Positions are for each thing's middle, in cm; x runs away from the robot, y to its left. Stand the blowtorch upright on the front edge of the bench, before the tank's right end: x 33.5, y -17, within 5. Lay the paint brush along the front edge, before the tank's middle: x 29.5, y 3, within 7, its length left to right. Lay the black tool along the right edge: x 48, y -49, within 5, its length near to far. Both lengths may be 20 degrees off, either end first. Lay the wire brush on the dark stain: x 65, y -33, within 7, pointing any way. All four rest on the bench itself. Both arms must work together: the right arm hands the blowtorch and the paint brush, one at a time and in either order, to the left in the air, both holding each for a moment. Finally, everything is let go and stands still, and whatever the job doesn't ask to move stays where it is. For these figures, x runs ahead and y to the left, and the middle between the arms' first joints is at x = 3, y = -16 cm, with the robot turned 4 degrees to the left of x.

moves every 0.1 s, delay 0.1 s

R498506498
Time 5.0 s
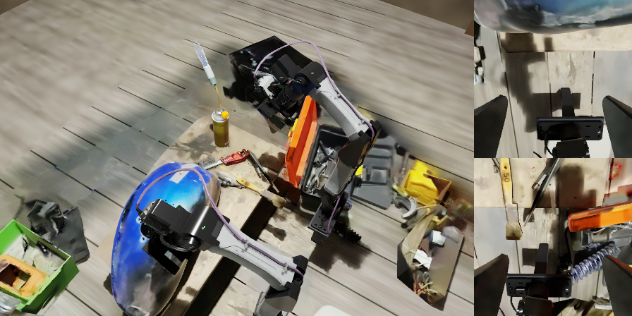C554 R537725450462590523552500586087 L466723333460588525554501584087

R496513495501500501500
R493524490501500502495
R489528485503501505495
R490514489505502507500
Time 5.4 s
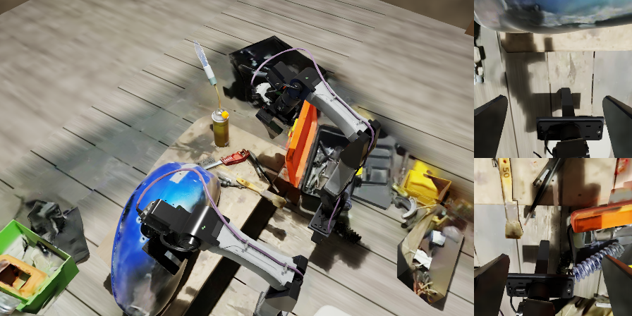C554 R536733448465591520551501586084 L466723333460588525554501584087

R487514492506503508494
R484517494507503509494
R484528489505503507500
R483529488505503508493
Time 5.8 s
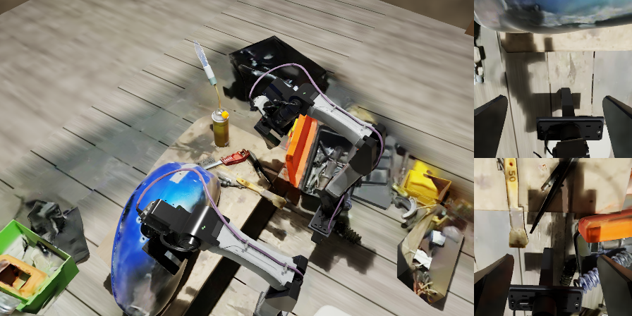C554 R534743443462590521550500587078 L466723333460588525554501584087

R480528490506504509493
R480527490507504510500
R483515495506504509500
R482515496506504510494
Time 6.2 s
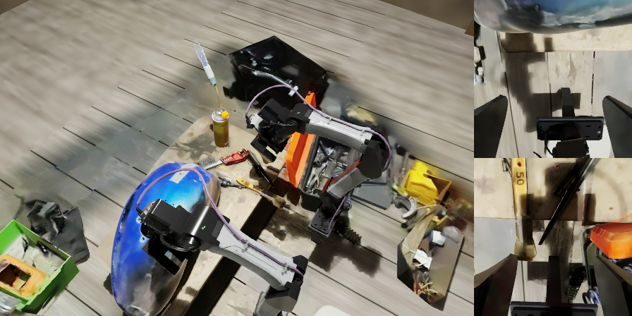C554 R530756437461589523549500587071 L466723333460588525554501584087

R481518495506504510494
R481527490505503509500
R484517493504504508500
R482516495505504510494
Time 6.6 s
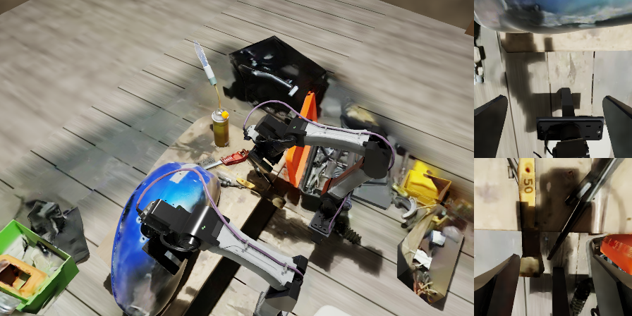C554 R527767433458587525549499587066 L466723333460588525554501584087

R480517495505504510494
R482523492504504509500
R484514495504504508500
R484511497504504508500
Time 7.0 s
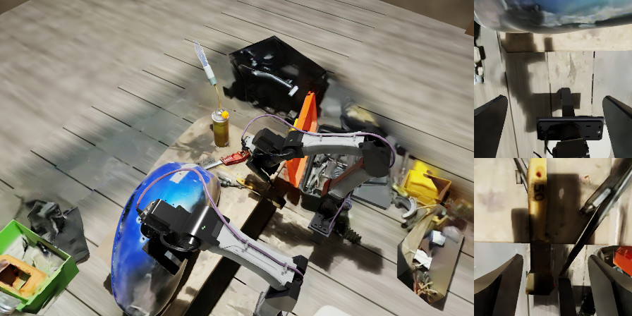C554 R525775430455585527550499587060 L466723333460588525554501584087

R484510498503504508500
R487512497503503506500
R489511498502503505500
R490507498502503504500
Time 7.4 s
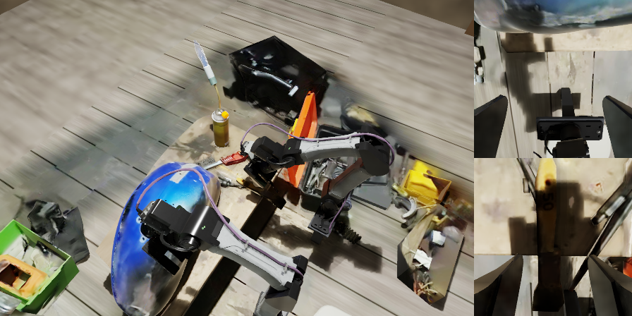C554 R522780428452583530551499586060 L466723333460588525554501584087

R491504500502503504500
R493504499502503504494
R494506499501502503494
R494507498501502503500
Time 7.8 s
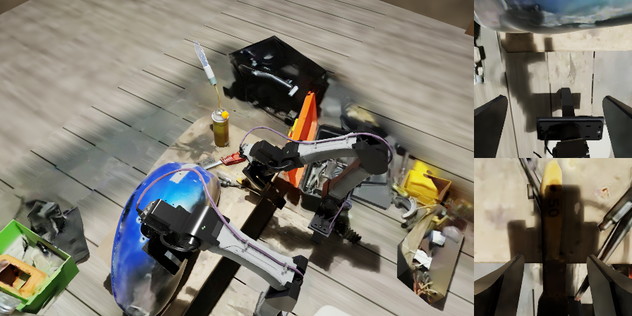C554 R520782427450581531552499586057 L466723333460588525554501584087

R494507498501502502500
R495504498501502502500
R496501500501502502500
R497500501501502502500
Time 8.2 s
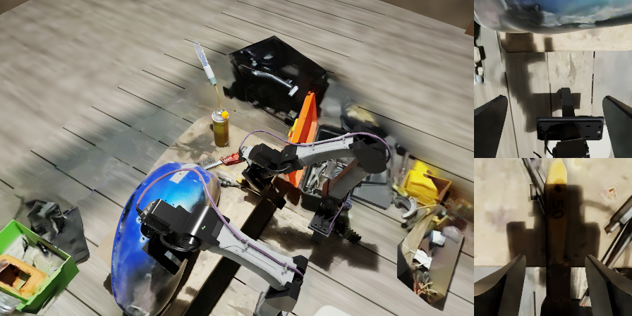C554 R519785426450581531552499586055 L466723333460588525554501584087

R498500500
hold
hold
R499506500
R500511500
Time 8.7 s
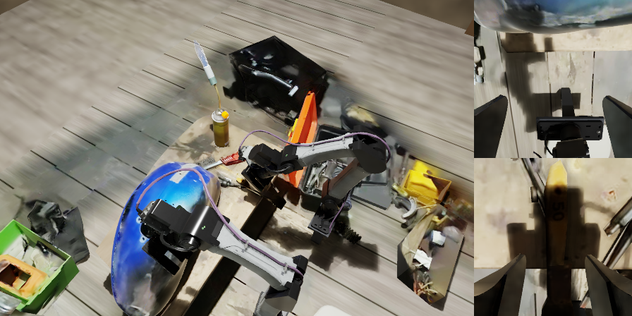C554 R519785427449580531552499585055 L466723333460588525554501584087

R501521501501502501500
R500526501501503501500
R498524501501503502500
R495519502501502504500
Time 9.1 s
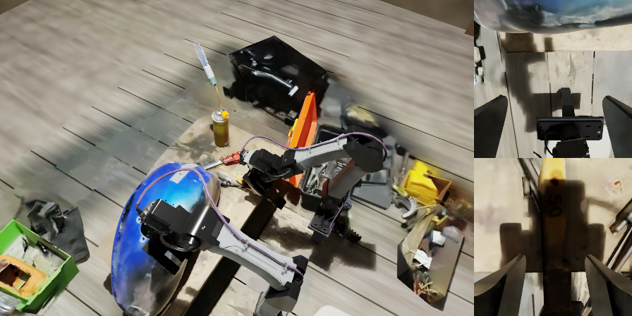C554 R521792426452582532553498585055 L466723333460588525554501584087

R492512502501502505500
R492510502501501505500
R492509502501501504500
R494509502501501503500
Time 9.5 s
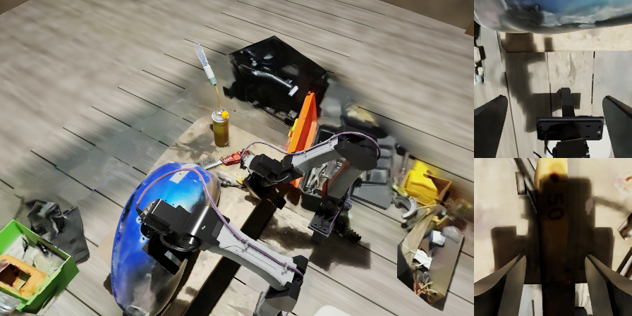C554 R521798426451581532554499584055 L466723333460588525554501584087

R498508501
R503508500
R506508499499501498460
R507509498499501497460
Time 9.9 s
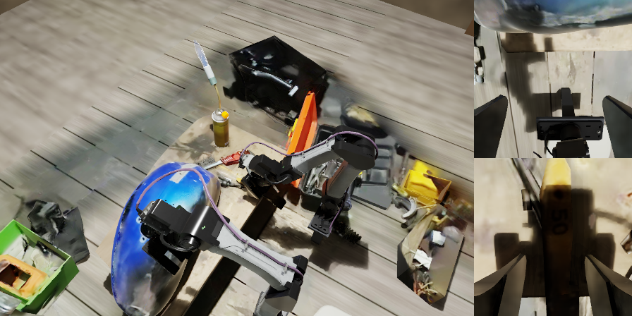C554 R518798427447578534554500584047 L466723333460588525554501584087

R507509498499500497462
R507509497498500497484
R507509497498500497484
R507509497498500497484
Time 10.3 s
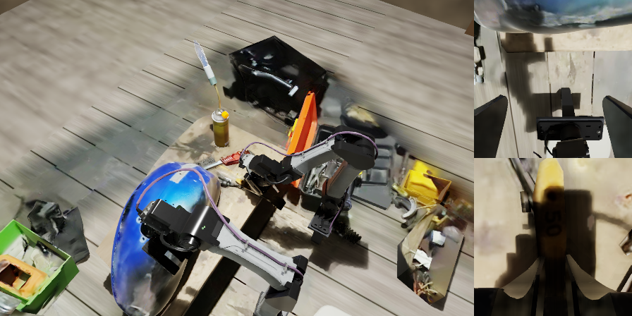C554 R518798427447578535554500584017 L466723333460588525554501584087

R507509497498500497490
R507509497498500497490
R507509497498500497490
R507501497498500497490 L501500503502501499500
R507494497498500497490 L502499506504502498500
R507479496498500497490 L505498513508504496500
R507465496497500497490 L508498520512505494500
R502464497 L507497518511505495500
R496458496496498503490 L509495519513505494500
R498458493493497505490 L510494521515506494500
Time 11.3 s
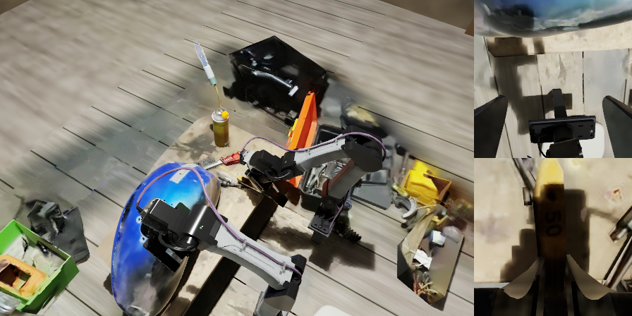C554 R519792427449579534554499584017 L467723337464588531557494582087

R498452491491496506490 L510494524517506493500
R494447489487494511490 L513493530520508491494
R491448486483491514490 L514493535524509489494
R492453482480489516490 L515493538526510488494
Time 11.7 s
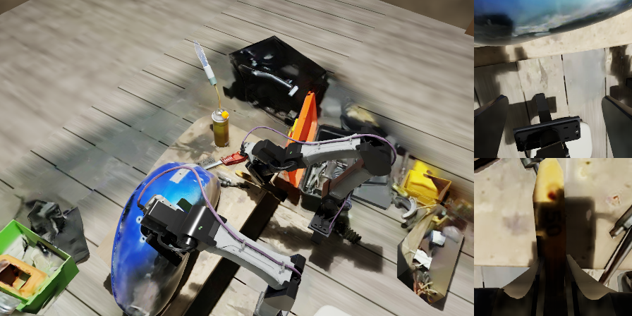C554 R517778426442577527552510585017 L469722343471584546561479576084

R490454478479487517490 L515493540527510487500
R488451476479486519490 L515492541528510487500
R486447475479485521490 L515490542529511487500
R485444476479485523490 L515488542529511487495
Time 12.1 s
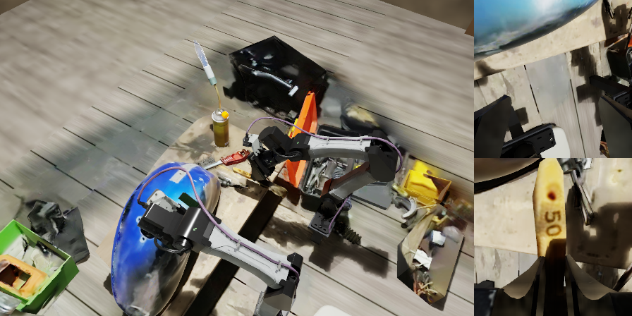C554 R515769422431572507543533584017 L473722353485574565563457564080

R485442475479485523490 L516486542529511487495
R485440475479486524490 L517484541530512488494
R484436476479486526490 L519483541530512488500
R483433477479486527490 L520480541530513489500
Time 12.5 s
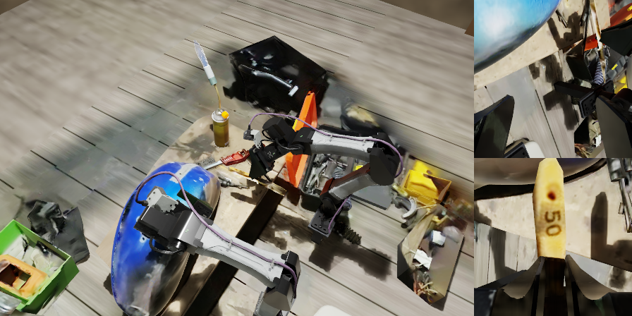C554 R513760417421560487529555578017 L475722363499558581560436547074

R483431478480486528490 L521476540531513490500
R484429479480486528490 L522473538532513491495
R486429480481486528490 L522471536532513491495
R488432480481486527490 L522468535532513492495
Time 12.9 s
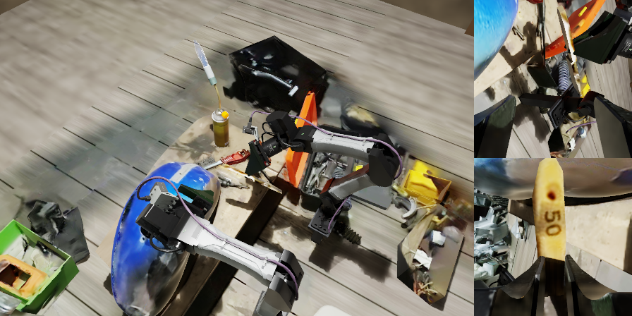C554 R508747412413538469509574566017 L479723375513537592553419525070

R490437481481486526490 L520466533531513493500
R495454485485488519490 L516466522525511497500
R497460486487489516490 L515464518523510499500
R499462487489490515490 L516466516522510500500
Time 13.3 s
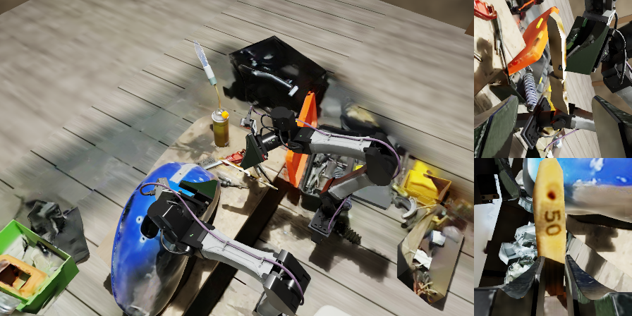C554 R504733408411514457488585552017 L482722385521514597544410503067

R499463487490491515490 L518471514520510499500
R501471490492492512490 L515475509516509501500
R502473490494492511490 L511481507513507501500
R502476489495493510490 L510486506510506500500
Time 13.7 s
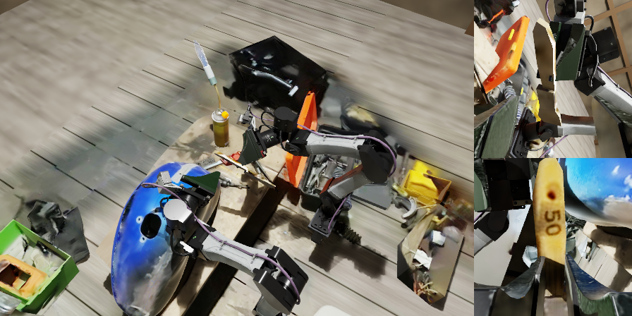C554 R502726407412500453477588542017 L484717390527497596542410485067

R502479489495493509490 L511490506509506499500
R502481489496494508490 L510493506507505499500
R503483491497494507490 L509495505506504499500
R503484492497495506490 L508495505506504499495
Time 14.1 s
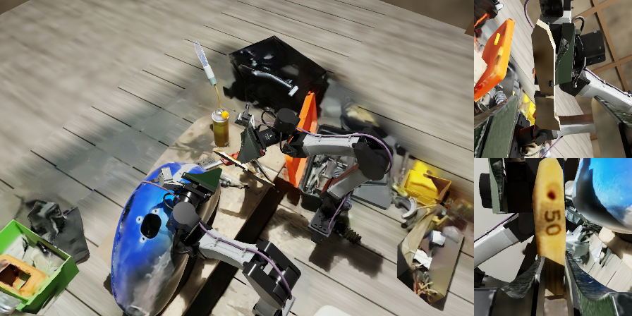C554 R501722405414491450470589536017 L486714392532489594540411476067

R503485492497495506490 L507497506506503498495
R503488492497495505490 L505499505505502498500
R503491493498496504490 L503498503504501498500
R503494495499497503490 L502497502503499499500
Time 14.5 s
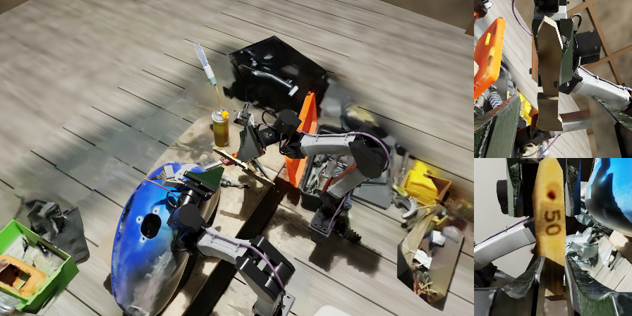C554 R501719404416486448465588532017 L488714393535485592538412471063

R503495495500498502490 L501497502
R503496496 L500499502
R502497496 L500499502
R503497496 L500499502
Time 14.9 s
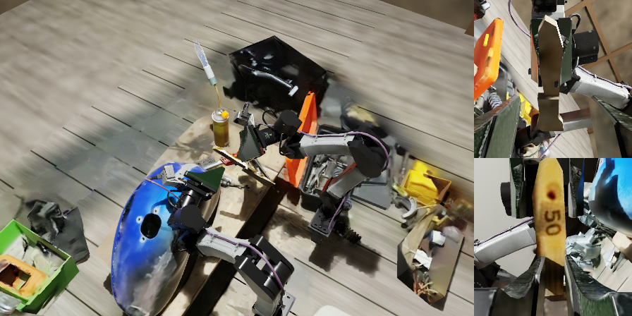C554 R502718404416484447464588531017 L488714393536484592539413470063

R503497496 L500499502
R502497496 L500499502
R502497496 L499499502
R503497496 L499498502
R503497496 L499498501
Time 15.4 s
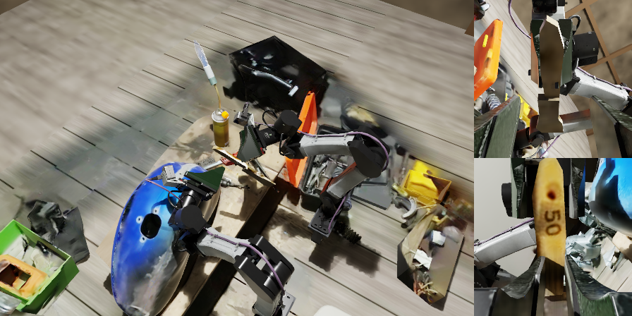C554 R502718404417484447464588531017 L488714393535483592538413470063

R502497496
R502498496
R502497496
R503497497
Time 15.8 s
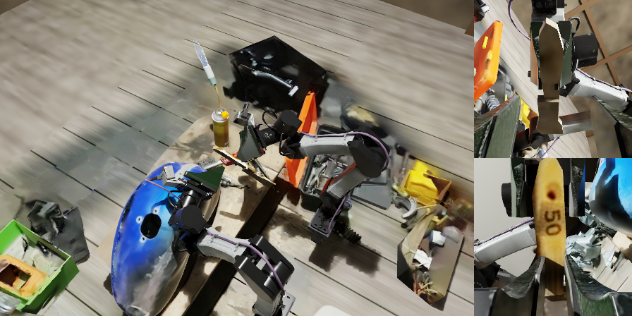C554 R502718404417484447464588531017 L488713393534483592538413470063

R502498497
R502497497
R502498497
R503497497
R503497497
R502497497
R502497497
R503497497
R502497497
R502498497
R502497497 L504500506
R503497497 L508500511
R503497497 L512500519
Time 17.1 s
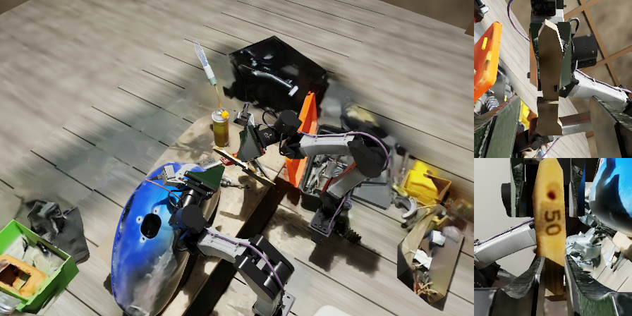C554 R502718403417484447464588531017 L489713394535482592538413469063

R502497497 L511500521
R502497497 L508499519
R503497497 L504496517
R503497497 L501494515
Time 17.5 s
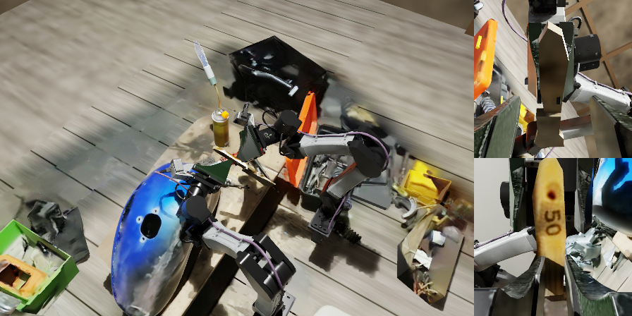C554 R502718403417484447464588531017 L494715400536482592536412469063

R502497497 L501491513
R502497497 L500490511
R502497497 L499491508
R503497497 L499492508
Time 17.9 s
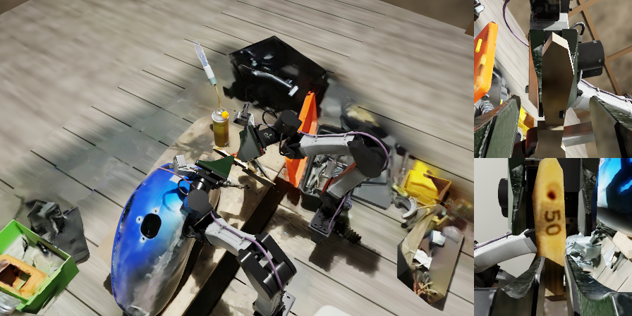C554 R502718403417484447464588531017 L495714404535482592536412470063

R503497497 L500492508
R502498497 L501492510
R502498497 L500493509
R502497497 L498494507
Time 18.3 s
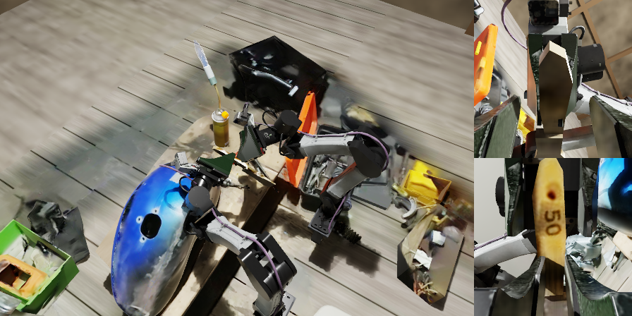C554 R502718403417484447464588531017 L496714406534482592536412469063

R502497497 L497495505
R502498497 L496496504499500501460
R502498497 L497496503499501501460
R502498497 L497496503500501501460
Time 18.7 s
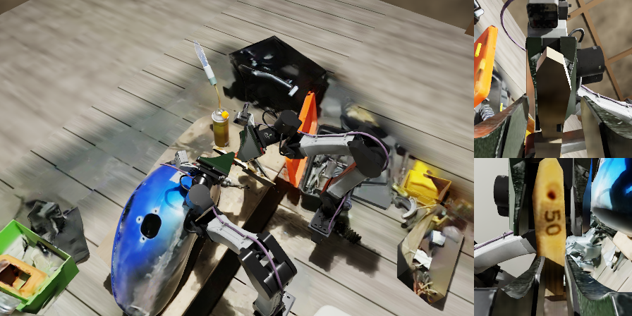C554 R502718403417484447464588531017 L496713407534482592536412470036

R502498497 L498497503500501501476
R502499498 L498496502500501502484
R502500498 L499495502500501502486
R502500497 L499495502500501502486
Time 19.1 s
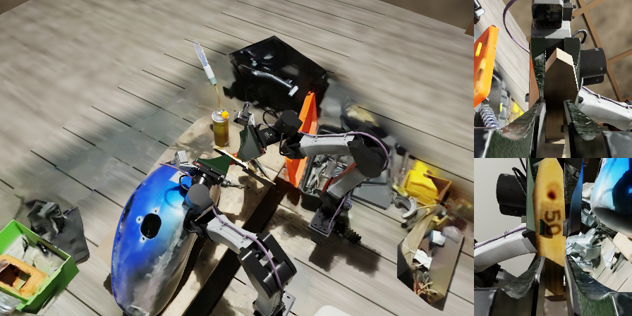C554 R502717403417483447463587531017 L496713407534483592536412470015

R502500497 L498495502500501502486
R502500498 L498495502
R501500498 L498495502
R502500498 L499495502
R502500498 L499495502
R502500497 L499495501
R502500497 L499496501
R502500497 L499496501
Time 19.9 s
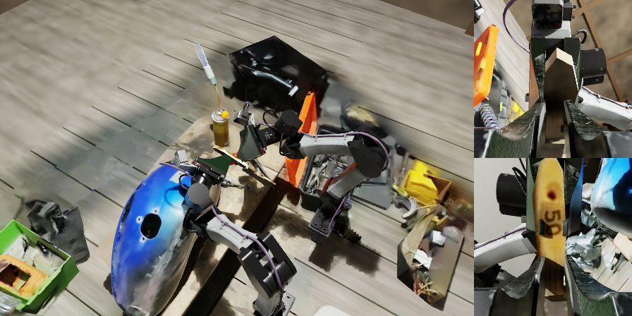C554 R502717403417483447463588531017 L496713407534483592536411470015

R502500497 L499496501
R502500497 L499495501
R502500497 L499496501
R502500497 L499496501
R502500498 L499496501
R501500498 L499496501
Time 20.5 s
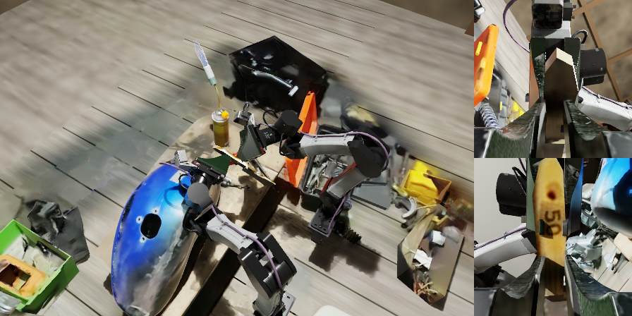C554 R502717403417483447463588530017 L496713407534483592536411471015

R501500498 L499496501
R501500498 L499496501
R501500498 L499496501
R501501498 L499496500
R502501498 L499497500
R502501497 L499497500
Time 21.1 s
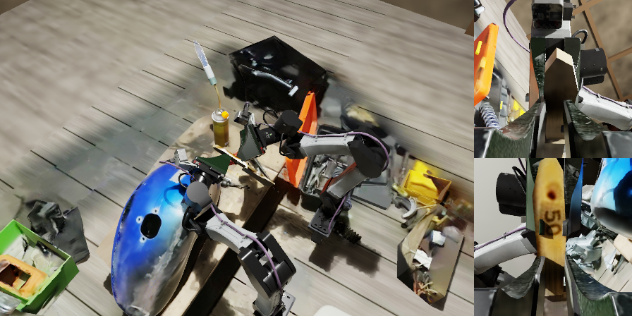C554 R502717404416483448463588531017 L496713407535484592536411471015

R502501497 L499497500
R501501498 L499497500
R501502498 L499497500
R501502498 L499498500
R501502498 L499498500
R501502498 L499498500
R501502498 L499498500
R501502498 L499497500
R501502498500498499540 L499498500
R501502498500498499540 L499498500
R501501499500499499538
R498499504500502500509
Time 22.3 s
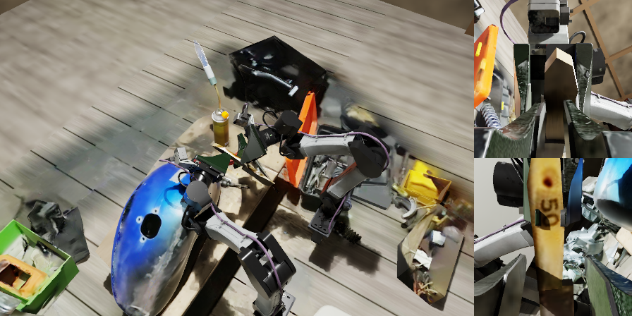C554 R503718402419484444463588530056 L496712407536483592538412469015

R497498506500503501505 L499503499
R497497506500504501500 L500503499
R497496506500504502500 L499503499
R496496507500504502500 L499503500
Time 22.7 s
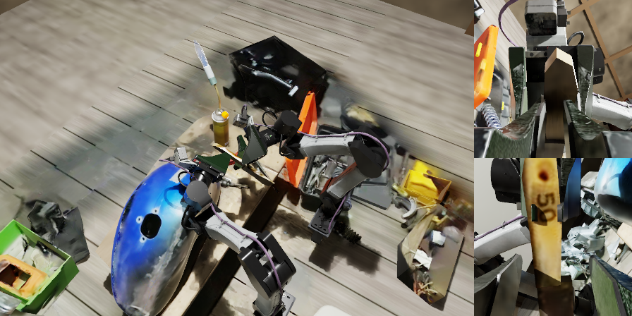C554 R503718401419485443464589529062 L496712407536483592538413469015

R496496507500504503500 L499503500
R497495507500504503500 L499503499
R499494513500505503500 L499503499
R502493520500505503500 L500503499
R507493533501506503500 L500503500
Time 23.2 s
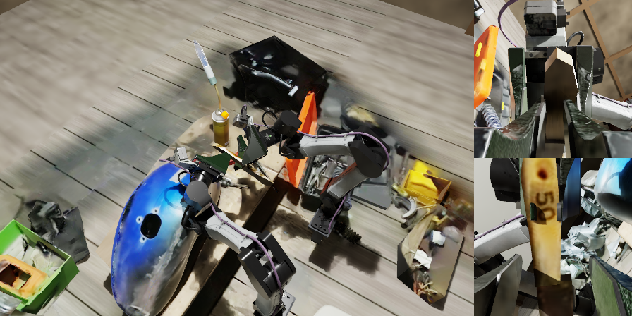C554 R503719401420486442464589529062 L496712407536483592538413469015

R512492545503507503500 L499502499
R509493538503506503500 L499502499
R508499536508508503500 L500505498499500501490
R508503537513512503500 L500508496498501503490
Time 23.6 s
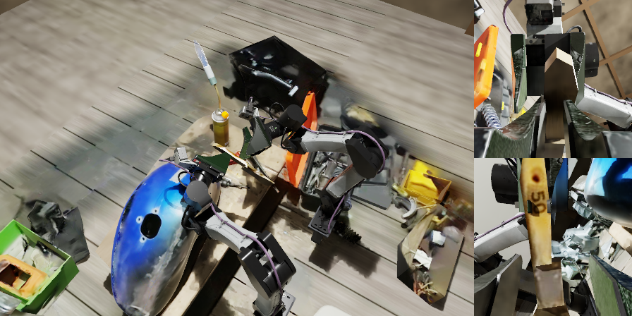C554 R507719411417487445466589531062 L496712407536483592538413469015

R506502534513512503500 L500508496498501503490
R505505535516515503505 L502513493495504506490
R505509534520516503505 L504518490492506509490
R506514542523520502506 L505525484488509514490
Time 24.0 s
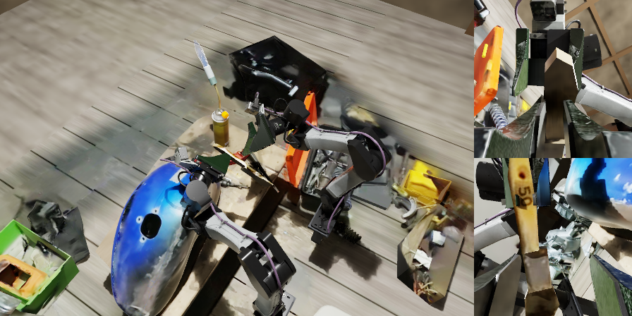C554 R510723418413493451469585542065 L496713408536485592543415470015

R506517545525522501500 L506528479487511517490
R506520546525523501505 L508529474486513520490
R506522548526524500500 L512530470486514521490
R506522549526524500500 L515533468485515521490
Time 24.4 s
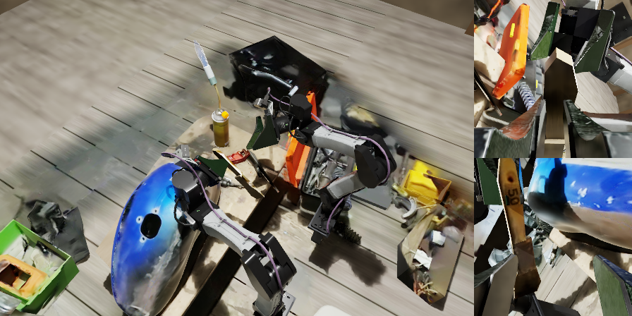C554 R513729427407501464477574563071 L493720406542503591557421476015

R507524550526524499500 L518538464483516520490
R508525550526525499505 L518542462482517519490
R510527550526525498505 L517548462480517519490
R511527550526525498506 L516553461478516519490
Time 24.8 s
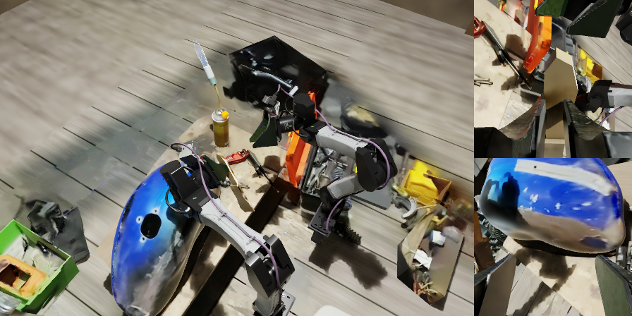C554 R515736437402507482489559580075 L494724402546522586573436477015

R512525552527525498500 L518551460478515518490
R513523552528525498500 L519545461479515517490
R513519554530525499500 L519539464481515517490
R512515556531526500505 L517535469482514517490
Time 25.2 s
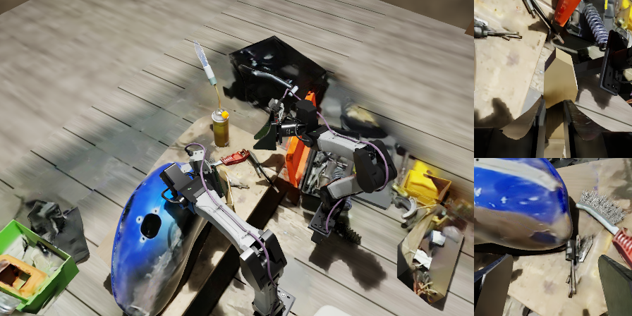C554 R517746446401513499505545589079 L494737395546546576584450480015

R511514558532526501505 L514534470483513516490
R503515559530524501505 L513530472484511514490
R495516560528523501500 L513528472485510513490
R491510557526521502500 L514525473486509510490
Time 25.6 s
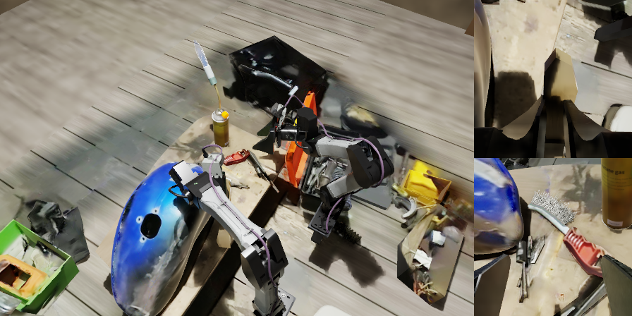C554 R519755456402513517520526594084 L495746390540566563591468475015

R484505550523517503500 L515523472487508509490
R478500546521515504500 L515519472488508509490
R474499545519513504500 L515517472489507510490
R469494545517512505500 L515519472488508513490
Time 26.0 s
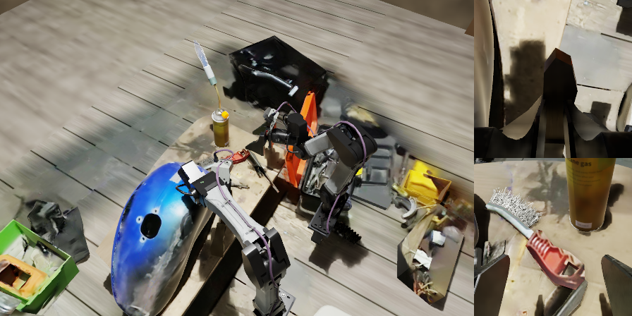C554 R513768466406515530532513594085 L495755386533580550593480471015

R467488547517511507500 L513522470487509516490
R472484541515510507500 L511526470487510518490
R480485535513509507500 L507527472487510520490
R490482528511508506500 L504527473488510521490
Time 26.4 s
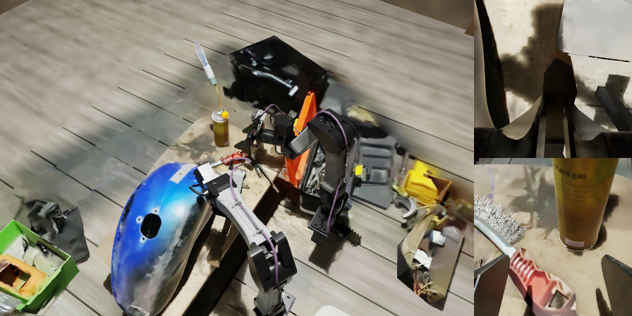C554 R502773473407513533534508594085 L499762379522591535593491463015

R496481525510508506500 L502526475488510522490
R499481522509507505500 L499527475488509522490
R499482520508507505500 L497529476488509522490
R499484520508506504500 L492535480491507519490
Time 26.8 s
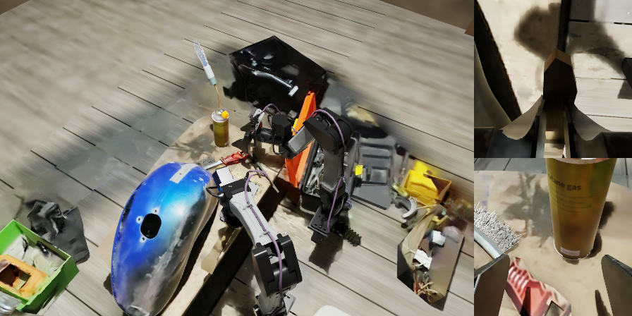C554 R501772474407511535535506593085 L500771374505598521588506453015

R499484520508506504500 L488539484493506516490
R499484519508506504500 L487534488495504512490
R499484519508506504500 L486534495497503508490
R499485519507506504500 L488535499498502504490
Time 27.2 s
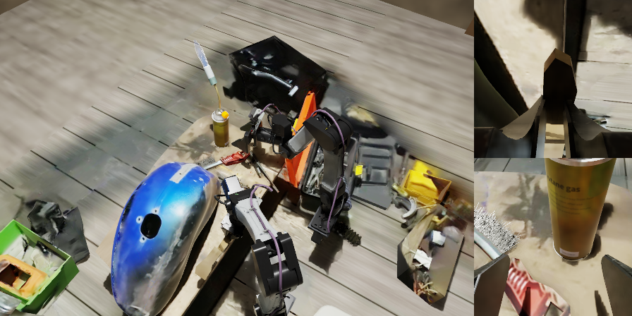C554 R501772474407511535536506593085 L497781370491598515583516447015

R499485519507506504500 L490538497497501501490
R499485519507506504500 L494531494497501499490
R499485518507506504500 L494526492
R499485518507506504500 L496523491
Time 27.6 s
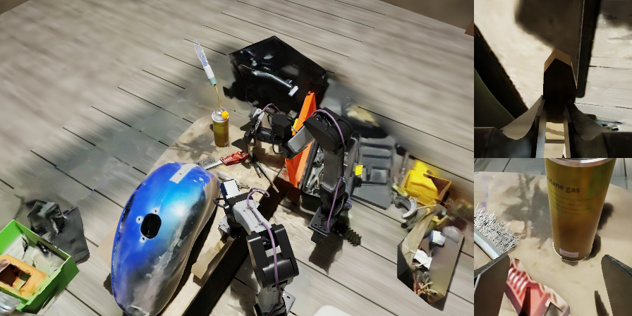C554 R501772475407511535536505593085 L493789373488598516582519445015

R500487516507505504500 L499524490497500498490
R501490514506505503500 L501524488496499498490
R501491513505505503500 L501521487496499497490
R501491513505505503500 L502520486495499497490
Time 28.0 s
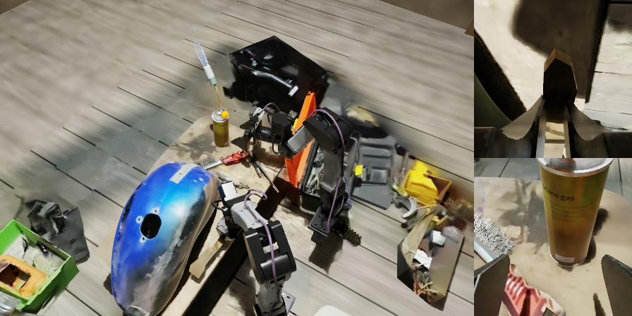C554 R500770476407509536537504593085 L491793374487598517581520445015

R501491512505504503500 L502520485495499497490
R501492512505504502500 L504521485495499497490
R501492512504504502500 L504519484495499497490
R501492512504504502500 L504516484495499497490
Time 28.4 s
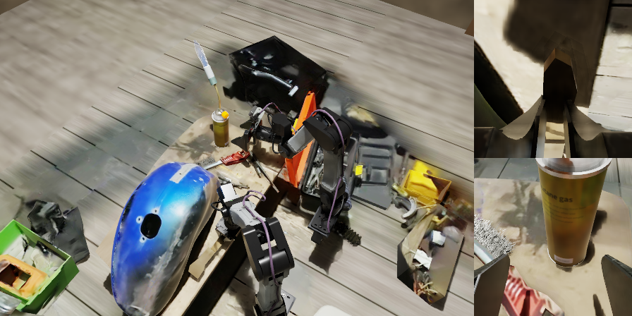C554 R500770476407508537537503593085 L491796375487598517581521445015

R501492512504504502500 L504513483495499497490
R501492512504504502500 L505512483495499497490
R501492512504504502500 L505512482495499497490
R501493510504504502500 L505512481494499497490
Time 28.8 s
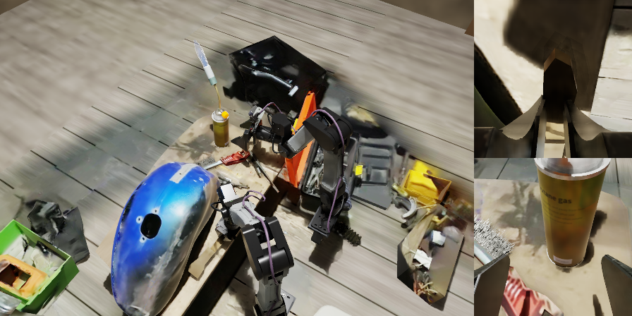C554 R500770477408508537538503593085 L490797376486597518581521446015

R501495508503503502500 L505511481494499497490
R501497505 L505511481494499497490
R501498504 L505511481494499497490
R501498503 L505511481494499497490
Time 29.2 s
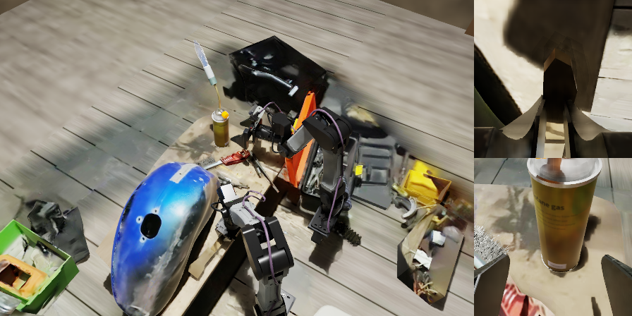C554 R500769478408506539540501592085 L490797376486597518581521446015

R501498503 L505511481494499497490
R501498502 L505511481494499497490
R500499502 L505509484495499497490
L504506489497500497490
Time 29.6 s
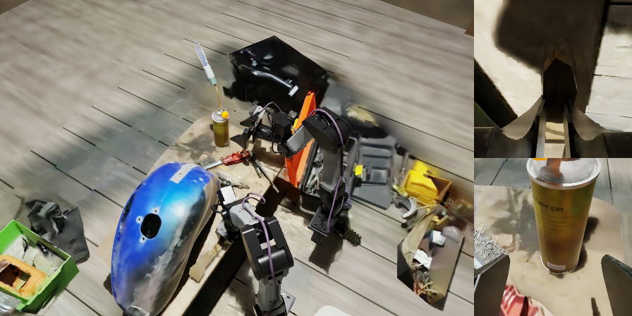C554 R500769478408505540540501592085 L491799373487598516582519446015

L503503494498500498490
L503503494
R501499501 L503503494498500498490
L503503494498500498490
L503503494498500498490
L503503494
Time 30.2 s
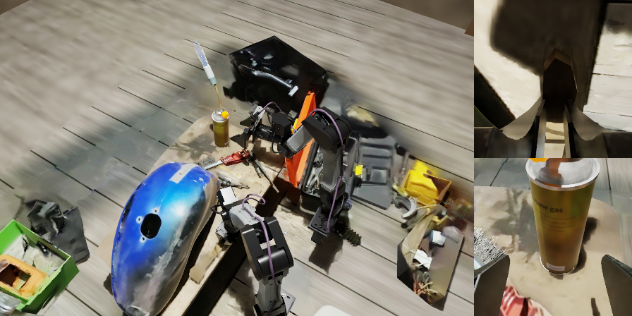C554 R500768479408505540540501592085 L491799373487598515582519445015

L503503495
R495500504 L503501495498500498533
R488500508 L502499495498500499533
R479500515 L503497494498499498527
R473502518 L510498489496499495500
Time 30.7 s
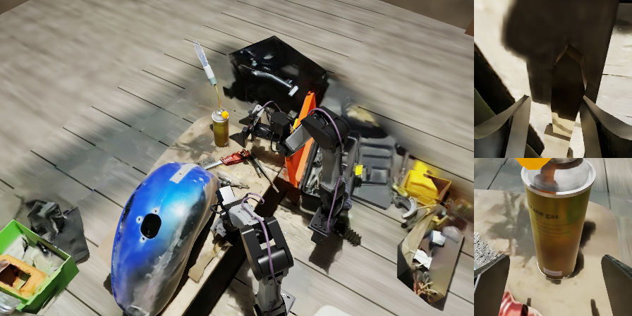C554 R498767481409504541541500591085 L489798374484597517580522445045

R470505514 L510496489496499495500
R471509510497500497500 L511494488496499495500
R473511508496501496500 L511491488496499495500
R474513508495501496500 L511487489497499496500
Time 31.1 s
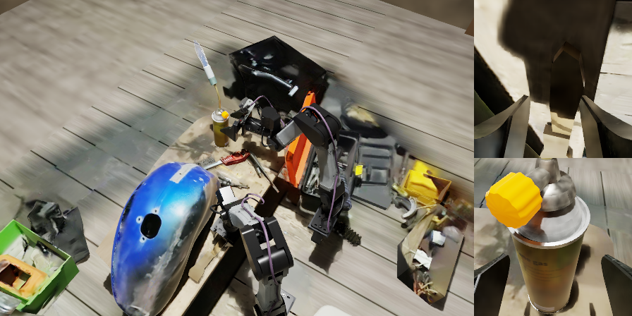C554 R489765487409500541541499591085 L489798373485598515581521445046

R477513507495501496500 L510482493499499497500
R481514506495500496500 L508477497501499498500
R489514502495500496500 L508471500503499498500
R494513499496500496500 L508468502503499498500
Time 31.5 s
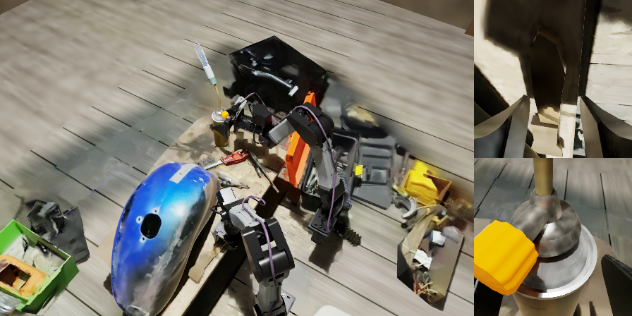C554 R481766491409501542542499591085 L491797369487599510581516444046

R497512496496500496460 L509465505504499499500
R497511495496499497460 L511464506504499499500
R498508497497500497460 L513465504504499499500
R499505497497499498460 L514466504503499498500
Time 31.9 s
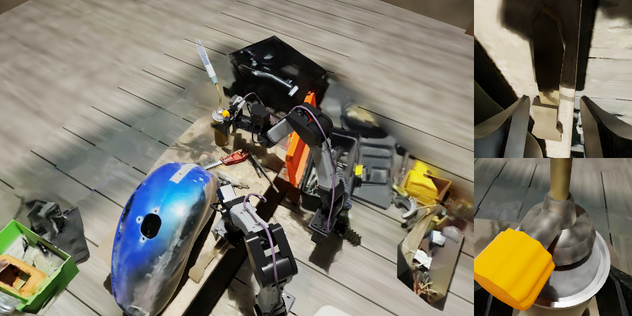C554 R480766491409502542542499591065 L491791368487599511581517444046

R499495498498499500460 L515469504503499498500
R499486497498499501460 L514471505503499499500
R499485497 L512476504503499499500
R499479497499499502490 L511478504503499499500
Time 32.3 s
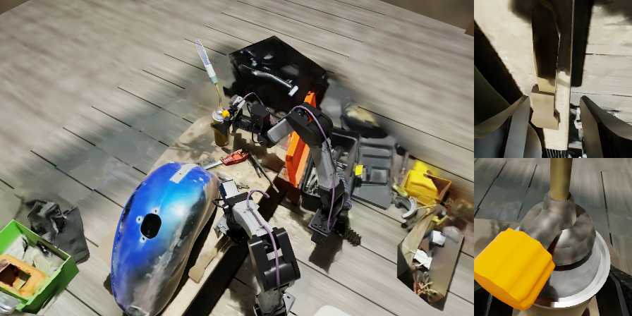C554 R480766491409502542542499591065 L494786368488599510582516444046

R499474497 L509479505504499499500
R500471497 L508479506504499500500
R500468497500499504490 L508479507505500500500
R499467497501499505490 L507480507505500500500
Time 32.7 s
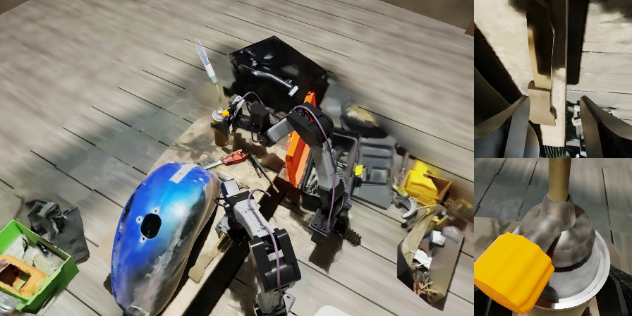C554 R480766491409504542542500591065 L495785368488599509582515445046

R499464498502499505490 L507480507505500500500
R499461498502499506490 L507480507505500500500
R499458498503499506490 L507480508505499500500
R498455497503499507490 L508480508505499500500
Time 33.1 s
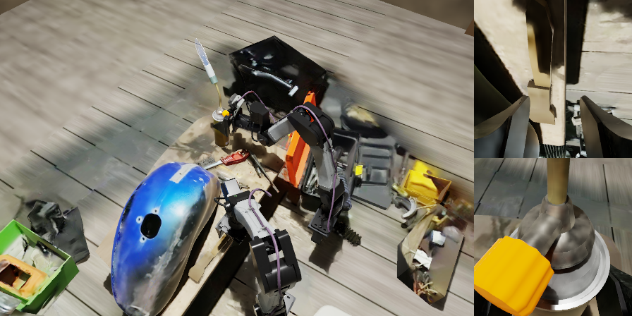C554 R481766490409506542542501591065 L495784368488599509582515445046

R498455498504499507490 L507480507505500500500
R498455498504499508490 L507481507505500500500
R498455499505500508490 L506482507505500500500
R498455499505500509490 L506483507505500500500
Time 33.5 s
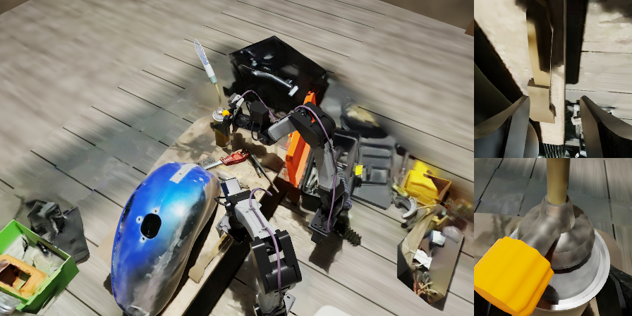C554 R481766490409508542542501591064 L495783368488599509582515445046

R498455499505500509490 L506483507505500500500
R498455499505499509490 L506483507504500500500
R498455499505499509490 L506483507504500500500
R498455499505499509490 L506483507505500500500
R497455499505499509490 L506483507505500500500
R497455499505499509490 L506484507505500500500
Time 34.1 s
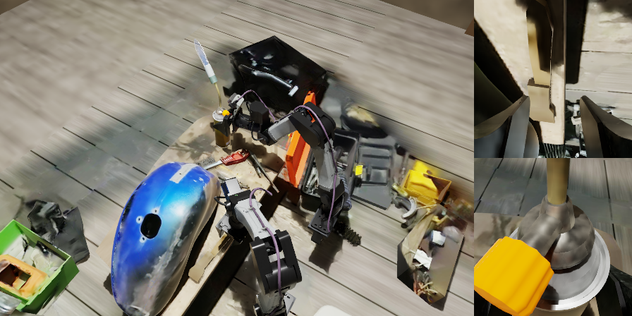C554 R481766490409508542542502591064 L495783368488599509582515445046

R497456499506499509490 L506484507505500500500
R497456500506499509490 L506484507505500500500
R497456500506499509490 L506484507505500500500
R497456500507500509490 L506484507505500500500
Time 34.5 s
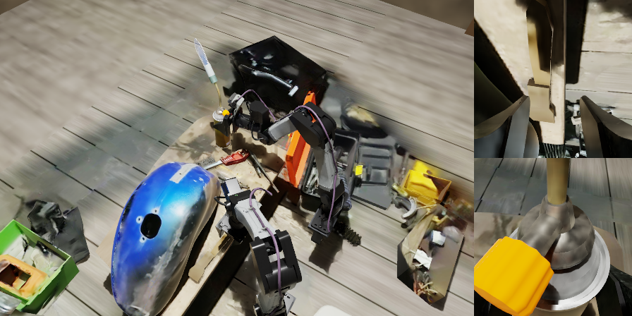C554 R481766490409509542542502591064 L495783368488599510582515445046

R497456500507500509490 L505485506504500500500
R497456500507499509490 L504491504
R497456500507499509490 L503497501
R497456500507499509490 L503500500
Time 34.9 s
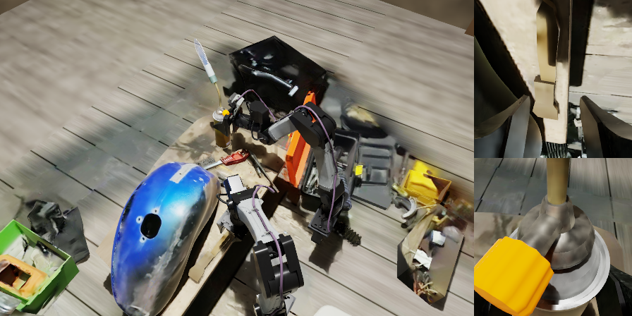C554 R481766490409509542542503591064 L496779370487598514582518445046

R497456500507499509490 L502500500
R497456500507500509490 L502500501
R497458500507500509490 L502500501
R497464501506500508490 L502500501
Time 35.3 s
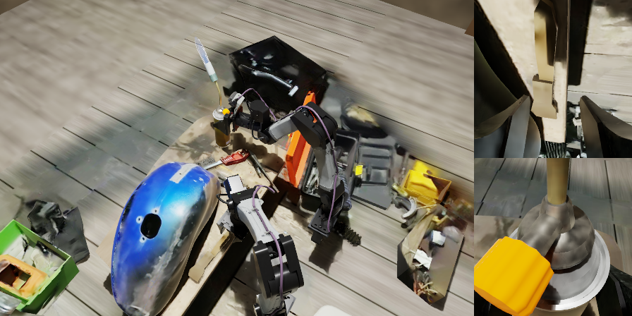C554 R481763490409507542542503591064 L496779369487598513582518445046

R497474501505499506490 L502500501
R497479500504499505490 L502500501
R497480500505500505490 L502500501
R498480501505500505490 L501500501
R498473501505500505490 L502499503503499498500
R497465500505499505490 L502498504505499497500
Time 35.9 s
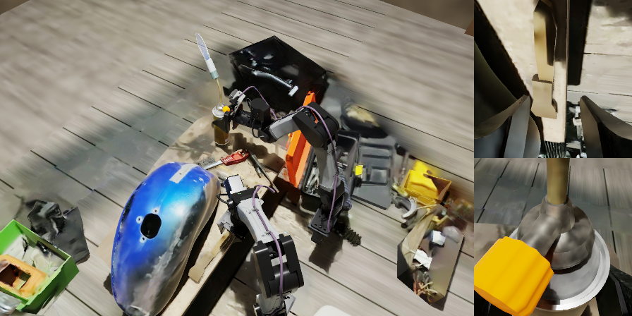C554 R481760490409505542542502591064 L497779369488598513582518445046

R499451497504498505490 L503496506509497495500
R501439495505498505490 L503494507513496494500
R501446495505498505490 L502497506512497495505
R507454486504494504490 L501500506512496494509
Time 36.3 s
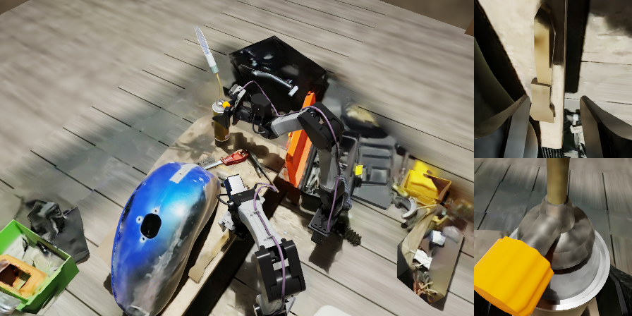C554 R481754490409504542542502591064 L498777370491598518583518447046

R513466476502490502490 L501502507514496493507
R517474468500487500490 L501502509516495492500
R523483462500485499490 L501499511518495492505
R526495459500483499490 L502498514519495492505
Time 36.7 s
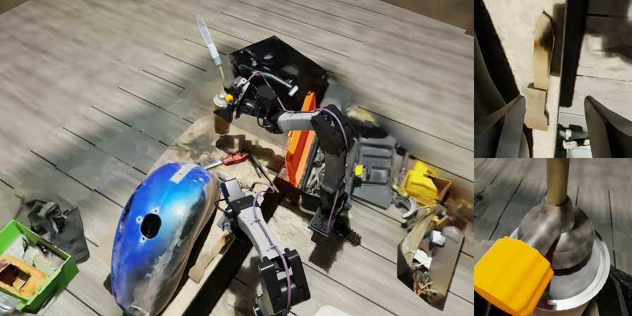C554 R483739485407499536536501593064 L499775370495596528586518452054

R527506456499482497490 L502498516519495492500
R519512465498485497490 L501500514515496494500
R519511464498485497490 L500499515516496494505
R521509462499484498490 L500498515517496493505
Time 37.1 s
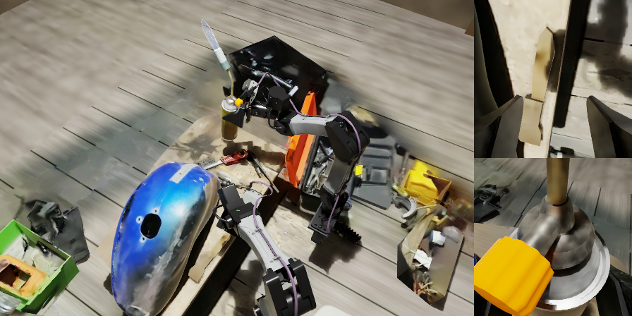C554 R491735474403499523523500597064 L501773371500591542589519459058

R526508457499483498490 L500497514519496493500
R521507465500486498490 L499496514516497495500
R518508463500485498490 L500495516517497495505
R517512460499484497490 L499495517518496494505
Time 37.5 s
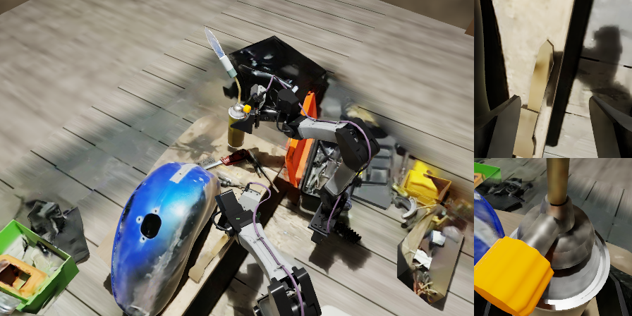C554 R498734463400499508508500600064 L502772373504584553592518465063

R520517454498483496490 L499495516520496493500
R516518463498486496490 L498495515517497495500
R514518462498485496490 L498493516518497495500
R511520460498485496490 L499492517519497494500
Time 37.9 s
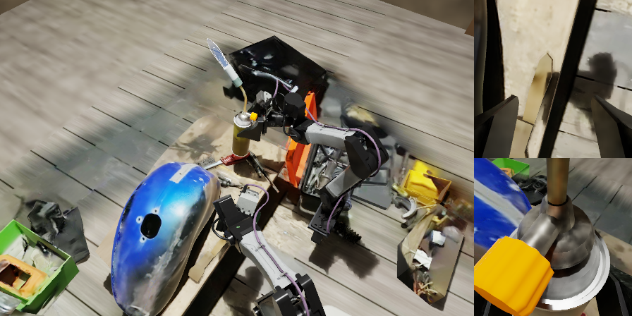C554 R502733451400499494494500600064 L503771374506577564594516471067

R512523453498483495490 L499491516520496494500
R510521461498486495490 L498491516518497495500
R505521458498485496490 L498489517519497496509
R503524455498485496490 L497489516519497495509
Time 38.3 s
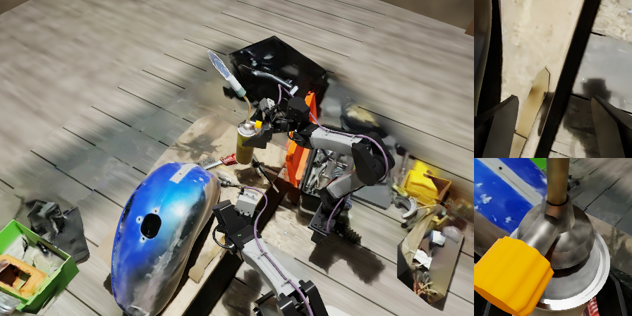C554 R506734441402500482482499598064 L504769376508568573596513477068

R502527449498483495490 L498489516521496495505
R503524459498486495490 L497489515518497496500
R500522461499487496490 L497487516519497496505
R498525461499487495490 L496485516521497496505
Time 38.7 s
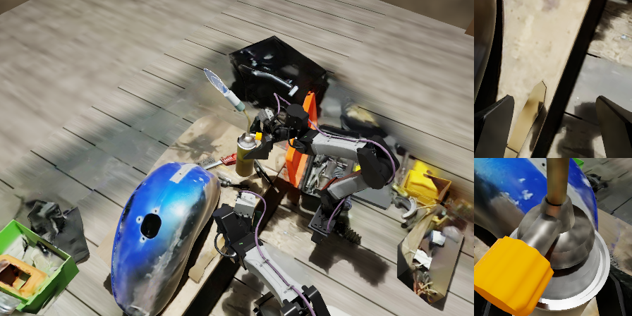C554 R506736428405500469469499595064 L505768378509558581598509483076

R497528457498487495490 L497486515521496496500
R498525467498490495490 L497486513519497497500
R499524474499493495490 L496483514519497498500
R498520478499494496490 L495483513519497498500
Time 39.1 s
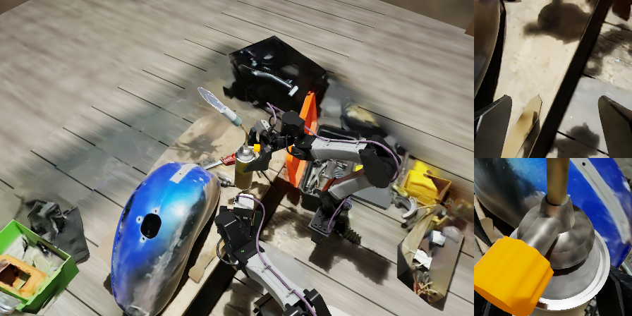C554 R505738417410502457457500590064 L506768379509548587599505487079

R497521478499494496490 L496484512518497498500
R497522481499495496490 L496484511517498499500
R498521486499497496490 L496484510516498500500
R497520490500498497490 L495484509515498500507
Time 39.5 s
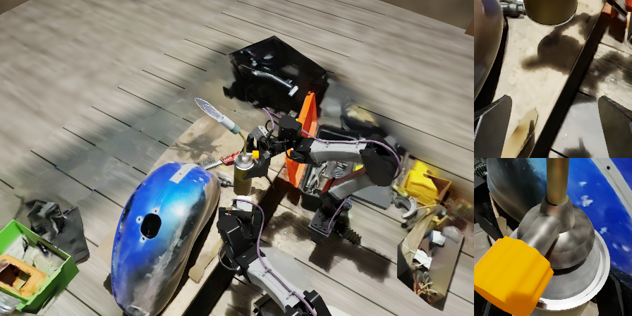C554 R504739409413502450450500587064 L506766381508537592600501491079

R497520491500498497490 L495485508515498500507
R497520491500498497490 L495485508515498501500
R497520491500498497490 L496486507515498501500
R497521494500499497490 L496486506513498501500
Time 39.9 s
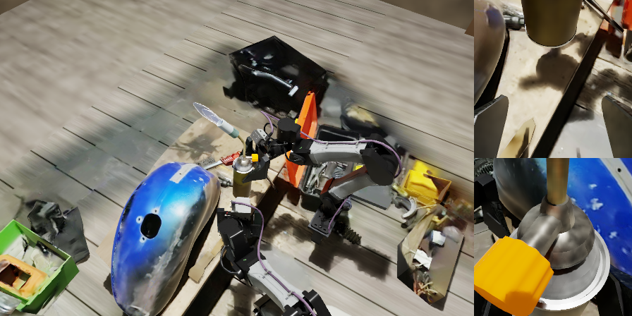C554 R503740406414502448448500586064 L506764383506530595600498494085

R498520497500499497490 L496486506513498501500
R498520499500500497490 L496486506513498502500
R498520499500500496490 L497489504511499502500
R498520499499500496490 L497490504509499503500
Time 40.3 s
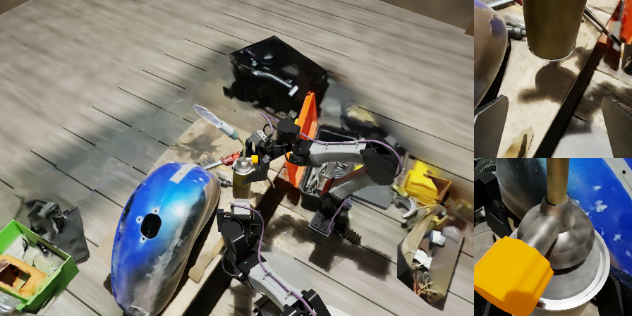C554 R503740405415502448448500585064 L506763384505523597600496496086

R498520499499500496490 L496491503507500503500
R499520499499500496490 L497493502506500503500
R499520499499499496490 L497495502506500503500
R499520499499499496490 L497495502506500504500
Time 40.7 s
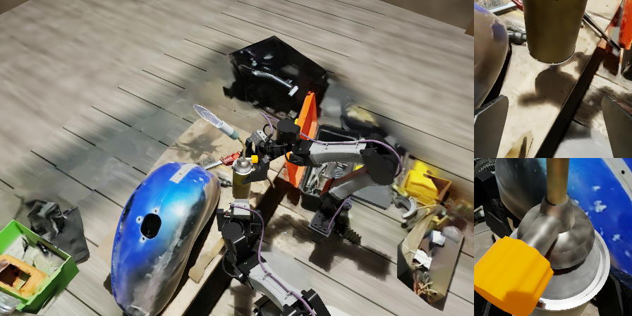C554 R503740405415502448448499585064 L506762384505521598600496496086

R499520499499499496490 L497495502506500504500
R499520499499500496490 L497496501505500504500
R499520499499500496490 L497497501505500503500
R499518499499500496490 L497497501505500503500
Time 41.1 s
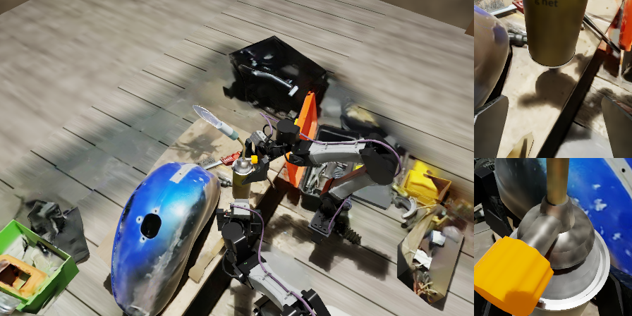C554 R503741405415502448448500585064 L506761384505520598600496496086

R499513499 L497497501505500503500
R499513499 L497497501505500503500
R499513499 L497497501504500503500
R499512499 L497496501504500503500
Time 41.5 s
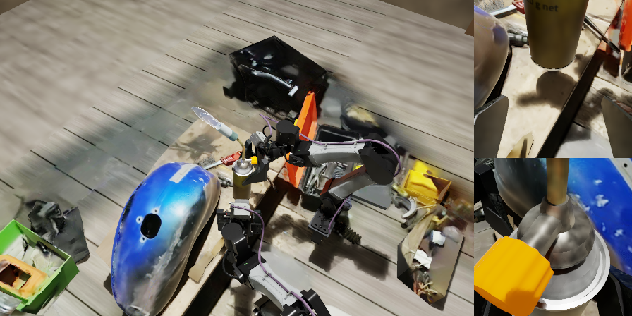C554 R503742405415503448448501585064 L506762384505520598600496496086

R499512499 L496494502504500503500
R499512499 L496494502504500503500
R499513499 L496495502504500503500
R499513499 L497495502504500503500
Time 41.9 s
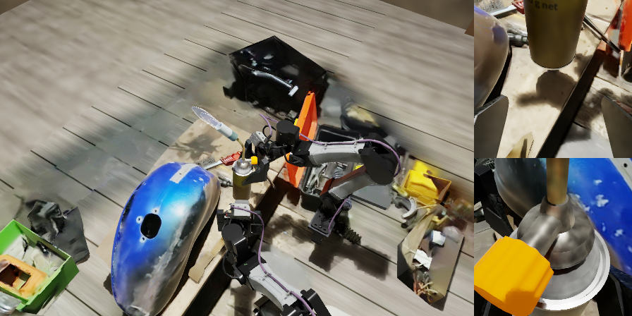C554 R503742405415503448448501585064 L506762384505519598600496496086

R499511499 L497495502503500503500
R499509499 L497495502503499503500
R499508499 L497495502503499503500
R500508499 L497495502503499503500
R500508499 L497495502503499503500
R500508499 L496495502503499503500
R500508499 L497496502503499503500
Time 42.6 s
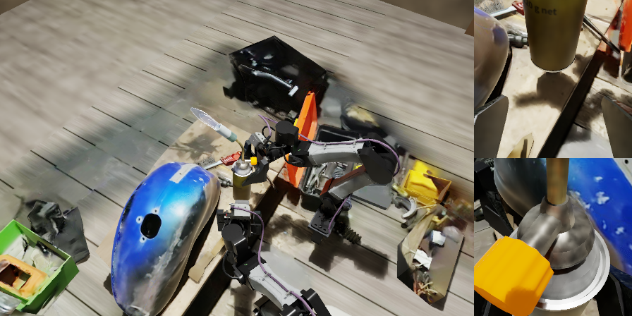C554 R503743405415504448448502585064 L506762384505519598600497495086

R500508499 L497497502502500502500
R500508499 L497498501
R500506499 L497498501
R500502499 L497498501
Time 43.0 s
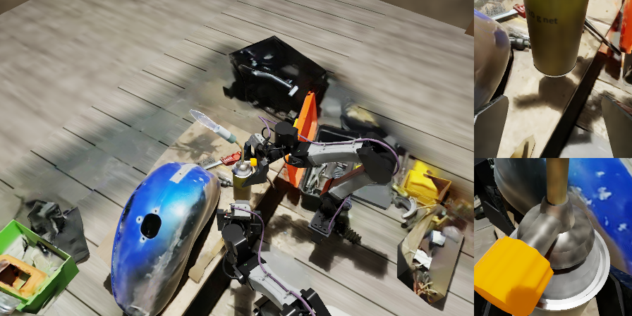C554 R503744405415505448448503585064 L506761384505518598600498495086

R499500500 L498498501
L498498501
L498499507
L499501513
L501503523
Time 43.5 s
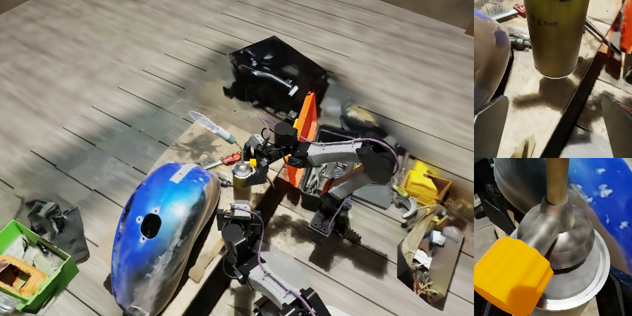C554 R503745405415505448448503585064 L506762385505518598600497495086

L501500531503498502500
L498494537504497503500
L493487540506495504500
L490479541508495505500
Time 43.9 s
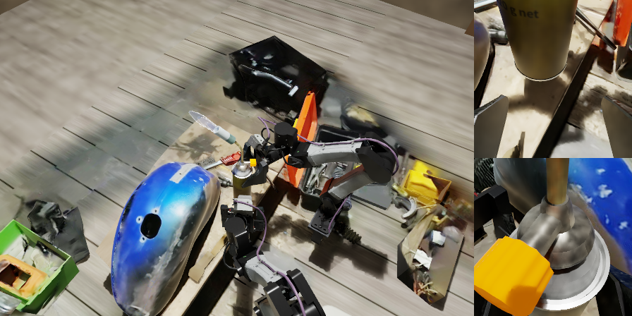C554 R503745405415505448448503585064 L510769392509523597599494492086

L490478538508495505500
L490480528507495504500
L491482525506496504500
L492484522506496503500
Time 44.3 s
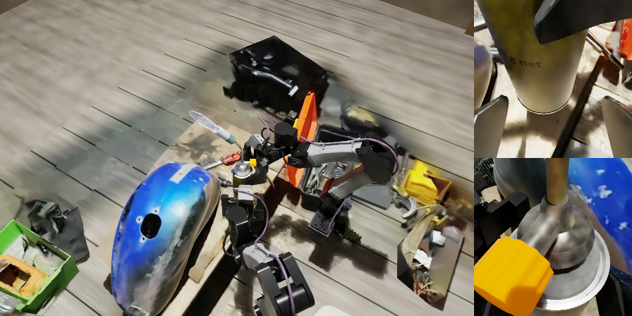C554 R503745405415505448448502585064 L509767400508521597600496493086

L493485523505497503500
L494486521505497502500
L493485518505497502500
L494486517505497502500
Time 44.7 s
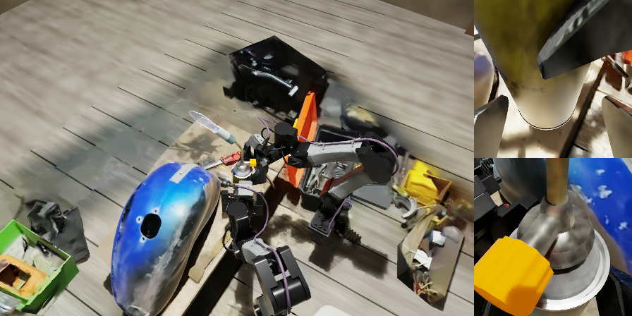C554 R503745405415505448448502585064 L509767404507520598600497494086

L494486517504497502500
L495486519504498502500
L495487517504498502500
L495489514504497502500
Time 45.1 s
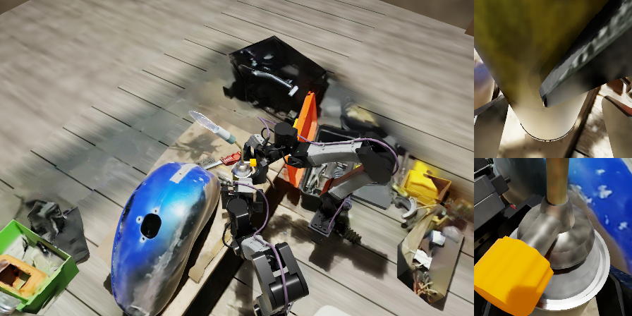C554 R503745405415505448448502585064 L509766407507520598600497494086

L495490511504497502500
L495488510504497502500
L494488509504498502500
L495489509504498502500
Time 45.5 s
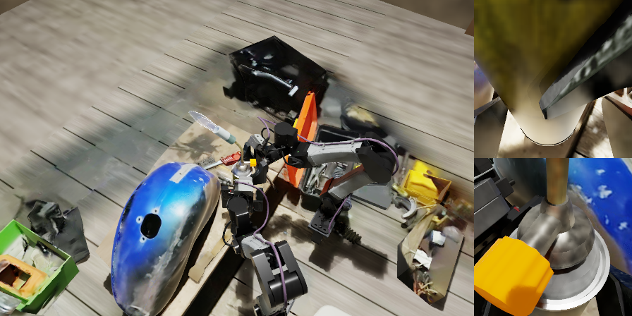C554 R503745405415505448448502585064 L509766407506520598600497494086

L495488509504498502500
L495489509504498502500
L495489509504498502500
L495489509504498502500
L495489509503498502500
L495489509503498502500
L496490508503498502500
L497493506502499501500
L497493506
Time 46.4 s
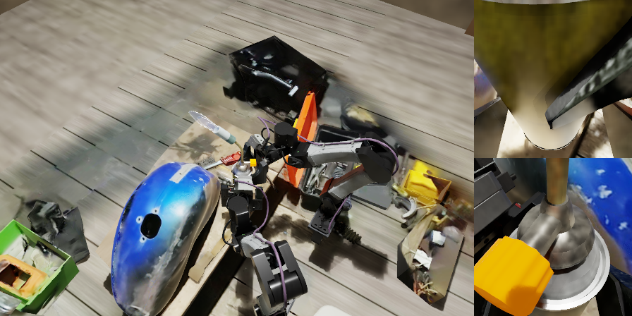C554 R503745405415505448448502585064 L508765408505519598600498495086

L497493506
L497493506
L497494506
L497494505
L498495504
L498496503
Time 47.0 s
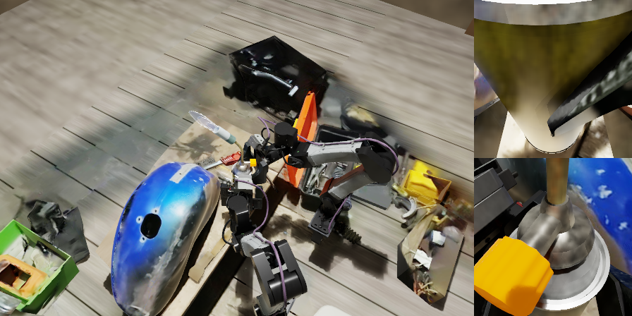C554 R503745405415505448448502585064 L508765409505518598600498495086

L498496503
L498496504
L498496503
L498496503
L498496503
L498496503502499501460
L498496503502499501460
L498496503502499501460
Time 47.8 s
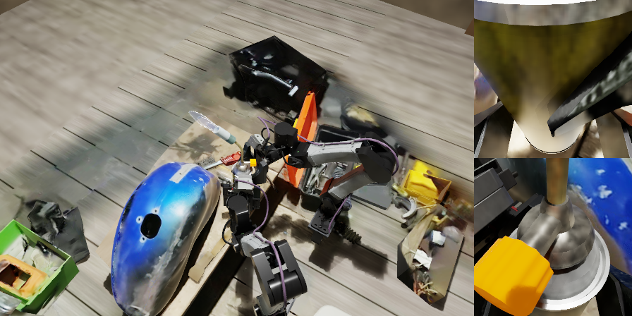C554 R503745405415505448448502585064 L508765409505518598600498495068

L499496503502499501460
L499496503502500501460
L500496503502500501460
L500496503
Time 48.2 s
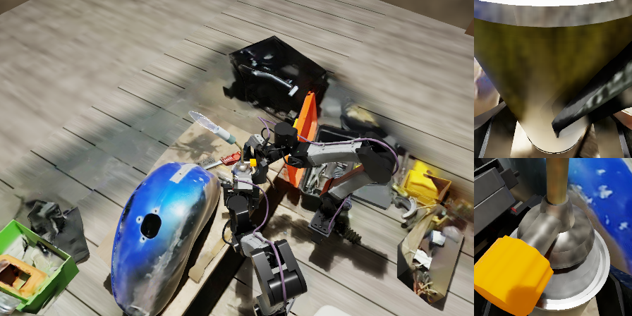C554 R503745405415505448448502585064 L507765409504518598600499496066

L500496503
L500496503
L500496503
L500496503
L500496503
L500496502
L500496502
L500496502
L500496502
L500496502
L500496502
L500496502
R500499500500499500521 L500496502
R500499500500500500521 L500496502
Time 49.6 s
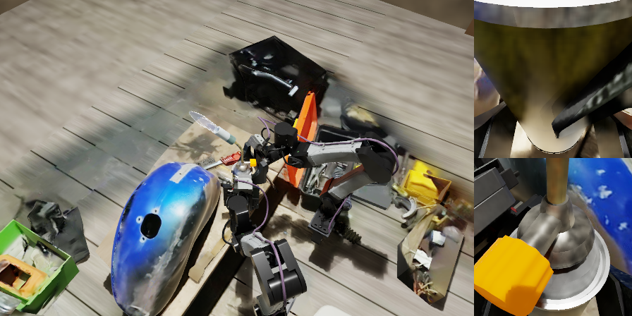C554 R503745405415505448448502585065 L507765409504518598600499496066

R500500500500500500519 L500496502
R502508499498500497500 L499490502
R504514498497500494500 L498486503505500501490
R504515498496500493500 L499486503505500501490
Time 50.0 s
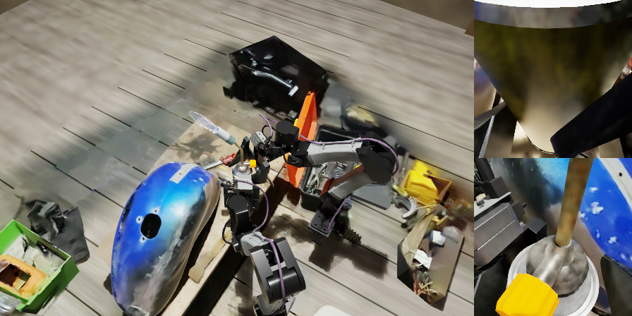C554 R501741406415501448448495585084 L508768409505521598600498496066

R505517498496500492500 L499486503505500501490
R505517497496500492500 L498486503505500502490
R505517497496500492500 L499485503505500502490
R511517501496500492500 L499486503505500502490
R517517505496500492500 L499486503505500502490
R529518512496500492500 L499485503505500502490
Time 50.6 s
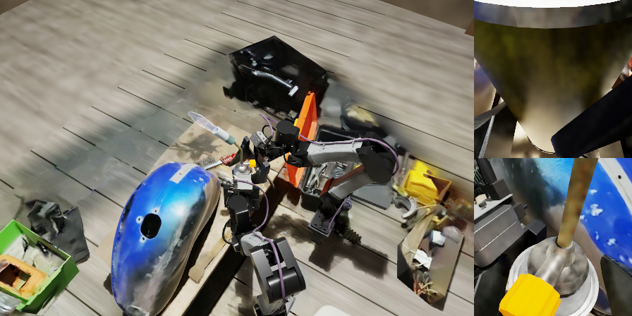C554 R502740406415500448448494585084 L508768409504521598600497496066

R540521518495499490500 L499485503505500502490
R535528511494498488500 L499486503505500502490
R534535512493497484500 L498486502505500502490
R533540517492497481500 L498486502505501502490
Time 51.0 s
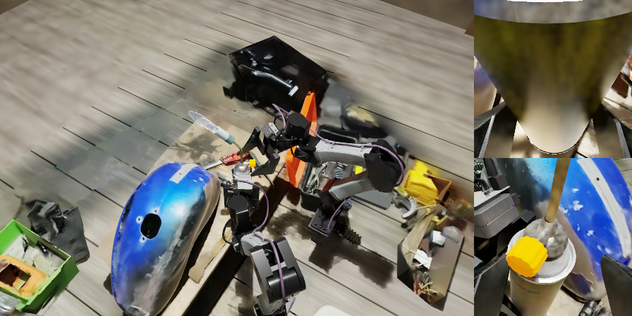C554 R509736413413499450451488586084 L508768409504521598600497497066

R535539524492499480500 L499486502505501502490
R527534526495499478500 L499485502505501502490
R520538524494499475500 L499485502505501502490
R516543520492499473500 L499485502505501502490
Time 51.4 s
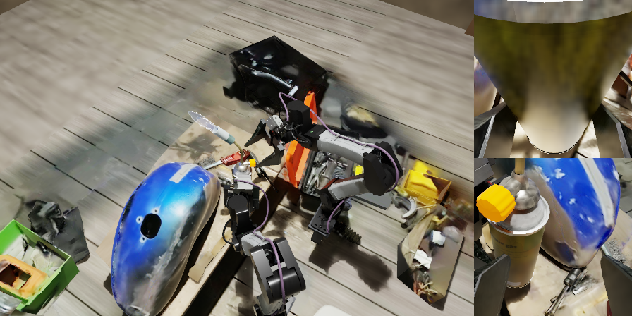C554 R514739425412509454453487587084 L507768409504521598600497497066

R518545525493501471500 L498490501505501502490
R519544529495503469500 L497495499505501503490
R521541524495504470500 L497497498505501503490
R522541520494504470500 L497506494505501504490
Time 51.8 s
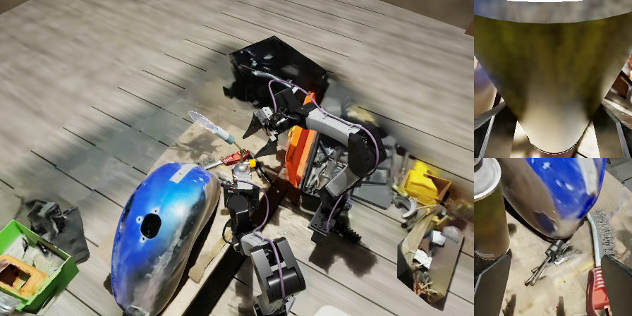C554 R512744439413527459454489588084 L507768409503521598600497497066

R522540516494504470500 L495514491504501504490
R520535512492504473500 L494513491504501504490
R514536513493505472500 L494512493505502505490
R510537513494506469500 L496507495507503506490
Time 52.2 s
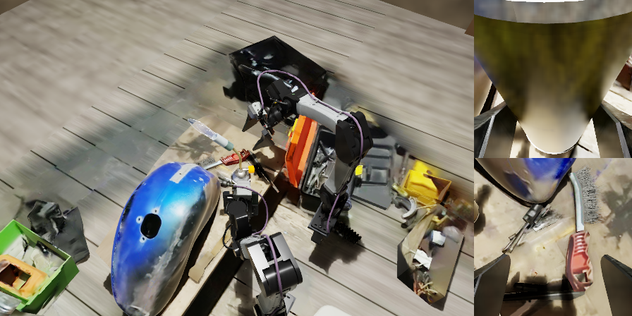C554 R511750451418546466457489590084 L507775406502524597600497499066

R500539512495507467496 L498504498508503506490
R494542507496508465500 L499503498508503505490
R489544498495509464493 L499499500508503505490
R488544495495511464500 L499497501508503505490
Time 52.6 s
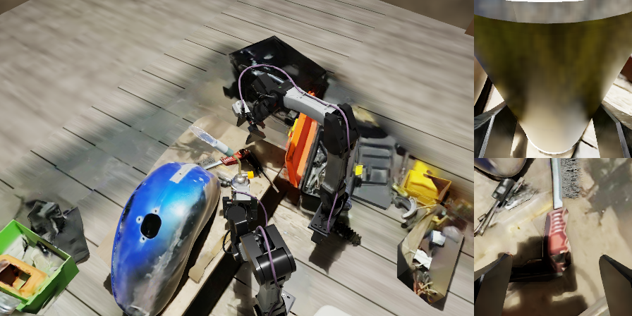C554 R504755460427565477460488591080 L506782405502524597600498499066

R500539492493510469500 L499494500508503505490
R503541491493511469500 L499495499508503504490
R506543491494511470500 L500497498507503504490
R505542491494510471500 L500498498506503504490
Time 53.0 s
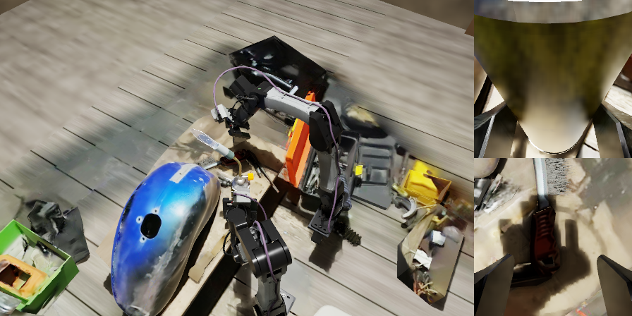C554 R493760463439578487464488593077 L506783406502522598600499498066

R512546486492507474500 L500498498505503503490
R520545486491506477500 L500496498506503503490
R525543487491506480500 L500496498506503503490
R524540486491505482500 L500496498505503503490
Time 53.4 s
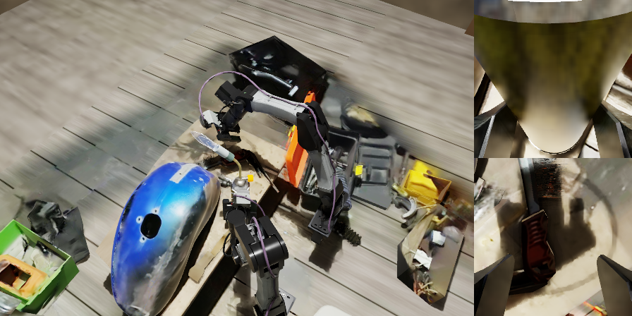C554 R488767464448585492468488594077 L506785406502521598600499498066

R522537484490503483500 L501496497505502503490
R521536483490502484500 L501496496504502503490
R522536484490502485500 L501498496504502503490
R522534484490502487500 L501499496503502503490
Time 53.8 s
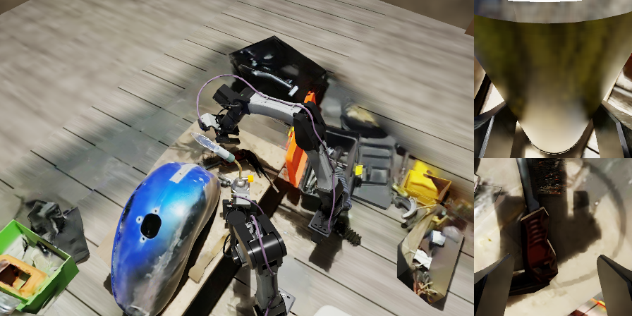C554 R488770465451587494469490595077 L506786406502520598600500498066

R522534484491502487500 L501501496503502503490
R523537483490502487500 L501502496503502502490
R525537482489502486500 L501502495502502502490
R526535481489501486500 L501502495501502502490
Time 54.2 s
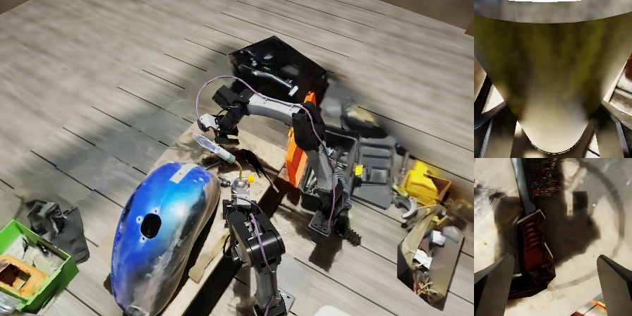C554 R487771465450587495470488595077 L505786407502518598600501498066

R525533481489501486500 L502502494
R526533481489501486500 L502502494
R526533481489501486500 L502502494
R526533480489501486500 L502502494
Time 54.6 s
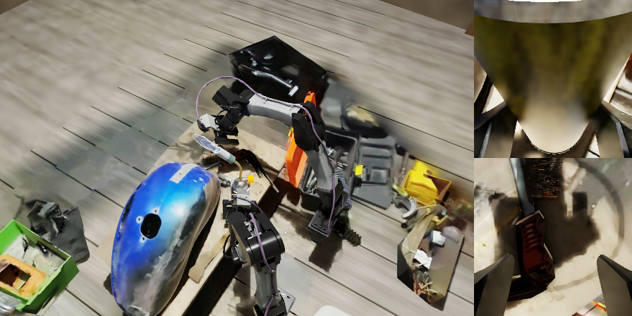C554 R487772466450586495470488595077 L505786407502518598600501498066

R527533480489501485500 L502502494
R527532480489501485500 L502502494
R527532480489501485500 L501502495
R527532480489501486500 L501502496
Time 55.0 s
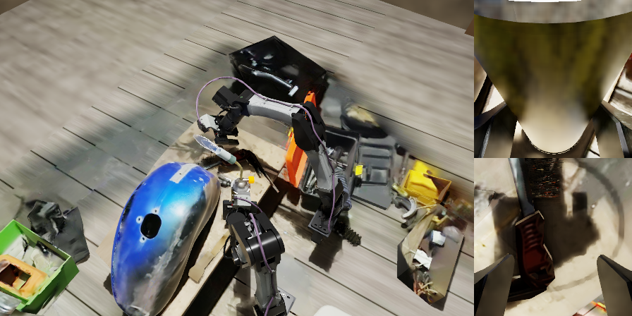C554 R487772466450586495470488595077 L506786406502517598600502498066

R527532480489501486500 L501502497
R527532480489501486500 L501502498
R526530480489501486500 L500502498
R526530480489501486500 L500502498
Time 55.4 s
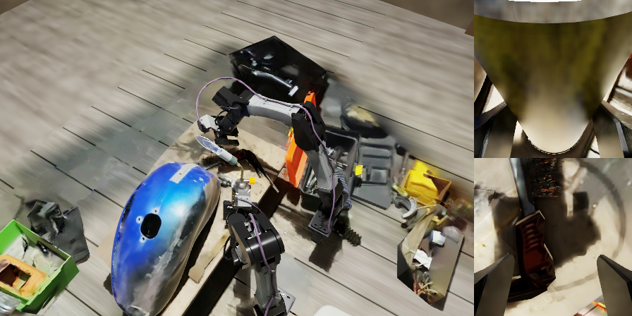C554 R487773465451587495470488595077 L506786406503517598600503497066

R524526482490501487500 L500502498
R523524483490501487500 L500502499
R523523483490501488500 L500502499
R523523483490501488500 L500502499
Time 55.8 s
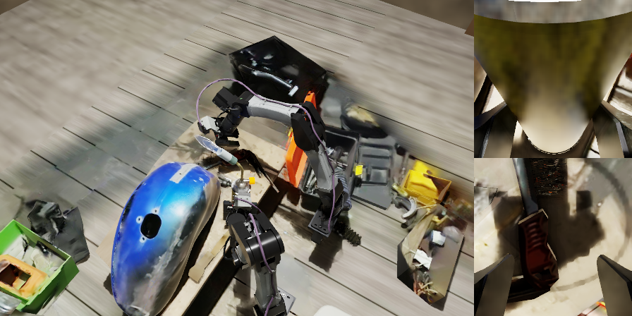C554 R488774465452587494470490595077 L506786406503517598600503496066

R523522482490501488500 L500502499
R523522483490501488500 L500502498
R523521483491501488500 L500502499
R523522483491501488500 L500502499
R523522483490501488500 L500502499
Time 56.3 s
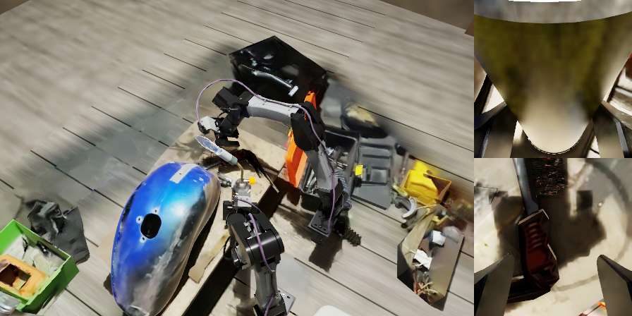C554 R488775465452587494470490595077 L506786406503517599600503496066

R523522483490501488500 L500502499
R523522483491501488500 L500502499
R523522483491501488500 L500502499
R523528483491500488500 L500506499
R522534484491500488500 L500509499
R521545486491500488500 L500512499
R519551489492499489500 L500516498
R518553490492499490500 L500518497497499499490
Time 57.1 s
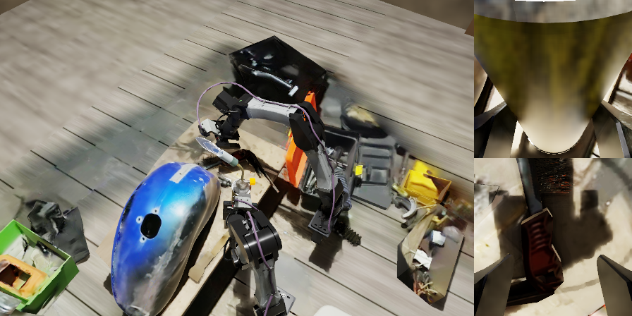C554 R489779464454588493470492595077 L506786406504514599600504495066

R518549490493499491500 L500520496495499498490
R517540491493499492500 L500519495494499497523
R517535491494499493500 L500519495492499497523
R517532490494499493500 L500515495492498497521
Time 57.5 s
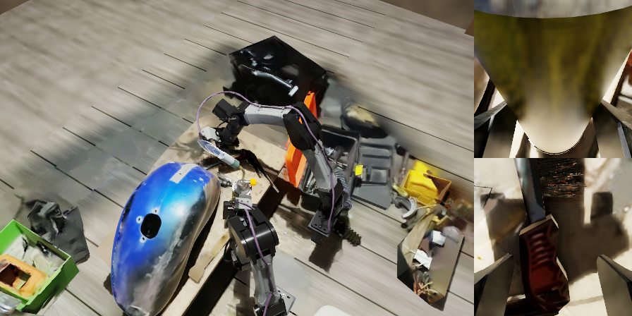C554 R489789464455589492470493595077 L506785407505510599600506495076

R519533488493499492500 L501512495492499496500
R519528488493499491500 L500510489492499496500
R520525488493499491500 L500508483492499496500
R521522488493499491460 L500506472491499496500
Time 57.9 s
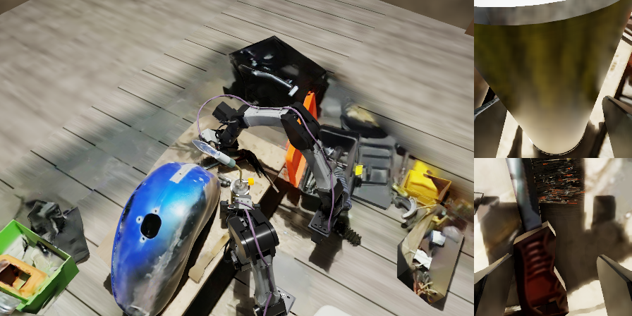C554 R488792465454589493470492595077 L505784406504509600600506495087

R522521488493499491460 L502507465490499496500
R522521487492499491460 L503506461490500495500
R523521486492499490462 L503507459490500495500
R523521486492499490470 L502505460486499493500
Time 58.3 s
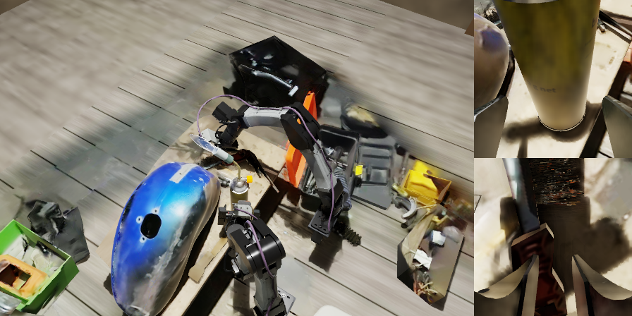C554 R488792465454588493470492595020 L504779397502507600600508497087

R523521486492499490492 L503504463484499492500
R523521486492499490500 L505506468482499491500
R523521486492499490500 L508525475480499488500
R521519486492499491500 L509538476477499485500
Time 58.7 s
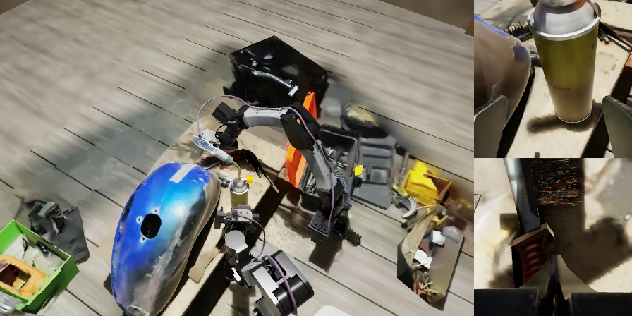C554 R488793465454589492470493595000 L501766389499504600599513500087

R518513487493499492500 L507539477477498485500
R516510489494499493500 L505527478481498488500
R516510489494499493500 L505519481484498490500
R516510489494500493500 L505520484484498490500
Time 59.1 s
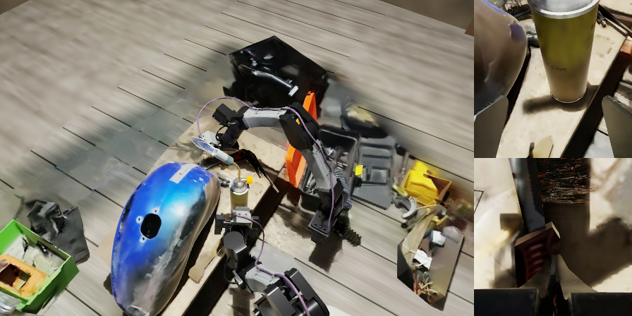C554 R489795464456589491469494595000 L502768384498513599600508501087

R516510489494500493500 L504519488486499490500
R516510489494500493500 L503516489487499491500
R516510489494500493500 L502514488488498491500
R516510489494500493500 L503510488489498492500
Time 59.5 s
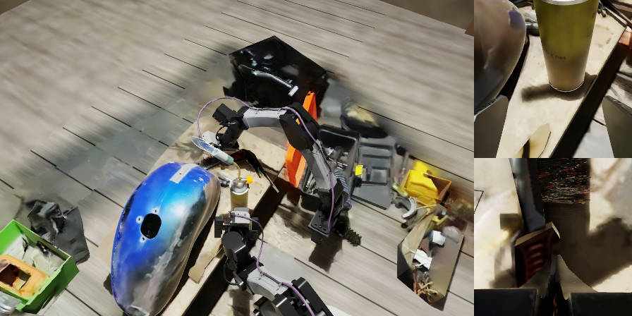C554 R489795464456589491469494595000 L502769382497519598600505502087

R516510489494500493500 L504508489490499493500
R516510489494500493500 L504511491490499493500
R516510489494500493500 L504514492490500493500
R516511489494500493500 L505514493491500493500
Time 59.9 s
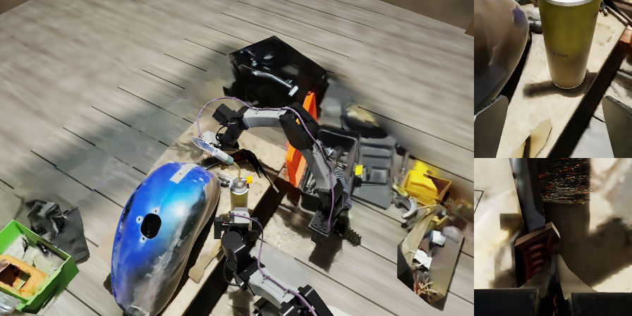C554 R489795464456589491469494595000 L501768381496521598600505503087

R516510489494500493500 L504512494492500493500
R516510489494500493500 L504511495492500494500
R516510489494500493500 L504510495492500494500
R516510489494500493500 L504511495492500494500
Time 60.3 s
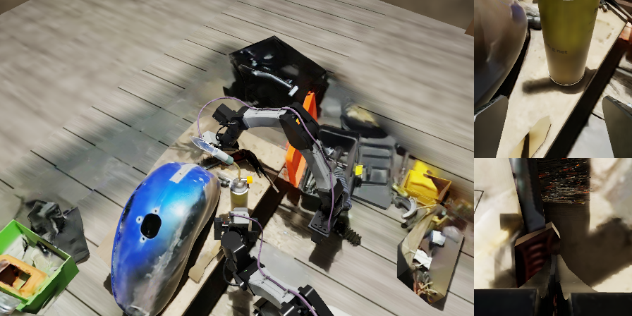C554 R489795464456589491469494595000 L501769380496522598600504503087

R516510489494500493500 L504511495493499494500
R516511489494500493500 L505511494493499493500
R516511489494500493500 L504511494493499493500
R516510489494500493500 L504511494493499493500
R516510489494500493500 L505511494493499493500
R516510489494500493500 L505511494493500493500
R516510489494500493500 L505511494493500493500
R516510489494500493500 L505511495493499493500
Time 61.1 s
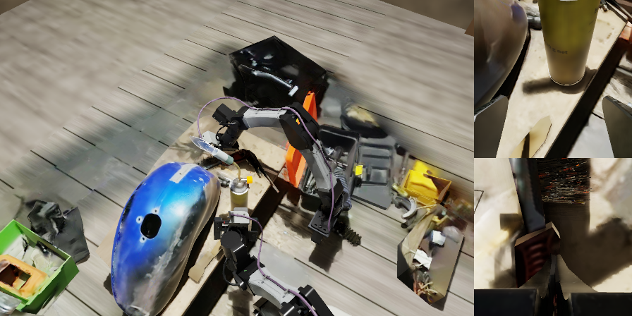C554 R489795464456589491469494595000 L501769380497522598600504503087

R516510489494500493500 L505511495493499494500
R516510489494500493500 L505511495493499494500
R516510489494500493500 L505511495493499494500
R516510489494500493500 L504511495493499494500
R516510489494500493500 L504511495493499494500
R516510489494500493500 L504511495493499494500
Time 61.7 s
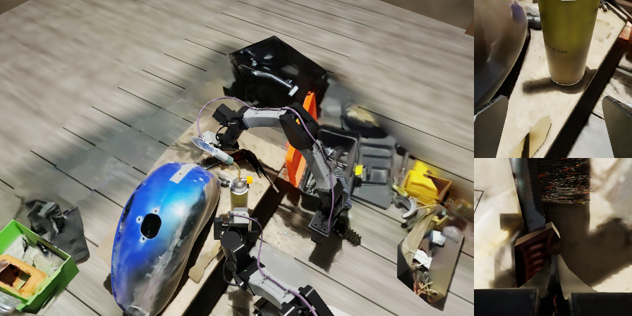C554 R489795464456589491469494595000 L501769380497522598600504502087

R516510489494500493500 L504511495493499494500
R516511489494500493500 L504511495493499494500
R516510489494500493500 L503511495493499494500
R516510489494500493500 L503510495493499494500
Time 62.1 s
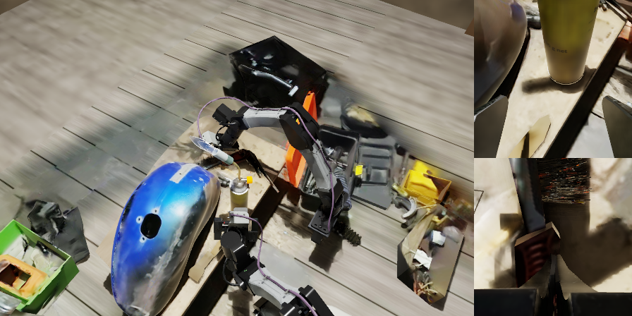C554 R489795464456589491469494595000 L501769380497522597600504502087

R516502489494500493500 L504510495493499494500
R516492489494500493500 L504510496493499494500
R516485489494500493540 L504510496494499494500
R515477490494500494540 L503510496494499494500
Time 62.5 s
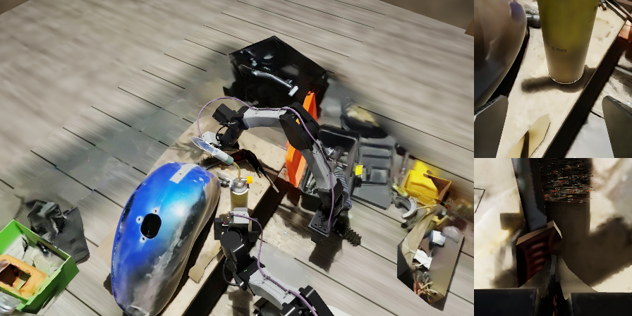C554 R490795463457590490468495595006 L502769380497523597600504502087

R509474494496500497540 L503510496494499494500
R505473496498500499540 L503510496494499495500
R504478497498500500536 L504510496494499495500
R504480497499500500518 L504510496493499494500
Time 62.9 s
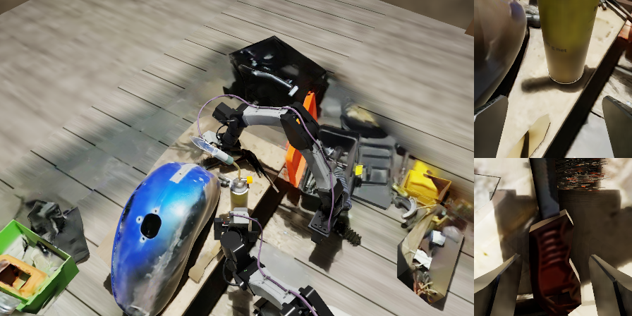C554 R492792462461591488468499595062 L502769380497523597600504502087

R502481499 L503510496493499494500
R501480499 L503510495494499494500
R501480500 L503510495494499494500
R501480500 L504510496494499494500
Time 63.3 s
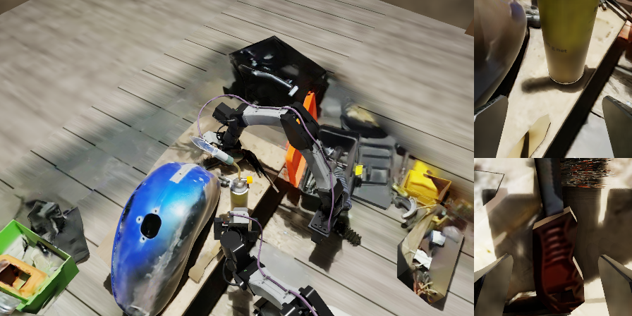C554 R493792461462592487468501595080 L501769380497523597600504502087

R500480500 L504510496494499494500
R500480500 L504510496494499495500
R500480500 L504511495494499495500
R501481500 L503510495494499495500
R501481500 L503510495494499494500
R500482500 L504510496494499494500
R500483500 L504510496494499494500
R500483500 L504511496494499494500
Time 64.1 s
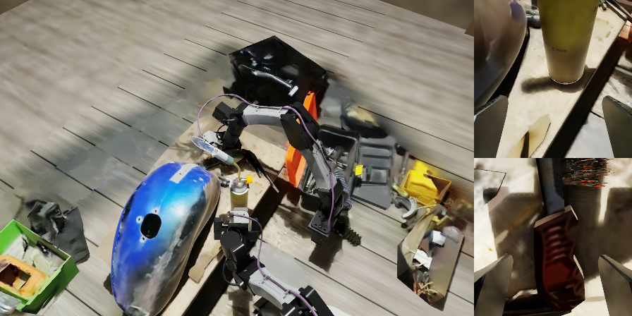C554 R493792461463592486468501595080 L501769380497523597600504502087

R500483500 L503510495494499495500
R500483500 L503511495494499495500
R500483500 L504510496494499495500
R500483500 L504511496494499494500
R500483501 L504510496494499494500
R499484501 L503511495494499494500
R499487501 L503510495494499495500
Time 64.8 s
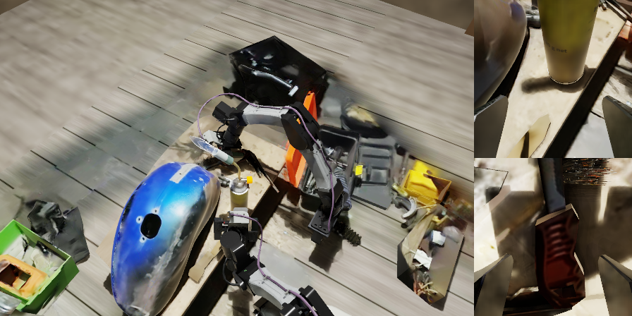C554 R493790461463592486468501595080 L501769380497523597600504502087

R500491500 L504510496494499495500
R500493500 L504510496494499494500
R500493500 L504511495494499494500
R500493500 L503511495494499494500
R500493500 L504511496494499495500
R500493500 L504511496494499495500
R501499501500499501500 L504511495494499495500
R502505501500498501500 L503510495494499494500
R503511501500497501500 L503511495494499494500
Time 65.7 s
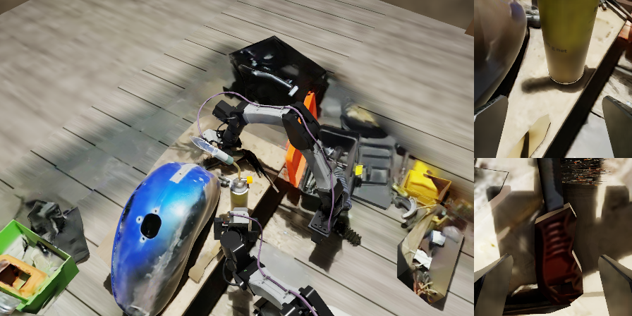C554 R493789461462592487468501595080 L501769380497523597600504502087

R504516501499497501500 L504510496494499494500
R504518500 L504510496494499494500
R503519501 L504510496494499495500
R501519501 L504511495494499495500
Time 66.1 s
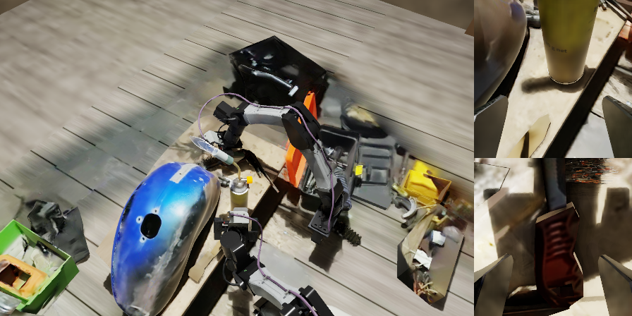C554 R493791461462592486465501594080 L501769380497523597600504502087

R502520500 L503511495494499495500
R502519500 L503510495494499494500
R503520500 L504511495494499494500
R503521500 L504510496494499494500
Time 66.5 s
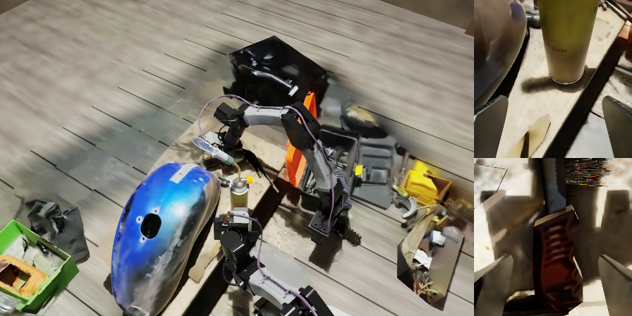C554 R493793461462591486465500594080 L501769380497523597600504502087

R503522500 L504511496494499494500
R503521500 L504511496494499495500
R503519500 L504511495494499495500
R504519499498500498460 L503510495494499495500
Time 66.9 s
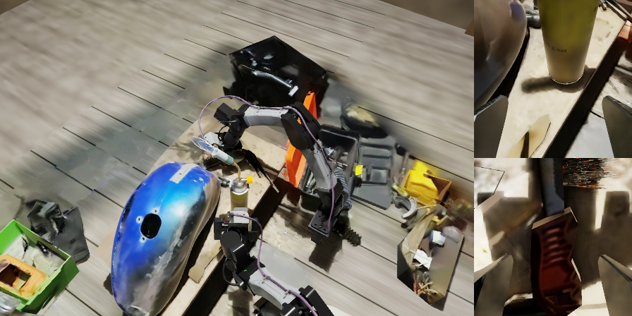C554 R493793462461591487465499594080 L501769380497523597600504502087

R505519499498500498460 L503511495494499494500
R505519498498500498460 L503510495494499494500
R505520498498501498460 L504510496494499494500
R505519498497501498466 L504511496494499494500
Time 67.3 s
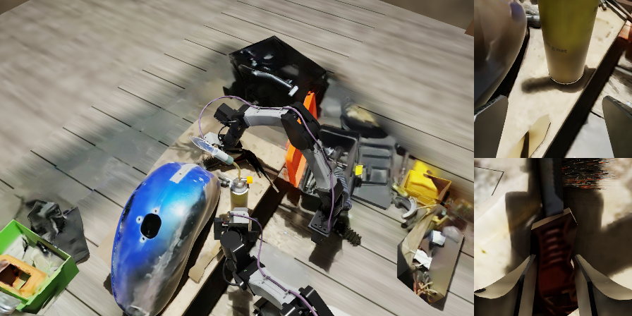C554 R493794462461591487464498593023 L501769380497523597600504502087

R504517499498501498489 L504510496494499495500
R504517499498501498500 L504510495494499495500
R504517499498501498500 L503511495494499495500
R504517499498501498500 L503511495494499494500
R504517499498501498500 L504511495493499494500
R504517499498501498500 L504511496493499494500
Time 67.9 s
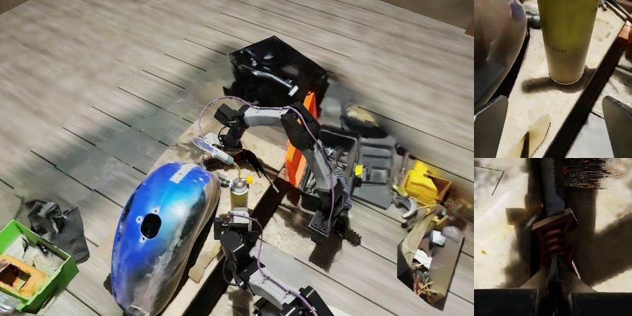C554 R493794462461591487464498593000 L501769380497523597600504502087

R504515499498501498500 L504511496493499494500
R504513499498501498500 L503511495494499494500
R503513499 L503511495493499494500
R503513499 L503511496493499494500
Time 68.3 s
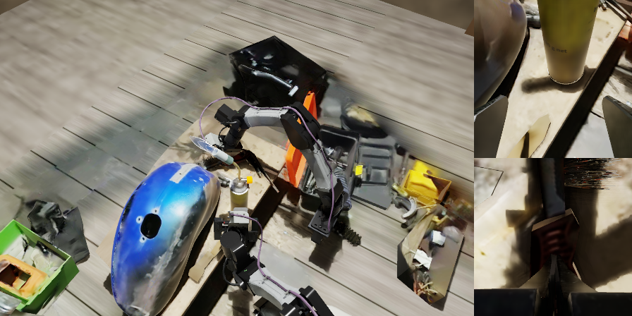C554 R493795462460591486464499593000 L502769380497523597600504502087

R504513499 L504511496494499494500
R504513499 L504511496494499494500
R503513499 L504511496494499494500
R503513499 L503511495493499495500
R503513499 L503510496494499495500
R504513499 L503510496494499495500
R504513499 L502509496494499495500
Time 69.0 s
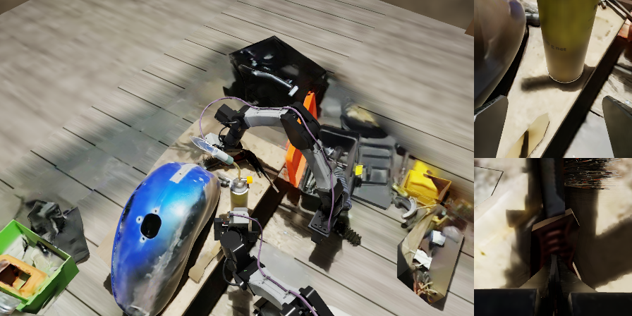C554 R493795462460591486465499593000 L502769380497523597600503502087

R504513499 L502509496494499495500
R503513499 L502509496494499495500
R504513499 L503509496495499495500
R503513499 L503509496495499495500
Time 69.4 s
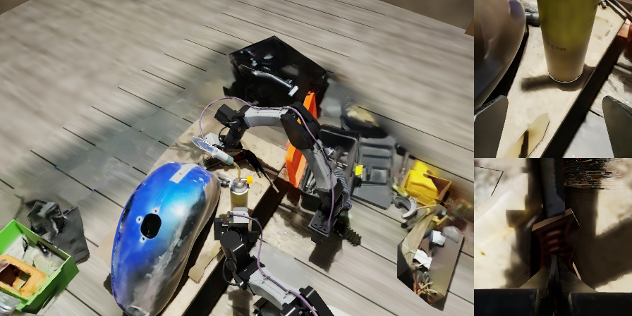C554 R493795462460591486465499593000 L502769380497524597600503502087

R504513499 L503509496495499495500
R504513499 L503509496495499496500
R504513499 L503509496495499496500
R504513499 L503509496495499495500
R503513499 L502509496495499495500
R503513499 L502509496495499495500
R503513499 L503509496495499496500
R504513499 L503509496495499496500
R504504499 L503509496495499495500
R503495499 L502509496495499495500
R501493498498501498540 L503509496495499496500
R498492498499503498540 L503509496495499496500
R495491498499504498540 L503509496495499495500
R493491497499505498531 L502509496495499496500
R492491496499505498526 L503509496495499496500
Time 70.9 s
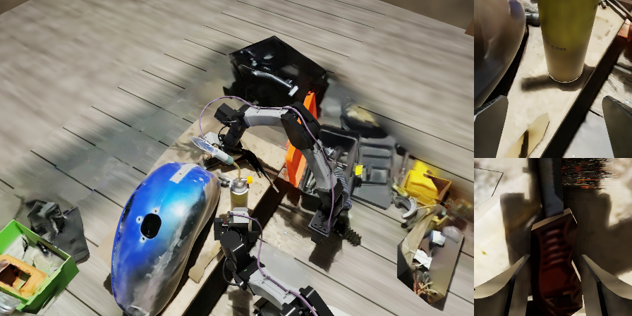C554 R492793462460591486466499594051 L502769380497524597600503502087

R494494496499504498512 L503509496495499495500
R496496495499503497500 L503509496495499495500
R497497495500502497500 L502509496495499496500
R497497495500501497500 L503509496495499496500
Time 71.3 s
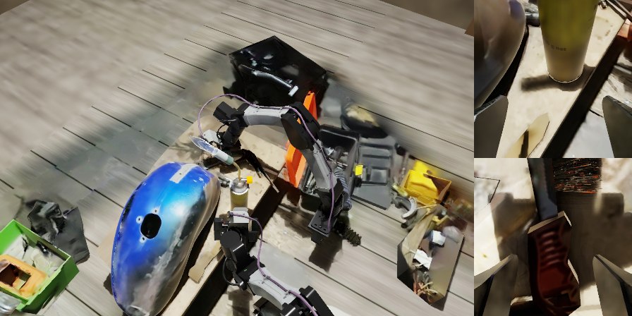C554 R491792462459590487469500595070 L502769380497524597600503502087

R497497496 L503509496495499495500
R498497496 L503509496495499495500
R498497497 L502509496495499496500
R498497496 L503509496495499495500
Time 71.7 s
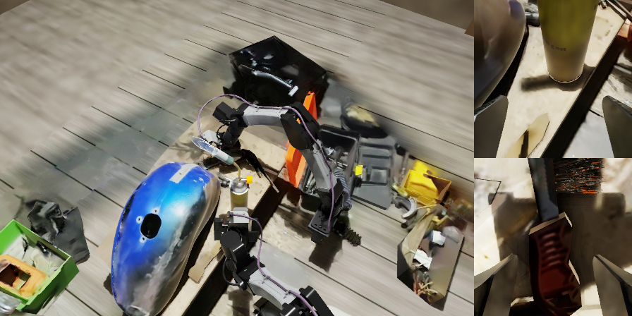C554 R491792462459590487469500595070 L502769380497524597600503502087

R498497496 L503509496495499495500
R498497496 L503509496495499495500
R498497496 L503509496495499496500
R498497496 L503509496495499496500
R498497497 L502508496495499496500
L501508496495499496500
L502508496495499496500
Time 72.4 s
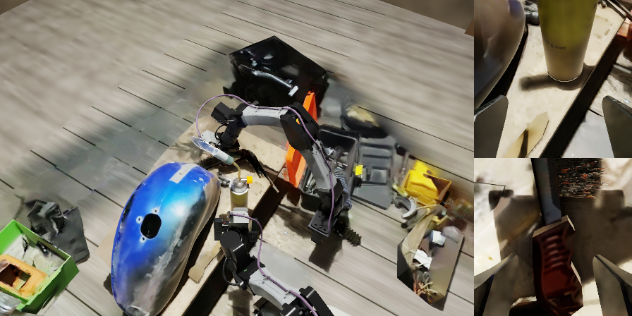C554 R490791461460591487469500595070 L502769380497524597600502502087

R502501501 L502507497495499496500
L502507497496499496500
L501506497496499497500
L501506497496499497500
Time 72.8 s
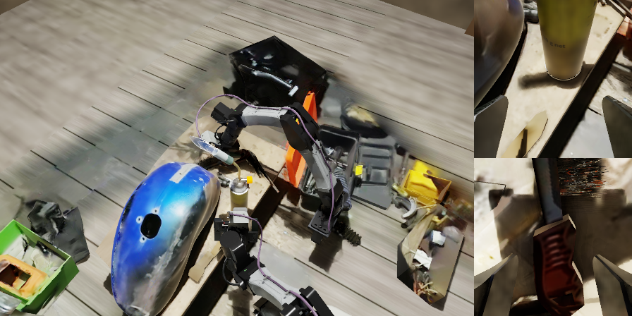C554 R491792461461591487470500595070 L502770380497525597600502502087

L502506497496499497500
L502506497496499497500
L501506497496499497500
L501507497496499497500
L501507497496499497500
L501507497496499497500
L501507497496499497500
L501507497496499497500
L502507497496499497500
R501503500 L502507497496499497500
R502506500 L501506497496499497500
R502507500 L500505498497499497500
R503510499 L500504498497499497500
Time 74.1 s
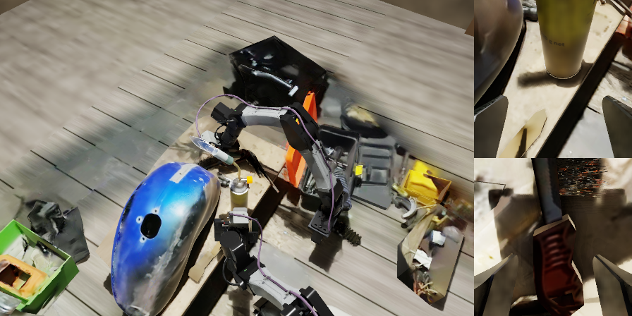C554 R491792461461591487470500595070 L502770379497526597600501502087

R503513498 L501504498497499498500
R502514498 L501504498497499498500
R502516498 L501504498497499498500
R502516499 L500504498497499498500
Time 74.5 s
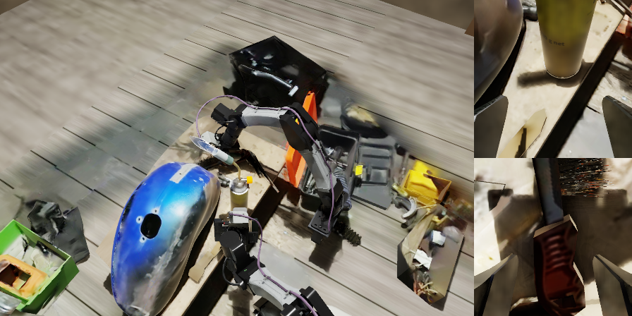C554 R491793461462591487470501595070 L502770379497526597600501502087

R502514499 L500504498497499498500
R502515500 L500504498497499498500
R501515500 L500504498497499498500
R501514500 L500504498497499498500
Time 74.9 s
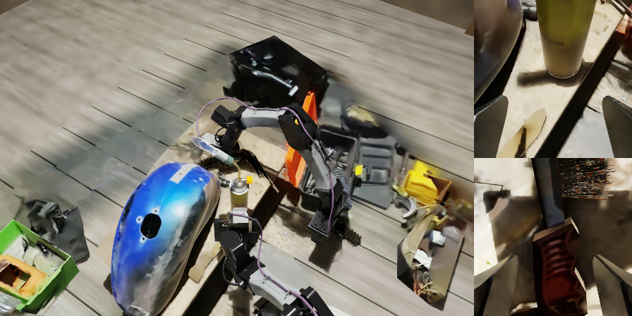C554 R491795461462591487470501595070 L502770379497526597600501502087

R502515499 L500504498498499498500
R502515499 L500503499
R502515499 L500503499
R502515499 L500503499
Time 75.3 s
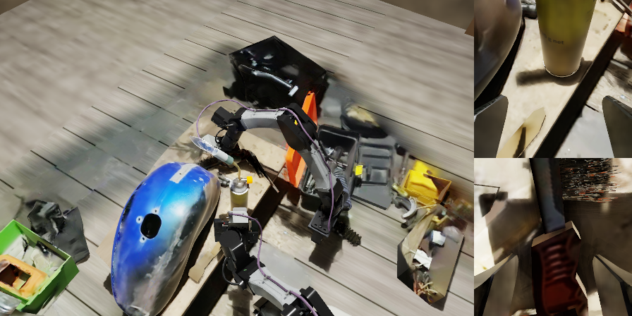C554 R491797461462591487470501595070 L502771379498527596600500502087

R501516499 L500503499
R502514499 L500503499
R500500500 L500503499
R500500500 L499503499
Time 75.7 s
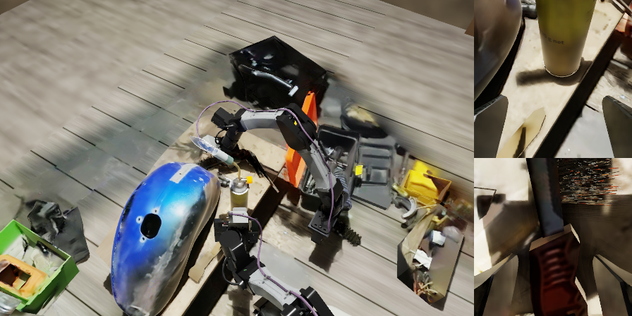C554 R491798461461591487470501595070 L502771379498527596600500502087

L500503499
L500503499
R500500501500500500460 L500503499
R500500501500500500460 L499503499
R500500500500500500460 L500503499
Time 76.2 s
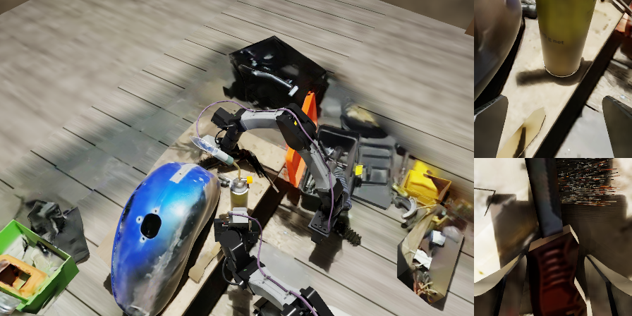C554 R490798461461591487470500595047 L502771379498527596600500502087

R500501499500500500462 L500503499
R500500500500500500462 L500503499
R500500500500500500462 L500503499
L500503499
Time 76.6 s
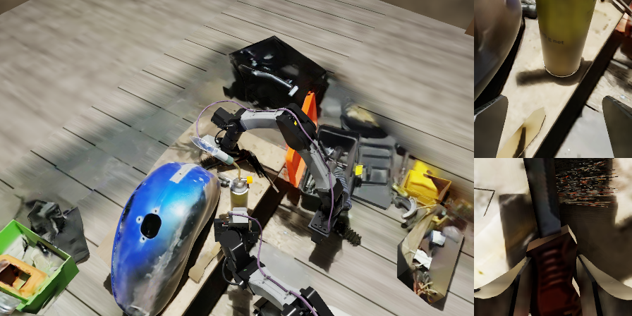C554 R490798461461591487470500595039 L502771379498527596600500503087

L500503499
L499503499
L500503499
L500503499
L500503499
L500503499
L500503499
L500503499
L499503499
L500503499
L500503499
L500503499
L500503499
L500502499
L500503499
L500503499
L500502499
L500502499
L500502499
L500502499
L499502499
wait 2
R500494500500501500490
R500487500500503501490
R499477501500507501490
R498467503501510501490
R493466507501515502490
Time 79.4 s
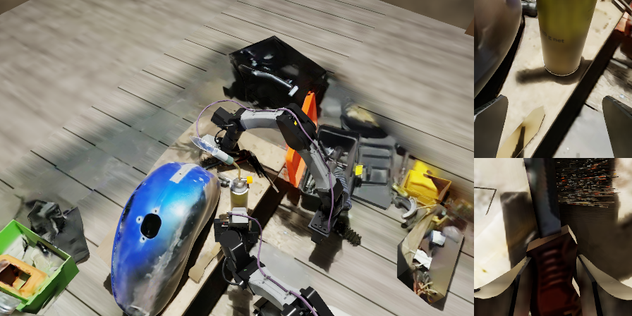C554 R491797461463592487473502596039 L502771379497528596600499503087

R489468510502520503490
R487471511502524503490
R486474512502526503490
R485476512502527503490
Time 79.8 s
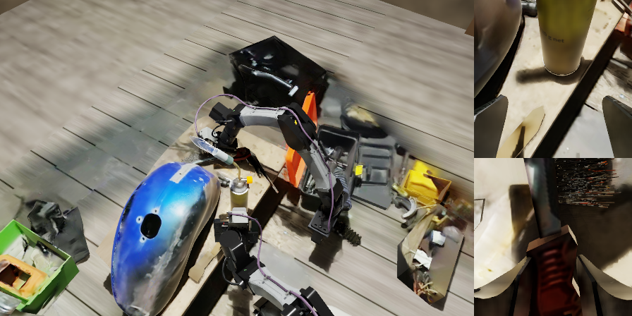C554 R489793464462592495492502600039 L502771379497528596600499503087

R484479512502527503490
R480484516502526502490
R475487521502525502490
R470495526501517501490
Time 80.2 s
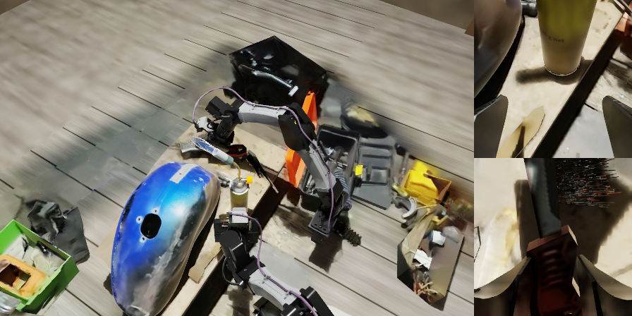C554 R484787469461592507518501598039 L502771379497528596600499503087

R469502527501511501490
R476504522500505500490
R489514512500503499490
R498522504
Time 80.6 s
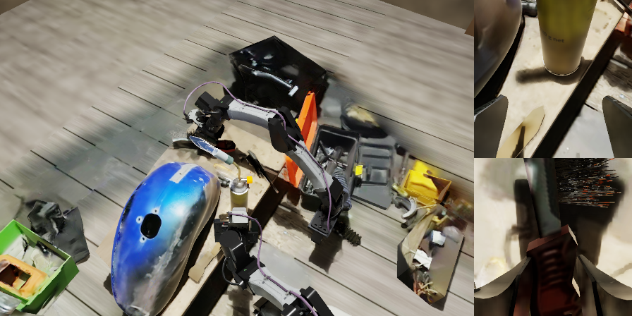C554 R474788476460591512528500596039 L502771379497528596600499503087

R501522501
R499523502
R496520505502501502490
R493517506503500504490
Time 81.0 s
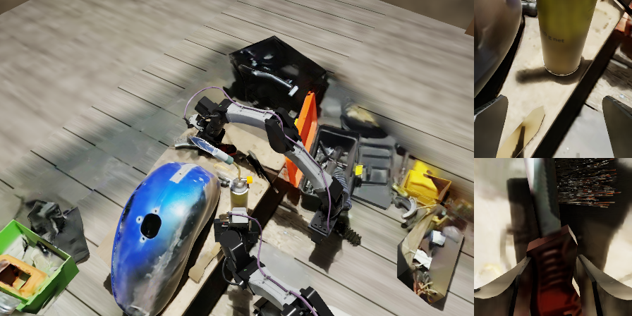C554 R476795475464593509529502596039 L502771379497528596600499503087

R493512507503500504490
R493507506503500503490
R495502505503500503532
R495500505503500503532
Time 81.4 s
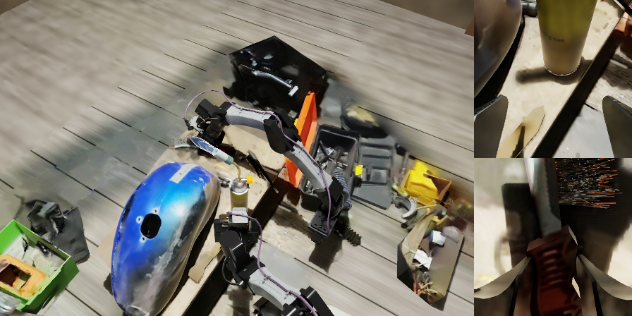C554 R475798476463592510529502596040 L502771379497528596600499503087

R496498505503500502529
R497498504
R497491503
R497484504
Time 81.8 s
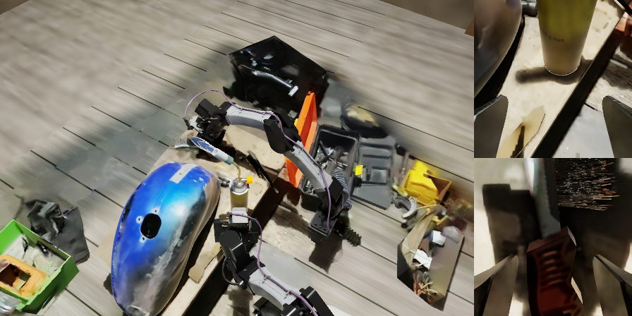C554 R474798476462592510529501596070 L502771379497528596600499503087

R498470504
R499459503
R505448500501502501500
R511441496500505499500
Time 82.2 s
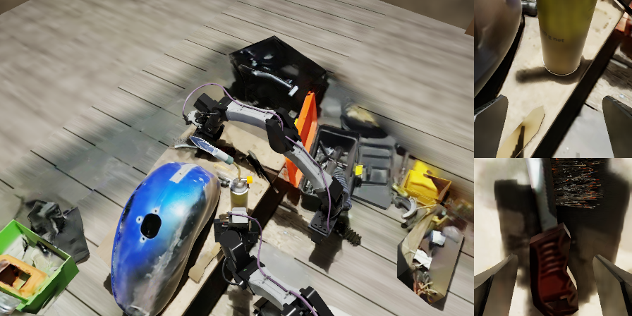C554 R473789477460591512529501596070 L502771379497528596600499503087

R526452488499512497500
R537461484498518497500
R536476484498516497500
R535479486500519500500
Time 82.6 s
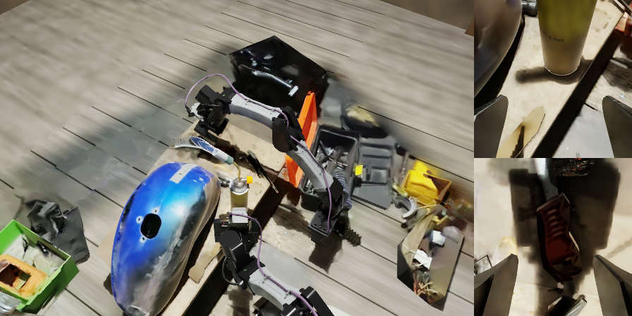C554 R479779474465593513539502592070 L502771379497528596600499503087

R533482489503522502500
R525485493504518503500
R522482496505520505500
R522483496506522506500
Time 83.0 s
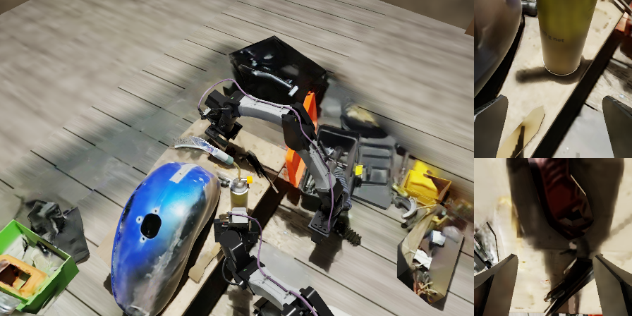C554 R491779468473595515554502584070 L502771379497528596600499503087

R520485497505518505500
R523484496506520505495
R526486496506522505495
R523488496505518504500
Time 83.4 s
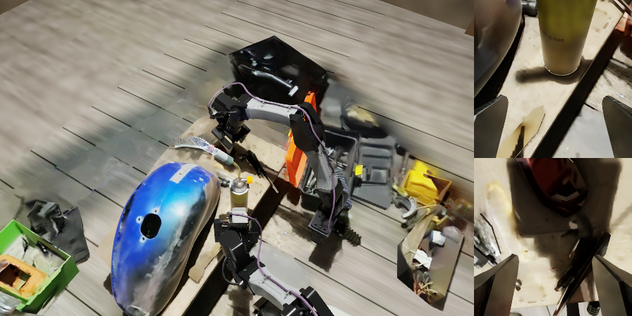C554 R499778464477595520568501573067 L502771379497528596600499503087

R525487495505520504500
R528488495505523504500
R526491495505519503500
R527493496505519503500
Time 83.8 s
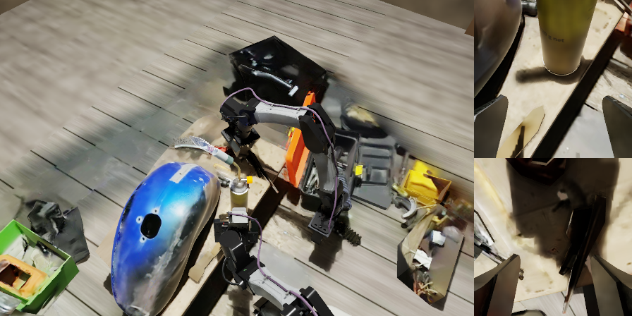C554 R508778460483596523581500559066 L502771379497528596600499503087

R526496497505519503500
R526498496504518502500
R519502500505514503500
R512504504506511504500
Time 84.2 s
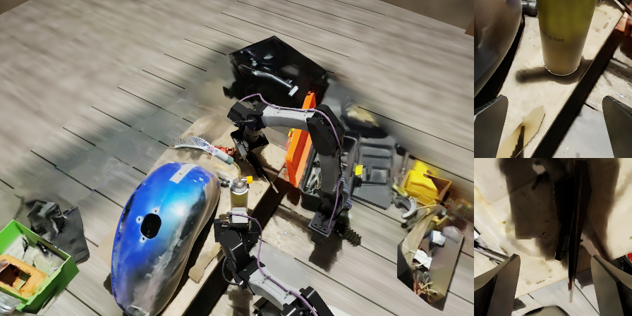C554 R516780456488596525589499546066 L502771379497528596600499503087

R509507505505508503500
R506505506505507504500
R504502507506505504500
R504500507506504504500
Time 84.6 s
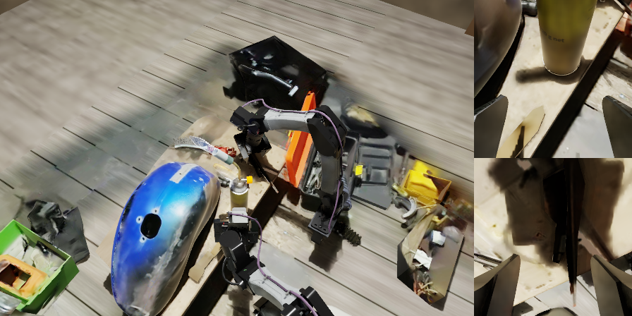C554 R518784455490596526592498540066 L502771379497528596600499503087

R504499507506503504500
R503499507505503504500
R503500507505503503500
R503500507505502503500
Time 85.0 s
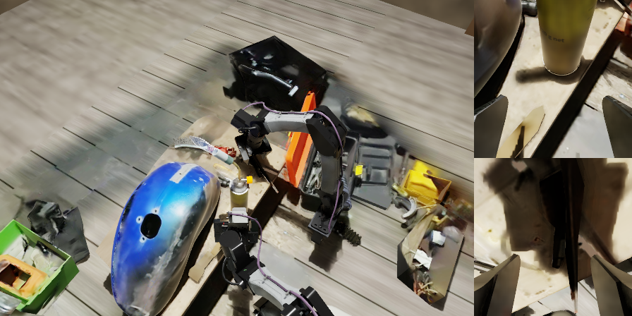C554 R519787455490596527592499539066 L502771379497528596600499503087

R503499507505502503500
R504498506505502502500
R503497506505502502500
R503496506504502502500
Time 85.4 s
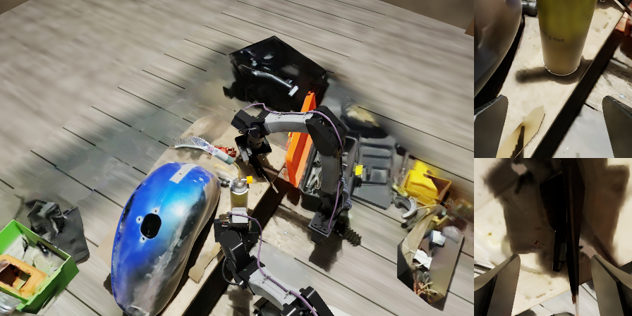C554 R519788455490596527592499538066 L502771379497528596600499503087

R504496506504502502500
R504496505504501502500
R504496505504501502500
R504496505504501502500
R504496505504501502500
R504496505504501502500
R504495505504501502500
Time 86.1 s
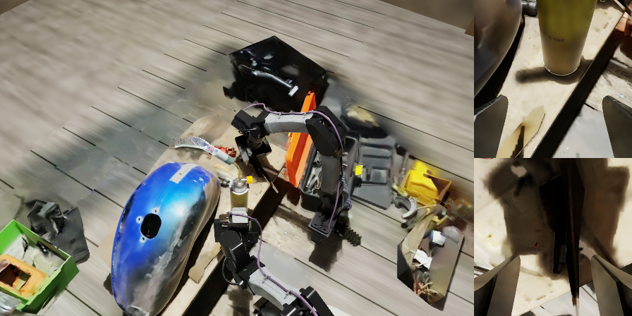C554 R519788455490596528593499538066 L502771379497528596600499503087

R502493505504501502500
R502493505504501502500
R502493505503501502500
R502493504503501502500
R502493504503501502500
R502493504503501502500
R502493504503501502500
R502493504503501502500
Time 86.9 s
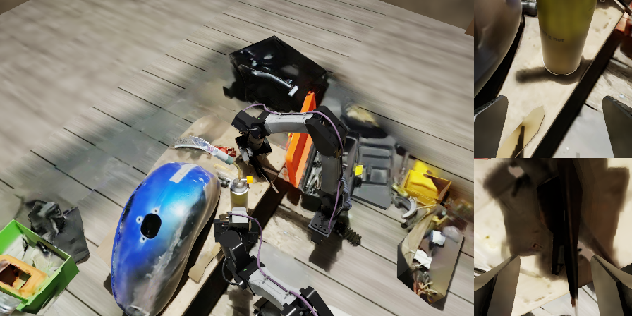C554 R519788456490595528593499537066 L502771379497528596600499503087

R502494504503501502500
R501496503
hold
hold
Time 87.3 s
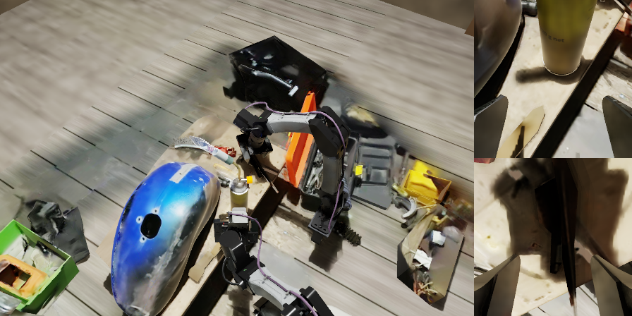C554 R520786457488595530593500537066 L502771379497528596600499503087

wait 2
R501504500
R501506501
R501507501
R500507502500501500500
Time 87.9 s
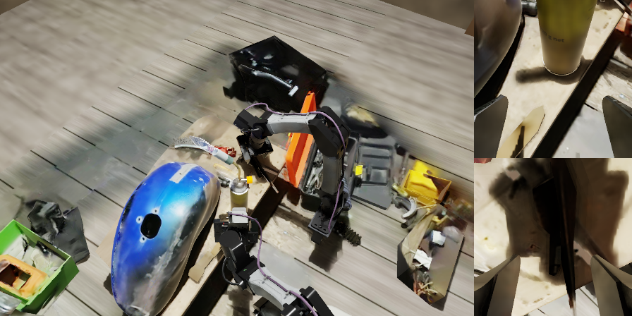C554 R520788457489594531593499536066 L502771379497528596600499503087

R500508502
R500509502500502500500
R501511502
R501512502
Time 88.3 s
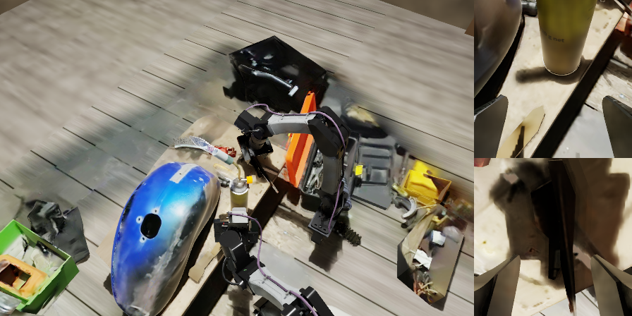C554 R520789457488594531593500536066 L502771379497528596600499503087

R500512502
R500513501
R500515500
R501516500
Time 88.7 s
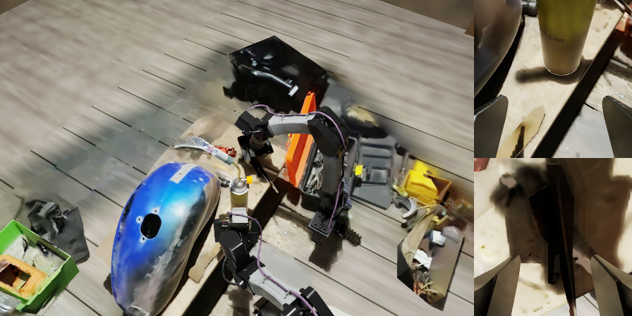C554 R520790458487594532594501535066 L502771379497528596600499503087

R500517500
R500518500
R500518499498501497500
R501520499498501497500
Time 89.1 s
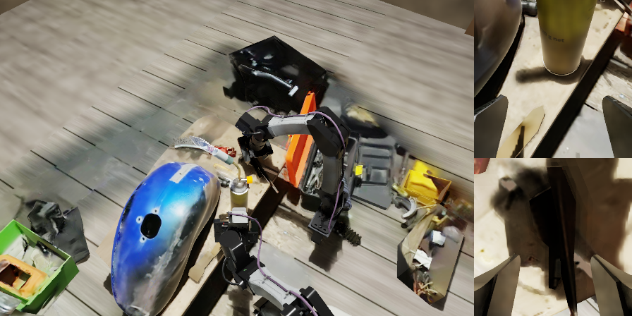C554 R520792458486593533594501535066 L502771379497528596600499503087

R501520499498501497500
R502519498498501497500
R501519498498501497500
R501520498498500498500
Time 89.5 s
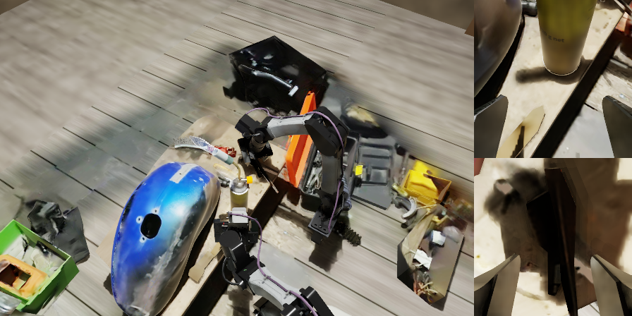C554 R520794458487594533594501534066 L502771379497528596600499503087

R501519498498500498500
R501520498498500497500
R500520499498500497500
R500519498498500497500
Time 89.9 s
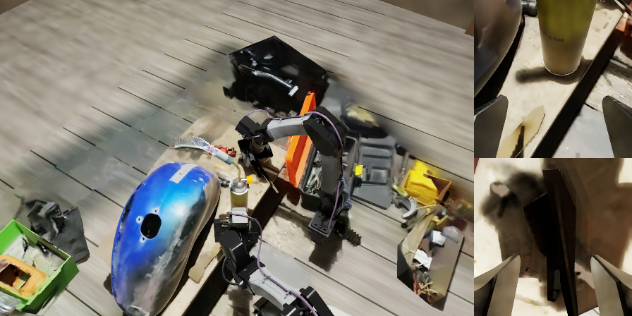C554 R520796458487593533594501534066 L502771379497528596600499503087

R501520498498500497500
R502520497498500498500
R501519497498500498500
R502520497497500497500
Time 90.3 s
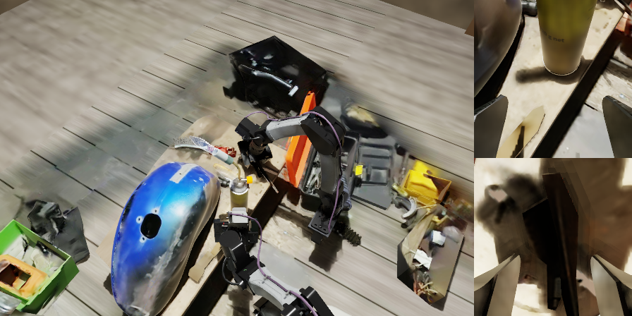C554 R520798458487593533594501534066 L502771379497528596600499503087

R500500500500500500500
hold
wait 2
R500501500500500500460
R500501500500500500460
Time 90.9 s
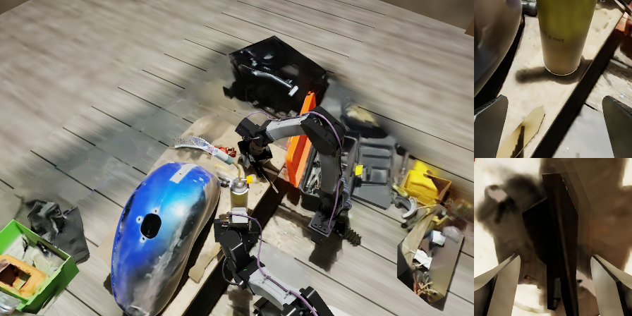C554 R520799458487593533594501534057 L502771379497528596600499503087

R500501500500500500460
R500501499500500500474
R500501499500500500481
R500501499499500500482
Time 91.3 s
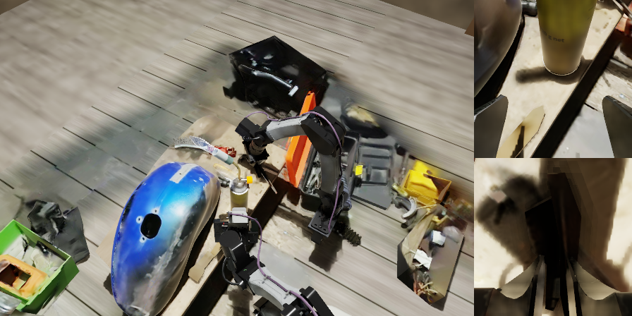C554 R520799458487593534594501534019 L502771379497528596600499503087

R500501499499500500482
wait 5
R500493499
R500486499
R499471502500499500490
R496456505500498500490
R488452519501493501490
R480456531501488502490
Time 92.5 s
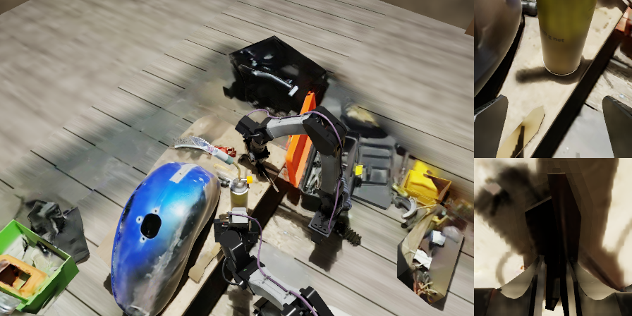C554 R521794459489594532594499533019 L502771379497528596600499503087

R480466536500484501490
R483483536498480498490
R486498535497476495490
R488503529496476495490
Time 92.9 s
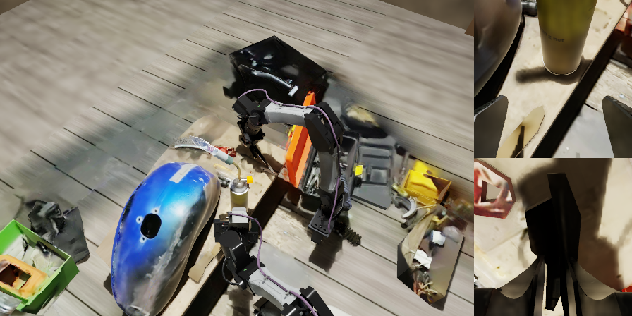C554 R514783472482592534591502542019 L502771379497528596600499503087

R492502530497473496490
R494499533498470497490
R497503535498468498490
R498509535498468498490
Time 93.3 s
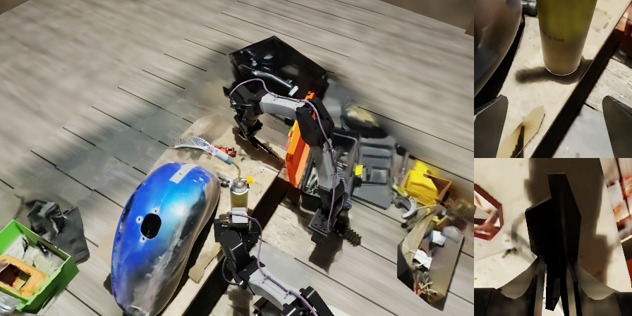C554 R513784483480594528580499560019 L502771379497528596600499503087

R497523521498474499490
R495534509498481499490
R492533500498486500490
R490532499499490502490
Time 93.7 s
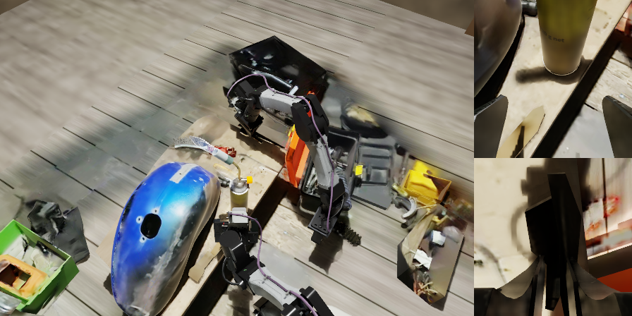C554 R515790491478595522567498574019 L502771379497528596600499503087

R490527500500493502490
R489524502501495503490
R489517503501495503490
R489512502501495503490
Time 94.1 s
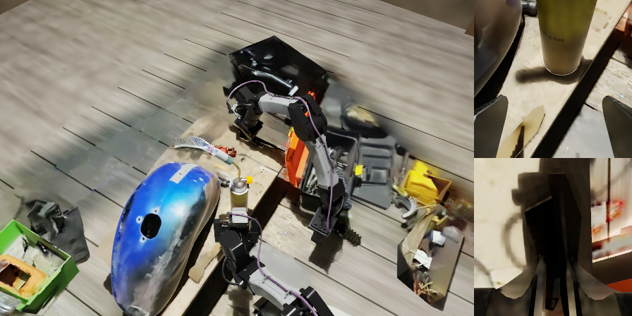C554 R515796490478595521565499576019 L502771379497528596600499503087

R490507501500495502540
R491505500500496502540
R491504500499496502537
R492502499499496501506
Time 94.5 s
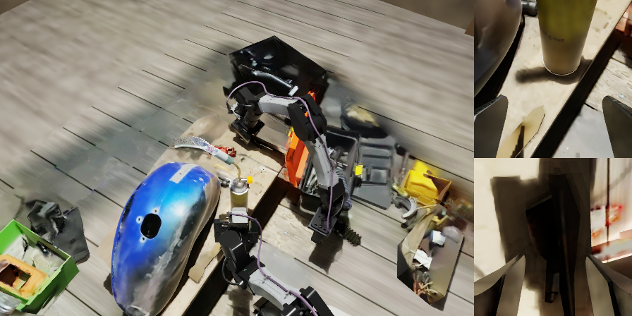C554 R515797491477595522564498576058 L502771379497528596600499503087

R492496499499496501500
R492489499499496501500
R492476499499496501500
R493464498499496501500
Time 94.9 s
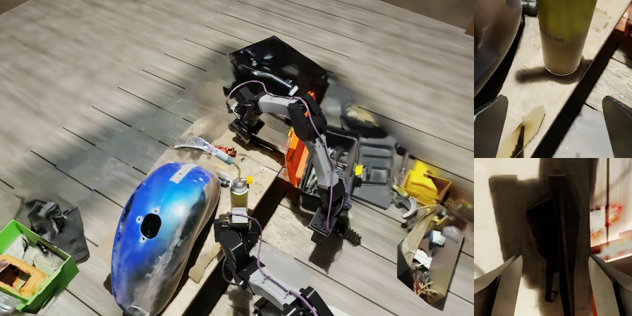C554 R514796491477595522564498576062 L502771379497528596600499503087

R499451493499496501500
R505442488499496501500
R511441483499496501500
R512443483499496501500
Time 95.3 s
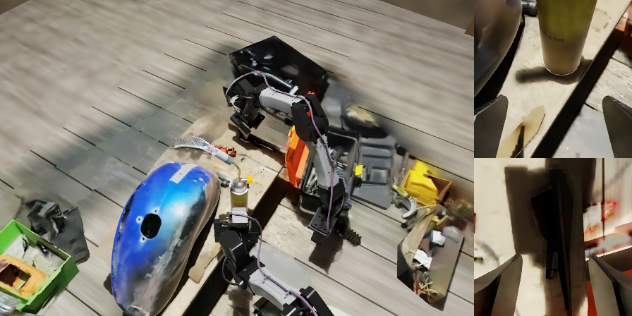C554 R515785491477595522564498577062 L502771379497528596600499503087

R511456485499496501500
R509468487498496500500
R506481490497496500500
R502486493498496501500
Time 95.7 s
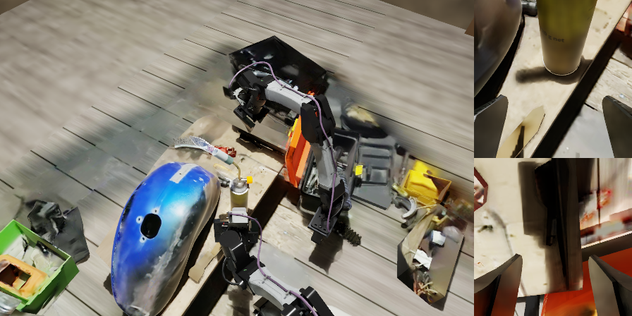C554 R518773488477595522564498577062 L502771379497528596600499503087

R499488495499496502500
R498488497500496502500
R497487497500496502500
R497488497500496502500
R496487497500497502500
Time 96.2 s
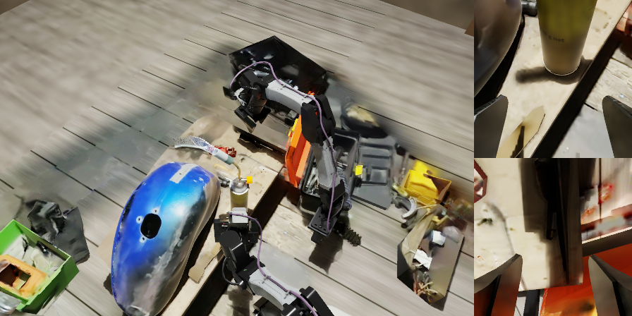C554 R519773487478595520564499577062 L502771379497528596600499503087

R496487498501497503500
R496487498501497503500
R496488498501497503500
R496488498501497503500
R496488498501497503500
R496488498501497503500
R496488498501497503500
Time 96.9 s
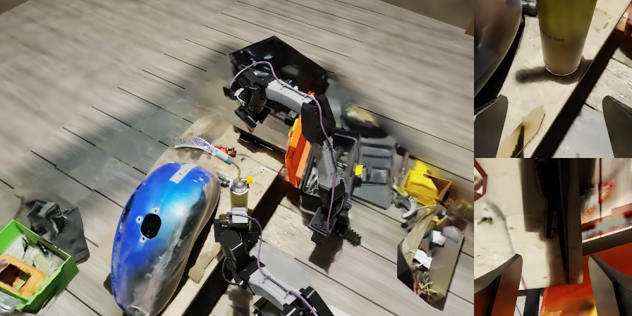C554 R519773487478595520564499577062 L502771379497528596600499503087

R496489499501497502500
R497491499500497501500
R497495499
R499498499
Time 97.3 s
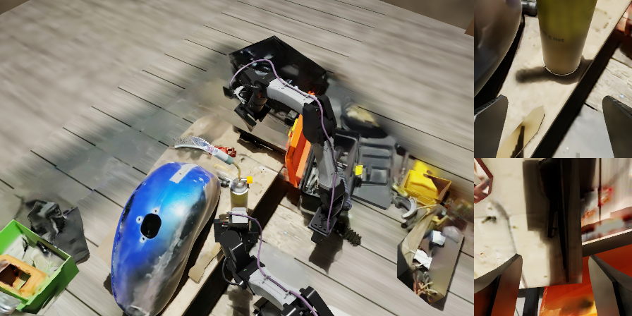C554 R519770487475595521563499578062 L502771379497528596600499503087

R499501498
R499501499
hold
hold
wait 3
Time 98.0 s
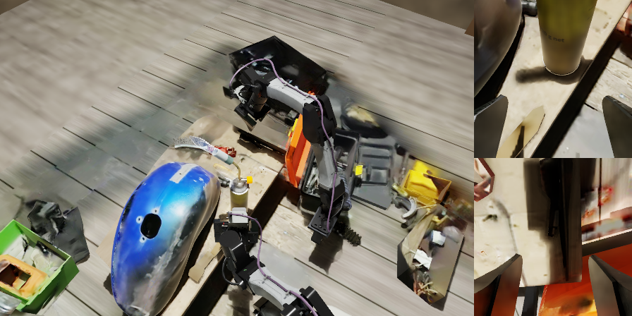C554 R519770487475595520562500579062 L502771379497528596600499503087

R499502499
R499503499
R500504499
R499504499
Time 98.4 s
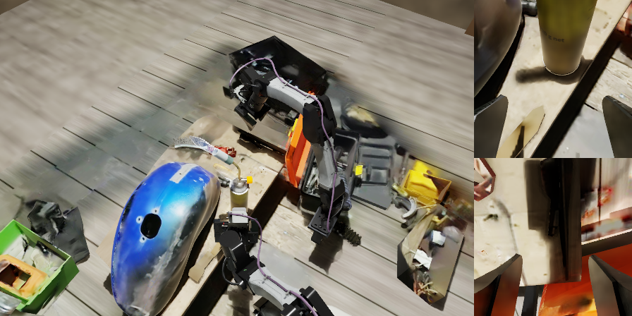C554 R519769487475595520562500579062 L502771379497528596600499503087

R499504499
R499504499
R499504499
R499504499
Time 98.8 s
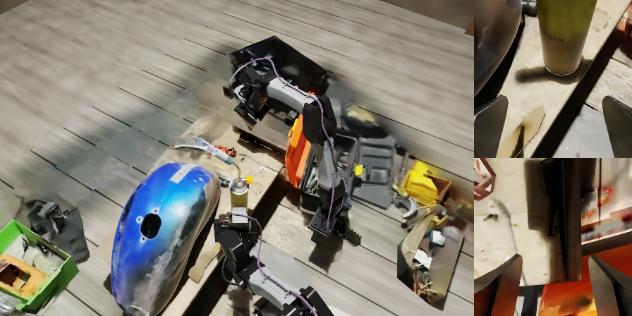C554 R519769487475595520562500579062 L502771379497528596600499503087

R499504499
R499504500
R500504500
R500504500
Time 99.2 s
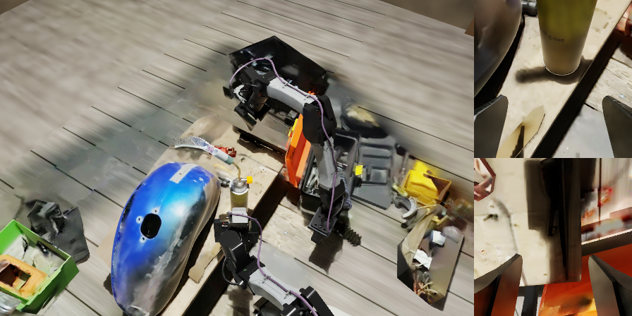C554 R519769487475595520562500579062 L502771379497528596600499503087

R500503500
R500503500
R500504500
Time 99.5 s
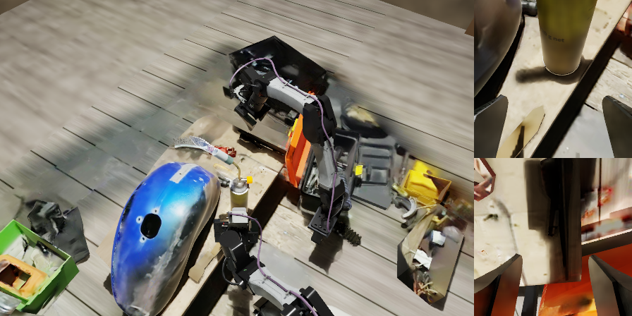C554 R519769487475595520562500579062 L502771379497528596600499503087

done
